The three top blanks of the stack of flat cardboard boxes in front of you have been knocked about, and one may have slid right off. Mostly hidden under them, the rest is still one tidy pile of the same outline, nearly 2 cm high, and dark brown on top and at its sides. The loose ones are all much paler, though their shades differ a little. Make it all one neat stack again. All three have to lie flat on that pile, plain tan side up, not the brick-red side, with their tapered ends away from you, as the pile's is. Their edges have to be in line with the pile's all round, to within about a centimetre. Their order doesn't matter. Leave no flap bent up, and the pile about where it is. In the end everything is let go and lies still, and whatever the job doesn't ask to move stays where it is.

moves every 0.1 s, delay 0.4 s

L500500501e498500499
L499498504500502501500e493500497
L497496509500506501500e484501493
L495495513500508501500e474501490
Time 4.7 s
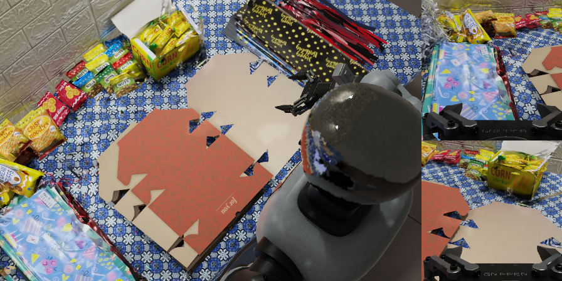C564 R552824448428560534541497591103e660782349 L442823317455557568582497557102e555776221

L492493514500509502500e468500488
L493491517499512503500e462498487
L491488520499514504500e454497486
L490486522499515504500e448494487
L489484523498516505500e442491489
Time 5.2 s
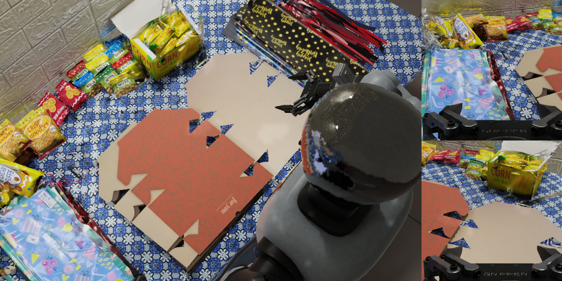C564 R552824448428560534541497591103e660782349 L441822320459557571586498551102e550776219

L488481525497517505500e437487492
L488479526496518506500e433482495
L488476526495519507500e431476500
L490473527495519506500e431470505
L489470527494519507500e432464510
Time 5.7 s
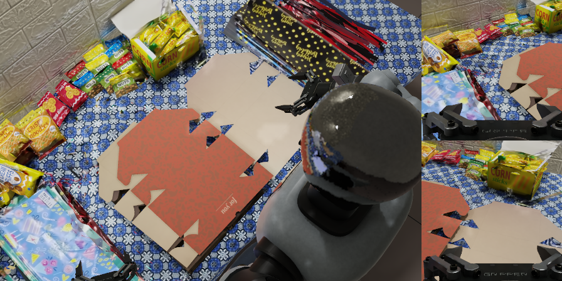C564 R552824448428560534541497591103e660782349 L438814333477557579597506524102e521772212

L490468527493519508500e434458516
L492465528493519509500e438452521
L494463527492519509500e443447526
L496461527491518509500e449443532
L498459528490517510500e456440536
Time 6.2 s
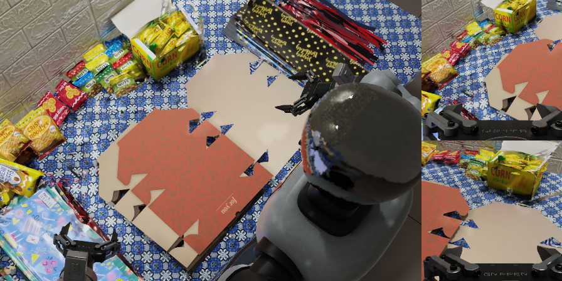C564 R552824448428560534541497591103e660782349 L434801348499563578598517487102e486756215

L503461528490517510500e464439540
L504460526490515511500e475436541
L507461525490514511500e483437543
L511462524489514510500e490439545
L512464523489512510500e497442545
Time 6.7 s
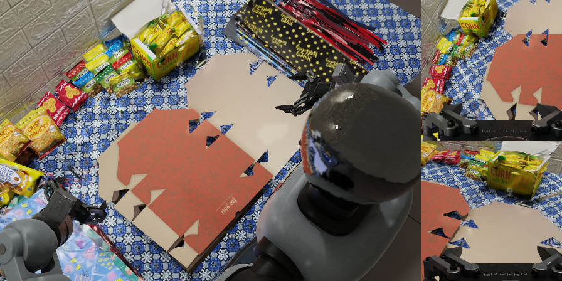C564 R552824448428560534541497591103e660782349 L434781362513576564583527451102e459728231

L514465523491511511500e504446543
L516468521491511510500e510450541
L517472518491510509500e514455540
L516474517492508509500e516461537
L517478515492507508500e518466533
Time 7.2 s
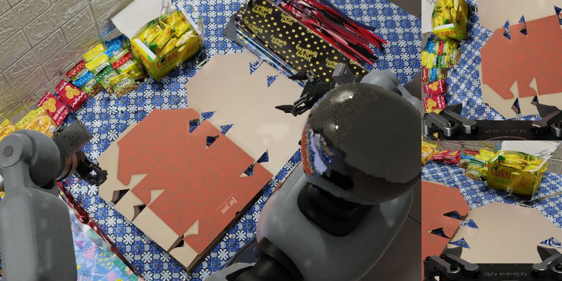C564 R552824448428560534541497591103e660782349 L441762375511589544562528427102e452696254

L516482513493506507500e518472530
L513485511495505506500e516478524
L511488508496504505500e514483518
L508492506497502504500e511488514
L505495504e507493508
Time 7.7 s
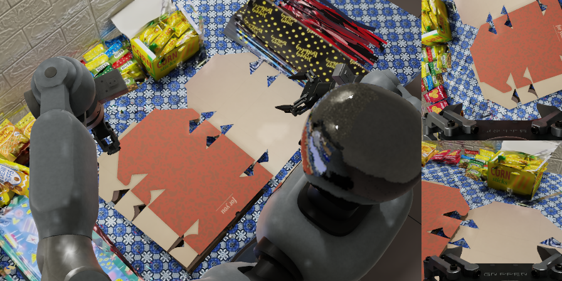C564 R552824448428560534541497591103e660782349 L450750383503596528545524414102e459675273

L502497501e503497503
hold
hold
hold
hold
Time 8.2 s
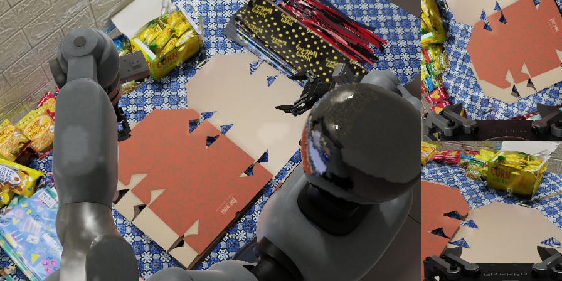C564 R552824448428560534541497591103e659783350 L455745386498597523539522411102e465668280

R489505509499502498500
R478510518498503497500
R471509520498502497500e510505561
R472510521497503497500e529473587
R473514518497501495500
R476517516498501493500
R474514519498502495500e494480577
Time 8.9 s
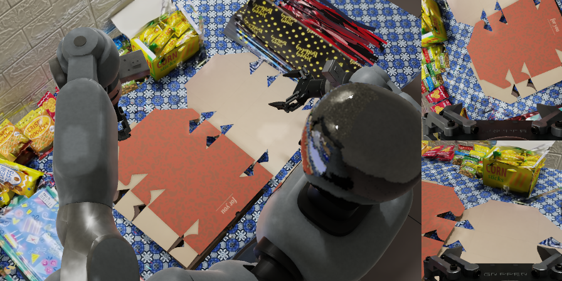C564 R546827453431563536545498590103e659786360 L455745386497597523539522411102e465668280

R474513519497502495500e486484571
R475513521498502495500
R474512522499502496500
R473512522498503496500e471492553
R474511523498503495500e469490551
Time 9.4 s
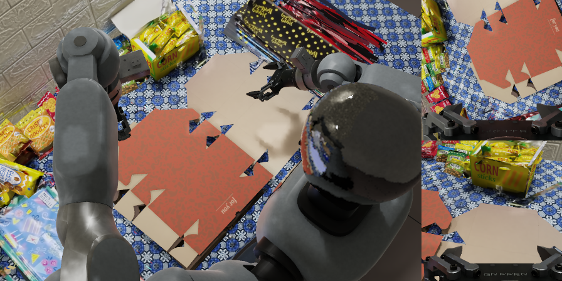C564 R533833463437569536550500587103e663776401 L455745386497597523539522411102e465668280

R475511525498503495500
R474511524498503496500
R474510523498503496500e465495535
R474511523498503496500e463492534
R475510526499503496500
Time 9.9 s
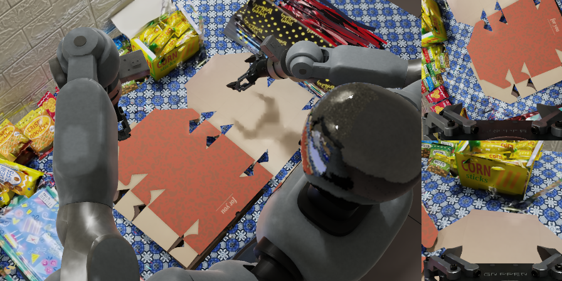C564 R519839474445576535555500584103e649773427 L455745386497597523539522411102e465668280

R476510523498503496500
R484506514499503498500e476494517
R488505513500502498500
R489507511499501497500
R487505511498502498500e480495511
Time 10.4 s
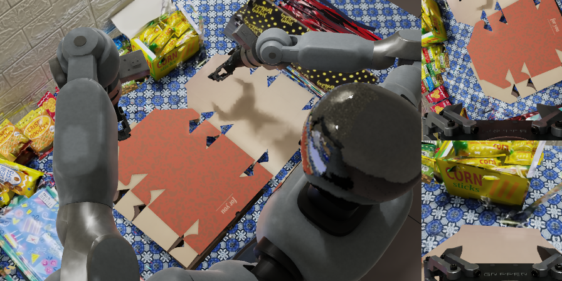C564 R506845484453581534559500581103e632773442 L455745386497597523539522411102e465668280

R490504510
R493503509500501499500
R494504505
R495503504499501499500e490490509
R496502504e490486510
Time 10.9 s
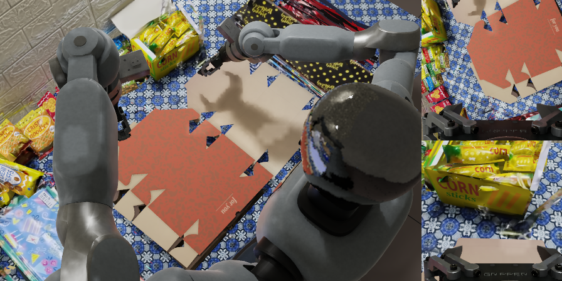C564 R500848490457584534562500579103e621772448 L455745386497597523539522411102e465668280

R498501507
R497502505500501499500
R496503503
R497501502e493491506
Re496489506
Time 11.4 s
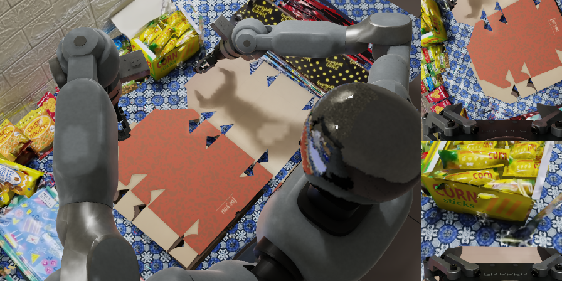C564 R497849492458584534563500578103e616769451 L455745386497597523539522411102e465668280

R501499502
hold
hold
hold
R497510504
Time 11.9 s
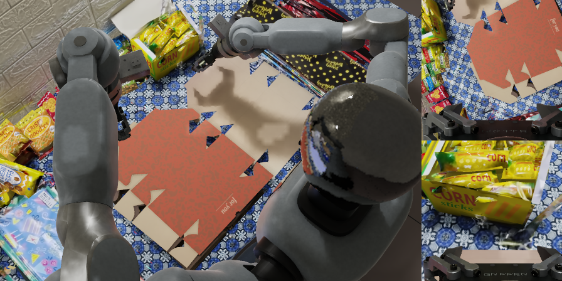C564 R495850493459585534563500577103e614767453 L455745386497597523539522411102e465668280

R493520507
R491525507
R492526507e481500504
R493525507e481497505
R493523508
R495518505
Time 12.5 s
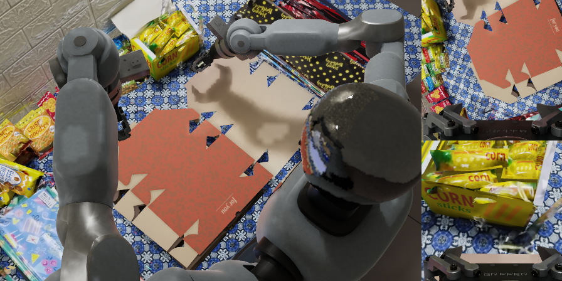C564 R493854496458584534563500577103e612768453 L455745386497597523539522411102e465668280

R498515502
R501512499
R503511496e495494503
R506507494e499490504
R509502495
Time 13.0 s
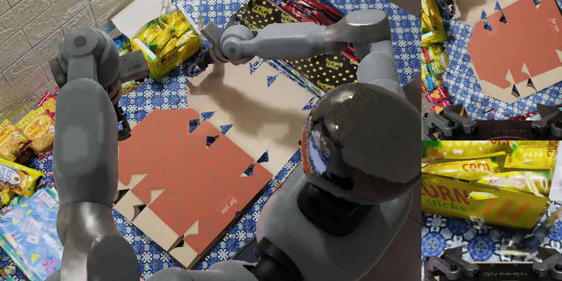C564 R490865499459585534563500577103e605769454 L455745386497597523539522411102e465668280

R513501489500500499500
R517501484
R523502479500501500500
R527502476
R528502472499501499500
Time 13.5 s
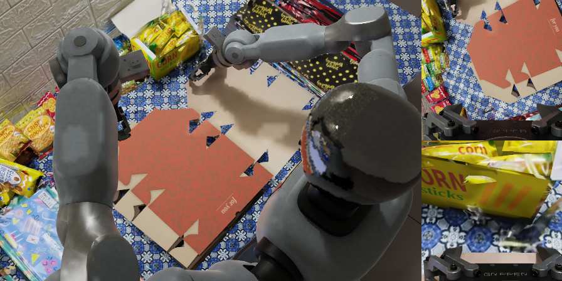C564 R493868497459585534564500577103e606767455 L455745386497597523539522411102e465668280

R528501473
R528502473499501500500
R529502474
R528502474500501499500
R526501475
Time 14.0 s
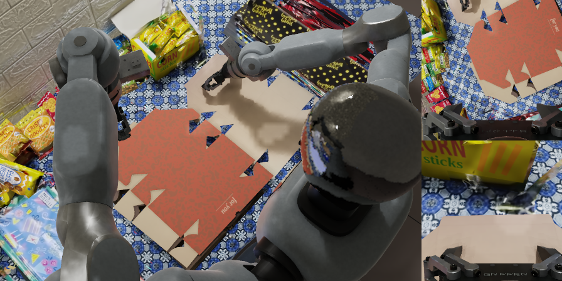C564 R504868488460585536566499575103e615765454 L455745386497597523539522411102e465668280

R519500479
R514499486499500500500
R506490494
R501483498
R499464498
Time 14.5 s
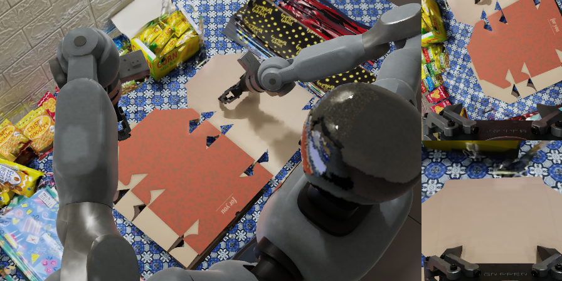C564 R517868477461585537568499574103e626760451 L455745386497597523539522411102e465668280

R502449496
R500464497e514489495
R498487498e505500497
R501501497
hold
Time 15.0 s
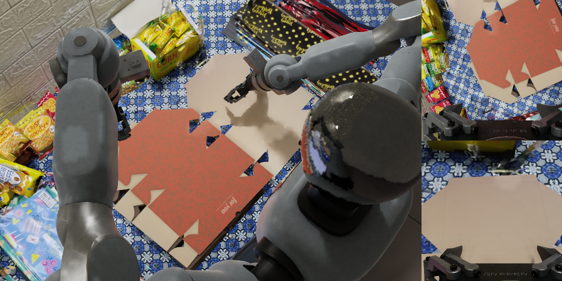C564 R522859473462586536568500573103e631755450 L455745386497597523539522411102e465668280

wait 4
R488503509499500498500
R477507518498499497500
R469506526498499498500
R482503518
R482503517499500500500
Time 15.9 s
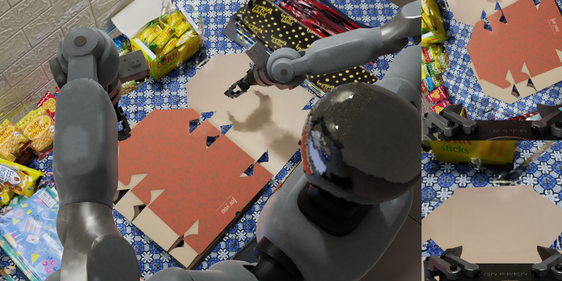C564 R521853473462586535568500574103e634753449 L455745386497597523539522411102e465668280

R477507519497499498500
R471507524497499498500
R481502518
R483504518499500498500
R477507520498499497500e467498510
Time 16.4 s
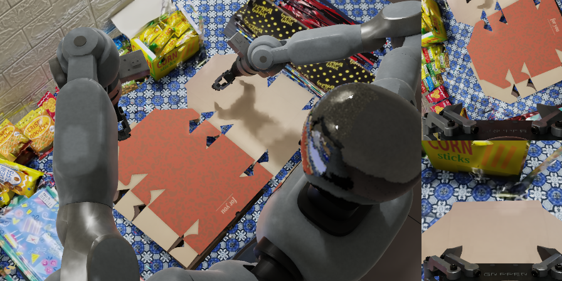C564 R511856481465588531566499575103e623759452 L455745386497597523539522411102e465668280

R471506523498499498500e461495510
R484504518
R488508514
R489513511
R490511509e480492505
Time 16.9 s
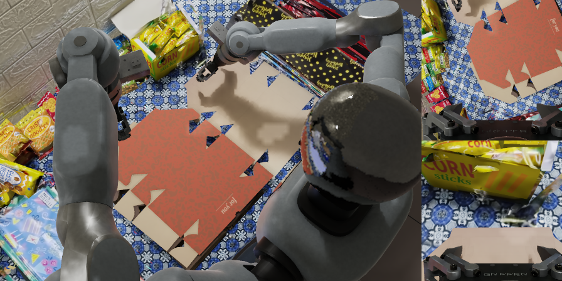C564 R499859490468591527564500577103e609763456 L455745386497597523539522411102e465668280

R493510507e482487506
R495509508
R496510505
R498506503
R499505502e491490503
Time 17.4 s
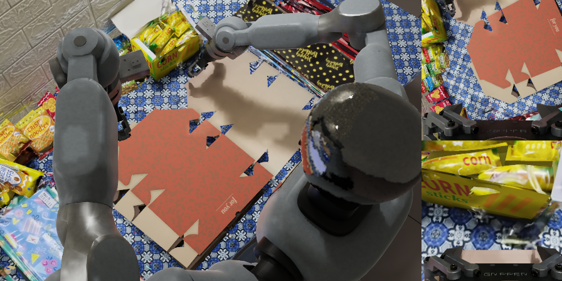C564 R492864496468591526564500577103e599762458 L455745386497597523539522411102e465668280

R499507501e490488504
R499505502
R500503501
R500504500
R500505500e492492502
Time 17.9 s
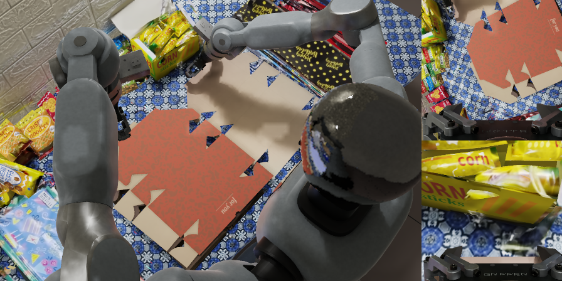C564 R491867497468591526564500577103e595759459 L455745386497597523539522411102e465668280

R500507500e490491503
R501505501
R502504499
R503504498
R503504498
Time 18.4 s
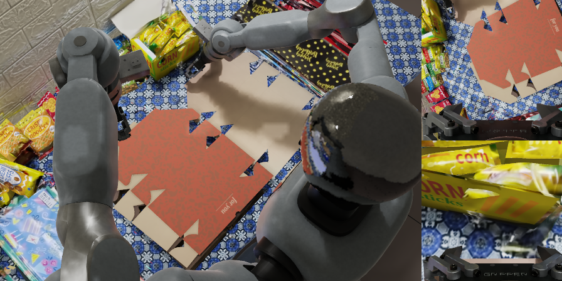C564 R490869498468591527564500577103e592757460 L455745386497597523539522411102e465668280

R503504498
R503504498
R503504498
R503504498
R506504495
R510504492499500498500
R513504490
R513504490
R519504485e512491502
R525504480500501499500e518490501
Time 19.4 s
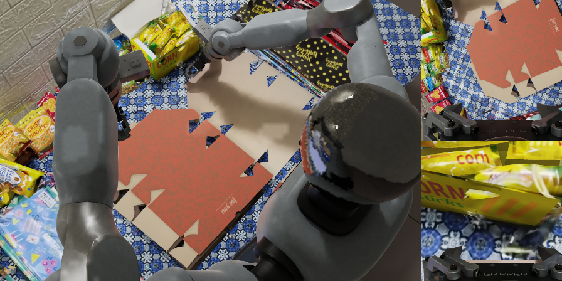C564 R490869498468591527564500577103e592755460 L455745386497597523539522411102e465668280

R529504477
R529505475
R529505475499501499500
R530506474
R529506473498501498500
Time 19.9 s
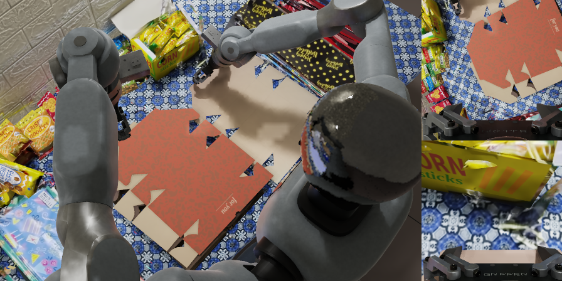C564 R497869493469591528565499576103e597753460 L455745386497597523539522411102e465668280

R527506476
R520506482
R518506485499500499500
R517506486
R517506487
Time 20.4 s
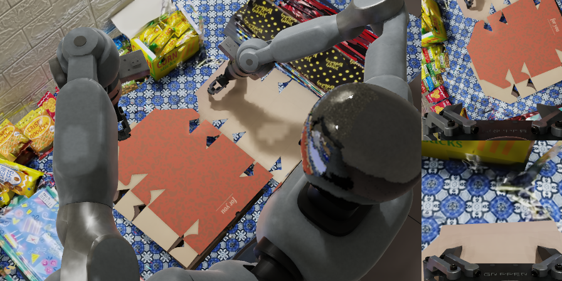C564 R509868483469591529567499575103e609751459 L455745386497597523539522411102e465668280

R515506488499501498500
R512506490
R511506491
R511506491
R511506492
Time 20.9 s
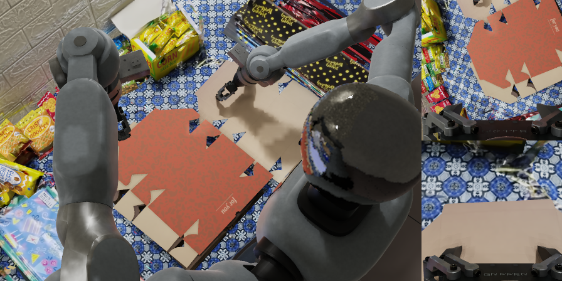C564 R516868477469591529567499574103e615750458 L455745386497597523539522411102e465668280

R511506492
R511506492e507504497
R511506493e507504497
R509506494
R507506495
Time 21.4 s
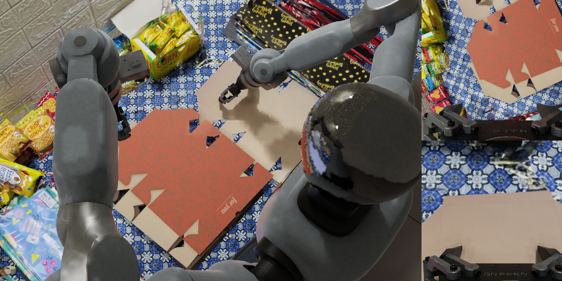C564 R518868475470591529568499574103e617749457 L455745386497597523539522411102e465668280

R507506496
R507506496
R507506496
R507506496
R507506496
R507506496
R508494494
R509482492
R508475486495503505494
R508474479490505510494
R516476474488505510490
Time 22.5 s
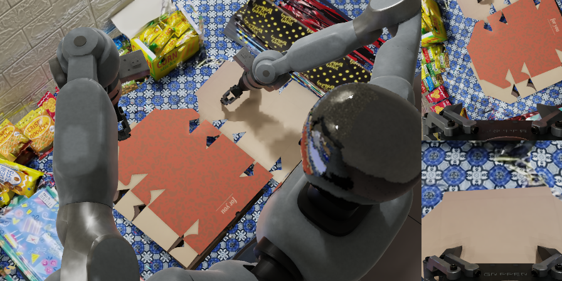C564 R520868473470591529568499574103e620749456 L455745386497597523539522411102e465668280

R516475472488505511492
R517476470487505511489
R519477469487505511493
R518483470488505510489
R518489469488505509492
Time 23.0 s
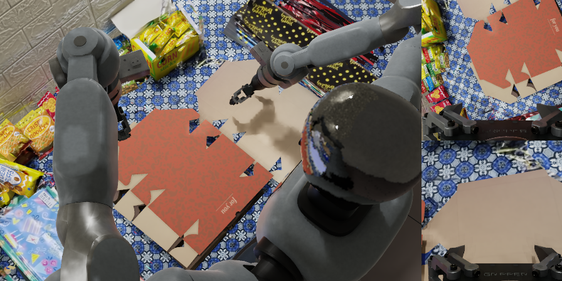C564 R527857463461591518571517568095e634742451 L455745386497597523539522411102e465668280

R513495477492503506494
R513501477493503506490
R512503469491504508491
R515506472491504505493
R514505471491503506489
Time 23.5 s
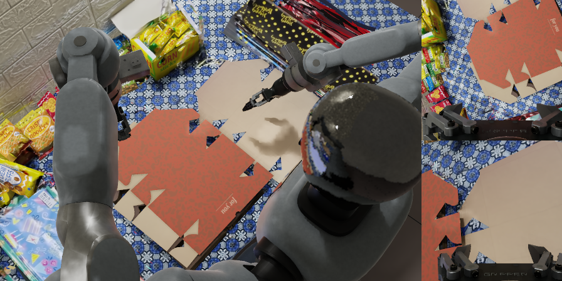C564 R534848448446584502570544556080e650734439 L455745386497597523539522411102e465668280

R514505469490504508490
R516508471491504505493e499491500
R515507472492503505489e496493503
R514505468491503507491
R514507472491503506494
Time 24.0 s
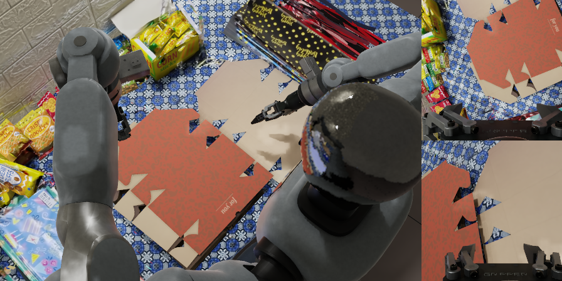C564 R539848434434575494566561544066e655730435 L455745386497597523539522411102e465668280

R515508472491504506490
R514507472491504506490
R515509472491503505493
R509506485495502503500
R508506487496501502491
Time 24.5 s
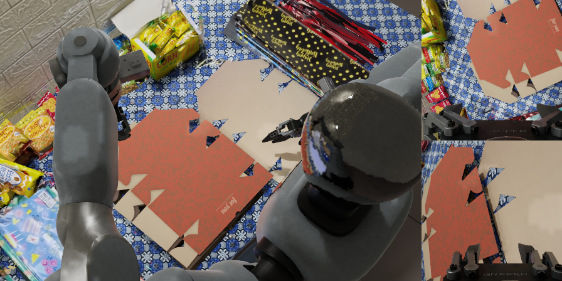C564 R545850421426566488560574531054e654727435 L455745386497597523539522411102e465668280

R506503487496502503491
R508505487496502502493
R506503489497501502500
R505503491497501502500
R505503493497501501500
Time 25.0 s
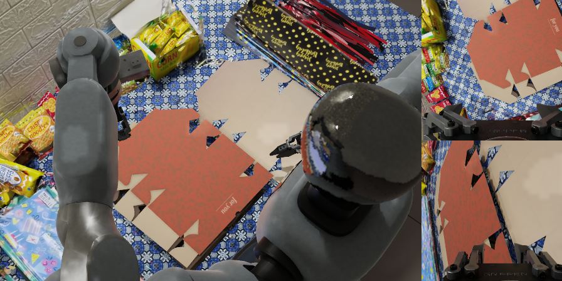C564 R549851409418556484553583519040e651731439 L455745386497597523539522411102e465668280

R505503495
R503502495499501501500
R503501495498501502500
R504503494
R503503497
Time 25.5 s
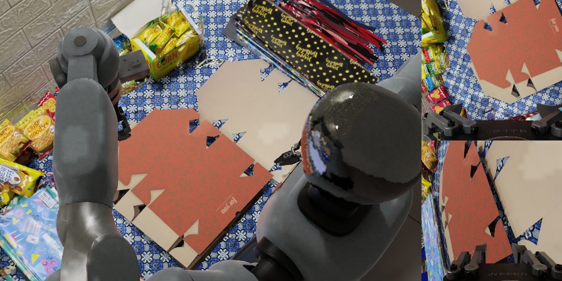C564 R552852404416552483550585513036e649734440 L455745386497597523539522411102e465668280

R501501498
hold
hold
hold
R499510500
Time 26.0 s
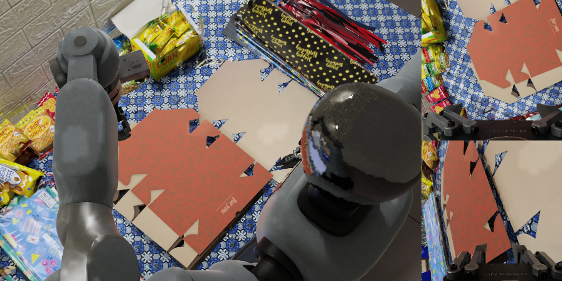C564 R552853402415550483549586512036e648736441 L455745386497597523539522411102e465668280

R497518500
R495519500
R492516499
R489509498
R488505498
R485501499
R482499498
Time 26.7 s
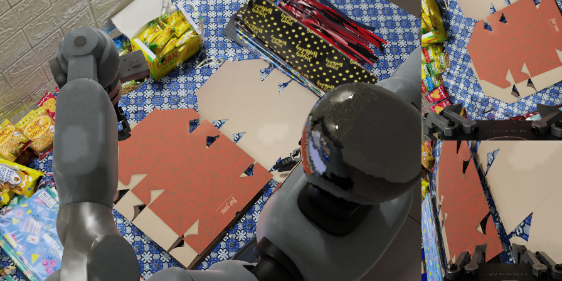C564 R550859402415550483549586511036e645741444 L455745386497597523539522411102e465668280

R483498498
R484498498
R488498499
R490498500
R495495501499501503491
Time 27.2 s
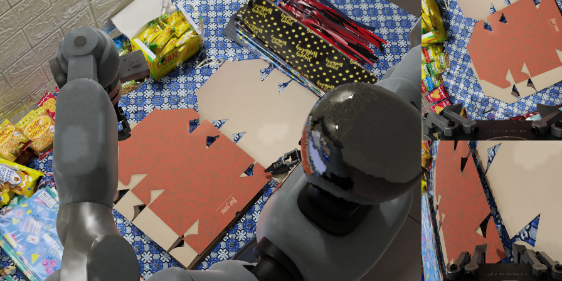C564 R544861401416551483550586511036e641746446 L455745386497597523539522411102e465668280

R497490501499501505491
R501489501499500506488
R501486502499500508493
R502483502499500508491
R501480501499500508494
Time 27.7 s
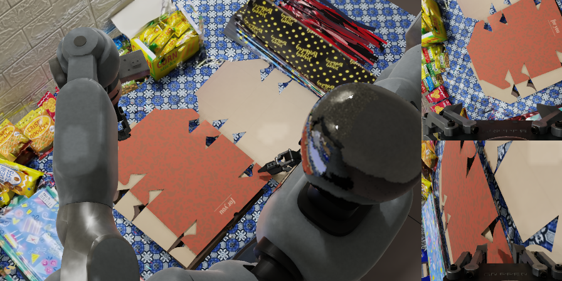C564 R540859400414549482548587510033e640747446 L455745386497597523539522411102e465668280

R500478500499500507492
R499477500499500506494
R497473499498500506493
R496471500499500506500
R495473501499500505488
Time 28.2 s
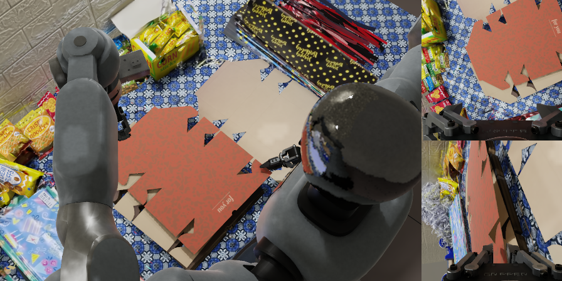C564 R539849400408534482533594508018e641746446 L455745386497597523539522411102e465668280

R496477501499500505491
R497486501500500503500
R499495501
R499498501
R499498501
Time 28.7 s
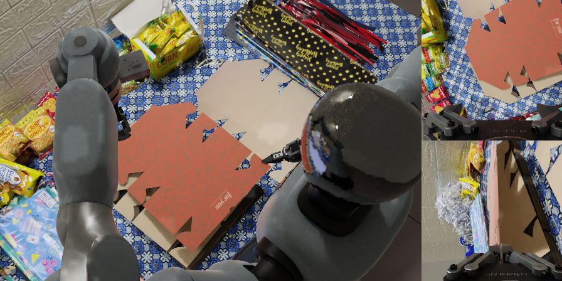C564 R539838400405526481526597506004e644742444 L455745386497597523539522411102e465668280

R499498501
R499499501
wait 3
R500486506504497499499 L501501503
R501473512508494498499 L502501506
R500465519510494498499 L503501507
R499478512506497499499 L502500504e509492506
R499478514508496499499 L502500505500500500494e511490508
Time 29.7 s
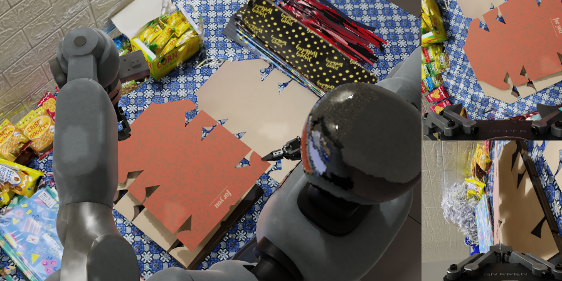C564 R538834400405524481523597505002e645740443 L455745386497597523539522411102e465668280

R501475515511492497499 L501500507499500501494
R499475518510495498499 L502500506
R499476517510494498499 L503501507
R500474519513491497499e509477479 L504501509
R498471524516490497499e508478479 L505501510500500500494e508494510
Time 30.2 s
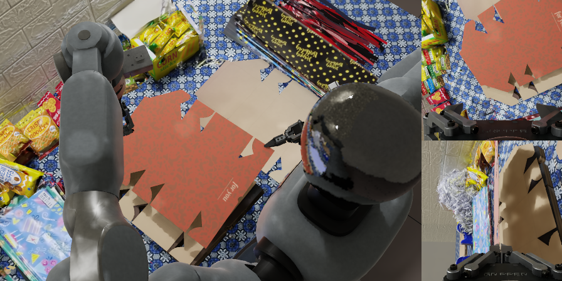C564 R539823405409531473526594521002e655724433 L456746389497597522539521411100e468665283

R499472520515489496499 L504501510501500500494e510493510
R497470520515490496499 L503500510500500500493
R496469521516490496499 L503500509
R496468518516489497499 L504501510500500500495
R495469518515490497499e498487495 L505501510
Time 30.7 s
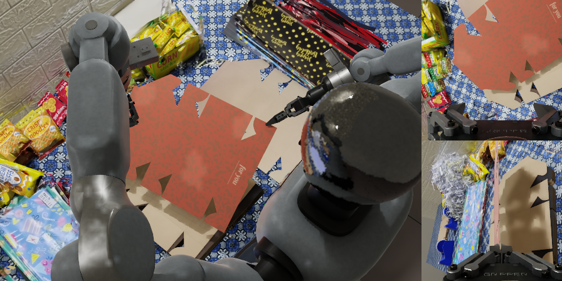C564 R540809415417545467526584548002e662712421 L459746394497598522539521410093e470663288

R494469517515490497499e494483500 L505501510500500500494
R496471514515489496499 L504501510
R496471514515489496499 L504501511500500500494e506497510
R494469514515490496499e490481503 L505501511e506497510
R492468512515490497499e481461502 L503501509500500500495
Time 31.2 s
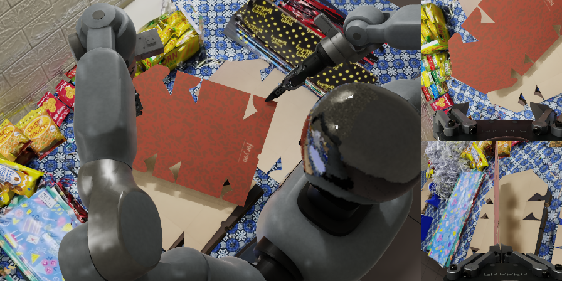C564 R538794424427560467520565573002e664707414 L461747398497598522539521410085e472662293

R495472511515489495499 L503501509
R495473510515489495499 L504502509501500500495
R494472509514489495499e477461493 L504502509
R494473508514489495499e477460489 L503503507500500500495
R494473508515490495499 L503503507
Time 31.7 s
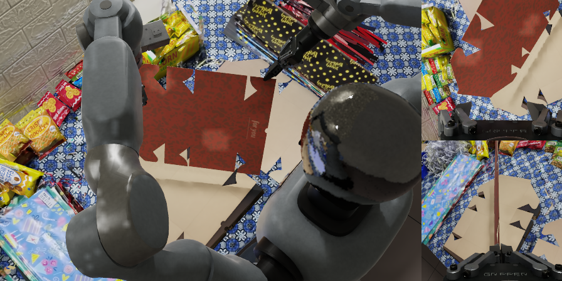C564 R536779431439574472508541591002e659697414 L463747403497598521539521410077e474661298

R494473506515490496499 L503504508
R494473504515489496499e478466479 L503506508
R494473503515489495499e473460472 L502509507e492506507
R495476504515490495499 L501509505e491507505
R496485502508494498499 L501505503
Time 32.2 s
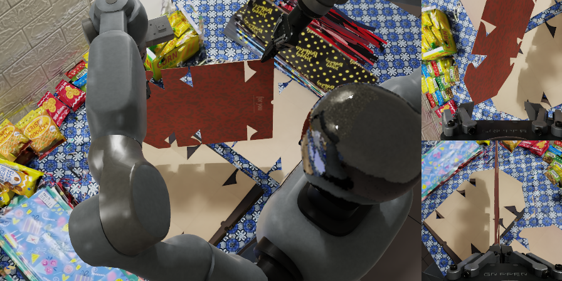C564 R534765434451585482491516598002e650680410 L464748407497598522539521410071e474661302

R496487500507495498499e481478475 L500505501
R497486500509494497499e476473467 L500506501
R498486502509495496499 L500508500
R499492501505497498499 L499505500
R498493500504497499499e484486477 L499504500
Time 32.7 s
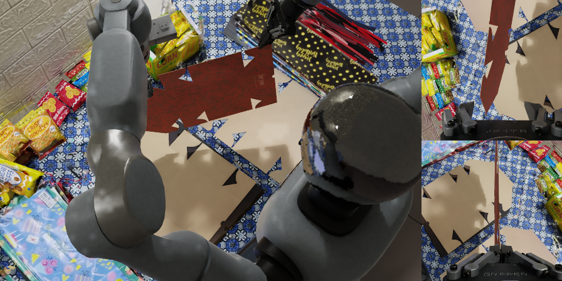C564 R531754435458591494475495597002e641668401 L465752410497598522539521410071e472663305

R498492499504496499499e480484472 L499504500e493505500
R500493502505498498499 L499504500e493506500
R500494502504498498499 L501504500
R499494500503497499499 L501503500
R498494500503498499499e491494486 L500503500
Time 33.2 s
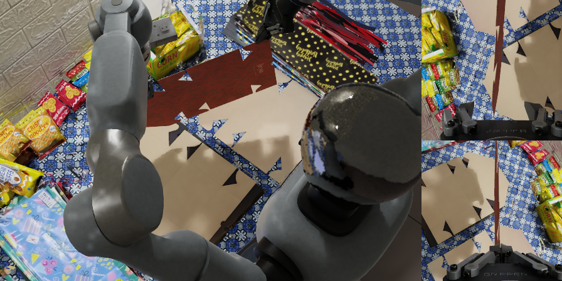C564 R530748435462592502466484593002e633659389 L465754410497597522539522410071e471664305

R498494500504498499499e491494485 L500503500
R500495501503499499499 L500503500
R500497500
hold
hold
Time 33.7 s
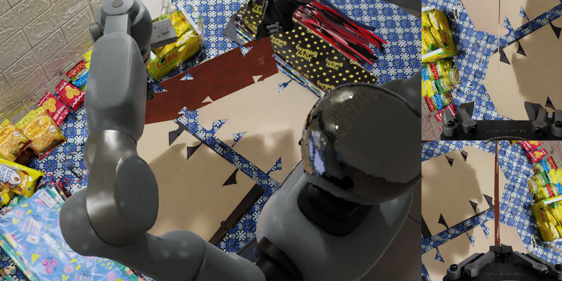C564 R529745435465593507462479590002e629656382 L465756411497598522539521410071e470665306

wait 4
L500509502500500500489
L500518504500500500489
L501522504499500500482
L500519503499500500488
L500516502499500500493
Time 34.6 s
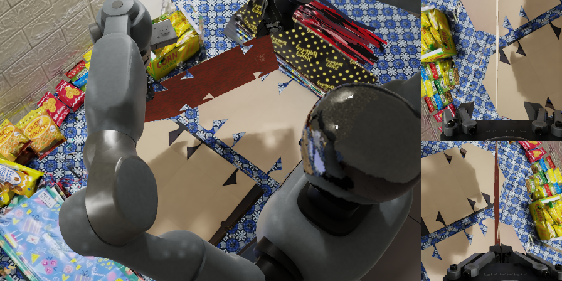C564 R529744435465593508461478589002e628655380 L465757411497597522539522410069e469666306

L500509501
L501507501500500500489
L500507502500500500489e494506502
L501509501499500500493e493507503
L501507501
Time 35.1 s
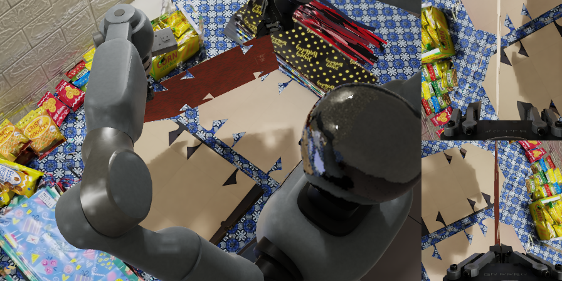C564 R529744435465593508461478589002e628655380 L465765413497598522539521410051e467668309

L500505502
L500506501
L500506501
L500504500500500500479
L500501500500500500479
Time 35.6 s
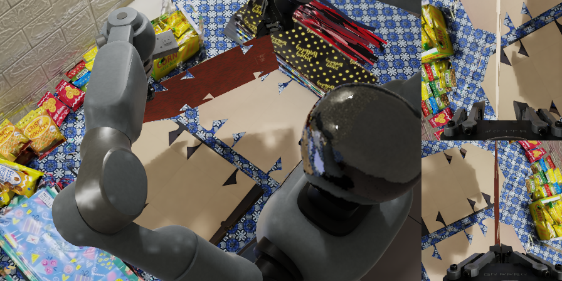C564 R529744435465593508461478589002e628655380 L465769414497598522539521410041e465670311

L500500500500500500486
hold
hold
hold
hold
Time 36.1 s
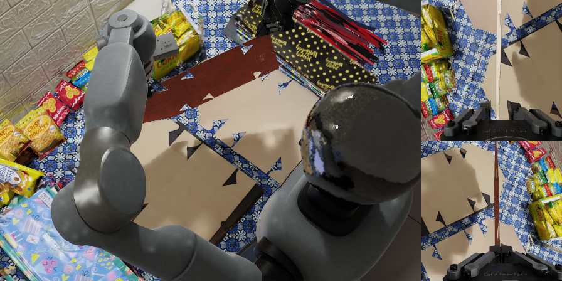C564 R529744435465593508461478589002e628655380 L465770414497598522539521410022e464671311

L500500500500500500480
L500500500500500500480
L500500500500500500490
hold
hold
hold
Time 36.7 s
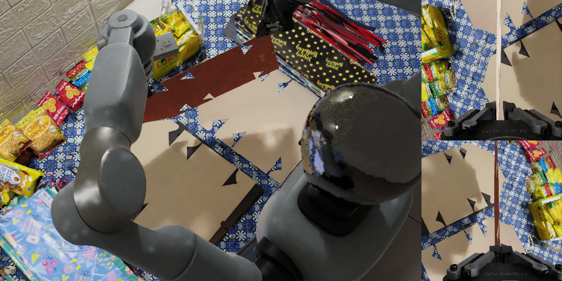C564 R529744435465593508461478589002e628655380 L465770414497598522539521410010e464671311

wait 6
R500500500500500500529
R500500500500500500529
R500500500500500500522
R500500500500500500506
hold
hold
hold
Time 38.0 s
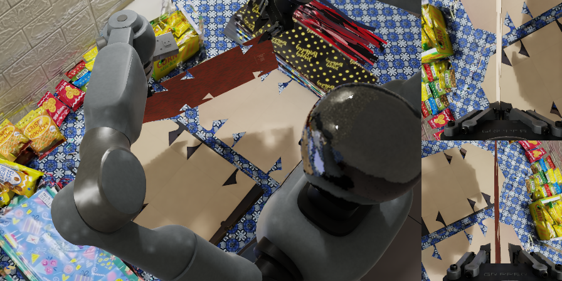C564 R529744435465593508461478589027e628656380 L465770414497598522539521411002e464671311

R505486499500500500506
R510472498500500500506
R512465500501500501509
R512465500501500501506
R514484513500498499510 L494510494505504500498
R516503527500496497508 L488519487510507500498
R512510523499497497505 L490521483507506500498
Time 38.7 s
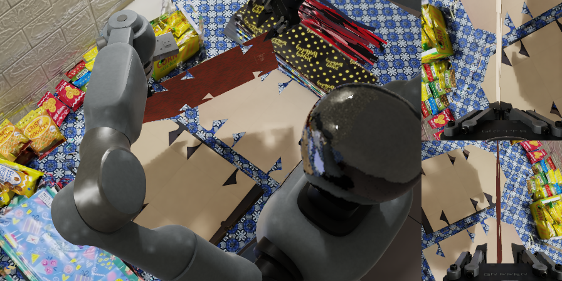C564 R532737434465594507460479589035e630656378 L465770414497598522539521411002e464671310

R512510522499496497508e502503524 L495523484507507500498
R516511526499495496507e502504528 L492524486510509500498
R512510522498497498505 L492523484507506499498
R512510522499496498507 L495523486507506499498
R515512526499495496506 L492524488510508500498
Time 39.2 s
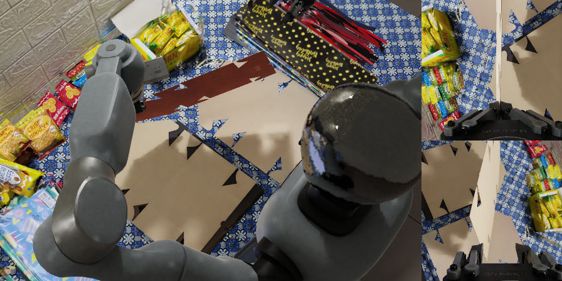C564 R540733442469595506455479587047e631657381 L460776411498594534531533411002e458675300

R512510522499497497505 L493523486507506499498
R510515521499496497508 L495523487507507499498
R512521522499495496507 L490524489511508500498
R509518515498497497505 L492523488507505498498
R506521512499497498508 L496521490507506498498
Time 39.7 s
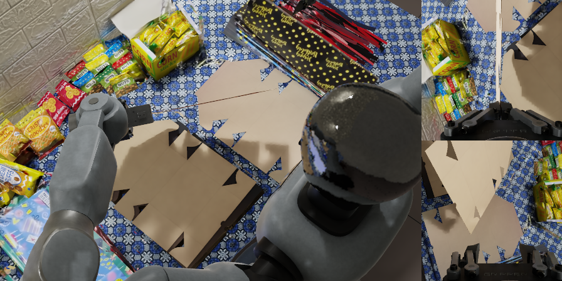C564 R547739454474596503446483583057e631659392 L454787405503587550520548415002e450685284

R507529515500496497507e491500515 L491520492511508500498
R506527511499497498505e489499513 L491523488507504499498
R506527509498497497508 L492520491507505499498
R506531512499496496507 L490519493511508500498
R505527511499497497505 L488521490508504500498
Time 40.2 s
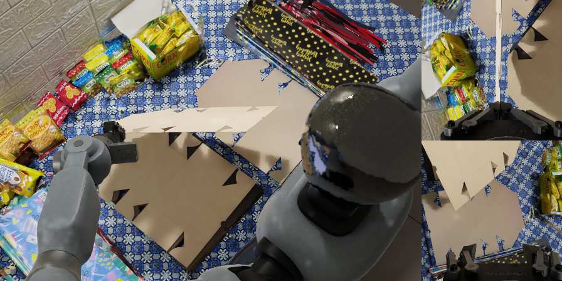C564 R551748464479598501439486578067e629660400 L450796401511576564508563423002e445696273

R505526511499497498508 L490520491507505500498
R506530514499496497507 L491520493510508500498
R506527510499497497505 L487521491508504499498
R505526510499497498508 L487520491508504499498
R506530513499496497507 L489520493510507500498
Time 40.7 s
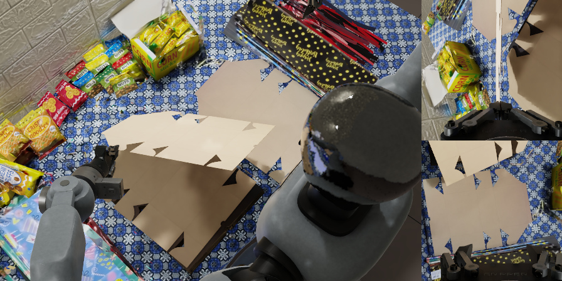C564 R554761470484599498434490574077e624661409 L446806397519565573500575434002e442707265

R506527510499497497505 L487520492507505500498
R505526510499497498508e497512520 L487519494507505500498
R505527512500497498507e497513521 L489517496509506500498
R503526510499497498505 L489521493507505500498
R501514505 L492512496504503501498
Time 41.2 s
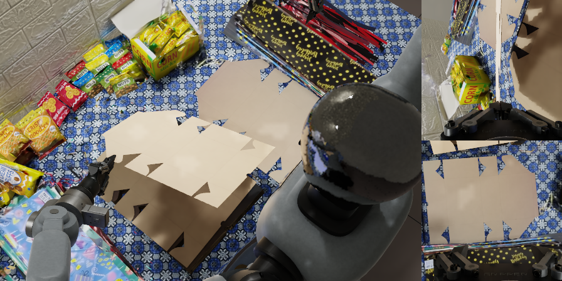C564 R557775476489599497428494569088e620664418 L442816394529552581493585448002e439718265

R501511505500498499507 L494509498503502501498
R501512506500498499507 L496509499505503500498
R501514505499499499505 L496512497504503500498e496507517
R501511505500499499500 L495510497503502500498e496503517
R501509504 L496508498502502501498
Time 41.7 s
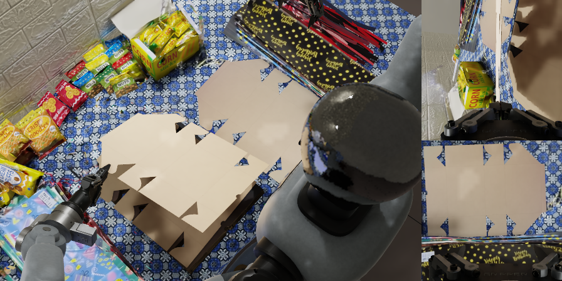C564 R559785480493600496425497566096e618668426 L438823391536541584488591460002e437726270

R500507503500499500500 L496509497
R500506502499499499500 L497507499501501500498
R500506502 L498505499502502500498e498500515
R501506502500499500500e502505505 L498505499e498499517
R501506502e503506505 L497506499501501501498
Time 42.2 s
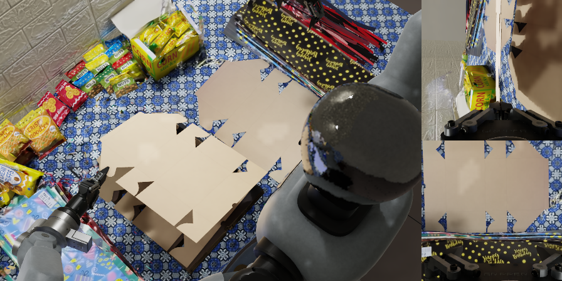C564 R560790483494600496424499564101e616670429 L436826391540536585487593467002e435729275

R499504501 L498503499
R499502500 L500503499
Le499497506
Le499497506
hold
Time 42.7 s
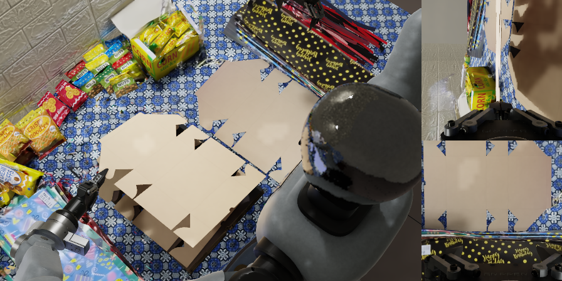C564 R561793484495600495423500563101e616672431 L435829390542533585486594470002e435730280

hold
hold
L499511500
L499522500
L500529497497500501514
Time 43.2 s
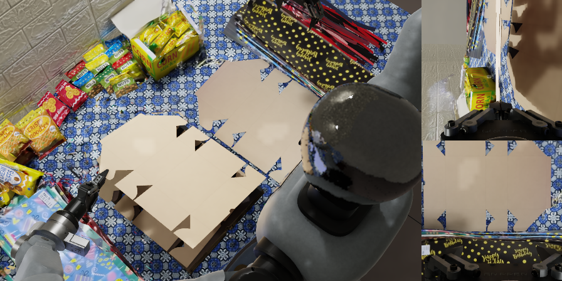C564 R561793484495600495423499563101e616672431 L436829390542533585486594470002e434731282

L499527497496500502505e499505521
L498524497494500503505e499498522
L499525494491501504500
L497521495492500504508
L499521497493500504507
L500522496491500504513
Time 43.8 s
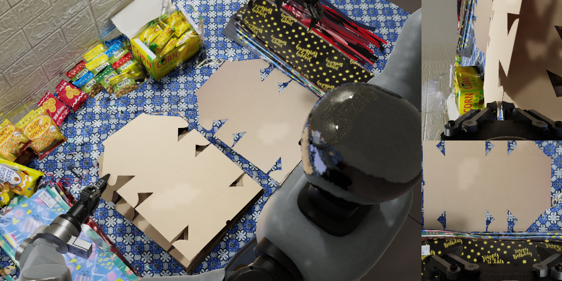C564 R561793484495600495423499563101e616672431 L435839390541536584485593468008e434734288

L501523497490500504510e501492520
L499516495492501504513e501490518
L498512490492501503509
R493509493500499499500 L492505483496500502508
R486517486 L493500480
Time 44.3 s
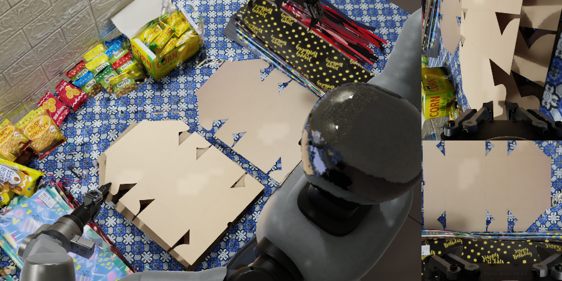C564 R561793484495600495423499563101e616672431 L433853387537553576477585452019e434733293

R486519482500499499496 L492489475497499500500
R488517484 L492478475495499501500
R490514487 L496475484496500502500
R488516486 L504484483493495497500e504472492
R485519483 L509486481491489491500e505472492
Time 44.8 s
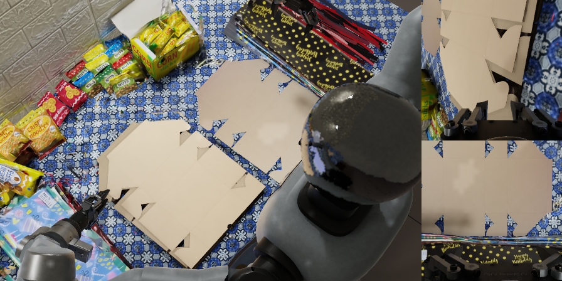C564 R557798481496600496422499563101e613673433 L430856380535561571473579445032e434728295

R485521480500500499494 L511487478490488490495
R485521480501500499494 L512486477489488491495
R484521480500499499493e489510512 L513486477489488491493
R485522479e489512513 L514485477490488490495
R484522481500500500495 L513486475490488490494
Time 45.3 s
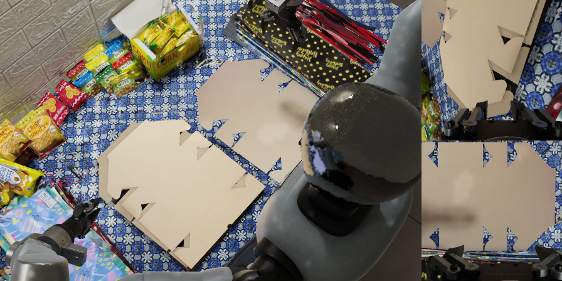C564 R551806475496600496422499563098e609674436 L428846372531567567481574435033e436715289

R484522480 L512486476490488491500
R484521480500499499495 L512486477489488491494
R485521480 L512485477489488491500
R485522480 L512485476490488492494e513478488
R485522481500500499500 L512486476490488491500e513481483
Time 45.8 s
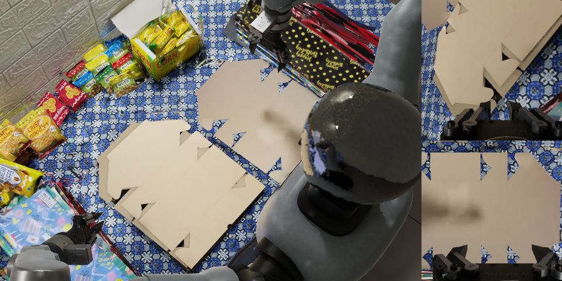C564 R542818465497600498423499563089e601678441 L433838359527576559512558420023e441700283

R485522481500500498495 L511486478490487491495
R484521481500499499495e480517511 L510485478490488492500
R484521481500499499494e481518511 L510485477490488491495e514484486
R484522481 L510486475489488491500e512489478
R484522481500500499495 L509486478490487492500
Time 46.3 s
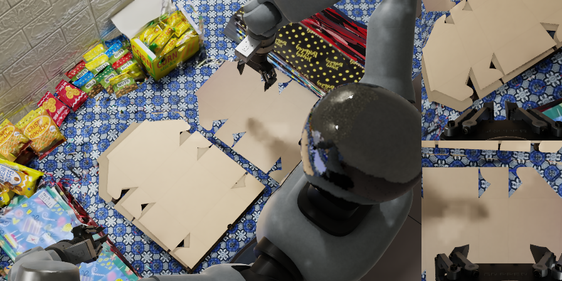C564 R534829456498600499423499563085e590683446 L438830348527582550540538417015e448687280

R484521482 L509485479490487492500
R485519483501499500495 L509487478490489492500e512490488
R488517487 L506489481492491494500e509495483
R490514489e475505496 L505491488495492495500
R494507494e479498493 L503496492497496497500
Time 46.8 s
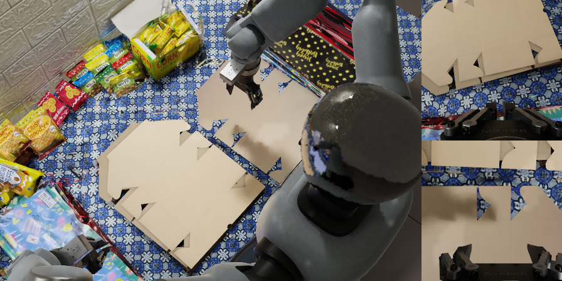C564 R526839447499600499422500563078e580691450 L442823338530586542561517423010e454679276

R497505498 L502497492497496498490
R497507497 L503495492496495497490
R495507495 L503495492496496497500
R495505496e484500494 L502497493497497498500e503498495
R496504498e483497493 L501498494498497499500e503499495
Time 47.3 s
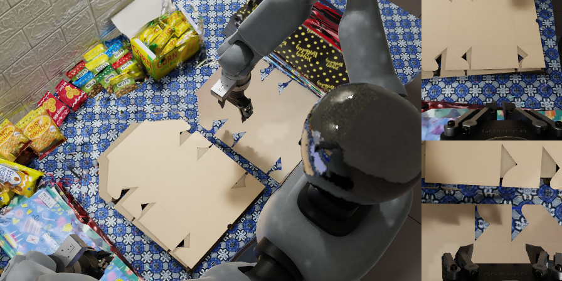C564 R520847440499600500422499562074e568695450 L445818330533587535573500431010e459676273

R498504500 L501497496499497499500
R497504499 L502497495498497498500
R497504498 L502498495497497498500
R497503498500500499500 L501498495498498499500
R498501500e490498495 L500499497
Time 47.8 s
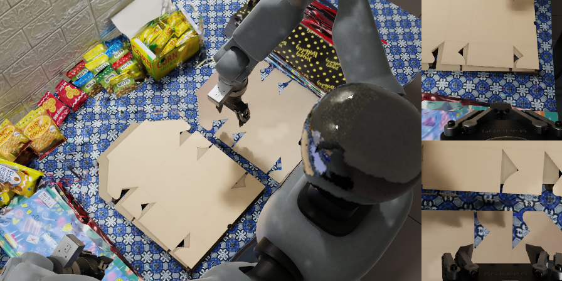C564 R518849438499600500422499562074e563696448 L446816327534588533577494436000e460674272

Re493497495
R500500503
R499500502
hold
hold
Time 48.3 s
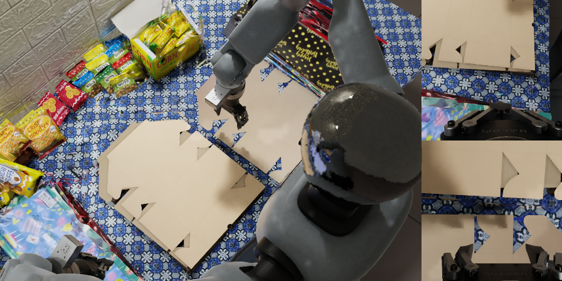C564 R517851437500600499422500562074e559697447 L447815325536588532579490439000e461673272

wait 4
R500511501
R500523501
R502518500
R502515500500500500495
R500516501501500500495
R502518499
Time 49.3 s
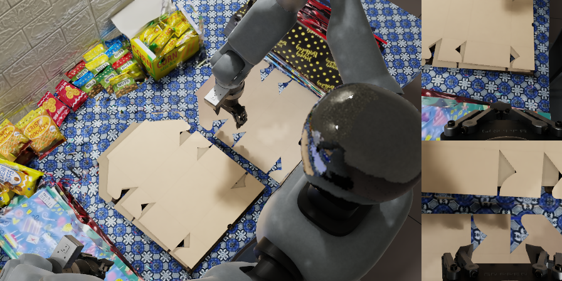C564 R517854438500600500422500563074e558698447 L447815325536588532579490440000e461673272

R500510499
R499508499
R498509499
R499509499
R499506499
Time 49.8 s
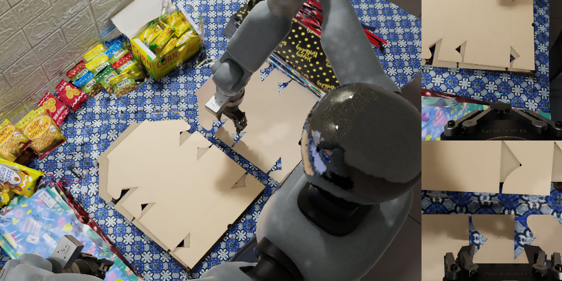C564 R517862438500600501422500563070e554705449 L447815325536588532579490440000e461673272

R499505499
R499506498
R499506498
R499504498499500500487
R499504499499500500487
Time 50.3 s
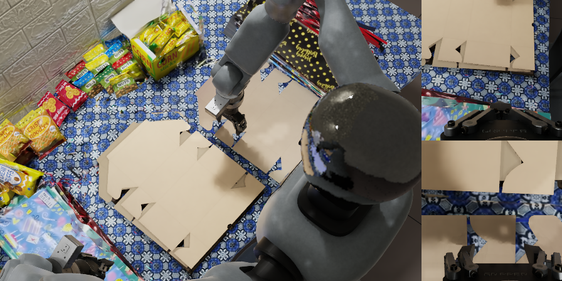C564 R517866439500600501422500563070e553708449 L447815325536588532579490440000e461673272

R499503498500499501473
R501500497499499500479e499499499
R500500500500500500500
R500500500500500500510
R500500500500500500513
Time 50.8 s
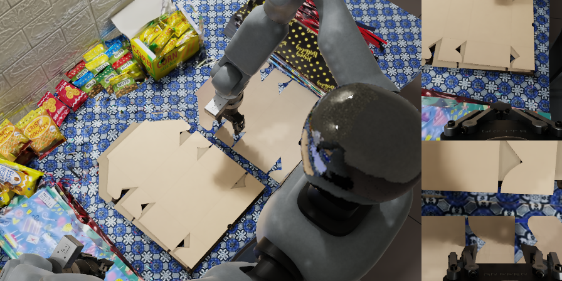C564 R517866439500600501422500563059e552709449 L447815325536588532579490440000e461673272

R501500500500500500510
hold
hold
hold
R500500497
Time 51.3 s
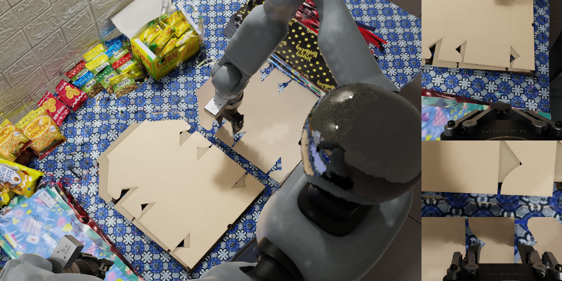C564 R517866438500600500422500563053e552708449 L447815325536588532579490440000e461673272

R499500495
R499500495
R499500496
R499500498
R499500498
R499501498
hold
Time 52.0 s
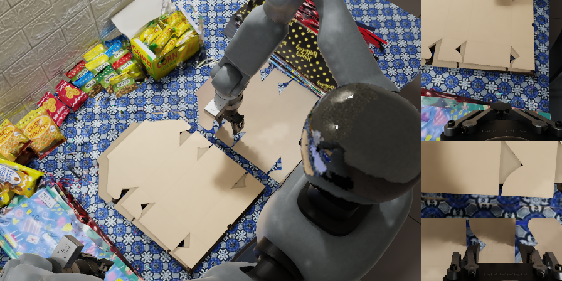C564 R517866438500600501422499563055e552708449 L447815325536588532579490440000e461673272

R500501499
R499501500
R500502500
R500502500
R500500500
hold
R500499500
R501498500
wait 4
R500500501
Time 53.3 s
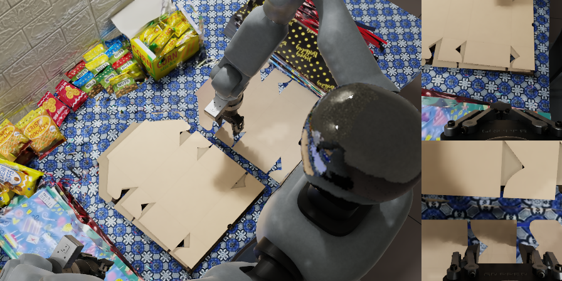C564 R517866437500600501422500563055e552708449 L447815325536588532579490440000e461673272

R499502501
R500503501
R500504500
R500505500500500500493
R500504500500500500493
R500504500500500500494
R500504500500500500504
R500504500
R500496500500500500490
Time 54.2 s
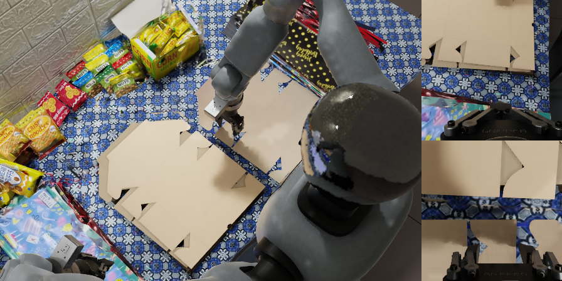C564 R517866437500600500422500563055e552708449 L447815325536588532579490440000e461673272

R500494500
R500496500500500500490
R501499500500500499495
hold
hold
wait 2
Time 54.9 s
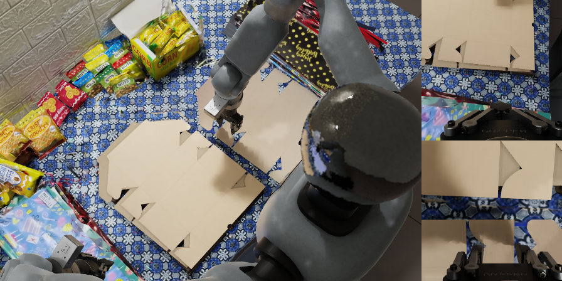C564 R516865437500600501422499563043e552708449 L447815325536588532579490440000e461673272

R499503498
R497505496
R495505494
R494504494
R494503493
R494502493
R493500492
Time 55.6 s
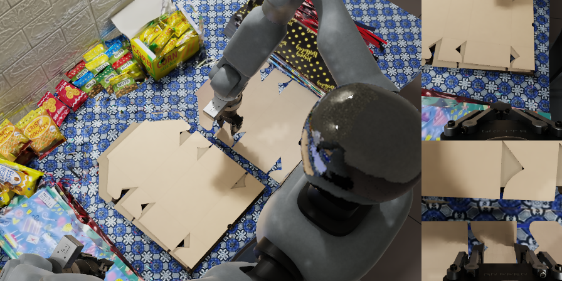C564 R516866437501600501422500563042e551708449 L447815325536588532579490440000e461673272

R491499490
R490498489
R496499494
R499500497
R500502498
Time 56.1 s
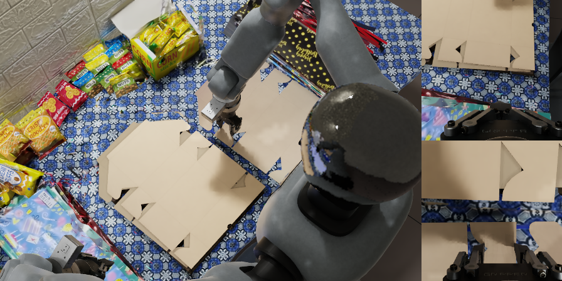C564 R516866436502600502423500564041e550709448 L447815325536588532579490440000e461673272

R500504498
R500505499
R500500500
hold
hold
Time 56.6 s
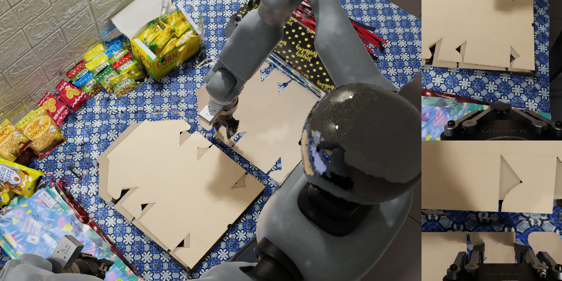C564 R513866434500600501422500563041e550708448 L447815325536588532579490440000e461673272

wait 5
R507488501
R514477501
R526482503502500499500
R535492504504500498500
R536497502504500497500
R535498502504500498505e502489496
R536499503504500498505e499489494
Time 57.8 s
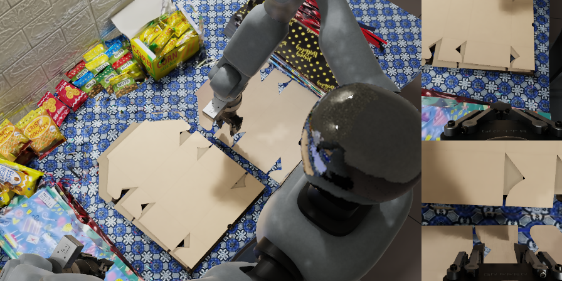C564 R517861434500600501422499563041e553704448 L447815325536588532579490440000e461673272

R540499504505500497500
R538499504505501497500
R539499502504501497500
R539499502504500498500e496494495
R539499502504500497506e491495493
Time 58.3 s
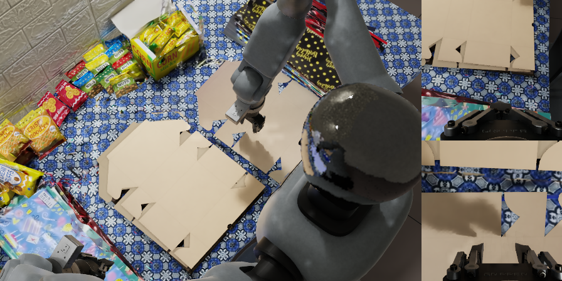C564 R534859437503599510422496563045e556699447 L447815325536588532579490440000e461673272

R540498504505500496506
R538499504505501497500
R539500502504501498500
R540500501504501497500e491504498
R541499501504501497500e486505496
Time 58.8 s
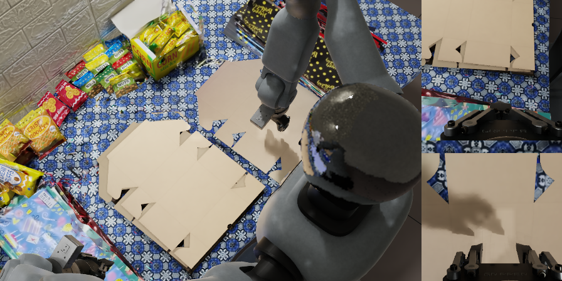C564 R553859439508598519423494563048e556697446 L447815325536588532579490440000e461673272

R540499502504499497506
R541500502504500497506
R540500502504501497500
R540499501504501497500e492516502
R540499501504501497500e488518501
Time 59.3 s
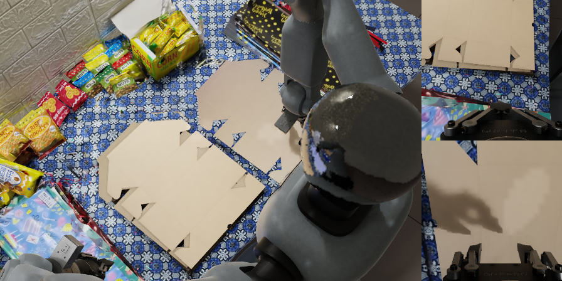C564 R571858442511595528423490563051e555699447 L447815325536588532579490440000e461673272

R540499502504500496500
R534505501503500497500
R528511500503501498500
R516516500e491529503
R507519499e485526498
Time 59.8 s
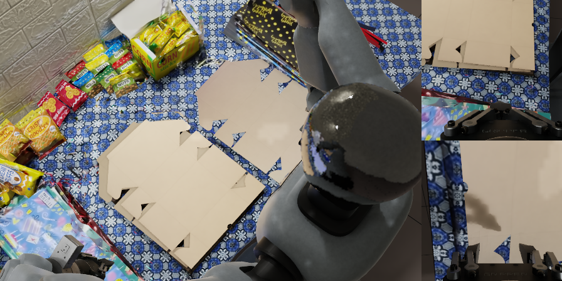C564 R590857444515592536423488563056e553707449 L447815325536588532579490440000e461673272

R500515501
R499512500
R497508501
R496506502e492505496
R493504505e490500495
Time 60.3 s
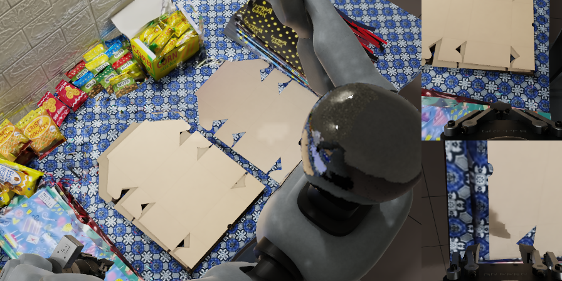C564 R599864444517590539423488563056e551719452 L447815325536588532579490440000e461673272

R489504507
R484503508
R480503508
R477503507
R477503505
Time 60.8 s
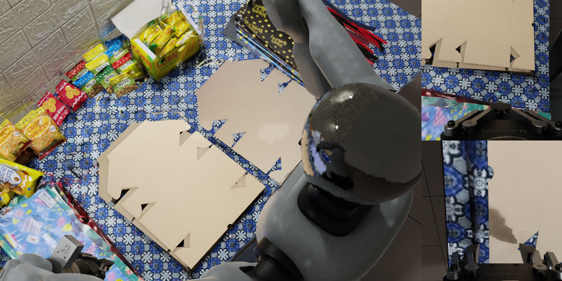C564 R599866444519590539423489563057e548722451 L447815325536588532579490440000e461673272

R478503504
R480503503
R500500500500500500500
R500500500
R507501497
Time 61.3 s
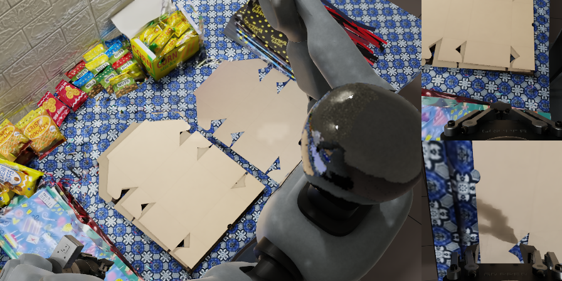C564 R594866446520590539423489563058e546719449 L447815325536588532579490440000e461673272

R503501498
R503501499
hold
hold
R499501500
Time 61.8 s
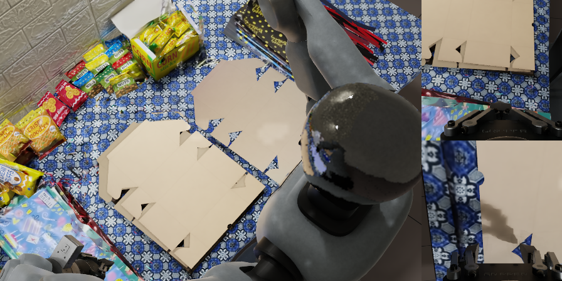C564 R593866446520590539423489563058e546719449 L447815325536588532579490440000e461673272

R497501502
R493500502
R489500502
R489502503
R491504504
R490503503
R486501503
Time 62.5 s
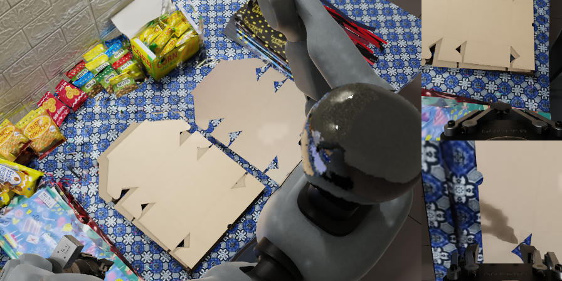C564 R593866447520590539423490563058e546719448 L447815325536588532579490440000e461673272

R483500503
R484500502
R489500501
R492502502e503497501
R494503503e503500502
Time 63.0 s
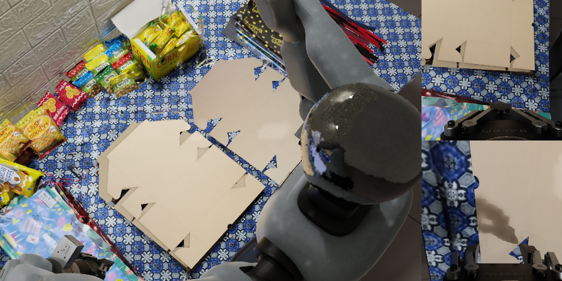C564 R590866447521590539423490564058e544717447 L447815325536588532579490440000e461673272

R493505503
R491503503
R489500502
R489500502
R492501501
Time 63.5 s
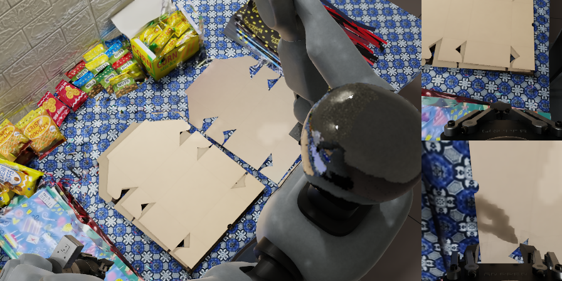C564 R586866448521590539423490563058e544716447 L447815325536588532579490440000e461673272

R497501500
R497501500
R500500500
hold
hold
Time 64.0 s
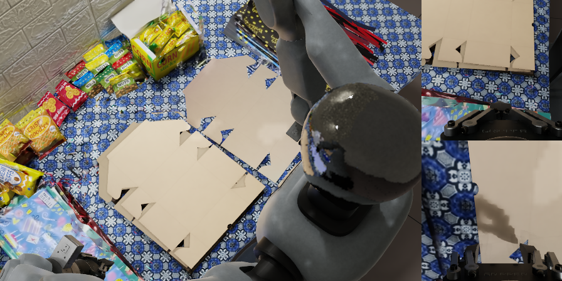C564 R584866448520590539423490563058e544715446 L447815325536588532579490440000e461673272

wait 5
R499490500
R498481500
R490481504499506503506
R481487507499512506506
R472490514499515509508
R466492514499515510505e528475504
R466492516499515510506
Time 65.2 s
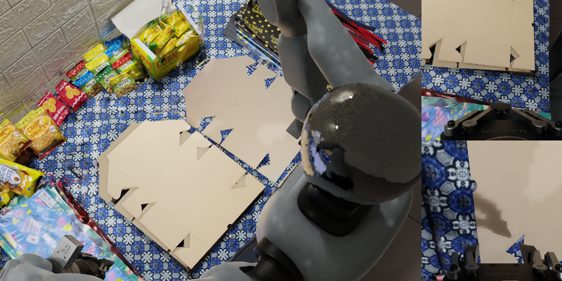C564 R583862448519590538424489565058e545709445 L447815325536588532579490440000e461673272

R466493514498514510500
R466492516499515510506
R465492515499515511505
R465492515499514511507
R466492515499515510505
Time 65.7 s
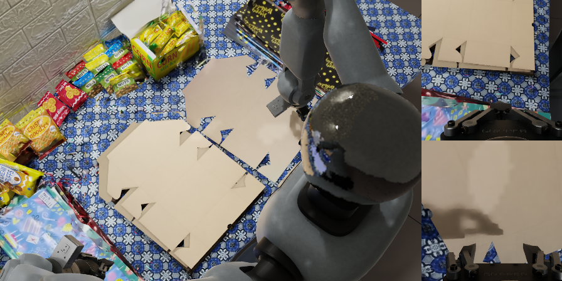C564 R569857454514594530446482582068e557697446 L447815325536588532579490440000e461673272

R466492515498515510506
R466492514498514510500
R466495516499515510506
R465497516498515510505
R479499511499508506500e511507507
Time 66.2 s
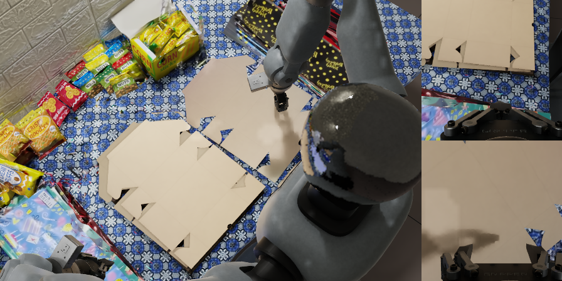C564 R554854460506596526472477593076e566692448 L447815325536588532579490440000e461673272

R480502512499508505500e510510508
R475506514498512507500
R479504513499509506500
R479504513499509506507
R473505516499512508507
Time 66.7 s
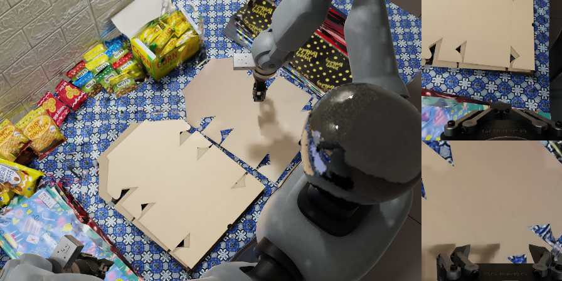C564 R537852467495597523500477597083e574694451 L447815325536588532579490440000e461673272

R479504514499508506505
R480504513499509505500
R473505516498513507500
R478504513499508506500e505516507
R479504514499508506506e506517507
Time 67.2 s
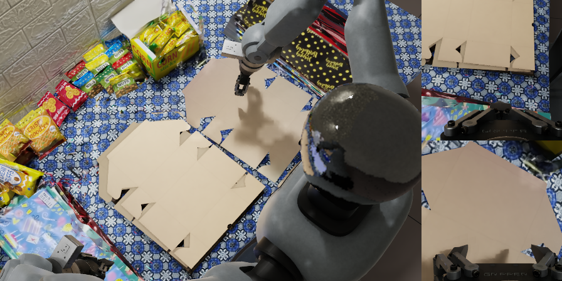C564 R526854474488597522520480596088e576699454 L447815325536588532579490440000e461673272

R474506515498512508507
R479504513499509506505
R480504513499509506505
R473505517498512508500
R480504513499509505500
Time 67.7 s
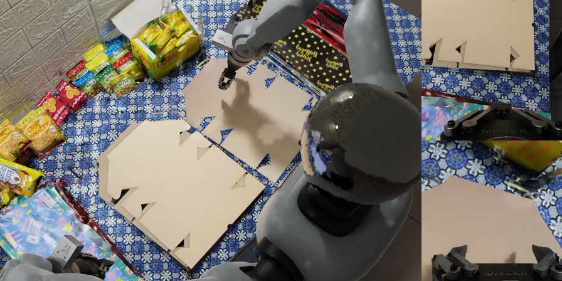C564 R515856481482596523537486592091e577706457 L447815325536588532579490440000e461673272

R480506513499509505500
R474508514498512508500
R481506512499509506500e499518503
R488509509500503502500e496516502
R489513508
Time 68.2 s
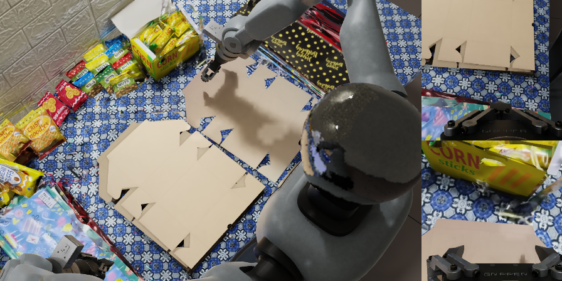C564 R502858489474593525557494582098e574714459 L447815325536588532579490440000e461673272

R492510505
R493509503
R494511502
R495511501
R497507501
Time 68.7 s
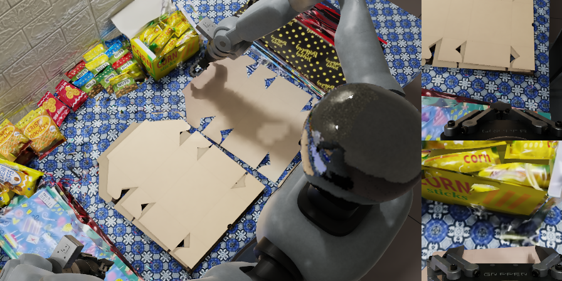C564 R494862494470592527565498576098e572722460 L447815325536588532579490440000e461673272

R497506500
R498507499
R498507498
R498505499
R498505499
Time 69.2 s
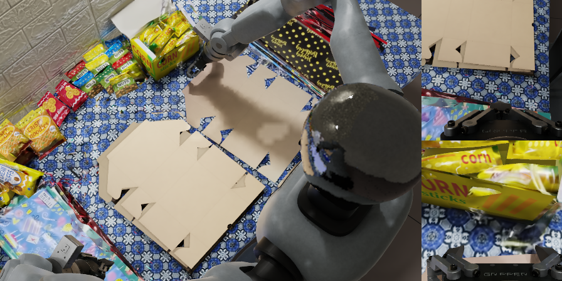C564 R492866496470591527565498576098e568726459 L447815325536588532579490440000e461673272

R498505499
R500506498
R501505496
R502505496
R502505495
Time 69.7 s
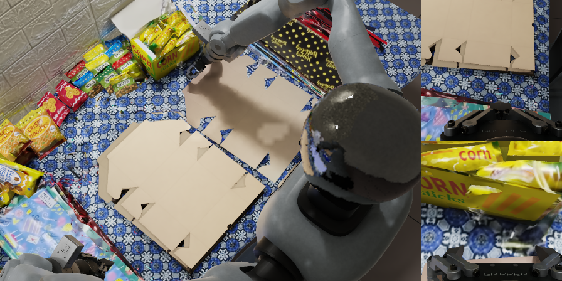C564 R491868497470591527565498576098e567728459 L447815325536588532579490440000e461673272

R503505495
R503505495
R503505495
R503505495
R503505495
R504505494498500500500
R505505493
R508504491
R511504489
R514504488
R517504487
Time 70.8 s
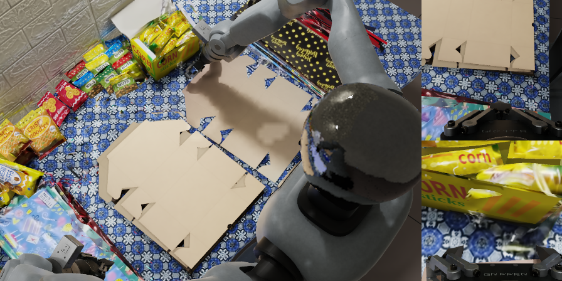C564 R490869497469591528565499576099e567728459 L447815325536588532579490440000e461673272

R518505486
R518505486
R519506485
R520508484
R521508484
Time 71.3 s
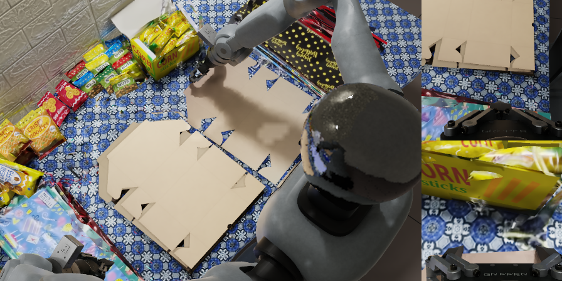C564 R494869494468591527565500576100e570727460 L447815325536588532579490440000e461673272

R523508482497500498500
R525509482497500498500
R525508482497500497500
R526509481497501497500
R526508482498501497500
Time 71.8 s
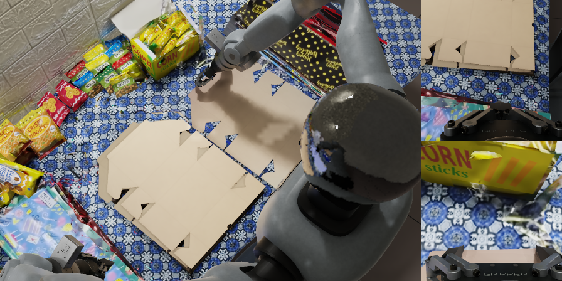C564 R499868489467590528565500576100e574725461 L447815325536588532579490440000e461673272

R526508481498500497500
R526507481498500498500
R525506482498500498500
R525506483497500497500
R524506484498500497500e515502502
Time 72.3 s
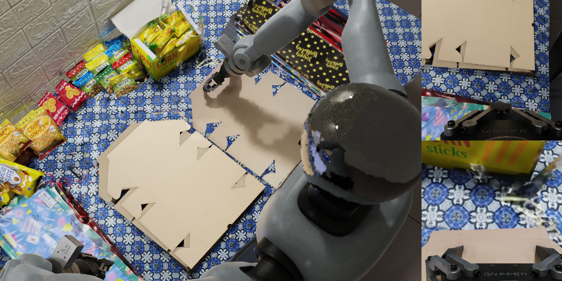C564 R506868484467590528565500576100e579723461 L447815325536588532579490440000e461673272

R523506484e516502502
R520506484
R518507485
R517507487
R514506489497500498500
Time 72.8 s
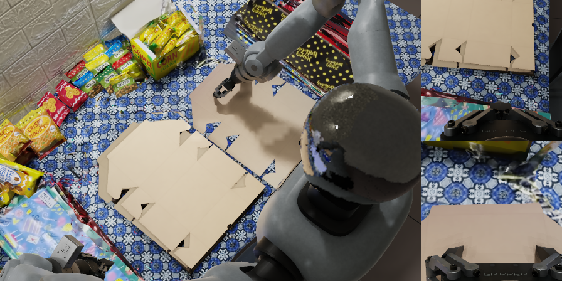C564 R514868479468591528565500576100e585722462 L447815325536588532579490440000e461673272

R514506490497500498500
R515506490
R515506489
R515506489
R515506489
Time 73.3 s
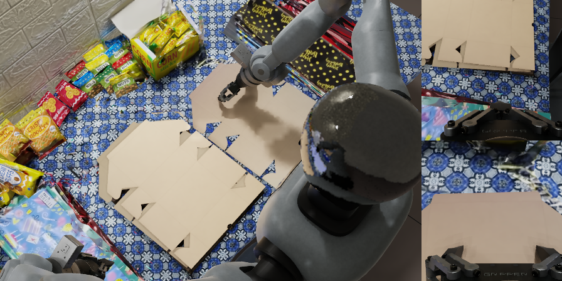C564 R517868476467590527565500576100e589722462 L447815325536588532579490440000e461673272

R514506490
R512506492
R510506493
R510505494
R510505494
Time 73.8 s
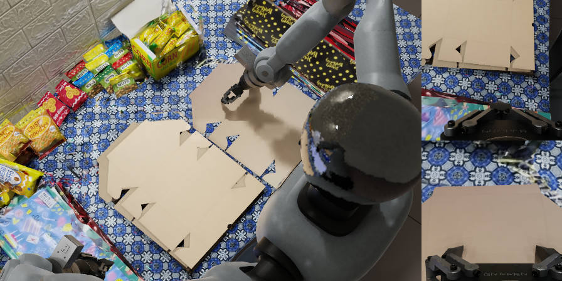C564 R519868474467591527565501576100e590722462 L447815325536588532579490440000e461673272

R500500500500500500500
hold
hold
hold
hold
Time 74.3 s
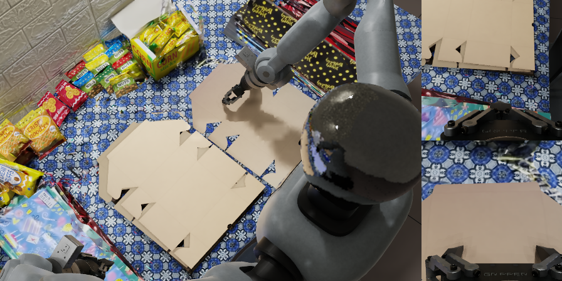C564 R520868473467591527565501576100e591721462 L447815325536588532579490440000e461673272

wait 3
R498491502
R495481504
R493483505500494497500
R495491504500487494500
R495495506501484492500
R495496507501485492500
R493496507501484492500e484493497
R495497507501484492500
R492496507500485493500
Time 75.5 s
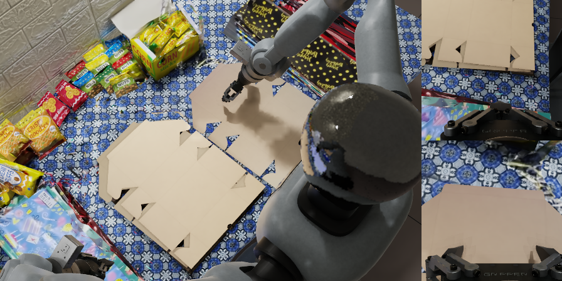C564 R519864473471593522554497584100e589717461 L447815325536588532579490440000e461673272

R493496507500484492500
R494497509501484492500
R494497508501485492500
R494497507501485492500
R494498506501484492500
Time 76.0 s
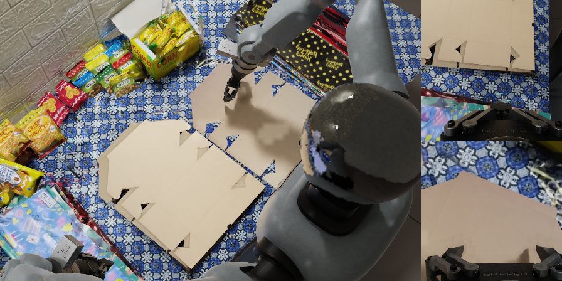C564 R518863474480597514529492595100e580713459 L447815325536588532579490440000e461673272

R495499506500484491500e464495487
R495499507500484491500e462495485
R495498509501484492500
R496498508501484492500
R495498507501484492500
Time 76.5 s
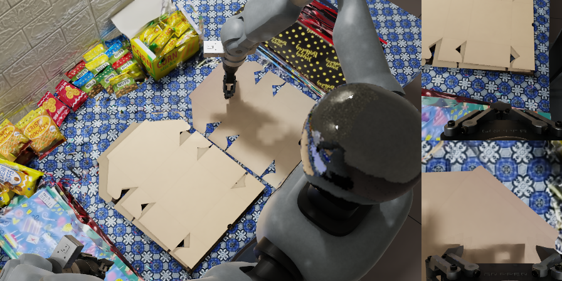C564 R515863476493599509495490599100e566711455 L447815325536588532579490440000e461673272

R493498506501484492500
R494498506500484491500e474505486
R495499506500485491500
R494499507501485492500
R495499505501484492500
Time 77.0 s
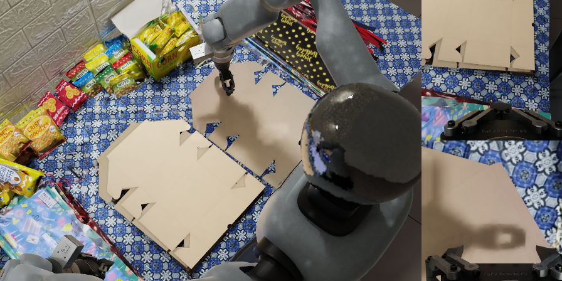C564 R514862478506599509464494593100e550711449 L447815325536588532579490440000e461673272

R495499505500484492500e490509495
R496499505500484492500e494511499
R494500502500485493500
R493500501500485492500
R495505502500491495500e499514502
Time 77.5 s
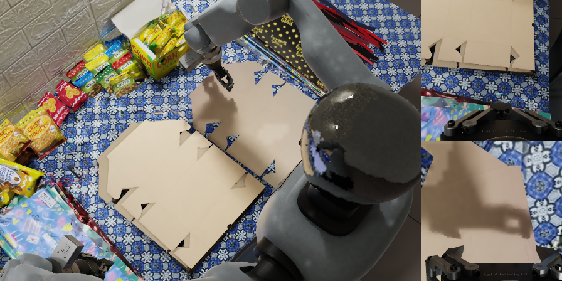C564 R512862480520597513438502578100e538714442 L447815325536588532579490440000e461673272

R496509504e509515511
R497510500
R497505500
R498503501
R498504501e509507508
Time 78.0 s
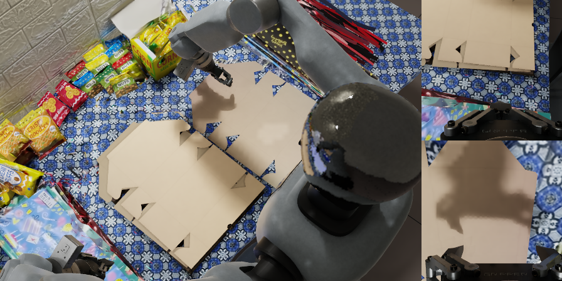C564 R511863482528594519422511562100e535720441 L447815325536588532579490440000e461673272

R498505501e511509510
R498504498
R498503499
R499503501
R499503501
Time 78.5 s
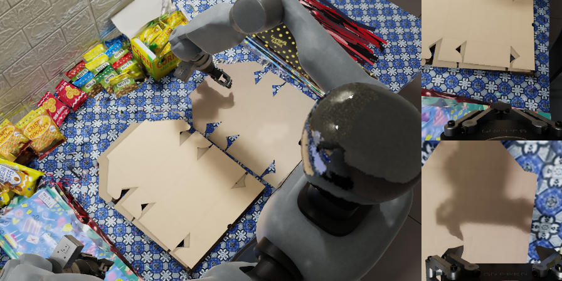C564 R510866482528594518422511562100e537724443 L447815325536588532579490440000e461673272

R500502500e506504505
R500502499e506503505
R501502497
R501502498
R501502498
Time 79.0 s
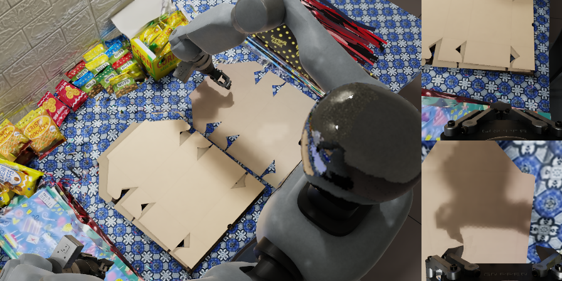C564 R510868483528594518423511563100e538726444 L447815325536588532579490440000e461673272

R501502498
R501502498
R501502498
R504502495
R507501493
R510500490
R510500490
R509500491
R509502491
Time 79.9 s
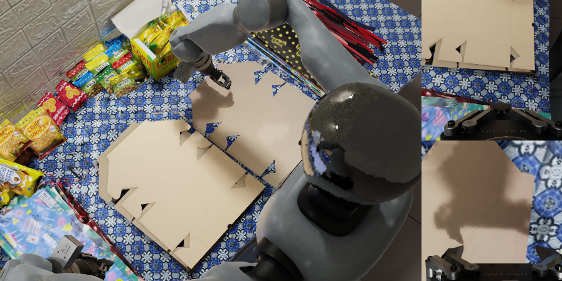C564 R510868483527594519423510563100e540726446 L447815325536588532579490440000e461673272

R509503492e509500506
R510503491e510499506
R510503489
R511502488
R511501488
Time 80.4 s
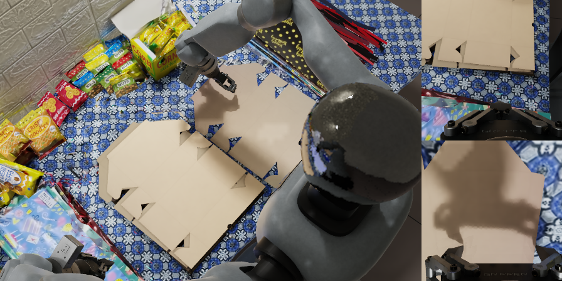C564 R514868479527594519423510563100e542724447 L447815325536588532579490440000e461673272

R511501488
R510500489
R510500489
R510500490
R510501492
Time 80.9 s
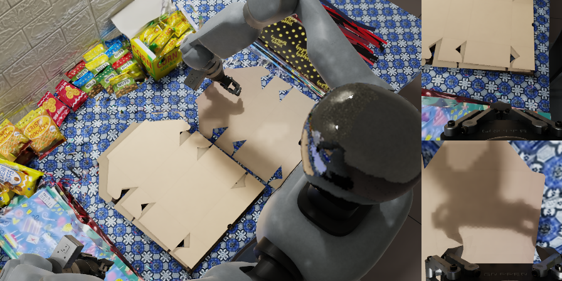C564 R518868476527594519423510563100e545722449 L447815325536588532579490440000e461673272

R511503493e499495499
R511502492e498494498
R513501491
R513502490
R513502490
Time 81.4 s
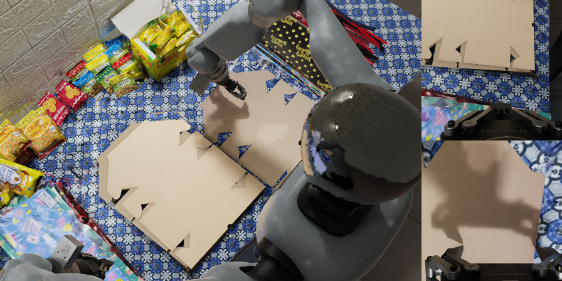C564 R521868473527594519423510563100e547720450 L447815325536588532579490440000e461673272

R513501490
R513500490e498493497
R512501490e496492496
R512500491
R512500491
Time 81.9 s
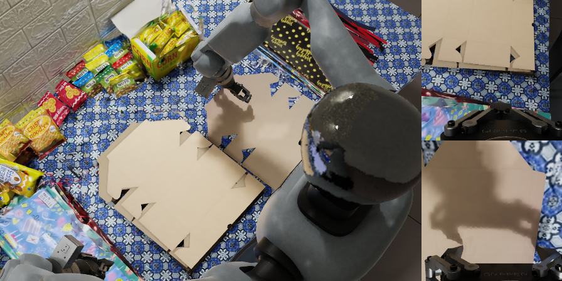C564 R525868471527594519422509562101e547718449 L447815325536588532579490440000e461673272

R508500494
R507499495
R507500495e495494496
R507502495e494495495
R507501496
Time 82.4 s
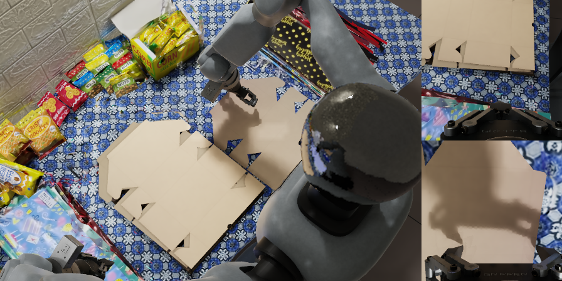C564 R530868467527594519423510562101e547715449 L447815325536588532579490440000e461673272

R508501494
R509500493
R508502494
R506502497e497499497
R504502497e496499497
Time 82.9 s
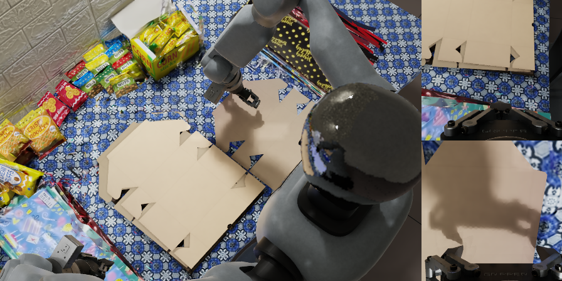C564 R531868465527594519422510562100e546714447 L447815325536588532579490440000e461673272

R504500497
R504500497
R500500500
R500500500
hold
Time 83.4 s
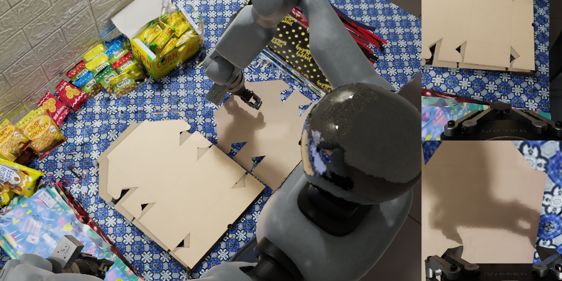C564 R533868464527594519423510563100e546713447 L447815325536588532579490440000e461673272

hold
hold
hold
hold
hold
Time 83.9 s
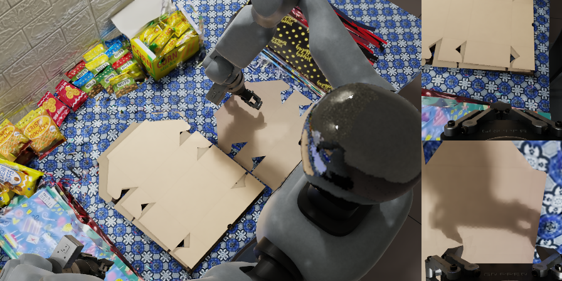C564 R533868464528594518423511563100e545713447 L447815325536588532579490440000e461673272

R502489500
R503477500
R513475498501497505500
R524479494501493510500
R528486489499495507500
R527487488499496506492e522476499
R527486490500494509492e525474498
R534485489500494508494
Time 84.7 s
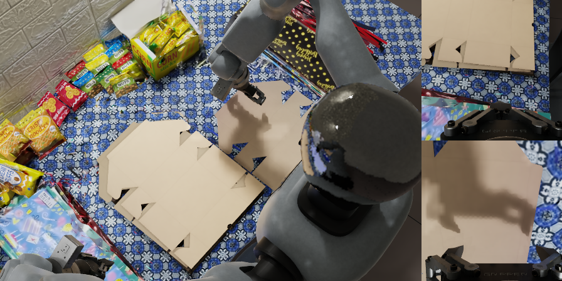C564 R536860464522595520420505560100e551705447 L447815325536588532579490440000e461673272

R535486487500494508493
R533486487500494509494
R533486486499495508500
R532486487499495508493
R532486488500494509494
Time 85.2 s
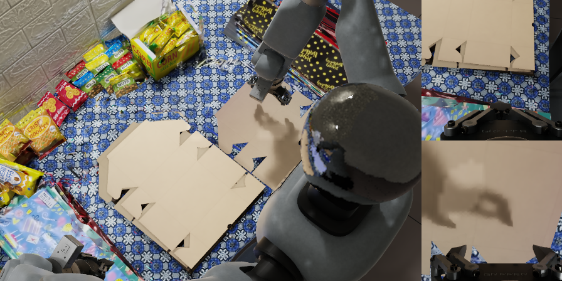C564 R550854460505597522414493550092e567693448 L447815325536588532579490440000e461673272

R533486488500495508500
R534486488500496508493e534488493
R533486490500495509494e532489492
R532487489500496509495
R533491490500495509493
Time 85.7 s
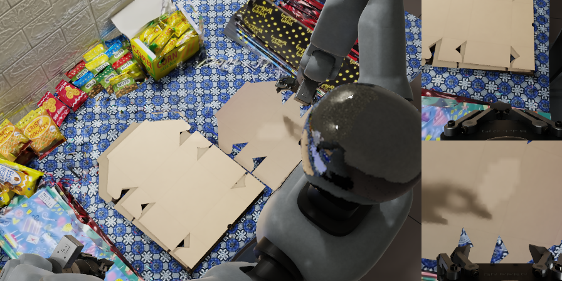C564 R566847454486597522410478539082e585685447 L447815325536588532579490440000e461673272

R535495488500494509493
R533497492501496507495
R530505490500495508492
R530511488500494510493
R531514490501495508495
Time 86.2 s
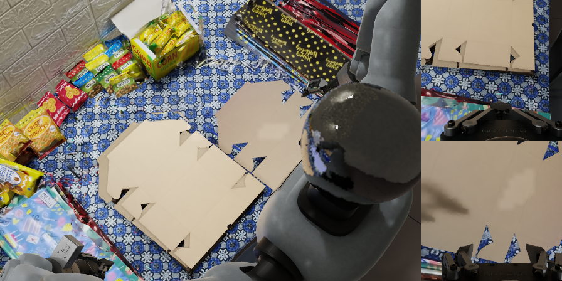C564 R581841448466592519412462528073e598682445 L447815325536588532579490440000e461673272

R530515489501494507491
R529516488500493509492
R529515489500495508494
R529516490501494508491
R529516488501493510492
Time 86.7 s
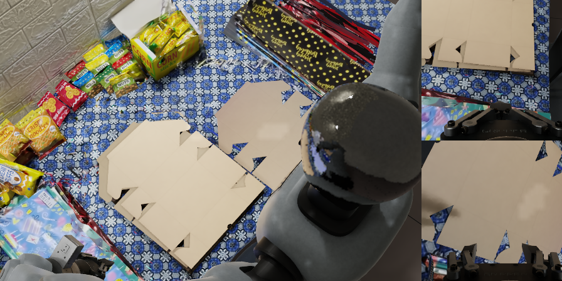C564 R594844442451586515416449519064e608692450 L447815325536588532579490440000e461673272

R529516490501494509495
R529516490501494508492
R528515490501493509493
R527515490501494508495
R517510496501497505500
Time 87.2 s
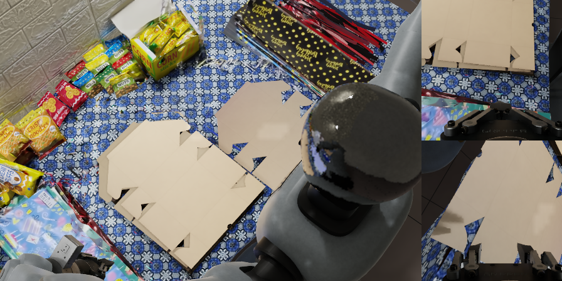C564 R608851434434574507426433508050e627712452 L447815325536588532579490440000e461673272

R512508497501497504492
R511507495501496505492
R512508496501497504494
R509506498501497504500
R506504498501498503500
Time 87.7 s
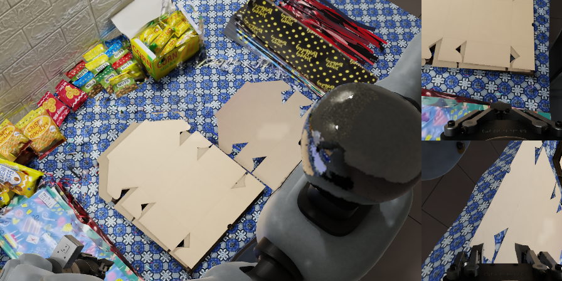C564 R620857429424565501435424501042e641726447 L447815325536588532579490440000e461673272

R505504499501499502500
R504503499501498503500
R503503499501498503500
R503503500
R502502500500499502500
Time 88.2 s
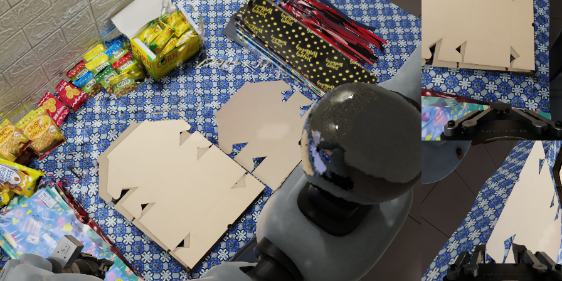C564 R625860426420560498440420498036e646733443 L447815325536588532579490440000e461673272

R501502500
R499502501
R497500501
R497500502
R497500502
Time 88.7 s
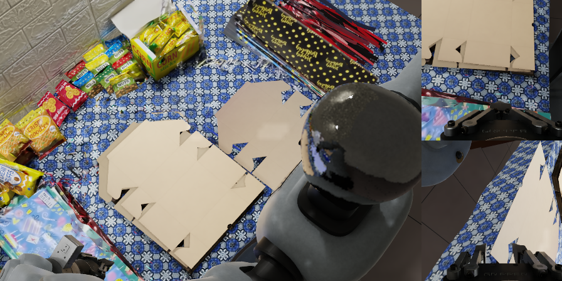C564 R628861425419558496442418496036e649736441 L447815325536588532579490440000e461673272

R497500502
R498500501
hold
hold
hold
hold
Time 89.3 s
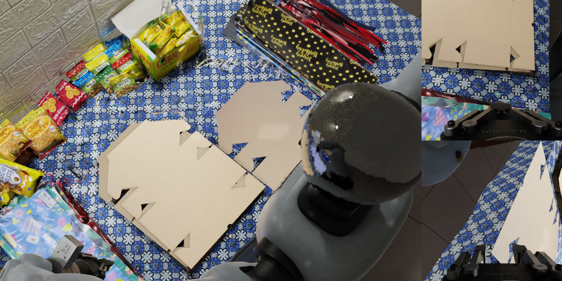C564 R627862425418557496443418496036e650737440 L447815325536588532579490440000e461673272

R496508499
R492517498
R487516498
R486512499
R484507499
R483503499
R483500499
R484499499
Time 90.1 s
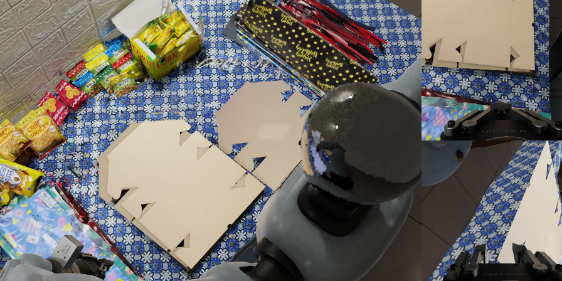C564 R624867424418557496443418496036e651739438 L447815325536588532579490440000e461673272

R485499498
R485500499
R489499499500499501500
R493497500
R498492500500500502491
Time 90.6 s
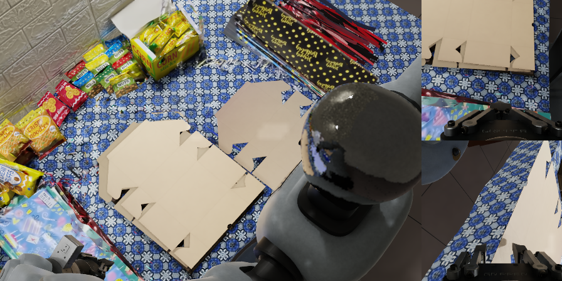C564 R617868424418557496443418496036e651739439 L447815325536588532579490440000e461673272

R500487500500500503491
R503483499500500504488
R503479499499500505492
R502477499499500505492
R501476500500500504495
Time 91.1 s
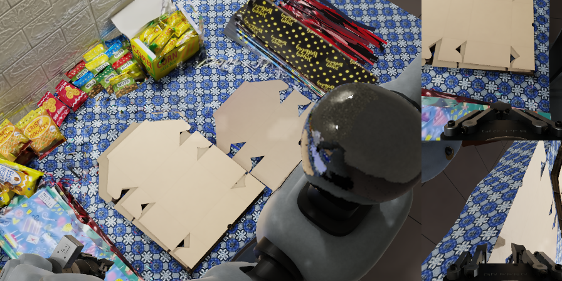C564 R612867424417555495445417495033e650738440 L447815325536588532579490440000e461673272

R499474498499500504494
R498472497499500504500
R497471498499500505494
R496471497499500505500
R496472498499500505495
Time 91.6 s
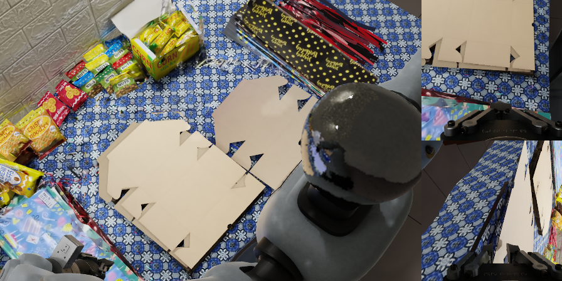C564 R611854424411546495454411495019e648734442 L447815325536588532579490440000e461673272

R492468500500501507500
R492467501500501508489e524474475
R492467500500502508490e526475472
R494477499500502506500e521483477
R496489499500502504500e513492486
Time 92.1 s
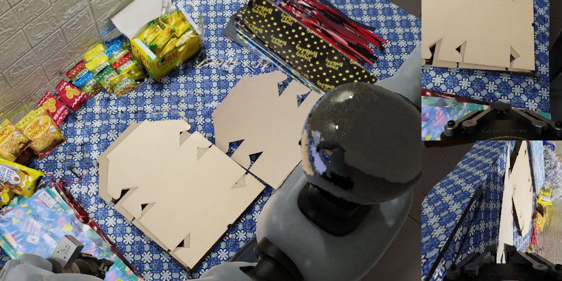C564 R609842423408539493461408496011e646728442 L447815325536588532579490440000e461673272

R498497501
hold
hold
hold
hold
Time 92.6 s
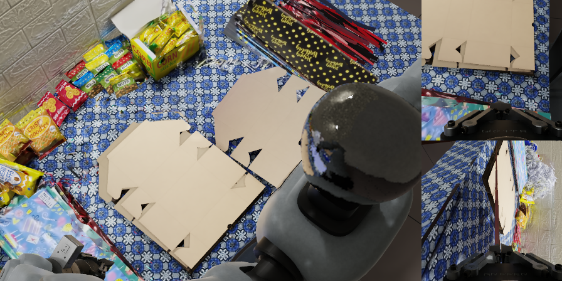C564 R607832423405532494468405496002e653721435 L447815325536588532579490440000e461673272

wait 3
R494482507
R488463514
R477469517
R467484512501500502499
R472492506
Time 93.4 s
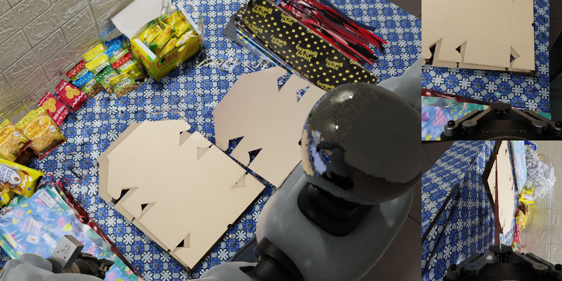C564 R607831423405532494468405497002e654720434 L447815325536588532579490440000e461673272

R472497505500500503499
R467501505e505504496
R463500505500499503499e505506497
R463498504501499504499
R462501503500499503499
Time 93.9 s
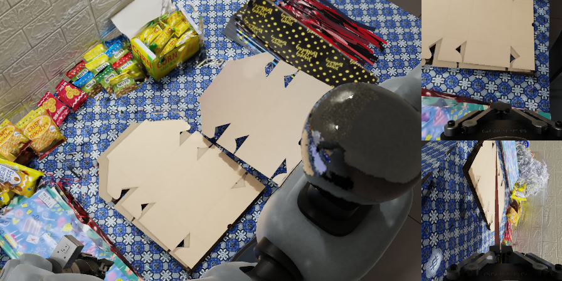C564 R596821429405531494469405497002e656708427 L447815325536588532579490440000e461673272

R464500503
R466499495500499502499
R467500486
R471500484
R474499481500500502499
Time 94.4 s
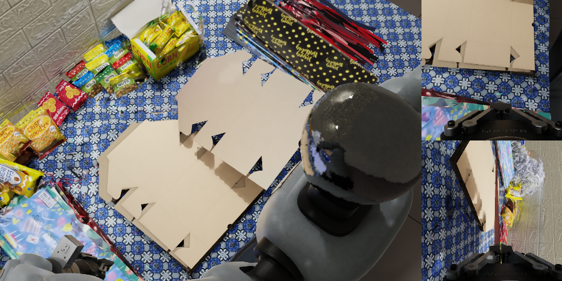C564 R581823431404528493472404497002e657711427 L447815325536588532579490440000e461673272

R474499476
R475499473
R475499474498499501499e492509512
R474500473e491512514
R475500473
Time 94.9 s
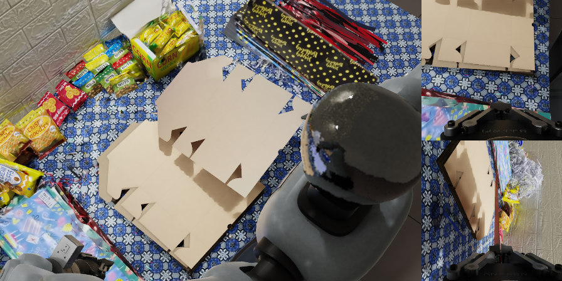C564 R565823424404526493474403495002e657714429 L447815325536588532579490440000e461673272

R475499473
R474500472
R475500472
R476499472499499501499
R476500472
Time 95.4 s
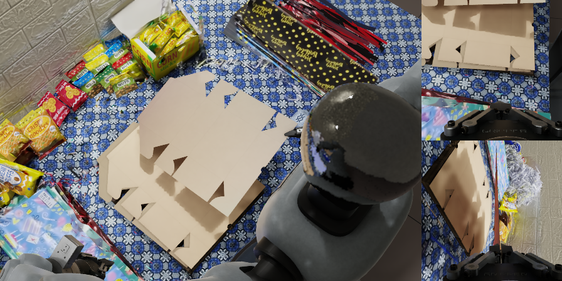C564 R552824412404525492475403496002e654719434 L447815325536588532579490440000e461673272

R478500474
R486499483
R489499486
R489501487
R488499485
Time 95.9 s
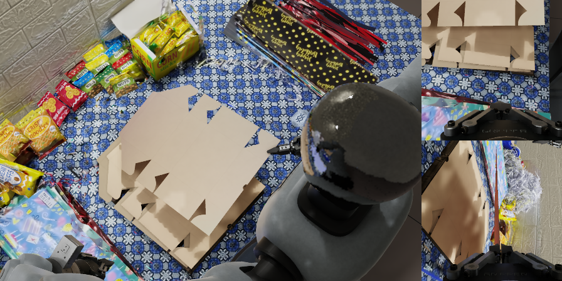C564 R540824399403525491476403495002e651729439 L447815325536588532579490440000e461673272

R491500488
R493500490
R494500492
R495500493
R496500494
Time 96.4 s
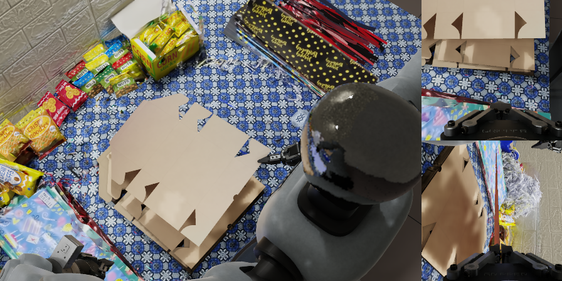C564 R534824393403524491476403496002e648736441 L447815325536588532579490440000e461673272

R496500494
R496500494
R496500495
R498500496
R499500498
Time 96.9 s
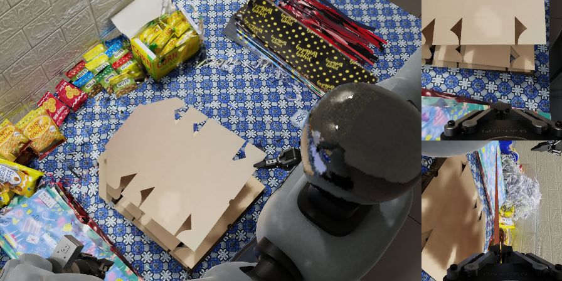C564 R532824390403524491476403496002e647739443 L447815325536588532579490440000e461673272

hold
hold
R500510499
R500520499
R501527500
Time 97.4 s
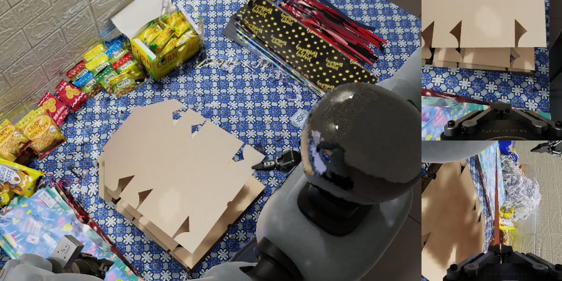C564 R530824388403524491476403496002e645742443 L447815325536588532579490440000e461673272

R502529500
R503526500500500498514
R503523500501500496505
R503523501501500495505
R504523501500500495500e502508497
R504523501500500494505e503507496
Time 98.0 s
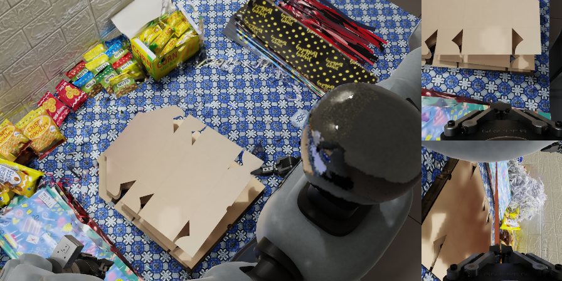C564 R530833388403524491476403497002e642749445 L447815325536588532579490440000e461673272

R504521501501500495500
R502519501501500495508
R502521501501500494506
R501518501501500494509
R501516502501500494506
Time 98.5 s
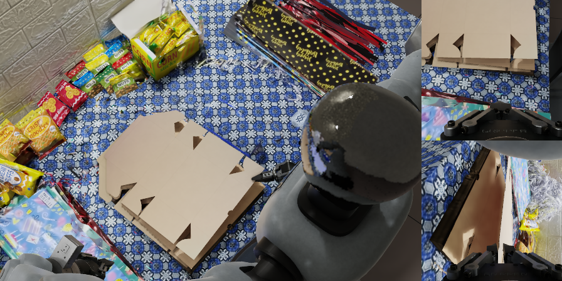C564 R532846388406533491467406496010e641754444 L447815325536588532579490440000e461673272

R505512503501500495509
R508509502500501497506e507498496
R516504502500501498507e510493495
R522501503500500499505
R514500503
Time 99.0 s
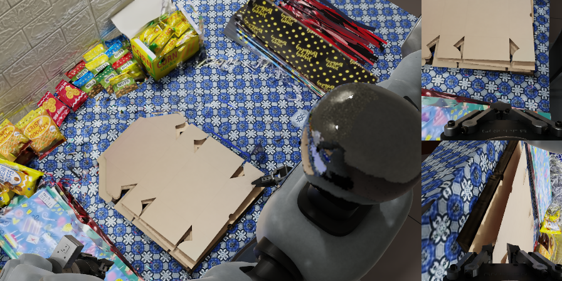C564 R534854388410542491458409494020e640756445 L447815325536588532579490440000e461673272

R516488503501500496500
R521473502501500493500
R514479501500501496500
R502491500
hold
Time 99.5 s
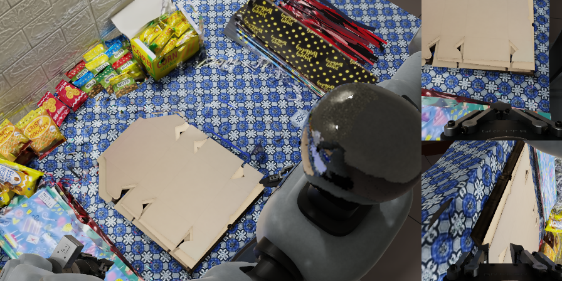C564 R541855389411545491455411494029e643752443 L447815325536588532579490440000e461673272

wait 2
R487499505499502497496 L509504503
R473498511499504494500 L519509507
R462492513500504495500 L526510508
R461492512500504496494 L526510507
R461492513499504496494 L525511507
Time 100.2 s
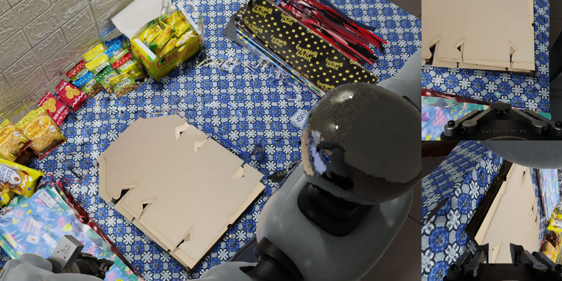C564 R545849390414551492450414494029e646742442 L447815325535588532579490440000e461673272

R462492513499504496500 L526511507
R462491513500504496493 L526510508499500499500
R462492512500504495494 L526510508
R461491512500504496500e486526503 L526510508
R461491513500504496494e484529502 L526510507
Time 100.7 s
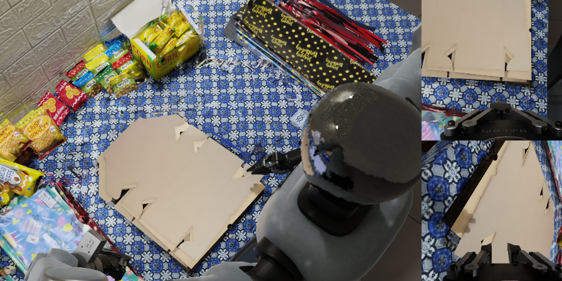C564 R531849396420560498440420500022e644746444 L456820329535588532579491440000e461673274

R463494513499504495494 L526510507
R462493514500504496500 L526510507499501499500
R462493517500504496500 L526510507
R462494515500504495500 L525511508e490511504
R462493517501505495500e467531499 L525510508e490512504
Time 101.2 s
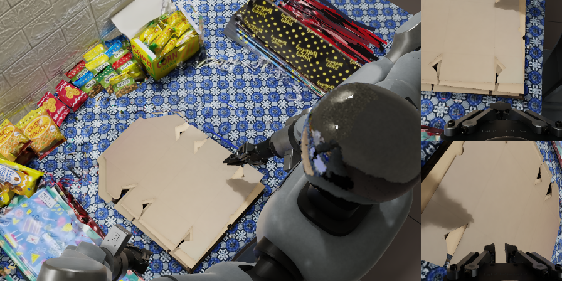C564 R514848402428569503431428506014e636758446 L468825333535588532580490440000e459674278

R462494515500505495491e467533496 L526510508
R463496515499505495491 L526510508500500498500
R462496516499505495500 L526510507
R462497517500505495500 L524510507
R463499517500505495500e459523492 L526510507
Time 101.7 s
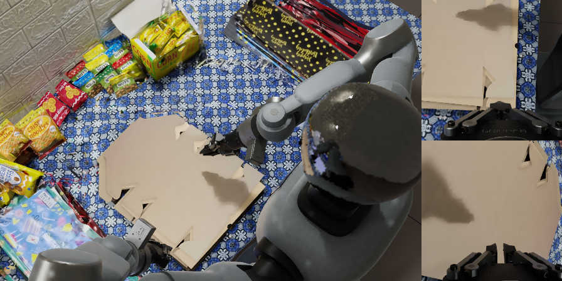C564 R497846409437577507423437511010e620772449 L480831338535588531579489440000e454678281

R464501516500505495500e461525488 L526510507
R464503514499506495500 L525509507
R464502515499505494500 L525510507
R464500517500505494500 L525510507
R465501517500505494500e457509487 L526510507499500499500
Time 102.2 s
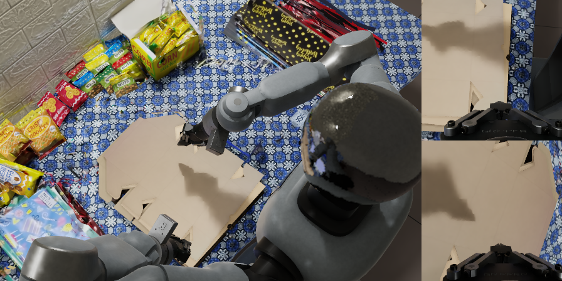C564 R478845416448585511418447519000e597783448 L493837342536588531579489440000e449686288

R465503515499505494500e457509484 L525510507
R465504514498506494500 L525509507
R466502516499505493500 L525509507
R465502516500505493500 L525510507499501499500
R466503516500505494500 L524510507
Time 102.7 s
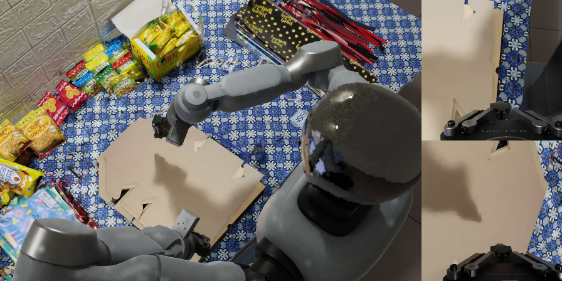C564 R461847423459590514414456527000e575787443 L505842347536588531580488441000e444694298

R467504515499505493500 L519512507
R468504516499506493500 L514513506e495523514
R467502515500506493500 L512514505e496522512
R472509513499505493500 L508516505
R475515512499505494500e459477475 L504518504
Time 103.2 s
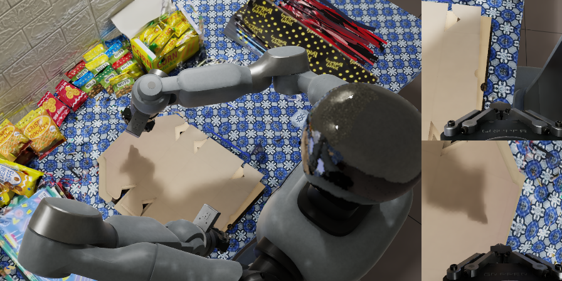C564 R443848429471594515412467534000e552783437 L517847351537588530579487440000e441704309

R487523509500504496500e476487483 L500521504
R497525507 L498522504501500501500
R504530503 L497523503
R505528505 L497522503
R503517503 L497514502
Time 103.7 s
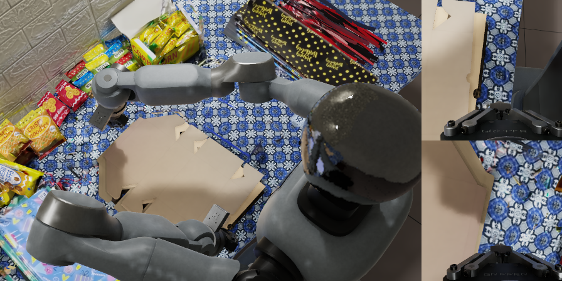C564 R429852434481597514412477542000e532774426 L522854352537588529579486440000e440714316

R506505499 L494505504501500501500
R509498495 L492501507502500502500
R512500490 L493500506
R512501490 L495500504
R508501492 L497500503
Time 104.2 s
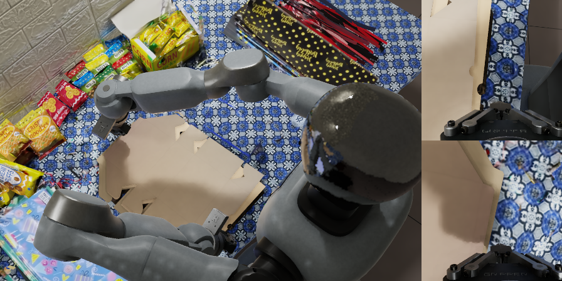C564 R430865434483597515412478543000e529770426 L521864354537588530579488440000e440724320

R507501493 L497500503
R507502494 L497500503
R507502495 L497500504
R507503494e506508501 L496500505
R507503494e506508501 L495500505
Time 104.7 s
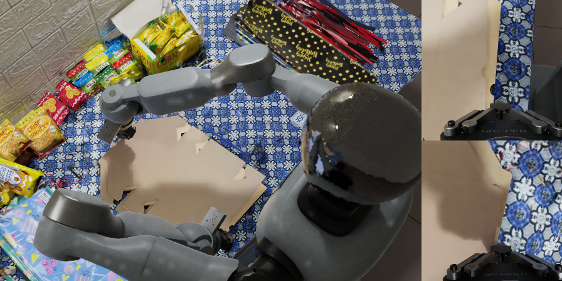C564 R434864431483597516412477543000e533771430 L518864355535588531579490440000e440723320

R506503493 L495500504
R507503493 L495500505
R508504493 L495500505
R507504494 L495500505
R505504494 L494500505
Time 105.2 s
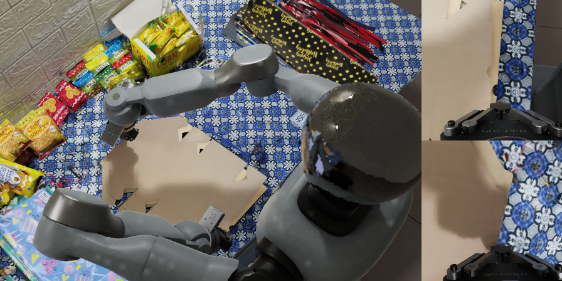C564 R435864430482597517413476542000e535773431 L518864356536588531579489440000e440722320

R505504494 L494500506
R505505495 L494500506
R504505495 L494500505
R504505495 L494500505
R505504494 L495500505
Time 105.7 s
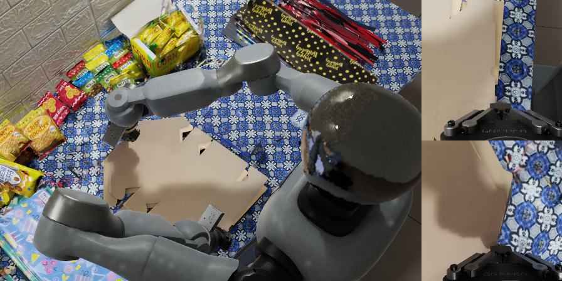C564 R436864429482597517413476542000e536773431 L518864356536588530579489439000e440722320

R505504494 L495501505
R504505495 L495501505
R501504498 L499500501
R498503501 L503499498
R495500503 L506497494500500500500
R493496505 L510495491
R492481507 L511481489498500498500
R492470507 L511467489498500497500
R498465507499501501514 L498464494498500499514
R508466506498501501509 L486468495497501500512
R517477507497502501532 L473480500498501502535
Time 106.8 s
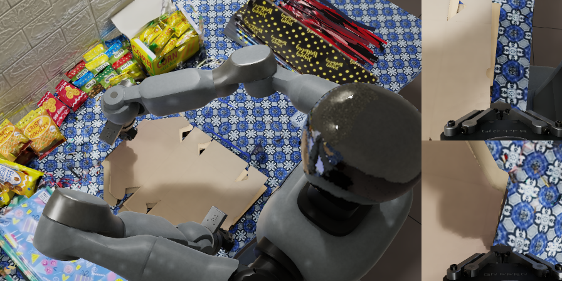C564 R435863430484597516412478542000e534771431 L519862355536588531579489440000e440720319

R522487504496502501526 L467491502499501503528
R526493503496502500518 L465496503498501503517
R527494502495502500530 L463497504498500504529
R527494502495502500527 L462497505499500504526
R528495503496503500518 L463497504498501503517
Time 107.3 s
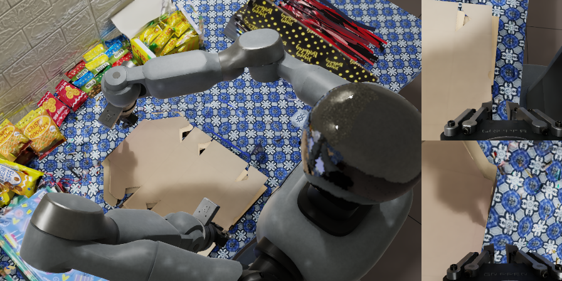C564 R438849433483598513413479545023e539766438 L513848354536589528578487439026e442704310

R516497501497502500505 L477498503499500502505
R516497501497501500527e515493511 L476498503499500503526
R523496501496502500527e522494513 L471497501498501503526
R528495508497503500518 L462496505499501504517
R517497502498501500505 L477498502e500497493
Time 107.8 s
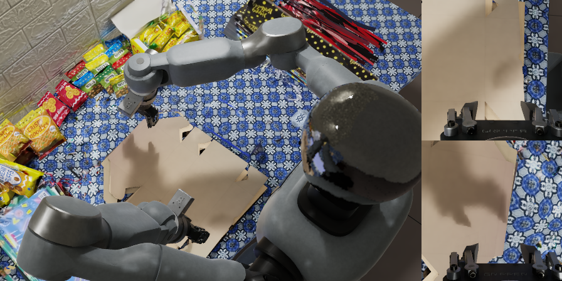C564 R452847435484598507415483550059e552767446 L496846356532592525578490438061e444695306

R517499500497501500517 L477500502499500502515
R523499502496502500516 L472501502498501502514
R530500506495504500512 L462501505498501504510
R530503504495503500500 L462503505498501504500
R530505503495503500500 L463506505499501503500
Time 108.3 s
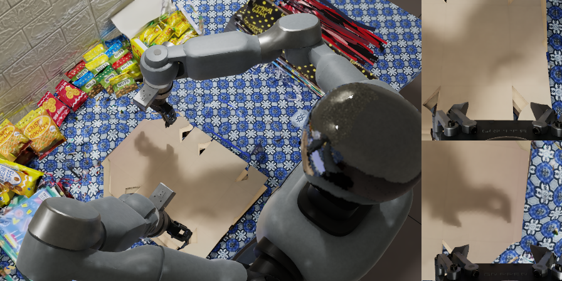C564 R462846436484599502417486553088e562768450 L483845358528593523577492437089e446692304

R530505503496503500500 L464508504499501503500
R517503503 L478505501
R517503503497502500500 L478504502499500502500
R524504502496503500500e526492506 L472506501498501502500
R531507507496503500500e532490507 L464508503498501503500
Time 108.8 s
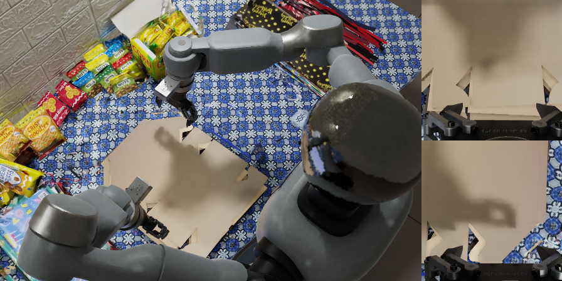C564 R477847438485599495420491559102e577772453 L465846360523595520577495436101e446692305

R519504505 L478505502
R517505503498502500500 L478505502499500502500
R522507501496502500500 L473506502498501503500
R529509506496503500500 L464507503498501504500
R516504504498502500500e517493502 L479505502e497508502
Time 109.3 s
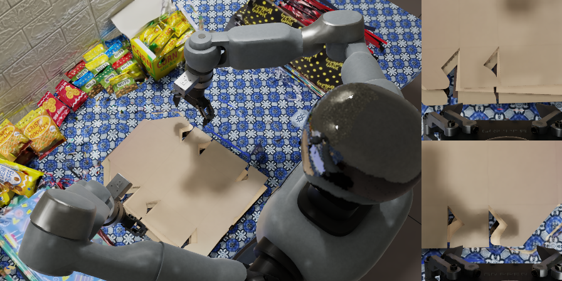C564 R489850439485598489422495562102e589771455 L451849362519597518576497435101e445694308

R510509501498501500500e509495502 L481511501499501502500
R510516501499501500500 L478518503498501502500
R510524501 L483524503
R503527499 L494526504
R499527497 L502530502
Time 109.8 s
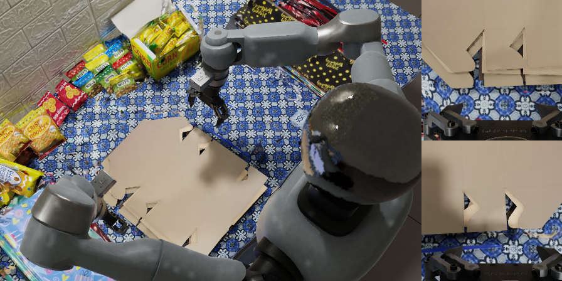C564 R498853440485598485424498565102e599770455 L439851364515598516575499434101e445697310

R499526498 L503530502
R500517499 L503519501
R496507495 L506506505
R491501491 L509500511
R489500489 L512501511
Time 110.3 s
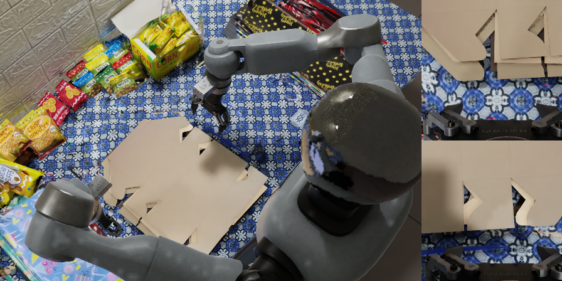C564 R500864440484597484425499566102e599773453 L433864365513598514575500434101e442708316

R489500491 L512502508
R492500494 L510502503
R494500495 L508501503
R495500496 L508502502
R494500496 L508502503e499503499
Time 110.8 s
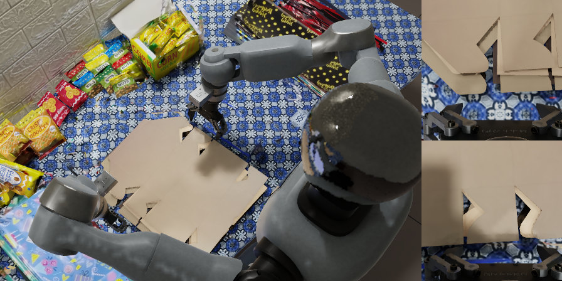C564 R497867436485597483425499566102e596776452 L436867369512598514575500434101e442711320

R495500497 L508502502e498504498
R495500497 L508501502
R496500498 L507501500
R496500498 L507502500
R495499496e497506496 L509502502
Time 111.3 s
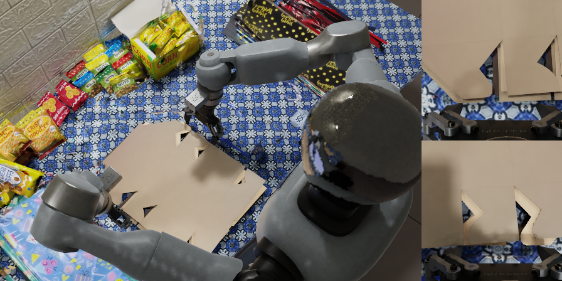C564 R495868433485597483425499566102e594777452 L438867372512598514575500434101e442712321

R495499497e498506497 L509501502
R495499496 L508501501
R496498496 L508501501
R496498496 L508501501
R496498496 L508501501
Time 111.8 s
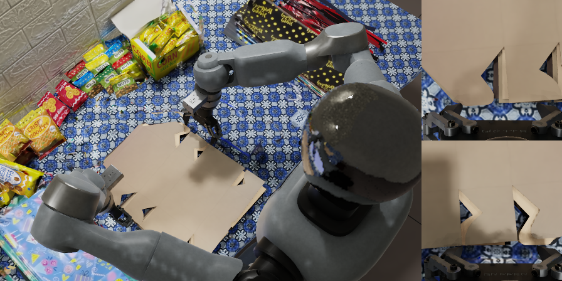C564 R494868432485598485425499566102e593778451 L438867373512598514575500434101e442712321

R496498496 L508501501
R496498496 L508501501
R496498496 L508501501
R499497500 L505500497
R503496504 L501499493
R511496503 L503499487
R517497501 L502499481
R525499493 L512500476
R529499487 L521500473
R530500485 L525501472
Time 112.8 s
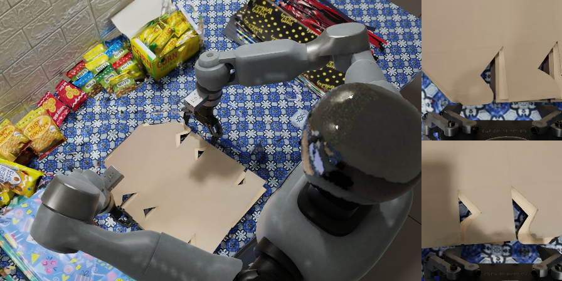C564 R495867433485597484425499566103e595778451 L439867372513598514575500433102e442712320

R530499484 L525501471
R531499483e532501492 L526500471
R532499482e534507486 L528500470
R519499488 L517500481e497499487
R519499488e522513483 L517501480e497500487
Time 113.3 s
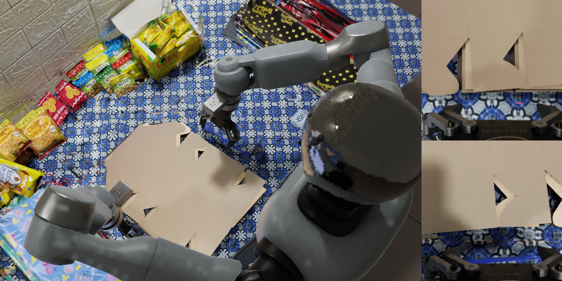C564 R508867428485597484425499566103e607776450 L447866361513598515575500434102e441708314

R524499484e529512479 L521500478
R532500479e533504481 L529500470
R519499488e519497492 L517500481
R519499490e519492495 L517500481
R526499488e525488493 L520500477
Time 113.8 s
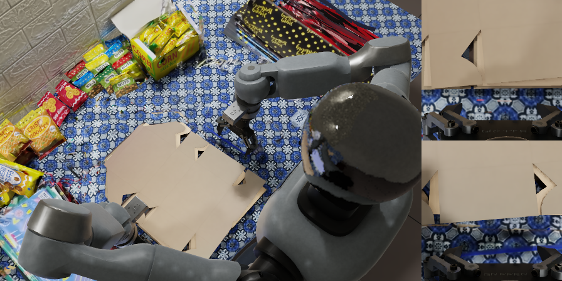C564 R520867423484598485424498566103e620781443 L455866353512598515575501434102e440707309

R533500483e530483492 L528501469
R520500490 L518500480
R502500492e504510489 L509500495
R490500492 L504501504
R487500485 L505502505
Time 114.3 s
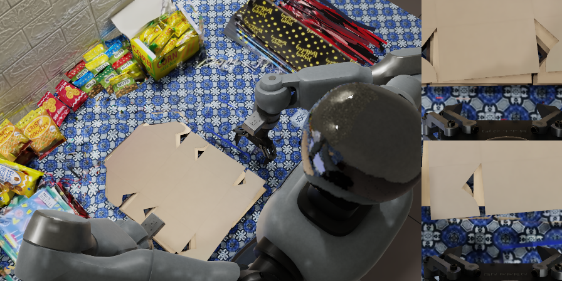C564 R534867414484597484425499566103e633783435 L467866341513598515575500434102e440706305

R487500485 L506503504
R488500487 L505502503
R488500487 L504501502
R493499493 L502501500
R494499494 L502501500
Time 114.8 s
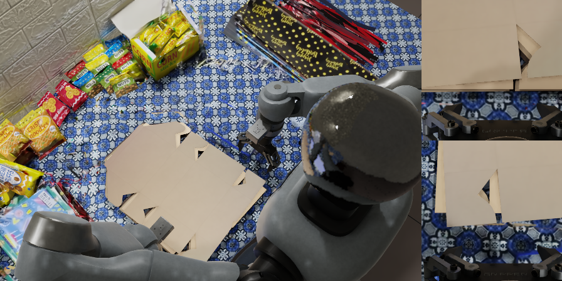C564 R535868410485598484424499565103e636789427 L472866339513598514575500434102e439707304

R494500495 L502501500
R494500494
R496500496 L501501499
R496500497
R496501496 L501501499
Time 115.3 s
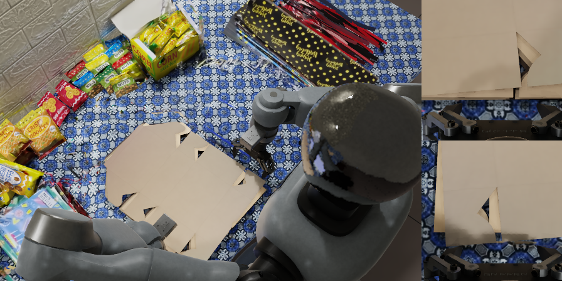C564 R531868404485598484425499566103e631798420 L474867341513598514575499434102e439708306

R496501496
R497501497 L502500500
R496500496 L503500501
R496500497 L504500501
R497499497 L504500500
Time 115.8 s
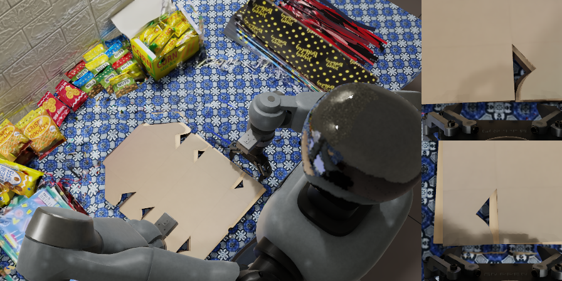C564 R529868402484597484424499566103e629801417 L474867342513598514575500434102e439708307

R498499498 L505500500
R498499498 L505500500
R498499498 L506500500
R498499498 L506500500
R498499498 L505500500
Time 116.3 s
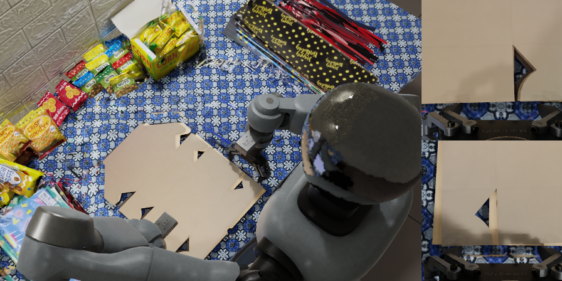C564 R528868401485598484425499566103e628803415 L473867342512598514575500434102e440708307

R498499498 L505500500
R500498501 L502499496
R502498504 L499498492
R504496507 L495490490
R506496508 L492483489
R505492507 L493473493
R504488506e504490512 L495467494
R503486505e503491511 L495466496
R502477506 L492461501
R503469506499499504500 L489455507501500499500
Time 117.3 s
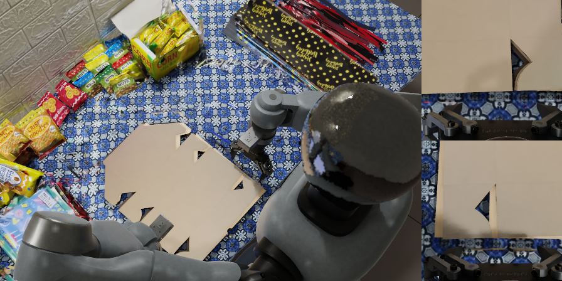C564 R529867403485597484425499566103e630802415 L472863339513598514575500433102e440704303

R502479507 L491472507e512480481
R501493504 L496493500e502497490
L501501497
L501501498
L500501498
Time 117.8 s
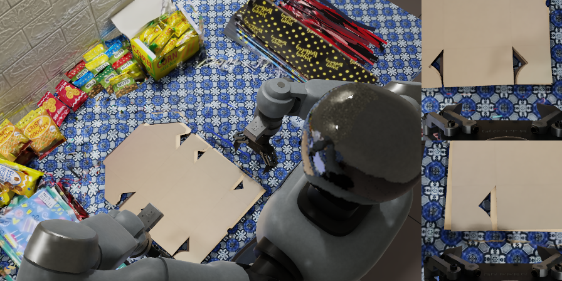C564 R531856405482597482424498565103e633796421 L467842340514598514574499433102e449685293

L500501498
L500501498
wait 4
R494482505499496500500 L496485504
R489464510498491500500 L491471508
R485456520500491501500 L485464512502500500500
R485456520500491500500 L485464512
R485457519500491501500 L484464513
R484457520501491501500 L485464513
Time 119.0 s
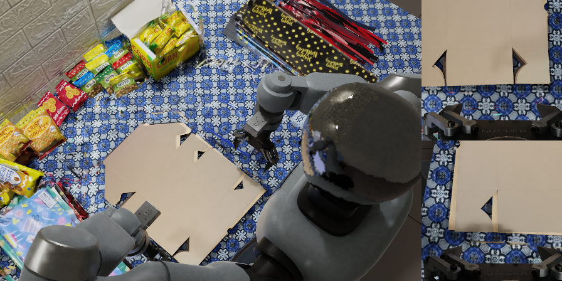C564 R531853404482596479422499563103e633794424 L467840340515598514575498434102e450683290

R485457518500490501500e479450533 L485464514502500500500
R485456520500490501500 L485464514
R484457522500492501500 L484463514
R484456519499492501500 L485463514
R485456519500491501500 L485463514e512492489
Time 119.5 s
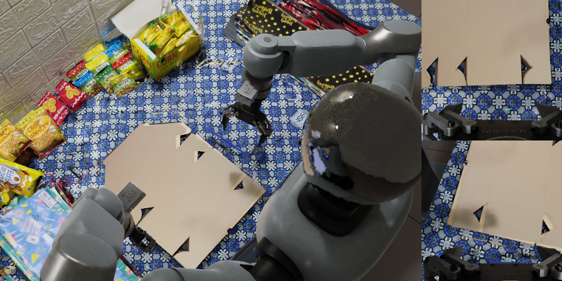C564 R524827411486595471411501546103e621769449 L461820345516598515575498434102e460672282

R485456520500491501500 L485463513502500500500e511494489
R484456519499491501500 L485463514
R484456519500492501500 L485463513
R490475514501496500500 L490477510
R495493508e496484499 L494491506
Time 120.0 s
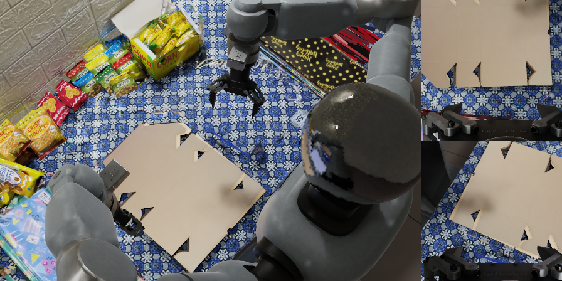C564 R517804418490593465404501529103e612745459 L455802350517597515575497434102e467666277

R500501502 L499498502
R499500502 L499498502
L500499502
hold
hold
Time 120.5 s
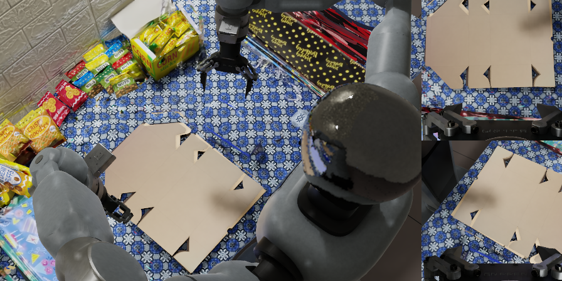C564 R513791423493593463402500519103e606726461 L450791354517597517575499434102e471664276

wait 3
R496514503501504500500 L496514502
R493529506502507499500 L492528505
R495536506502508497500 L492535504498500500500
R498522503501504498500e497495500 L495521503
R498522503502504499500e497493500 L495521503
R494528508503507499500 L491528505499500502500
R495535506502508498500 L491535504
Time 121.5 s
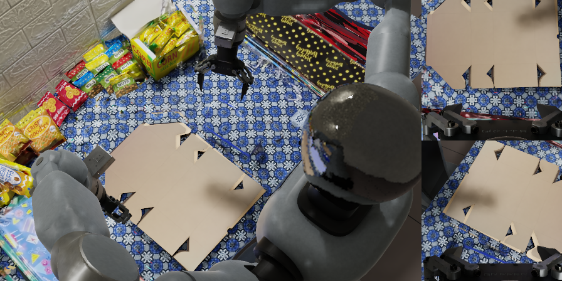C564 R510798425491594466404500526103e605727461 L448798356516597517575499434102e467667280

R498523503501505498500 L495520503
R498523503501504498500 L494521503
R493529507503507499500e490503501 L491529506499500501500
R495536507503508497500e489505502 L491536504
R499522503501505498500 L494520503
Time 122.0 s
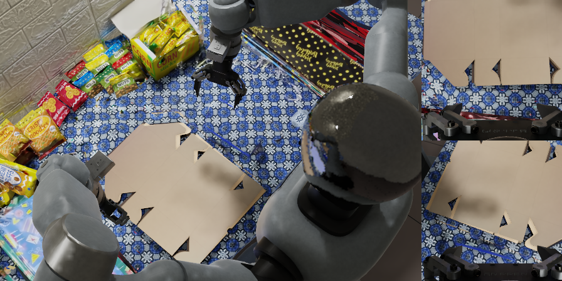C564 R507812428489595471407501537103e603728462 L445812358515598515575499434102e459673289

R497522504501505499500 L493520503499500501500
R494529507502507499500 L491528505499500502500
R495536506502508497500 L492535504498500501500
R498523503501505498500 L494521503
R497522503501505499500 L493520504e490517509
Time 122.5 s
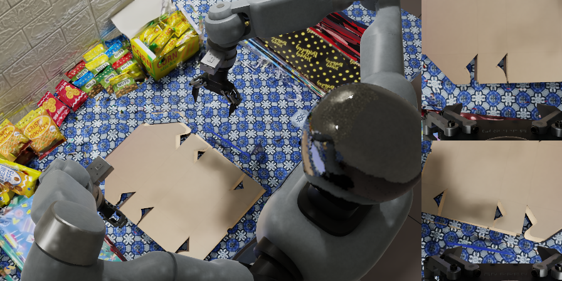C564 R504824431488596476411501547103e599731462 L441824360514598514575499434102e453680297

R494529506502507499500 L491528506499500501500e488523512
R494536505502508498500 L491535504
R497523503501505498500 L493521503
R498523502501504498500e488504500 L494521504499500502500
R495529504502506499500e485507499 L494529506
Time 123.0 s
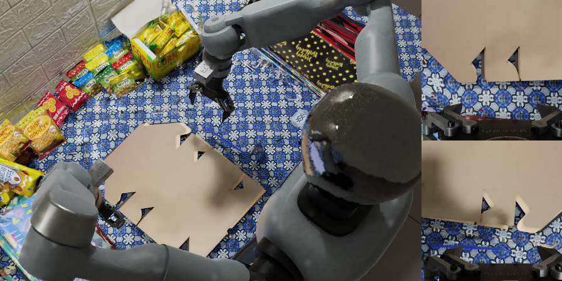C564 R501838435487597481418500557103e594735463 L438838363513598512575499434102e448689305

R498530503502505498500 L496529502
R499529500 L496527502
R498530498 L498528504
R500531497 L502530502
R501527497 L501526502
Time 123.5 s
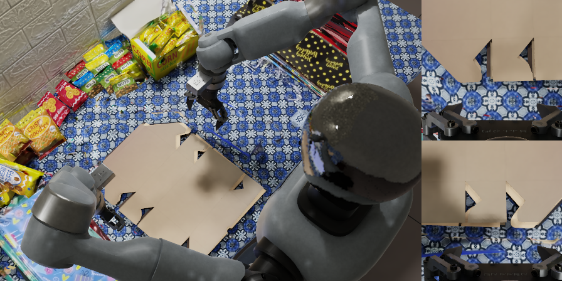C564 R497852437487598486424499565103e588741462 L435853365511599511575499434102e444700312

R500520497 L501519502
R497510494e488498499 L504508505
R494504492e487494499 L507501509
R495500495 L506500508
R497500497 L506501504
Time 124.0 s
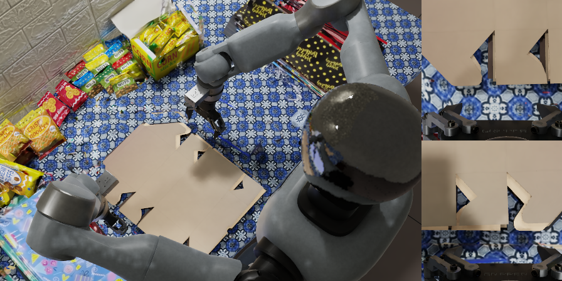C564 R496866436488598486425500566103e583747461 L435866367511599511575499434102e442711317

R498500497 L505501503
R498500497e492492500 L506500504
R499500498e492489500 L503501501
R499500499 L503501500
R498500497 L504501501
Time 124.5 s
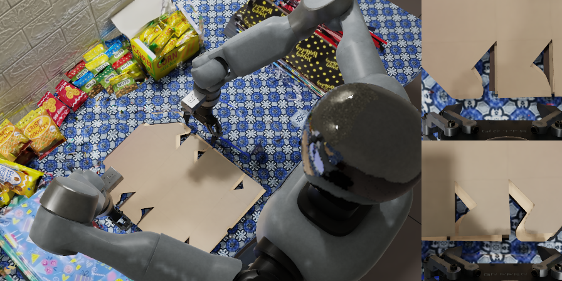C564 R494868434488598486425500566103e578747461 L438867370511599511575499434102e442712320

R499500498 L504501502
R498500497e492491499 L504501501
R497500495e489489499 L504501502
R497499496 L504500502
R498499496 L503500501e498503496
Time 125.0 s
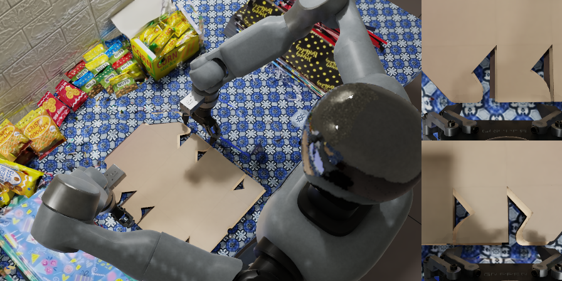C564 R493868433488598487425500566103e576744461 L439867372511599511575499434102e442712321

R498499496 L503500501e498503496
R497499496 L504500500
R497499496 L504500500
R498499496 L504500500
R498498496 L503500500
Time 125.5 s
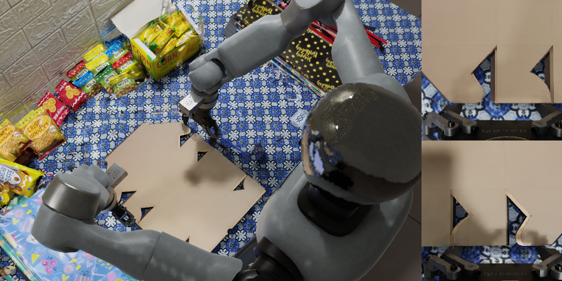C564 R493868433488598487425500566103e573742461 L439867373510599511575500434102e442713321

R498498496 L503500500
R498499496 L503500500
R498499496 L503500500
R501498500 L499500497
R505497504 L495499493
R507491507 L492493490
R509487510e507482502 L488487488
R509471509e511473503 L488470490
R509457509 L490457490
R509449501498496501500 L494450490
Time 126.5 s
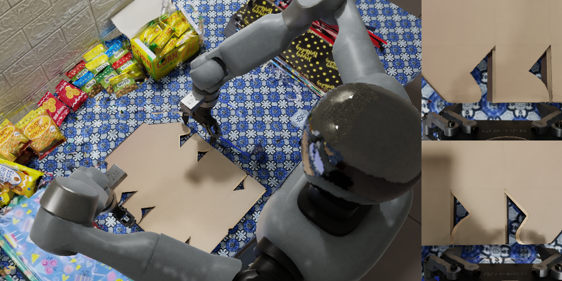C564 R494867433488598486425500566103e575740461 L440867371512599511575498434102e442712319

R511449495497491502500 L501451487500500500500
R513450493497489502500 L507451486
R513449491496489502500 L507451485501499500500
R513449490496489502500 L509450486502499499500e514469460
R513449491497488502500 L509451485e516472460
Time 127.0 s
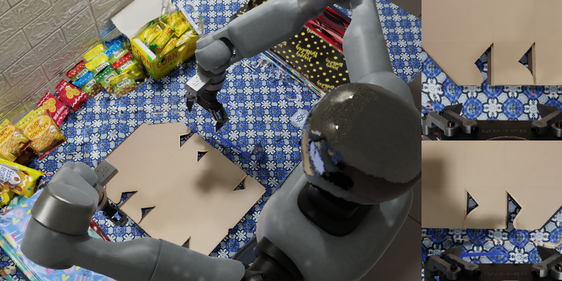C564 R498848435488598484422501562103e582728462 L438848367512599511575499434102e444698310

R513450491497488502500 L509451487501500499500
R512449491497489502500 L508450487502500499500
R511449491497489503500 L507451487
R510448490496488503500e521496497 L508451487501499500500
R511448490496489503500e518497497 L509451487502499499500
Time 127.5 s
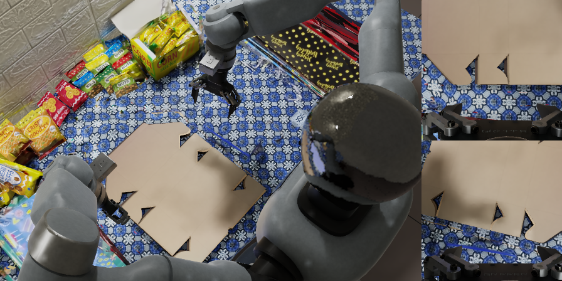C564 R504825430489596475411502546103e593716461 L443824362514598514575498434102e451682294

R510449491497489503500 L507451487
R506470495498494502500 L502472492
R500491500 L497492498
L497501498
L497501498
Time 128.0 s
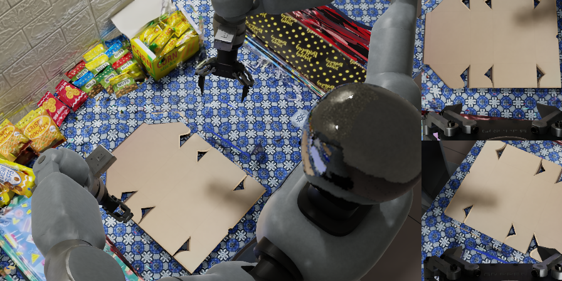C564 R511798425492593465403501525103e604711458 L450798356517597517574498433102e463670276

L497501498
L497501498
L497500499
L498500499
hold
hold
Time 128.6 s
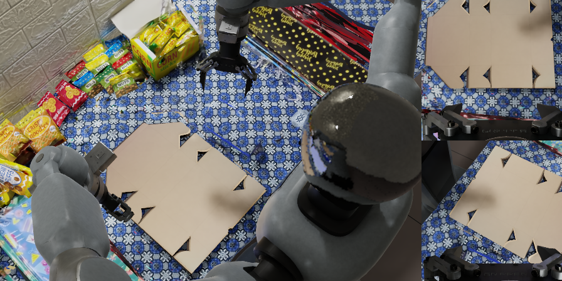C564 R512791423492593464402500520103e606709458 L451790354517597517575499433102e467668271

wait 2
L511509499501500499488
L523519499501499497488
L531523496500499496491
L531524496500500496486
L532524496501500496488
L532523496500500496491
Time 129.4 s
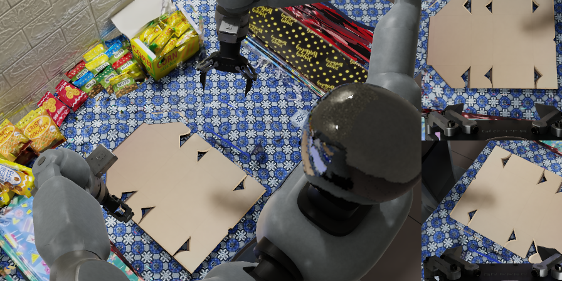C564 R512791423492593463402500520103e606709458 L451792354516597518575500434099e467668271

L532523496500500496485
L531523497501499496487
L532522495500499496492
L532522495500500496486
L532523496500500496488
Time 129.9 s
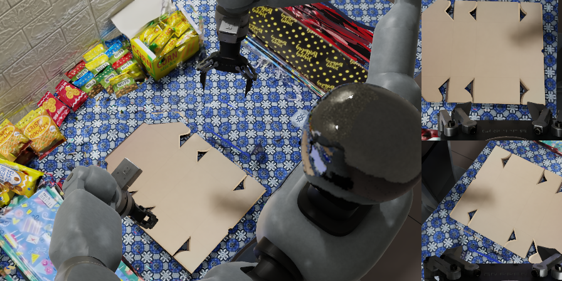C564 R512791423492593463402500520103e606709458 L466805353522595520577496436076e462672271

L532522497500500496492
L532522497501500496486
L532522496501499496487
L532521496500499496491
L532521496500500496485
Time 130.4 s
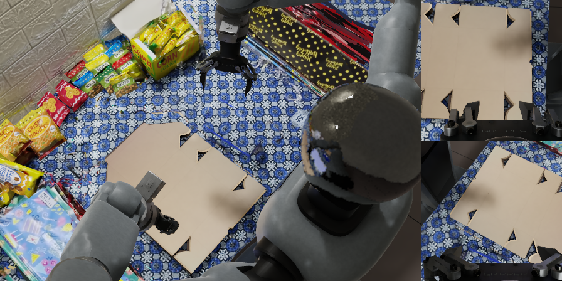C564 R512791423492593463402500520103e606709458 L480816352526594522578493437056e456678274

L532522496501500496487
L532521496501500496492
L532521496500500496486
L532522497500500496487
L532521497501500496492e485530518
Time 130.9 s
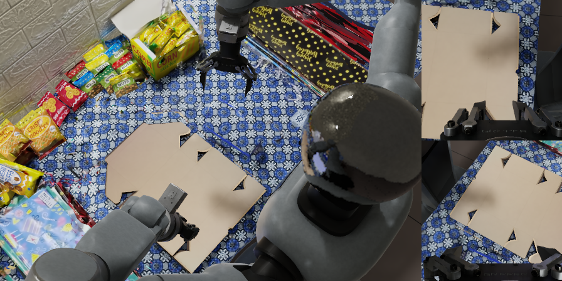C564 R512791423492593463402500520103e606709458 L493826351530592524578490439038e450685280

L532521496501500496488e486532518
L532521496501499496489
L531521497500499496493
L527524498500500496491
L522528500501500497493
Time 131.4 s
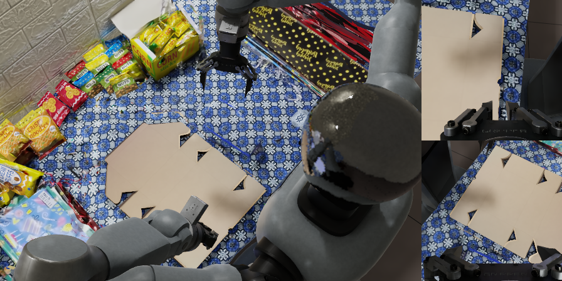C564 R512791423492593463402500520103e606709458 L508839350535590526579487440017e441699291

L512519500
L505518500
L501524504501500501500
L499529503
L499525503
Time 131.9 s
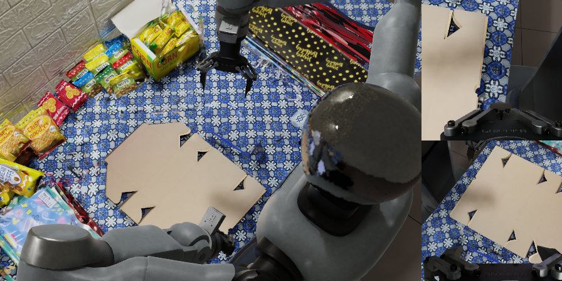C564 R512791423492593463402500520103e606709458 L521852348539588528579484441000e436716301

L498518503501500500500
L495507507503500502500
L492501509503500503500
L494500507e502495508
L495500506e502494509
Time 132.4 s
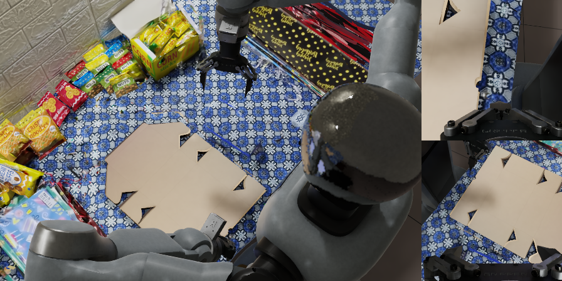C564 R512791423492593463402500520103e606709458 L520863349538588529579485441000e436726307

L494500506
L495500505
L496500506
L497500505
L496499506
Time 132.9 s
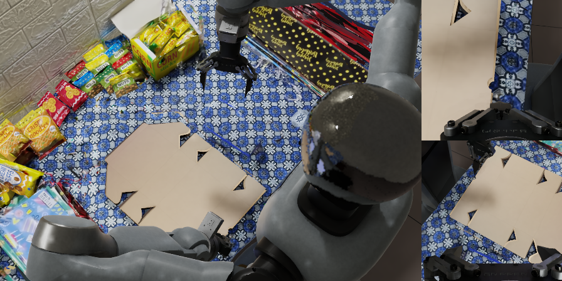C564 R512791423492593463402500520103e606709458 L517864352536588531579489440000e436726309

L496499506
L497499506
L498500505
L499500504e502498506
L500500503e502498506
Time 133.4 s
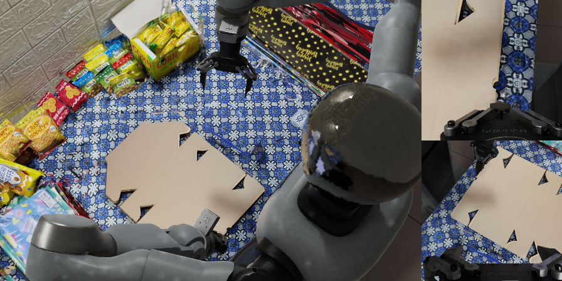C564 R512791423492593463402500520103e606709458 L515864354536588531579489440000e436725309

hold
hold
hold
L504499497
L508498494
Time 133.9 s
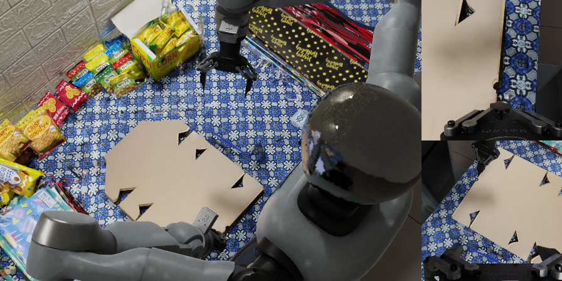C564 R512791423492593463402500520103e606709458 L514864355536588531579489440000e437724310

L512496490
L513495489
L512485489498501498500
L512474489498501498500
L503462493499500499514
L497455493498500499507
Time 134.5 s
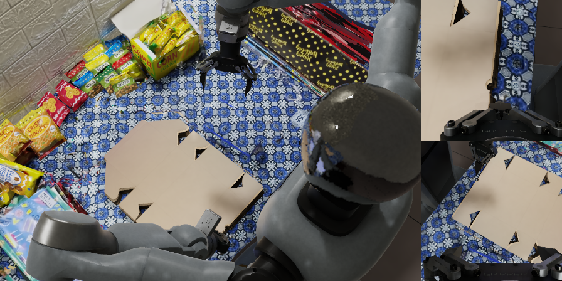C564 R512791423492593463402500520103e606709458 L516863354535588532580490440000e437723310

L481458498498501501513
L469463500499502503509
L461466502499501504519
L461466502498501504515
L459466503499501505521
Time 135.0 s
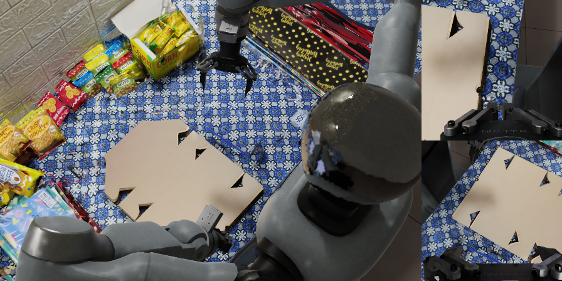C564 R512791423492593463402500520103e606709458 L517849350537588529579487441007e438711303

L457466504499501505515
L457467503499501504521
L456467505499501505515
L456467504499501505521
L457466503499501505514
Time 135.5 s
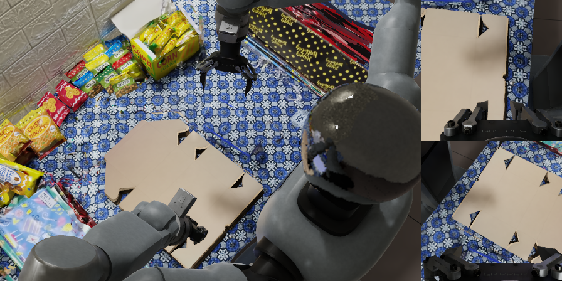C564 R512791423492593463402500520103e606709458 L497829351532592525578490438035e449686285

L456466504498501505521
L456466504498501505515
L455466504499501505521e514490491
L456466504499501505514
L457466505499501505521
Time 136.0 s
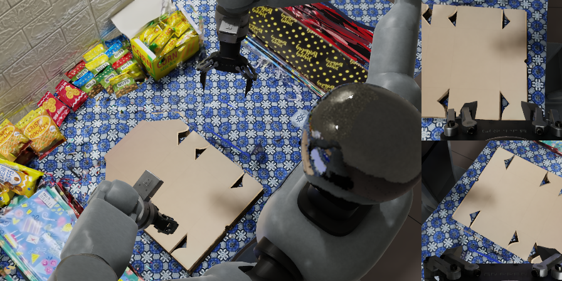C564 R512791423492593463402500520103e606709458 L478813352527594522577493436062e459674274

L457466504499501505515
L473480503500500503509
L490494502
hold
L501501498
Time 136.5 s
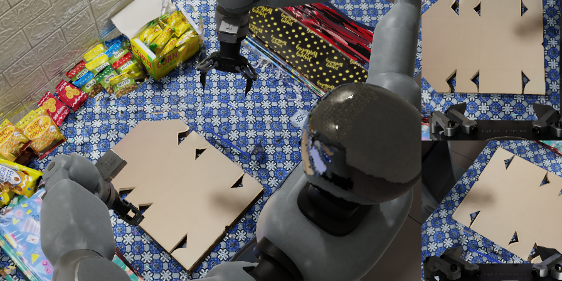C564 R512791423492593463402500520103e606709458 L455794353519597517575497434096e467668272

L501501498
L502500499
hold
hold
hold
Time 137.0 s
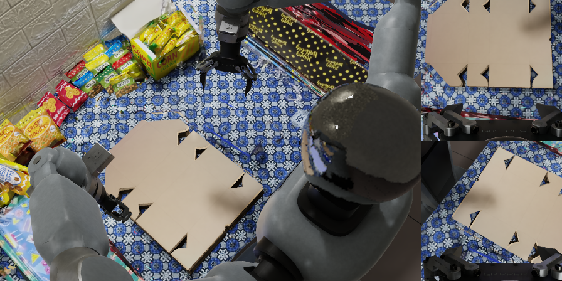C564 R512791423492593463402500520103e606709458 L450790354517597518575499434101e468667272

hold
hold
hold
hold
hold
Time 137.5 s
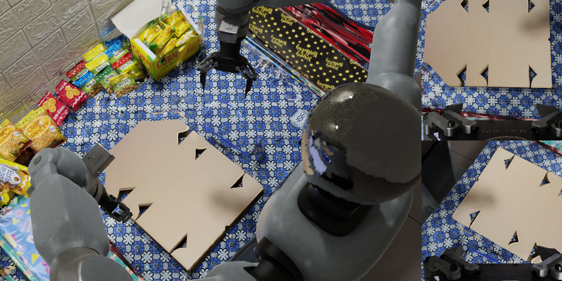C564 R512791423492593463402500520103e606709458 L450791354517597518575499434101e468667272

hold
hold
hold
hold
hold
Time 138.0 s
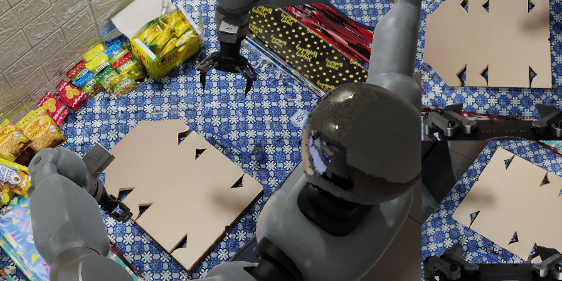C564 R512791423492593463402500520103e606709458 L450791354517597518575499434101e468667272

done
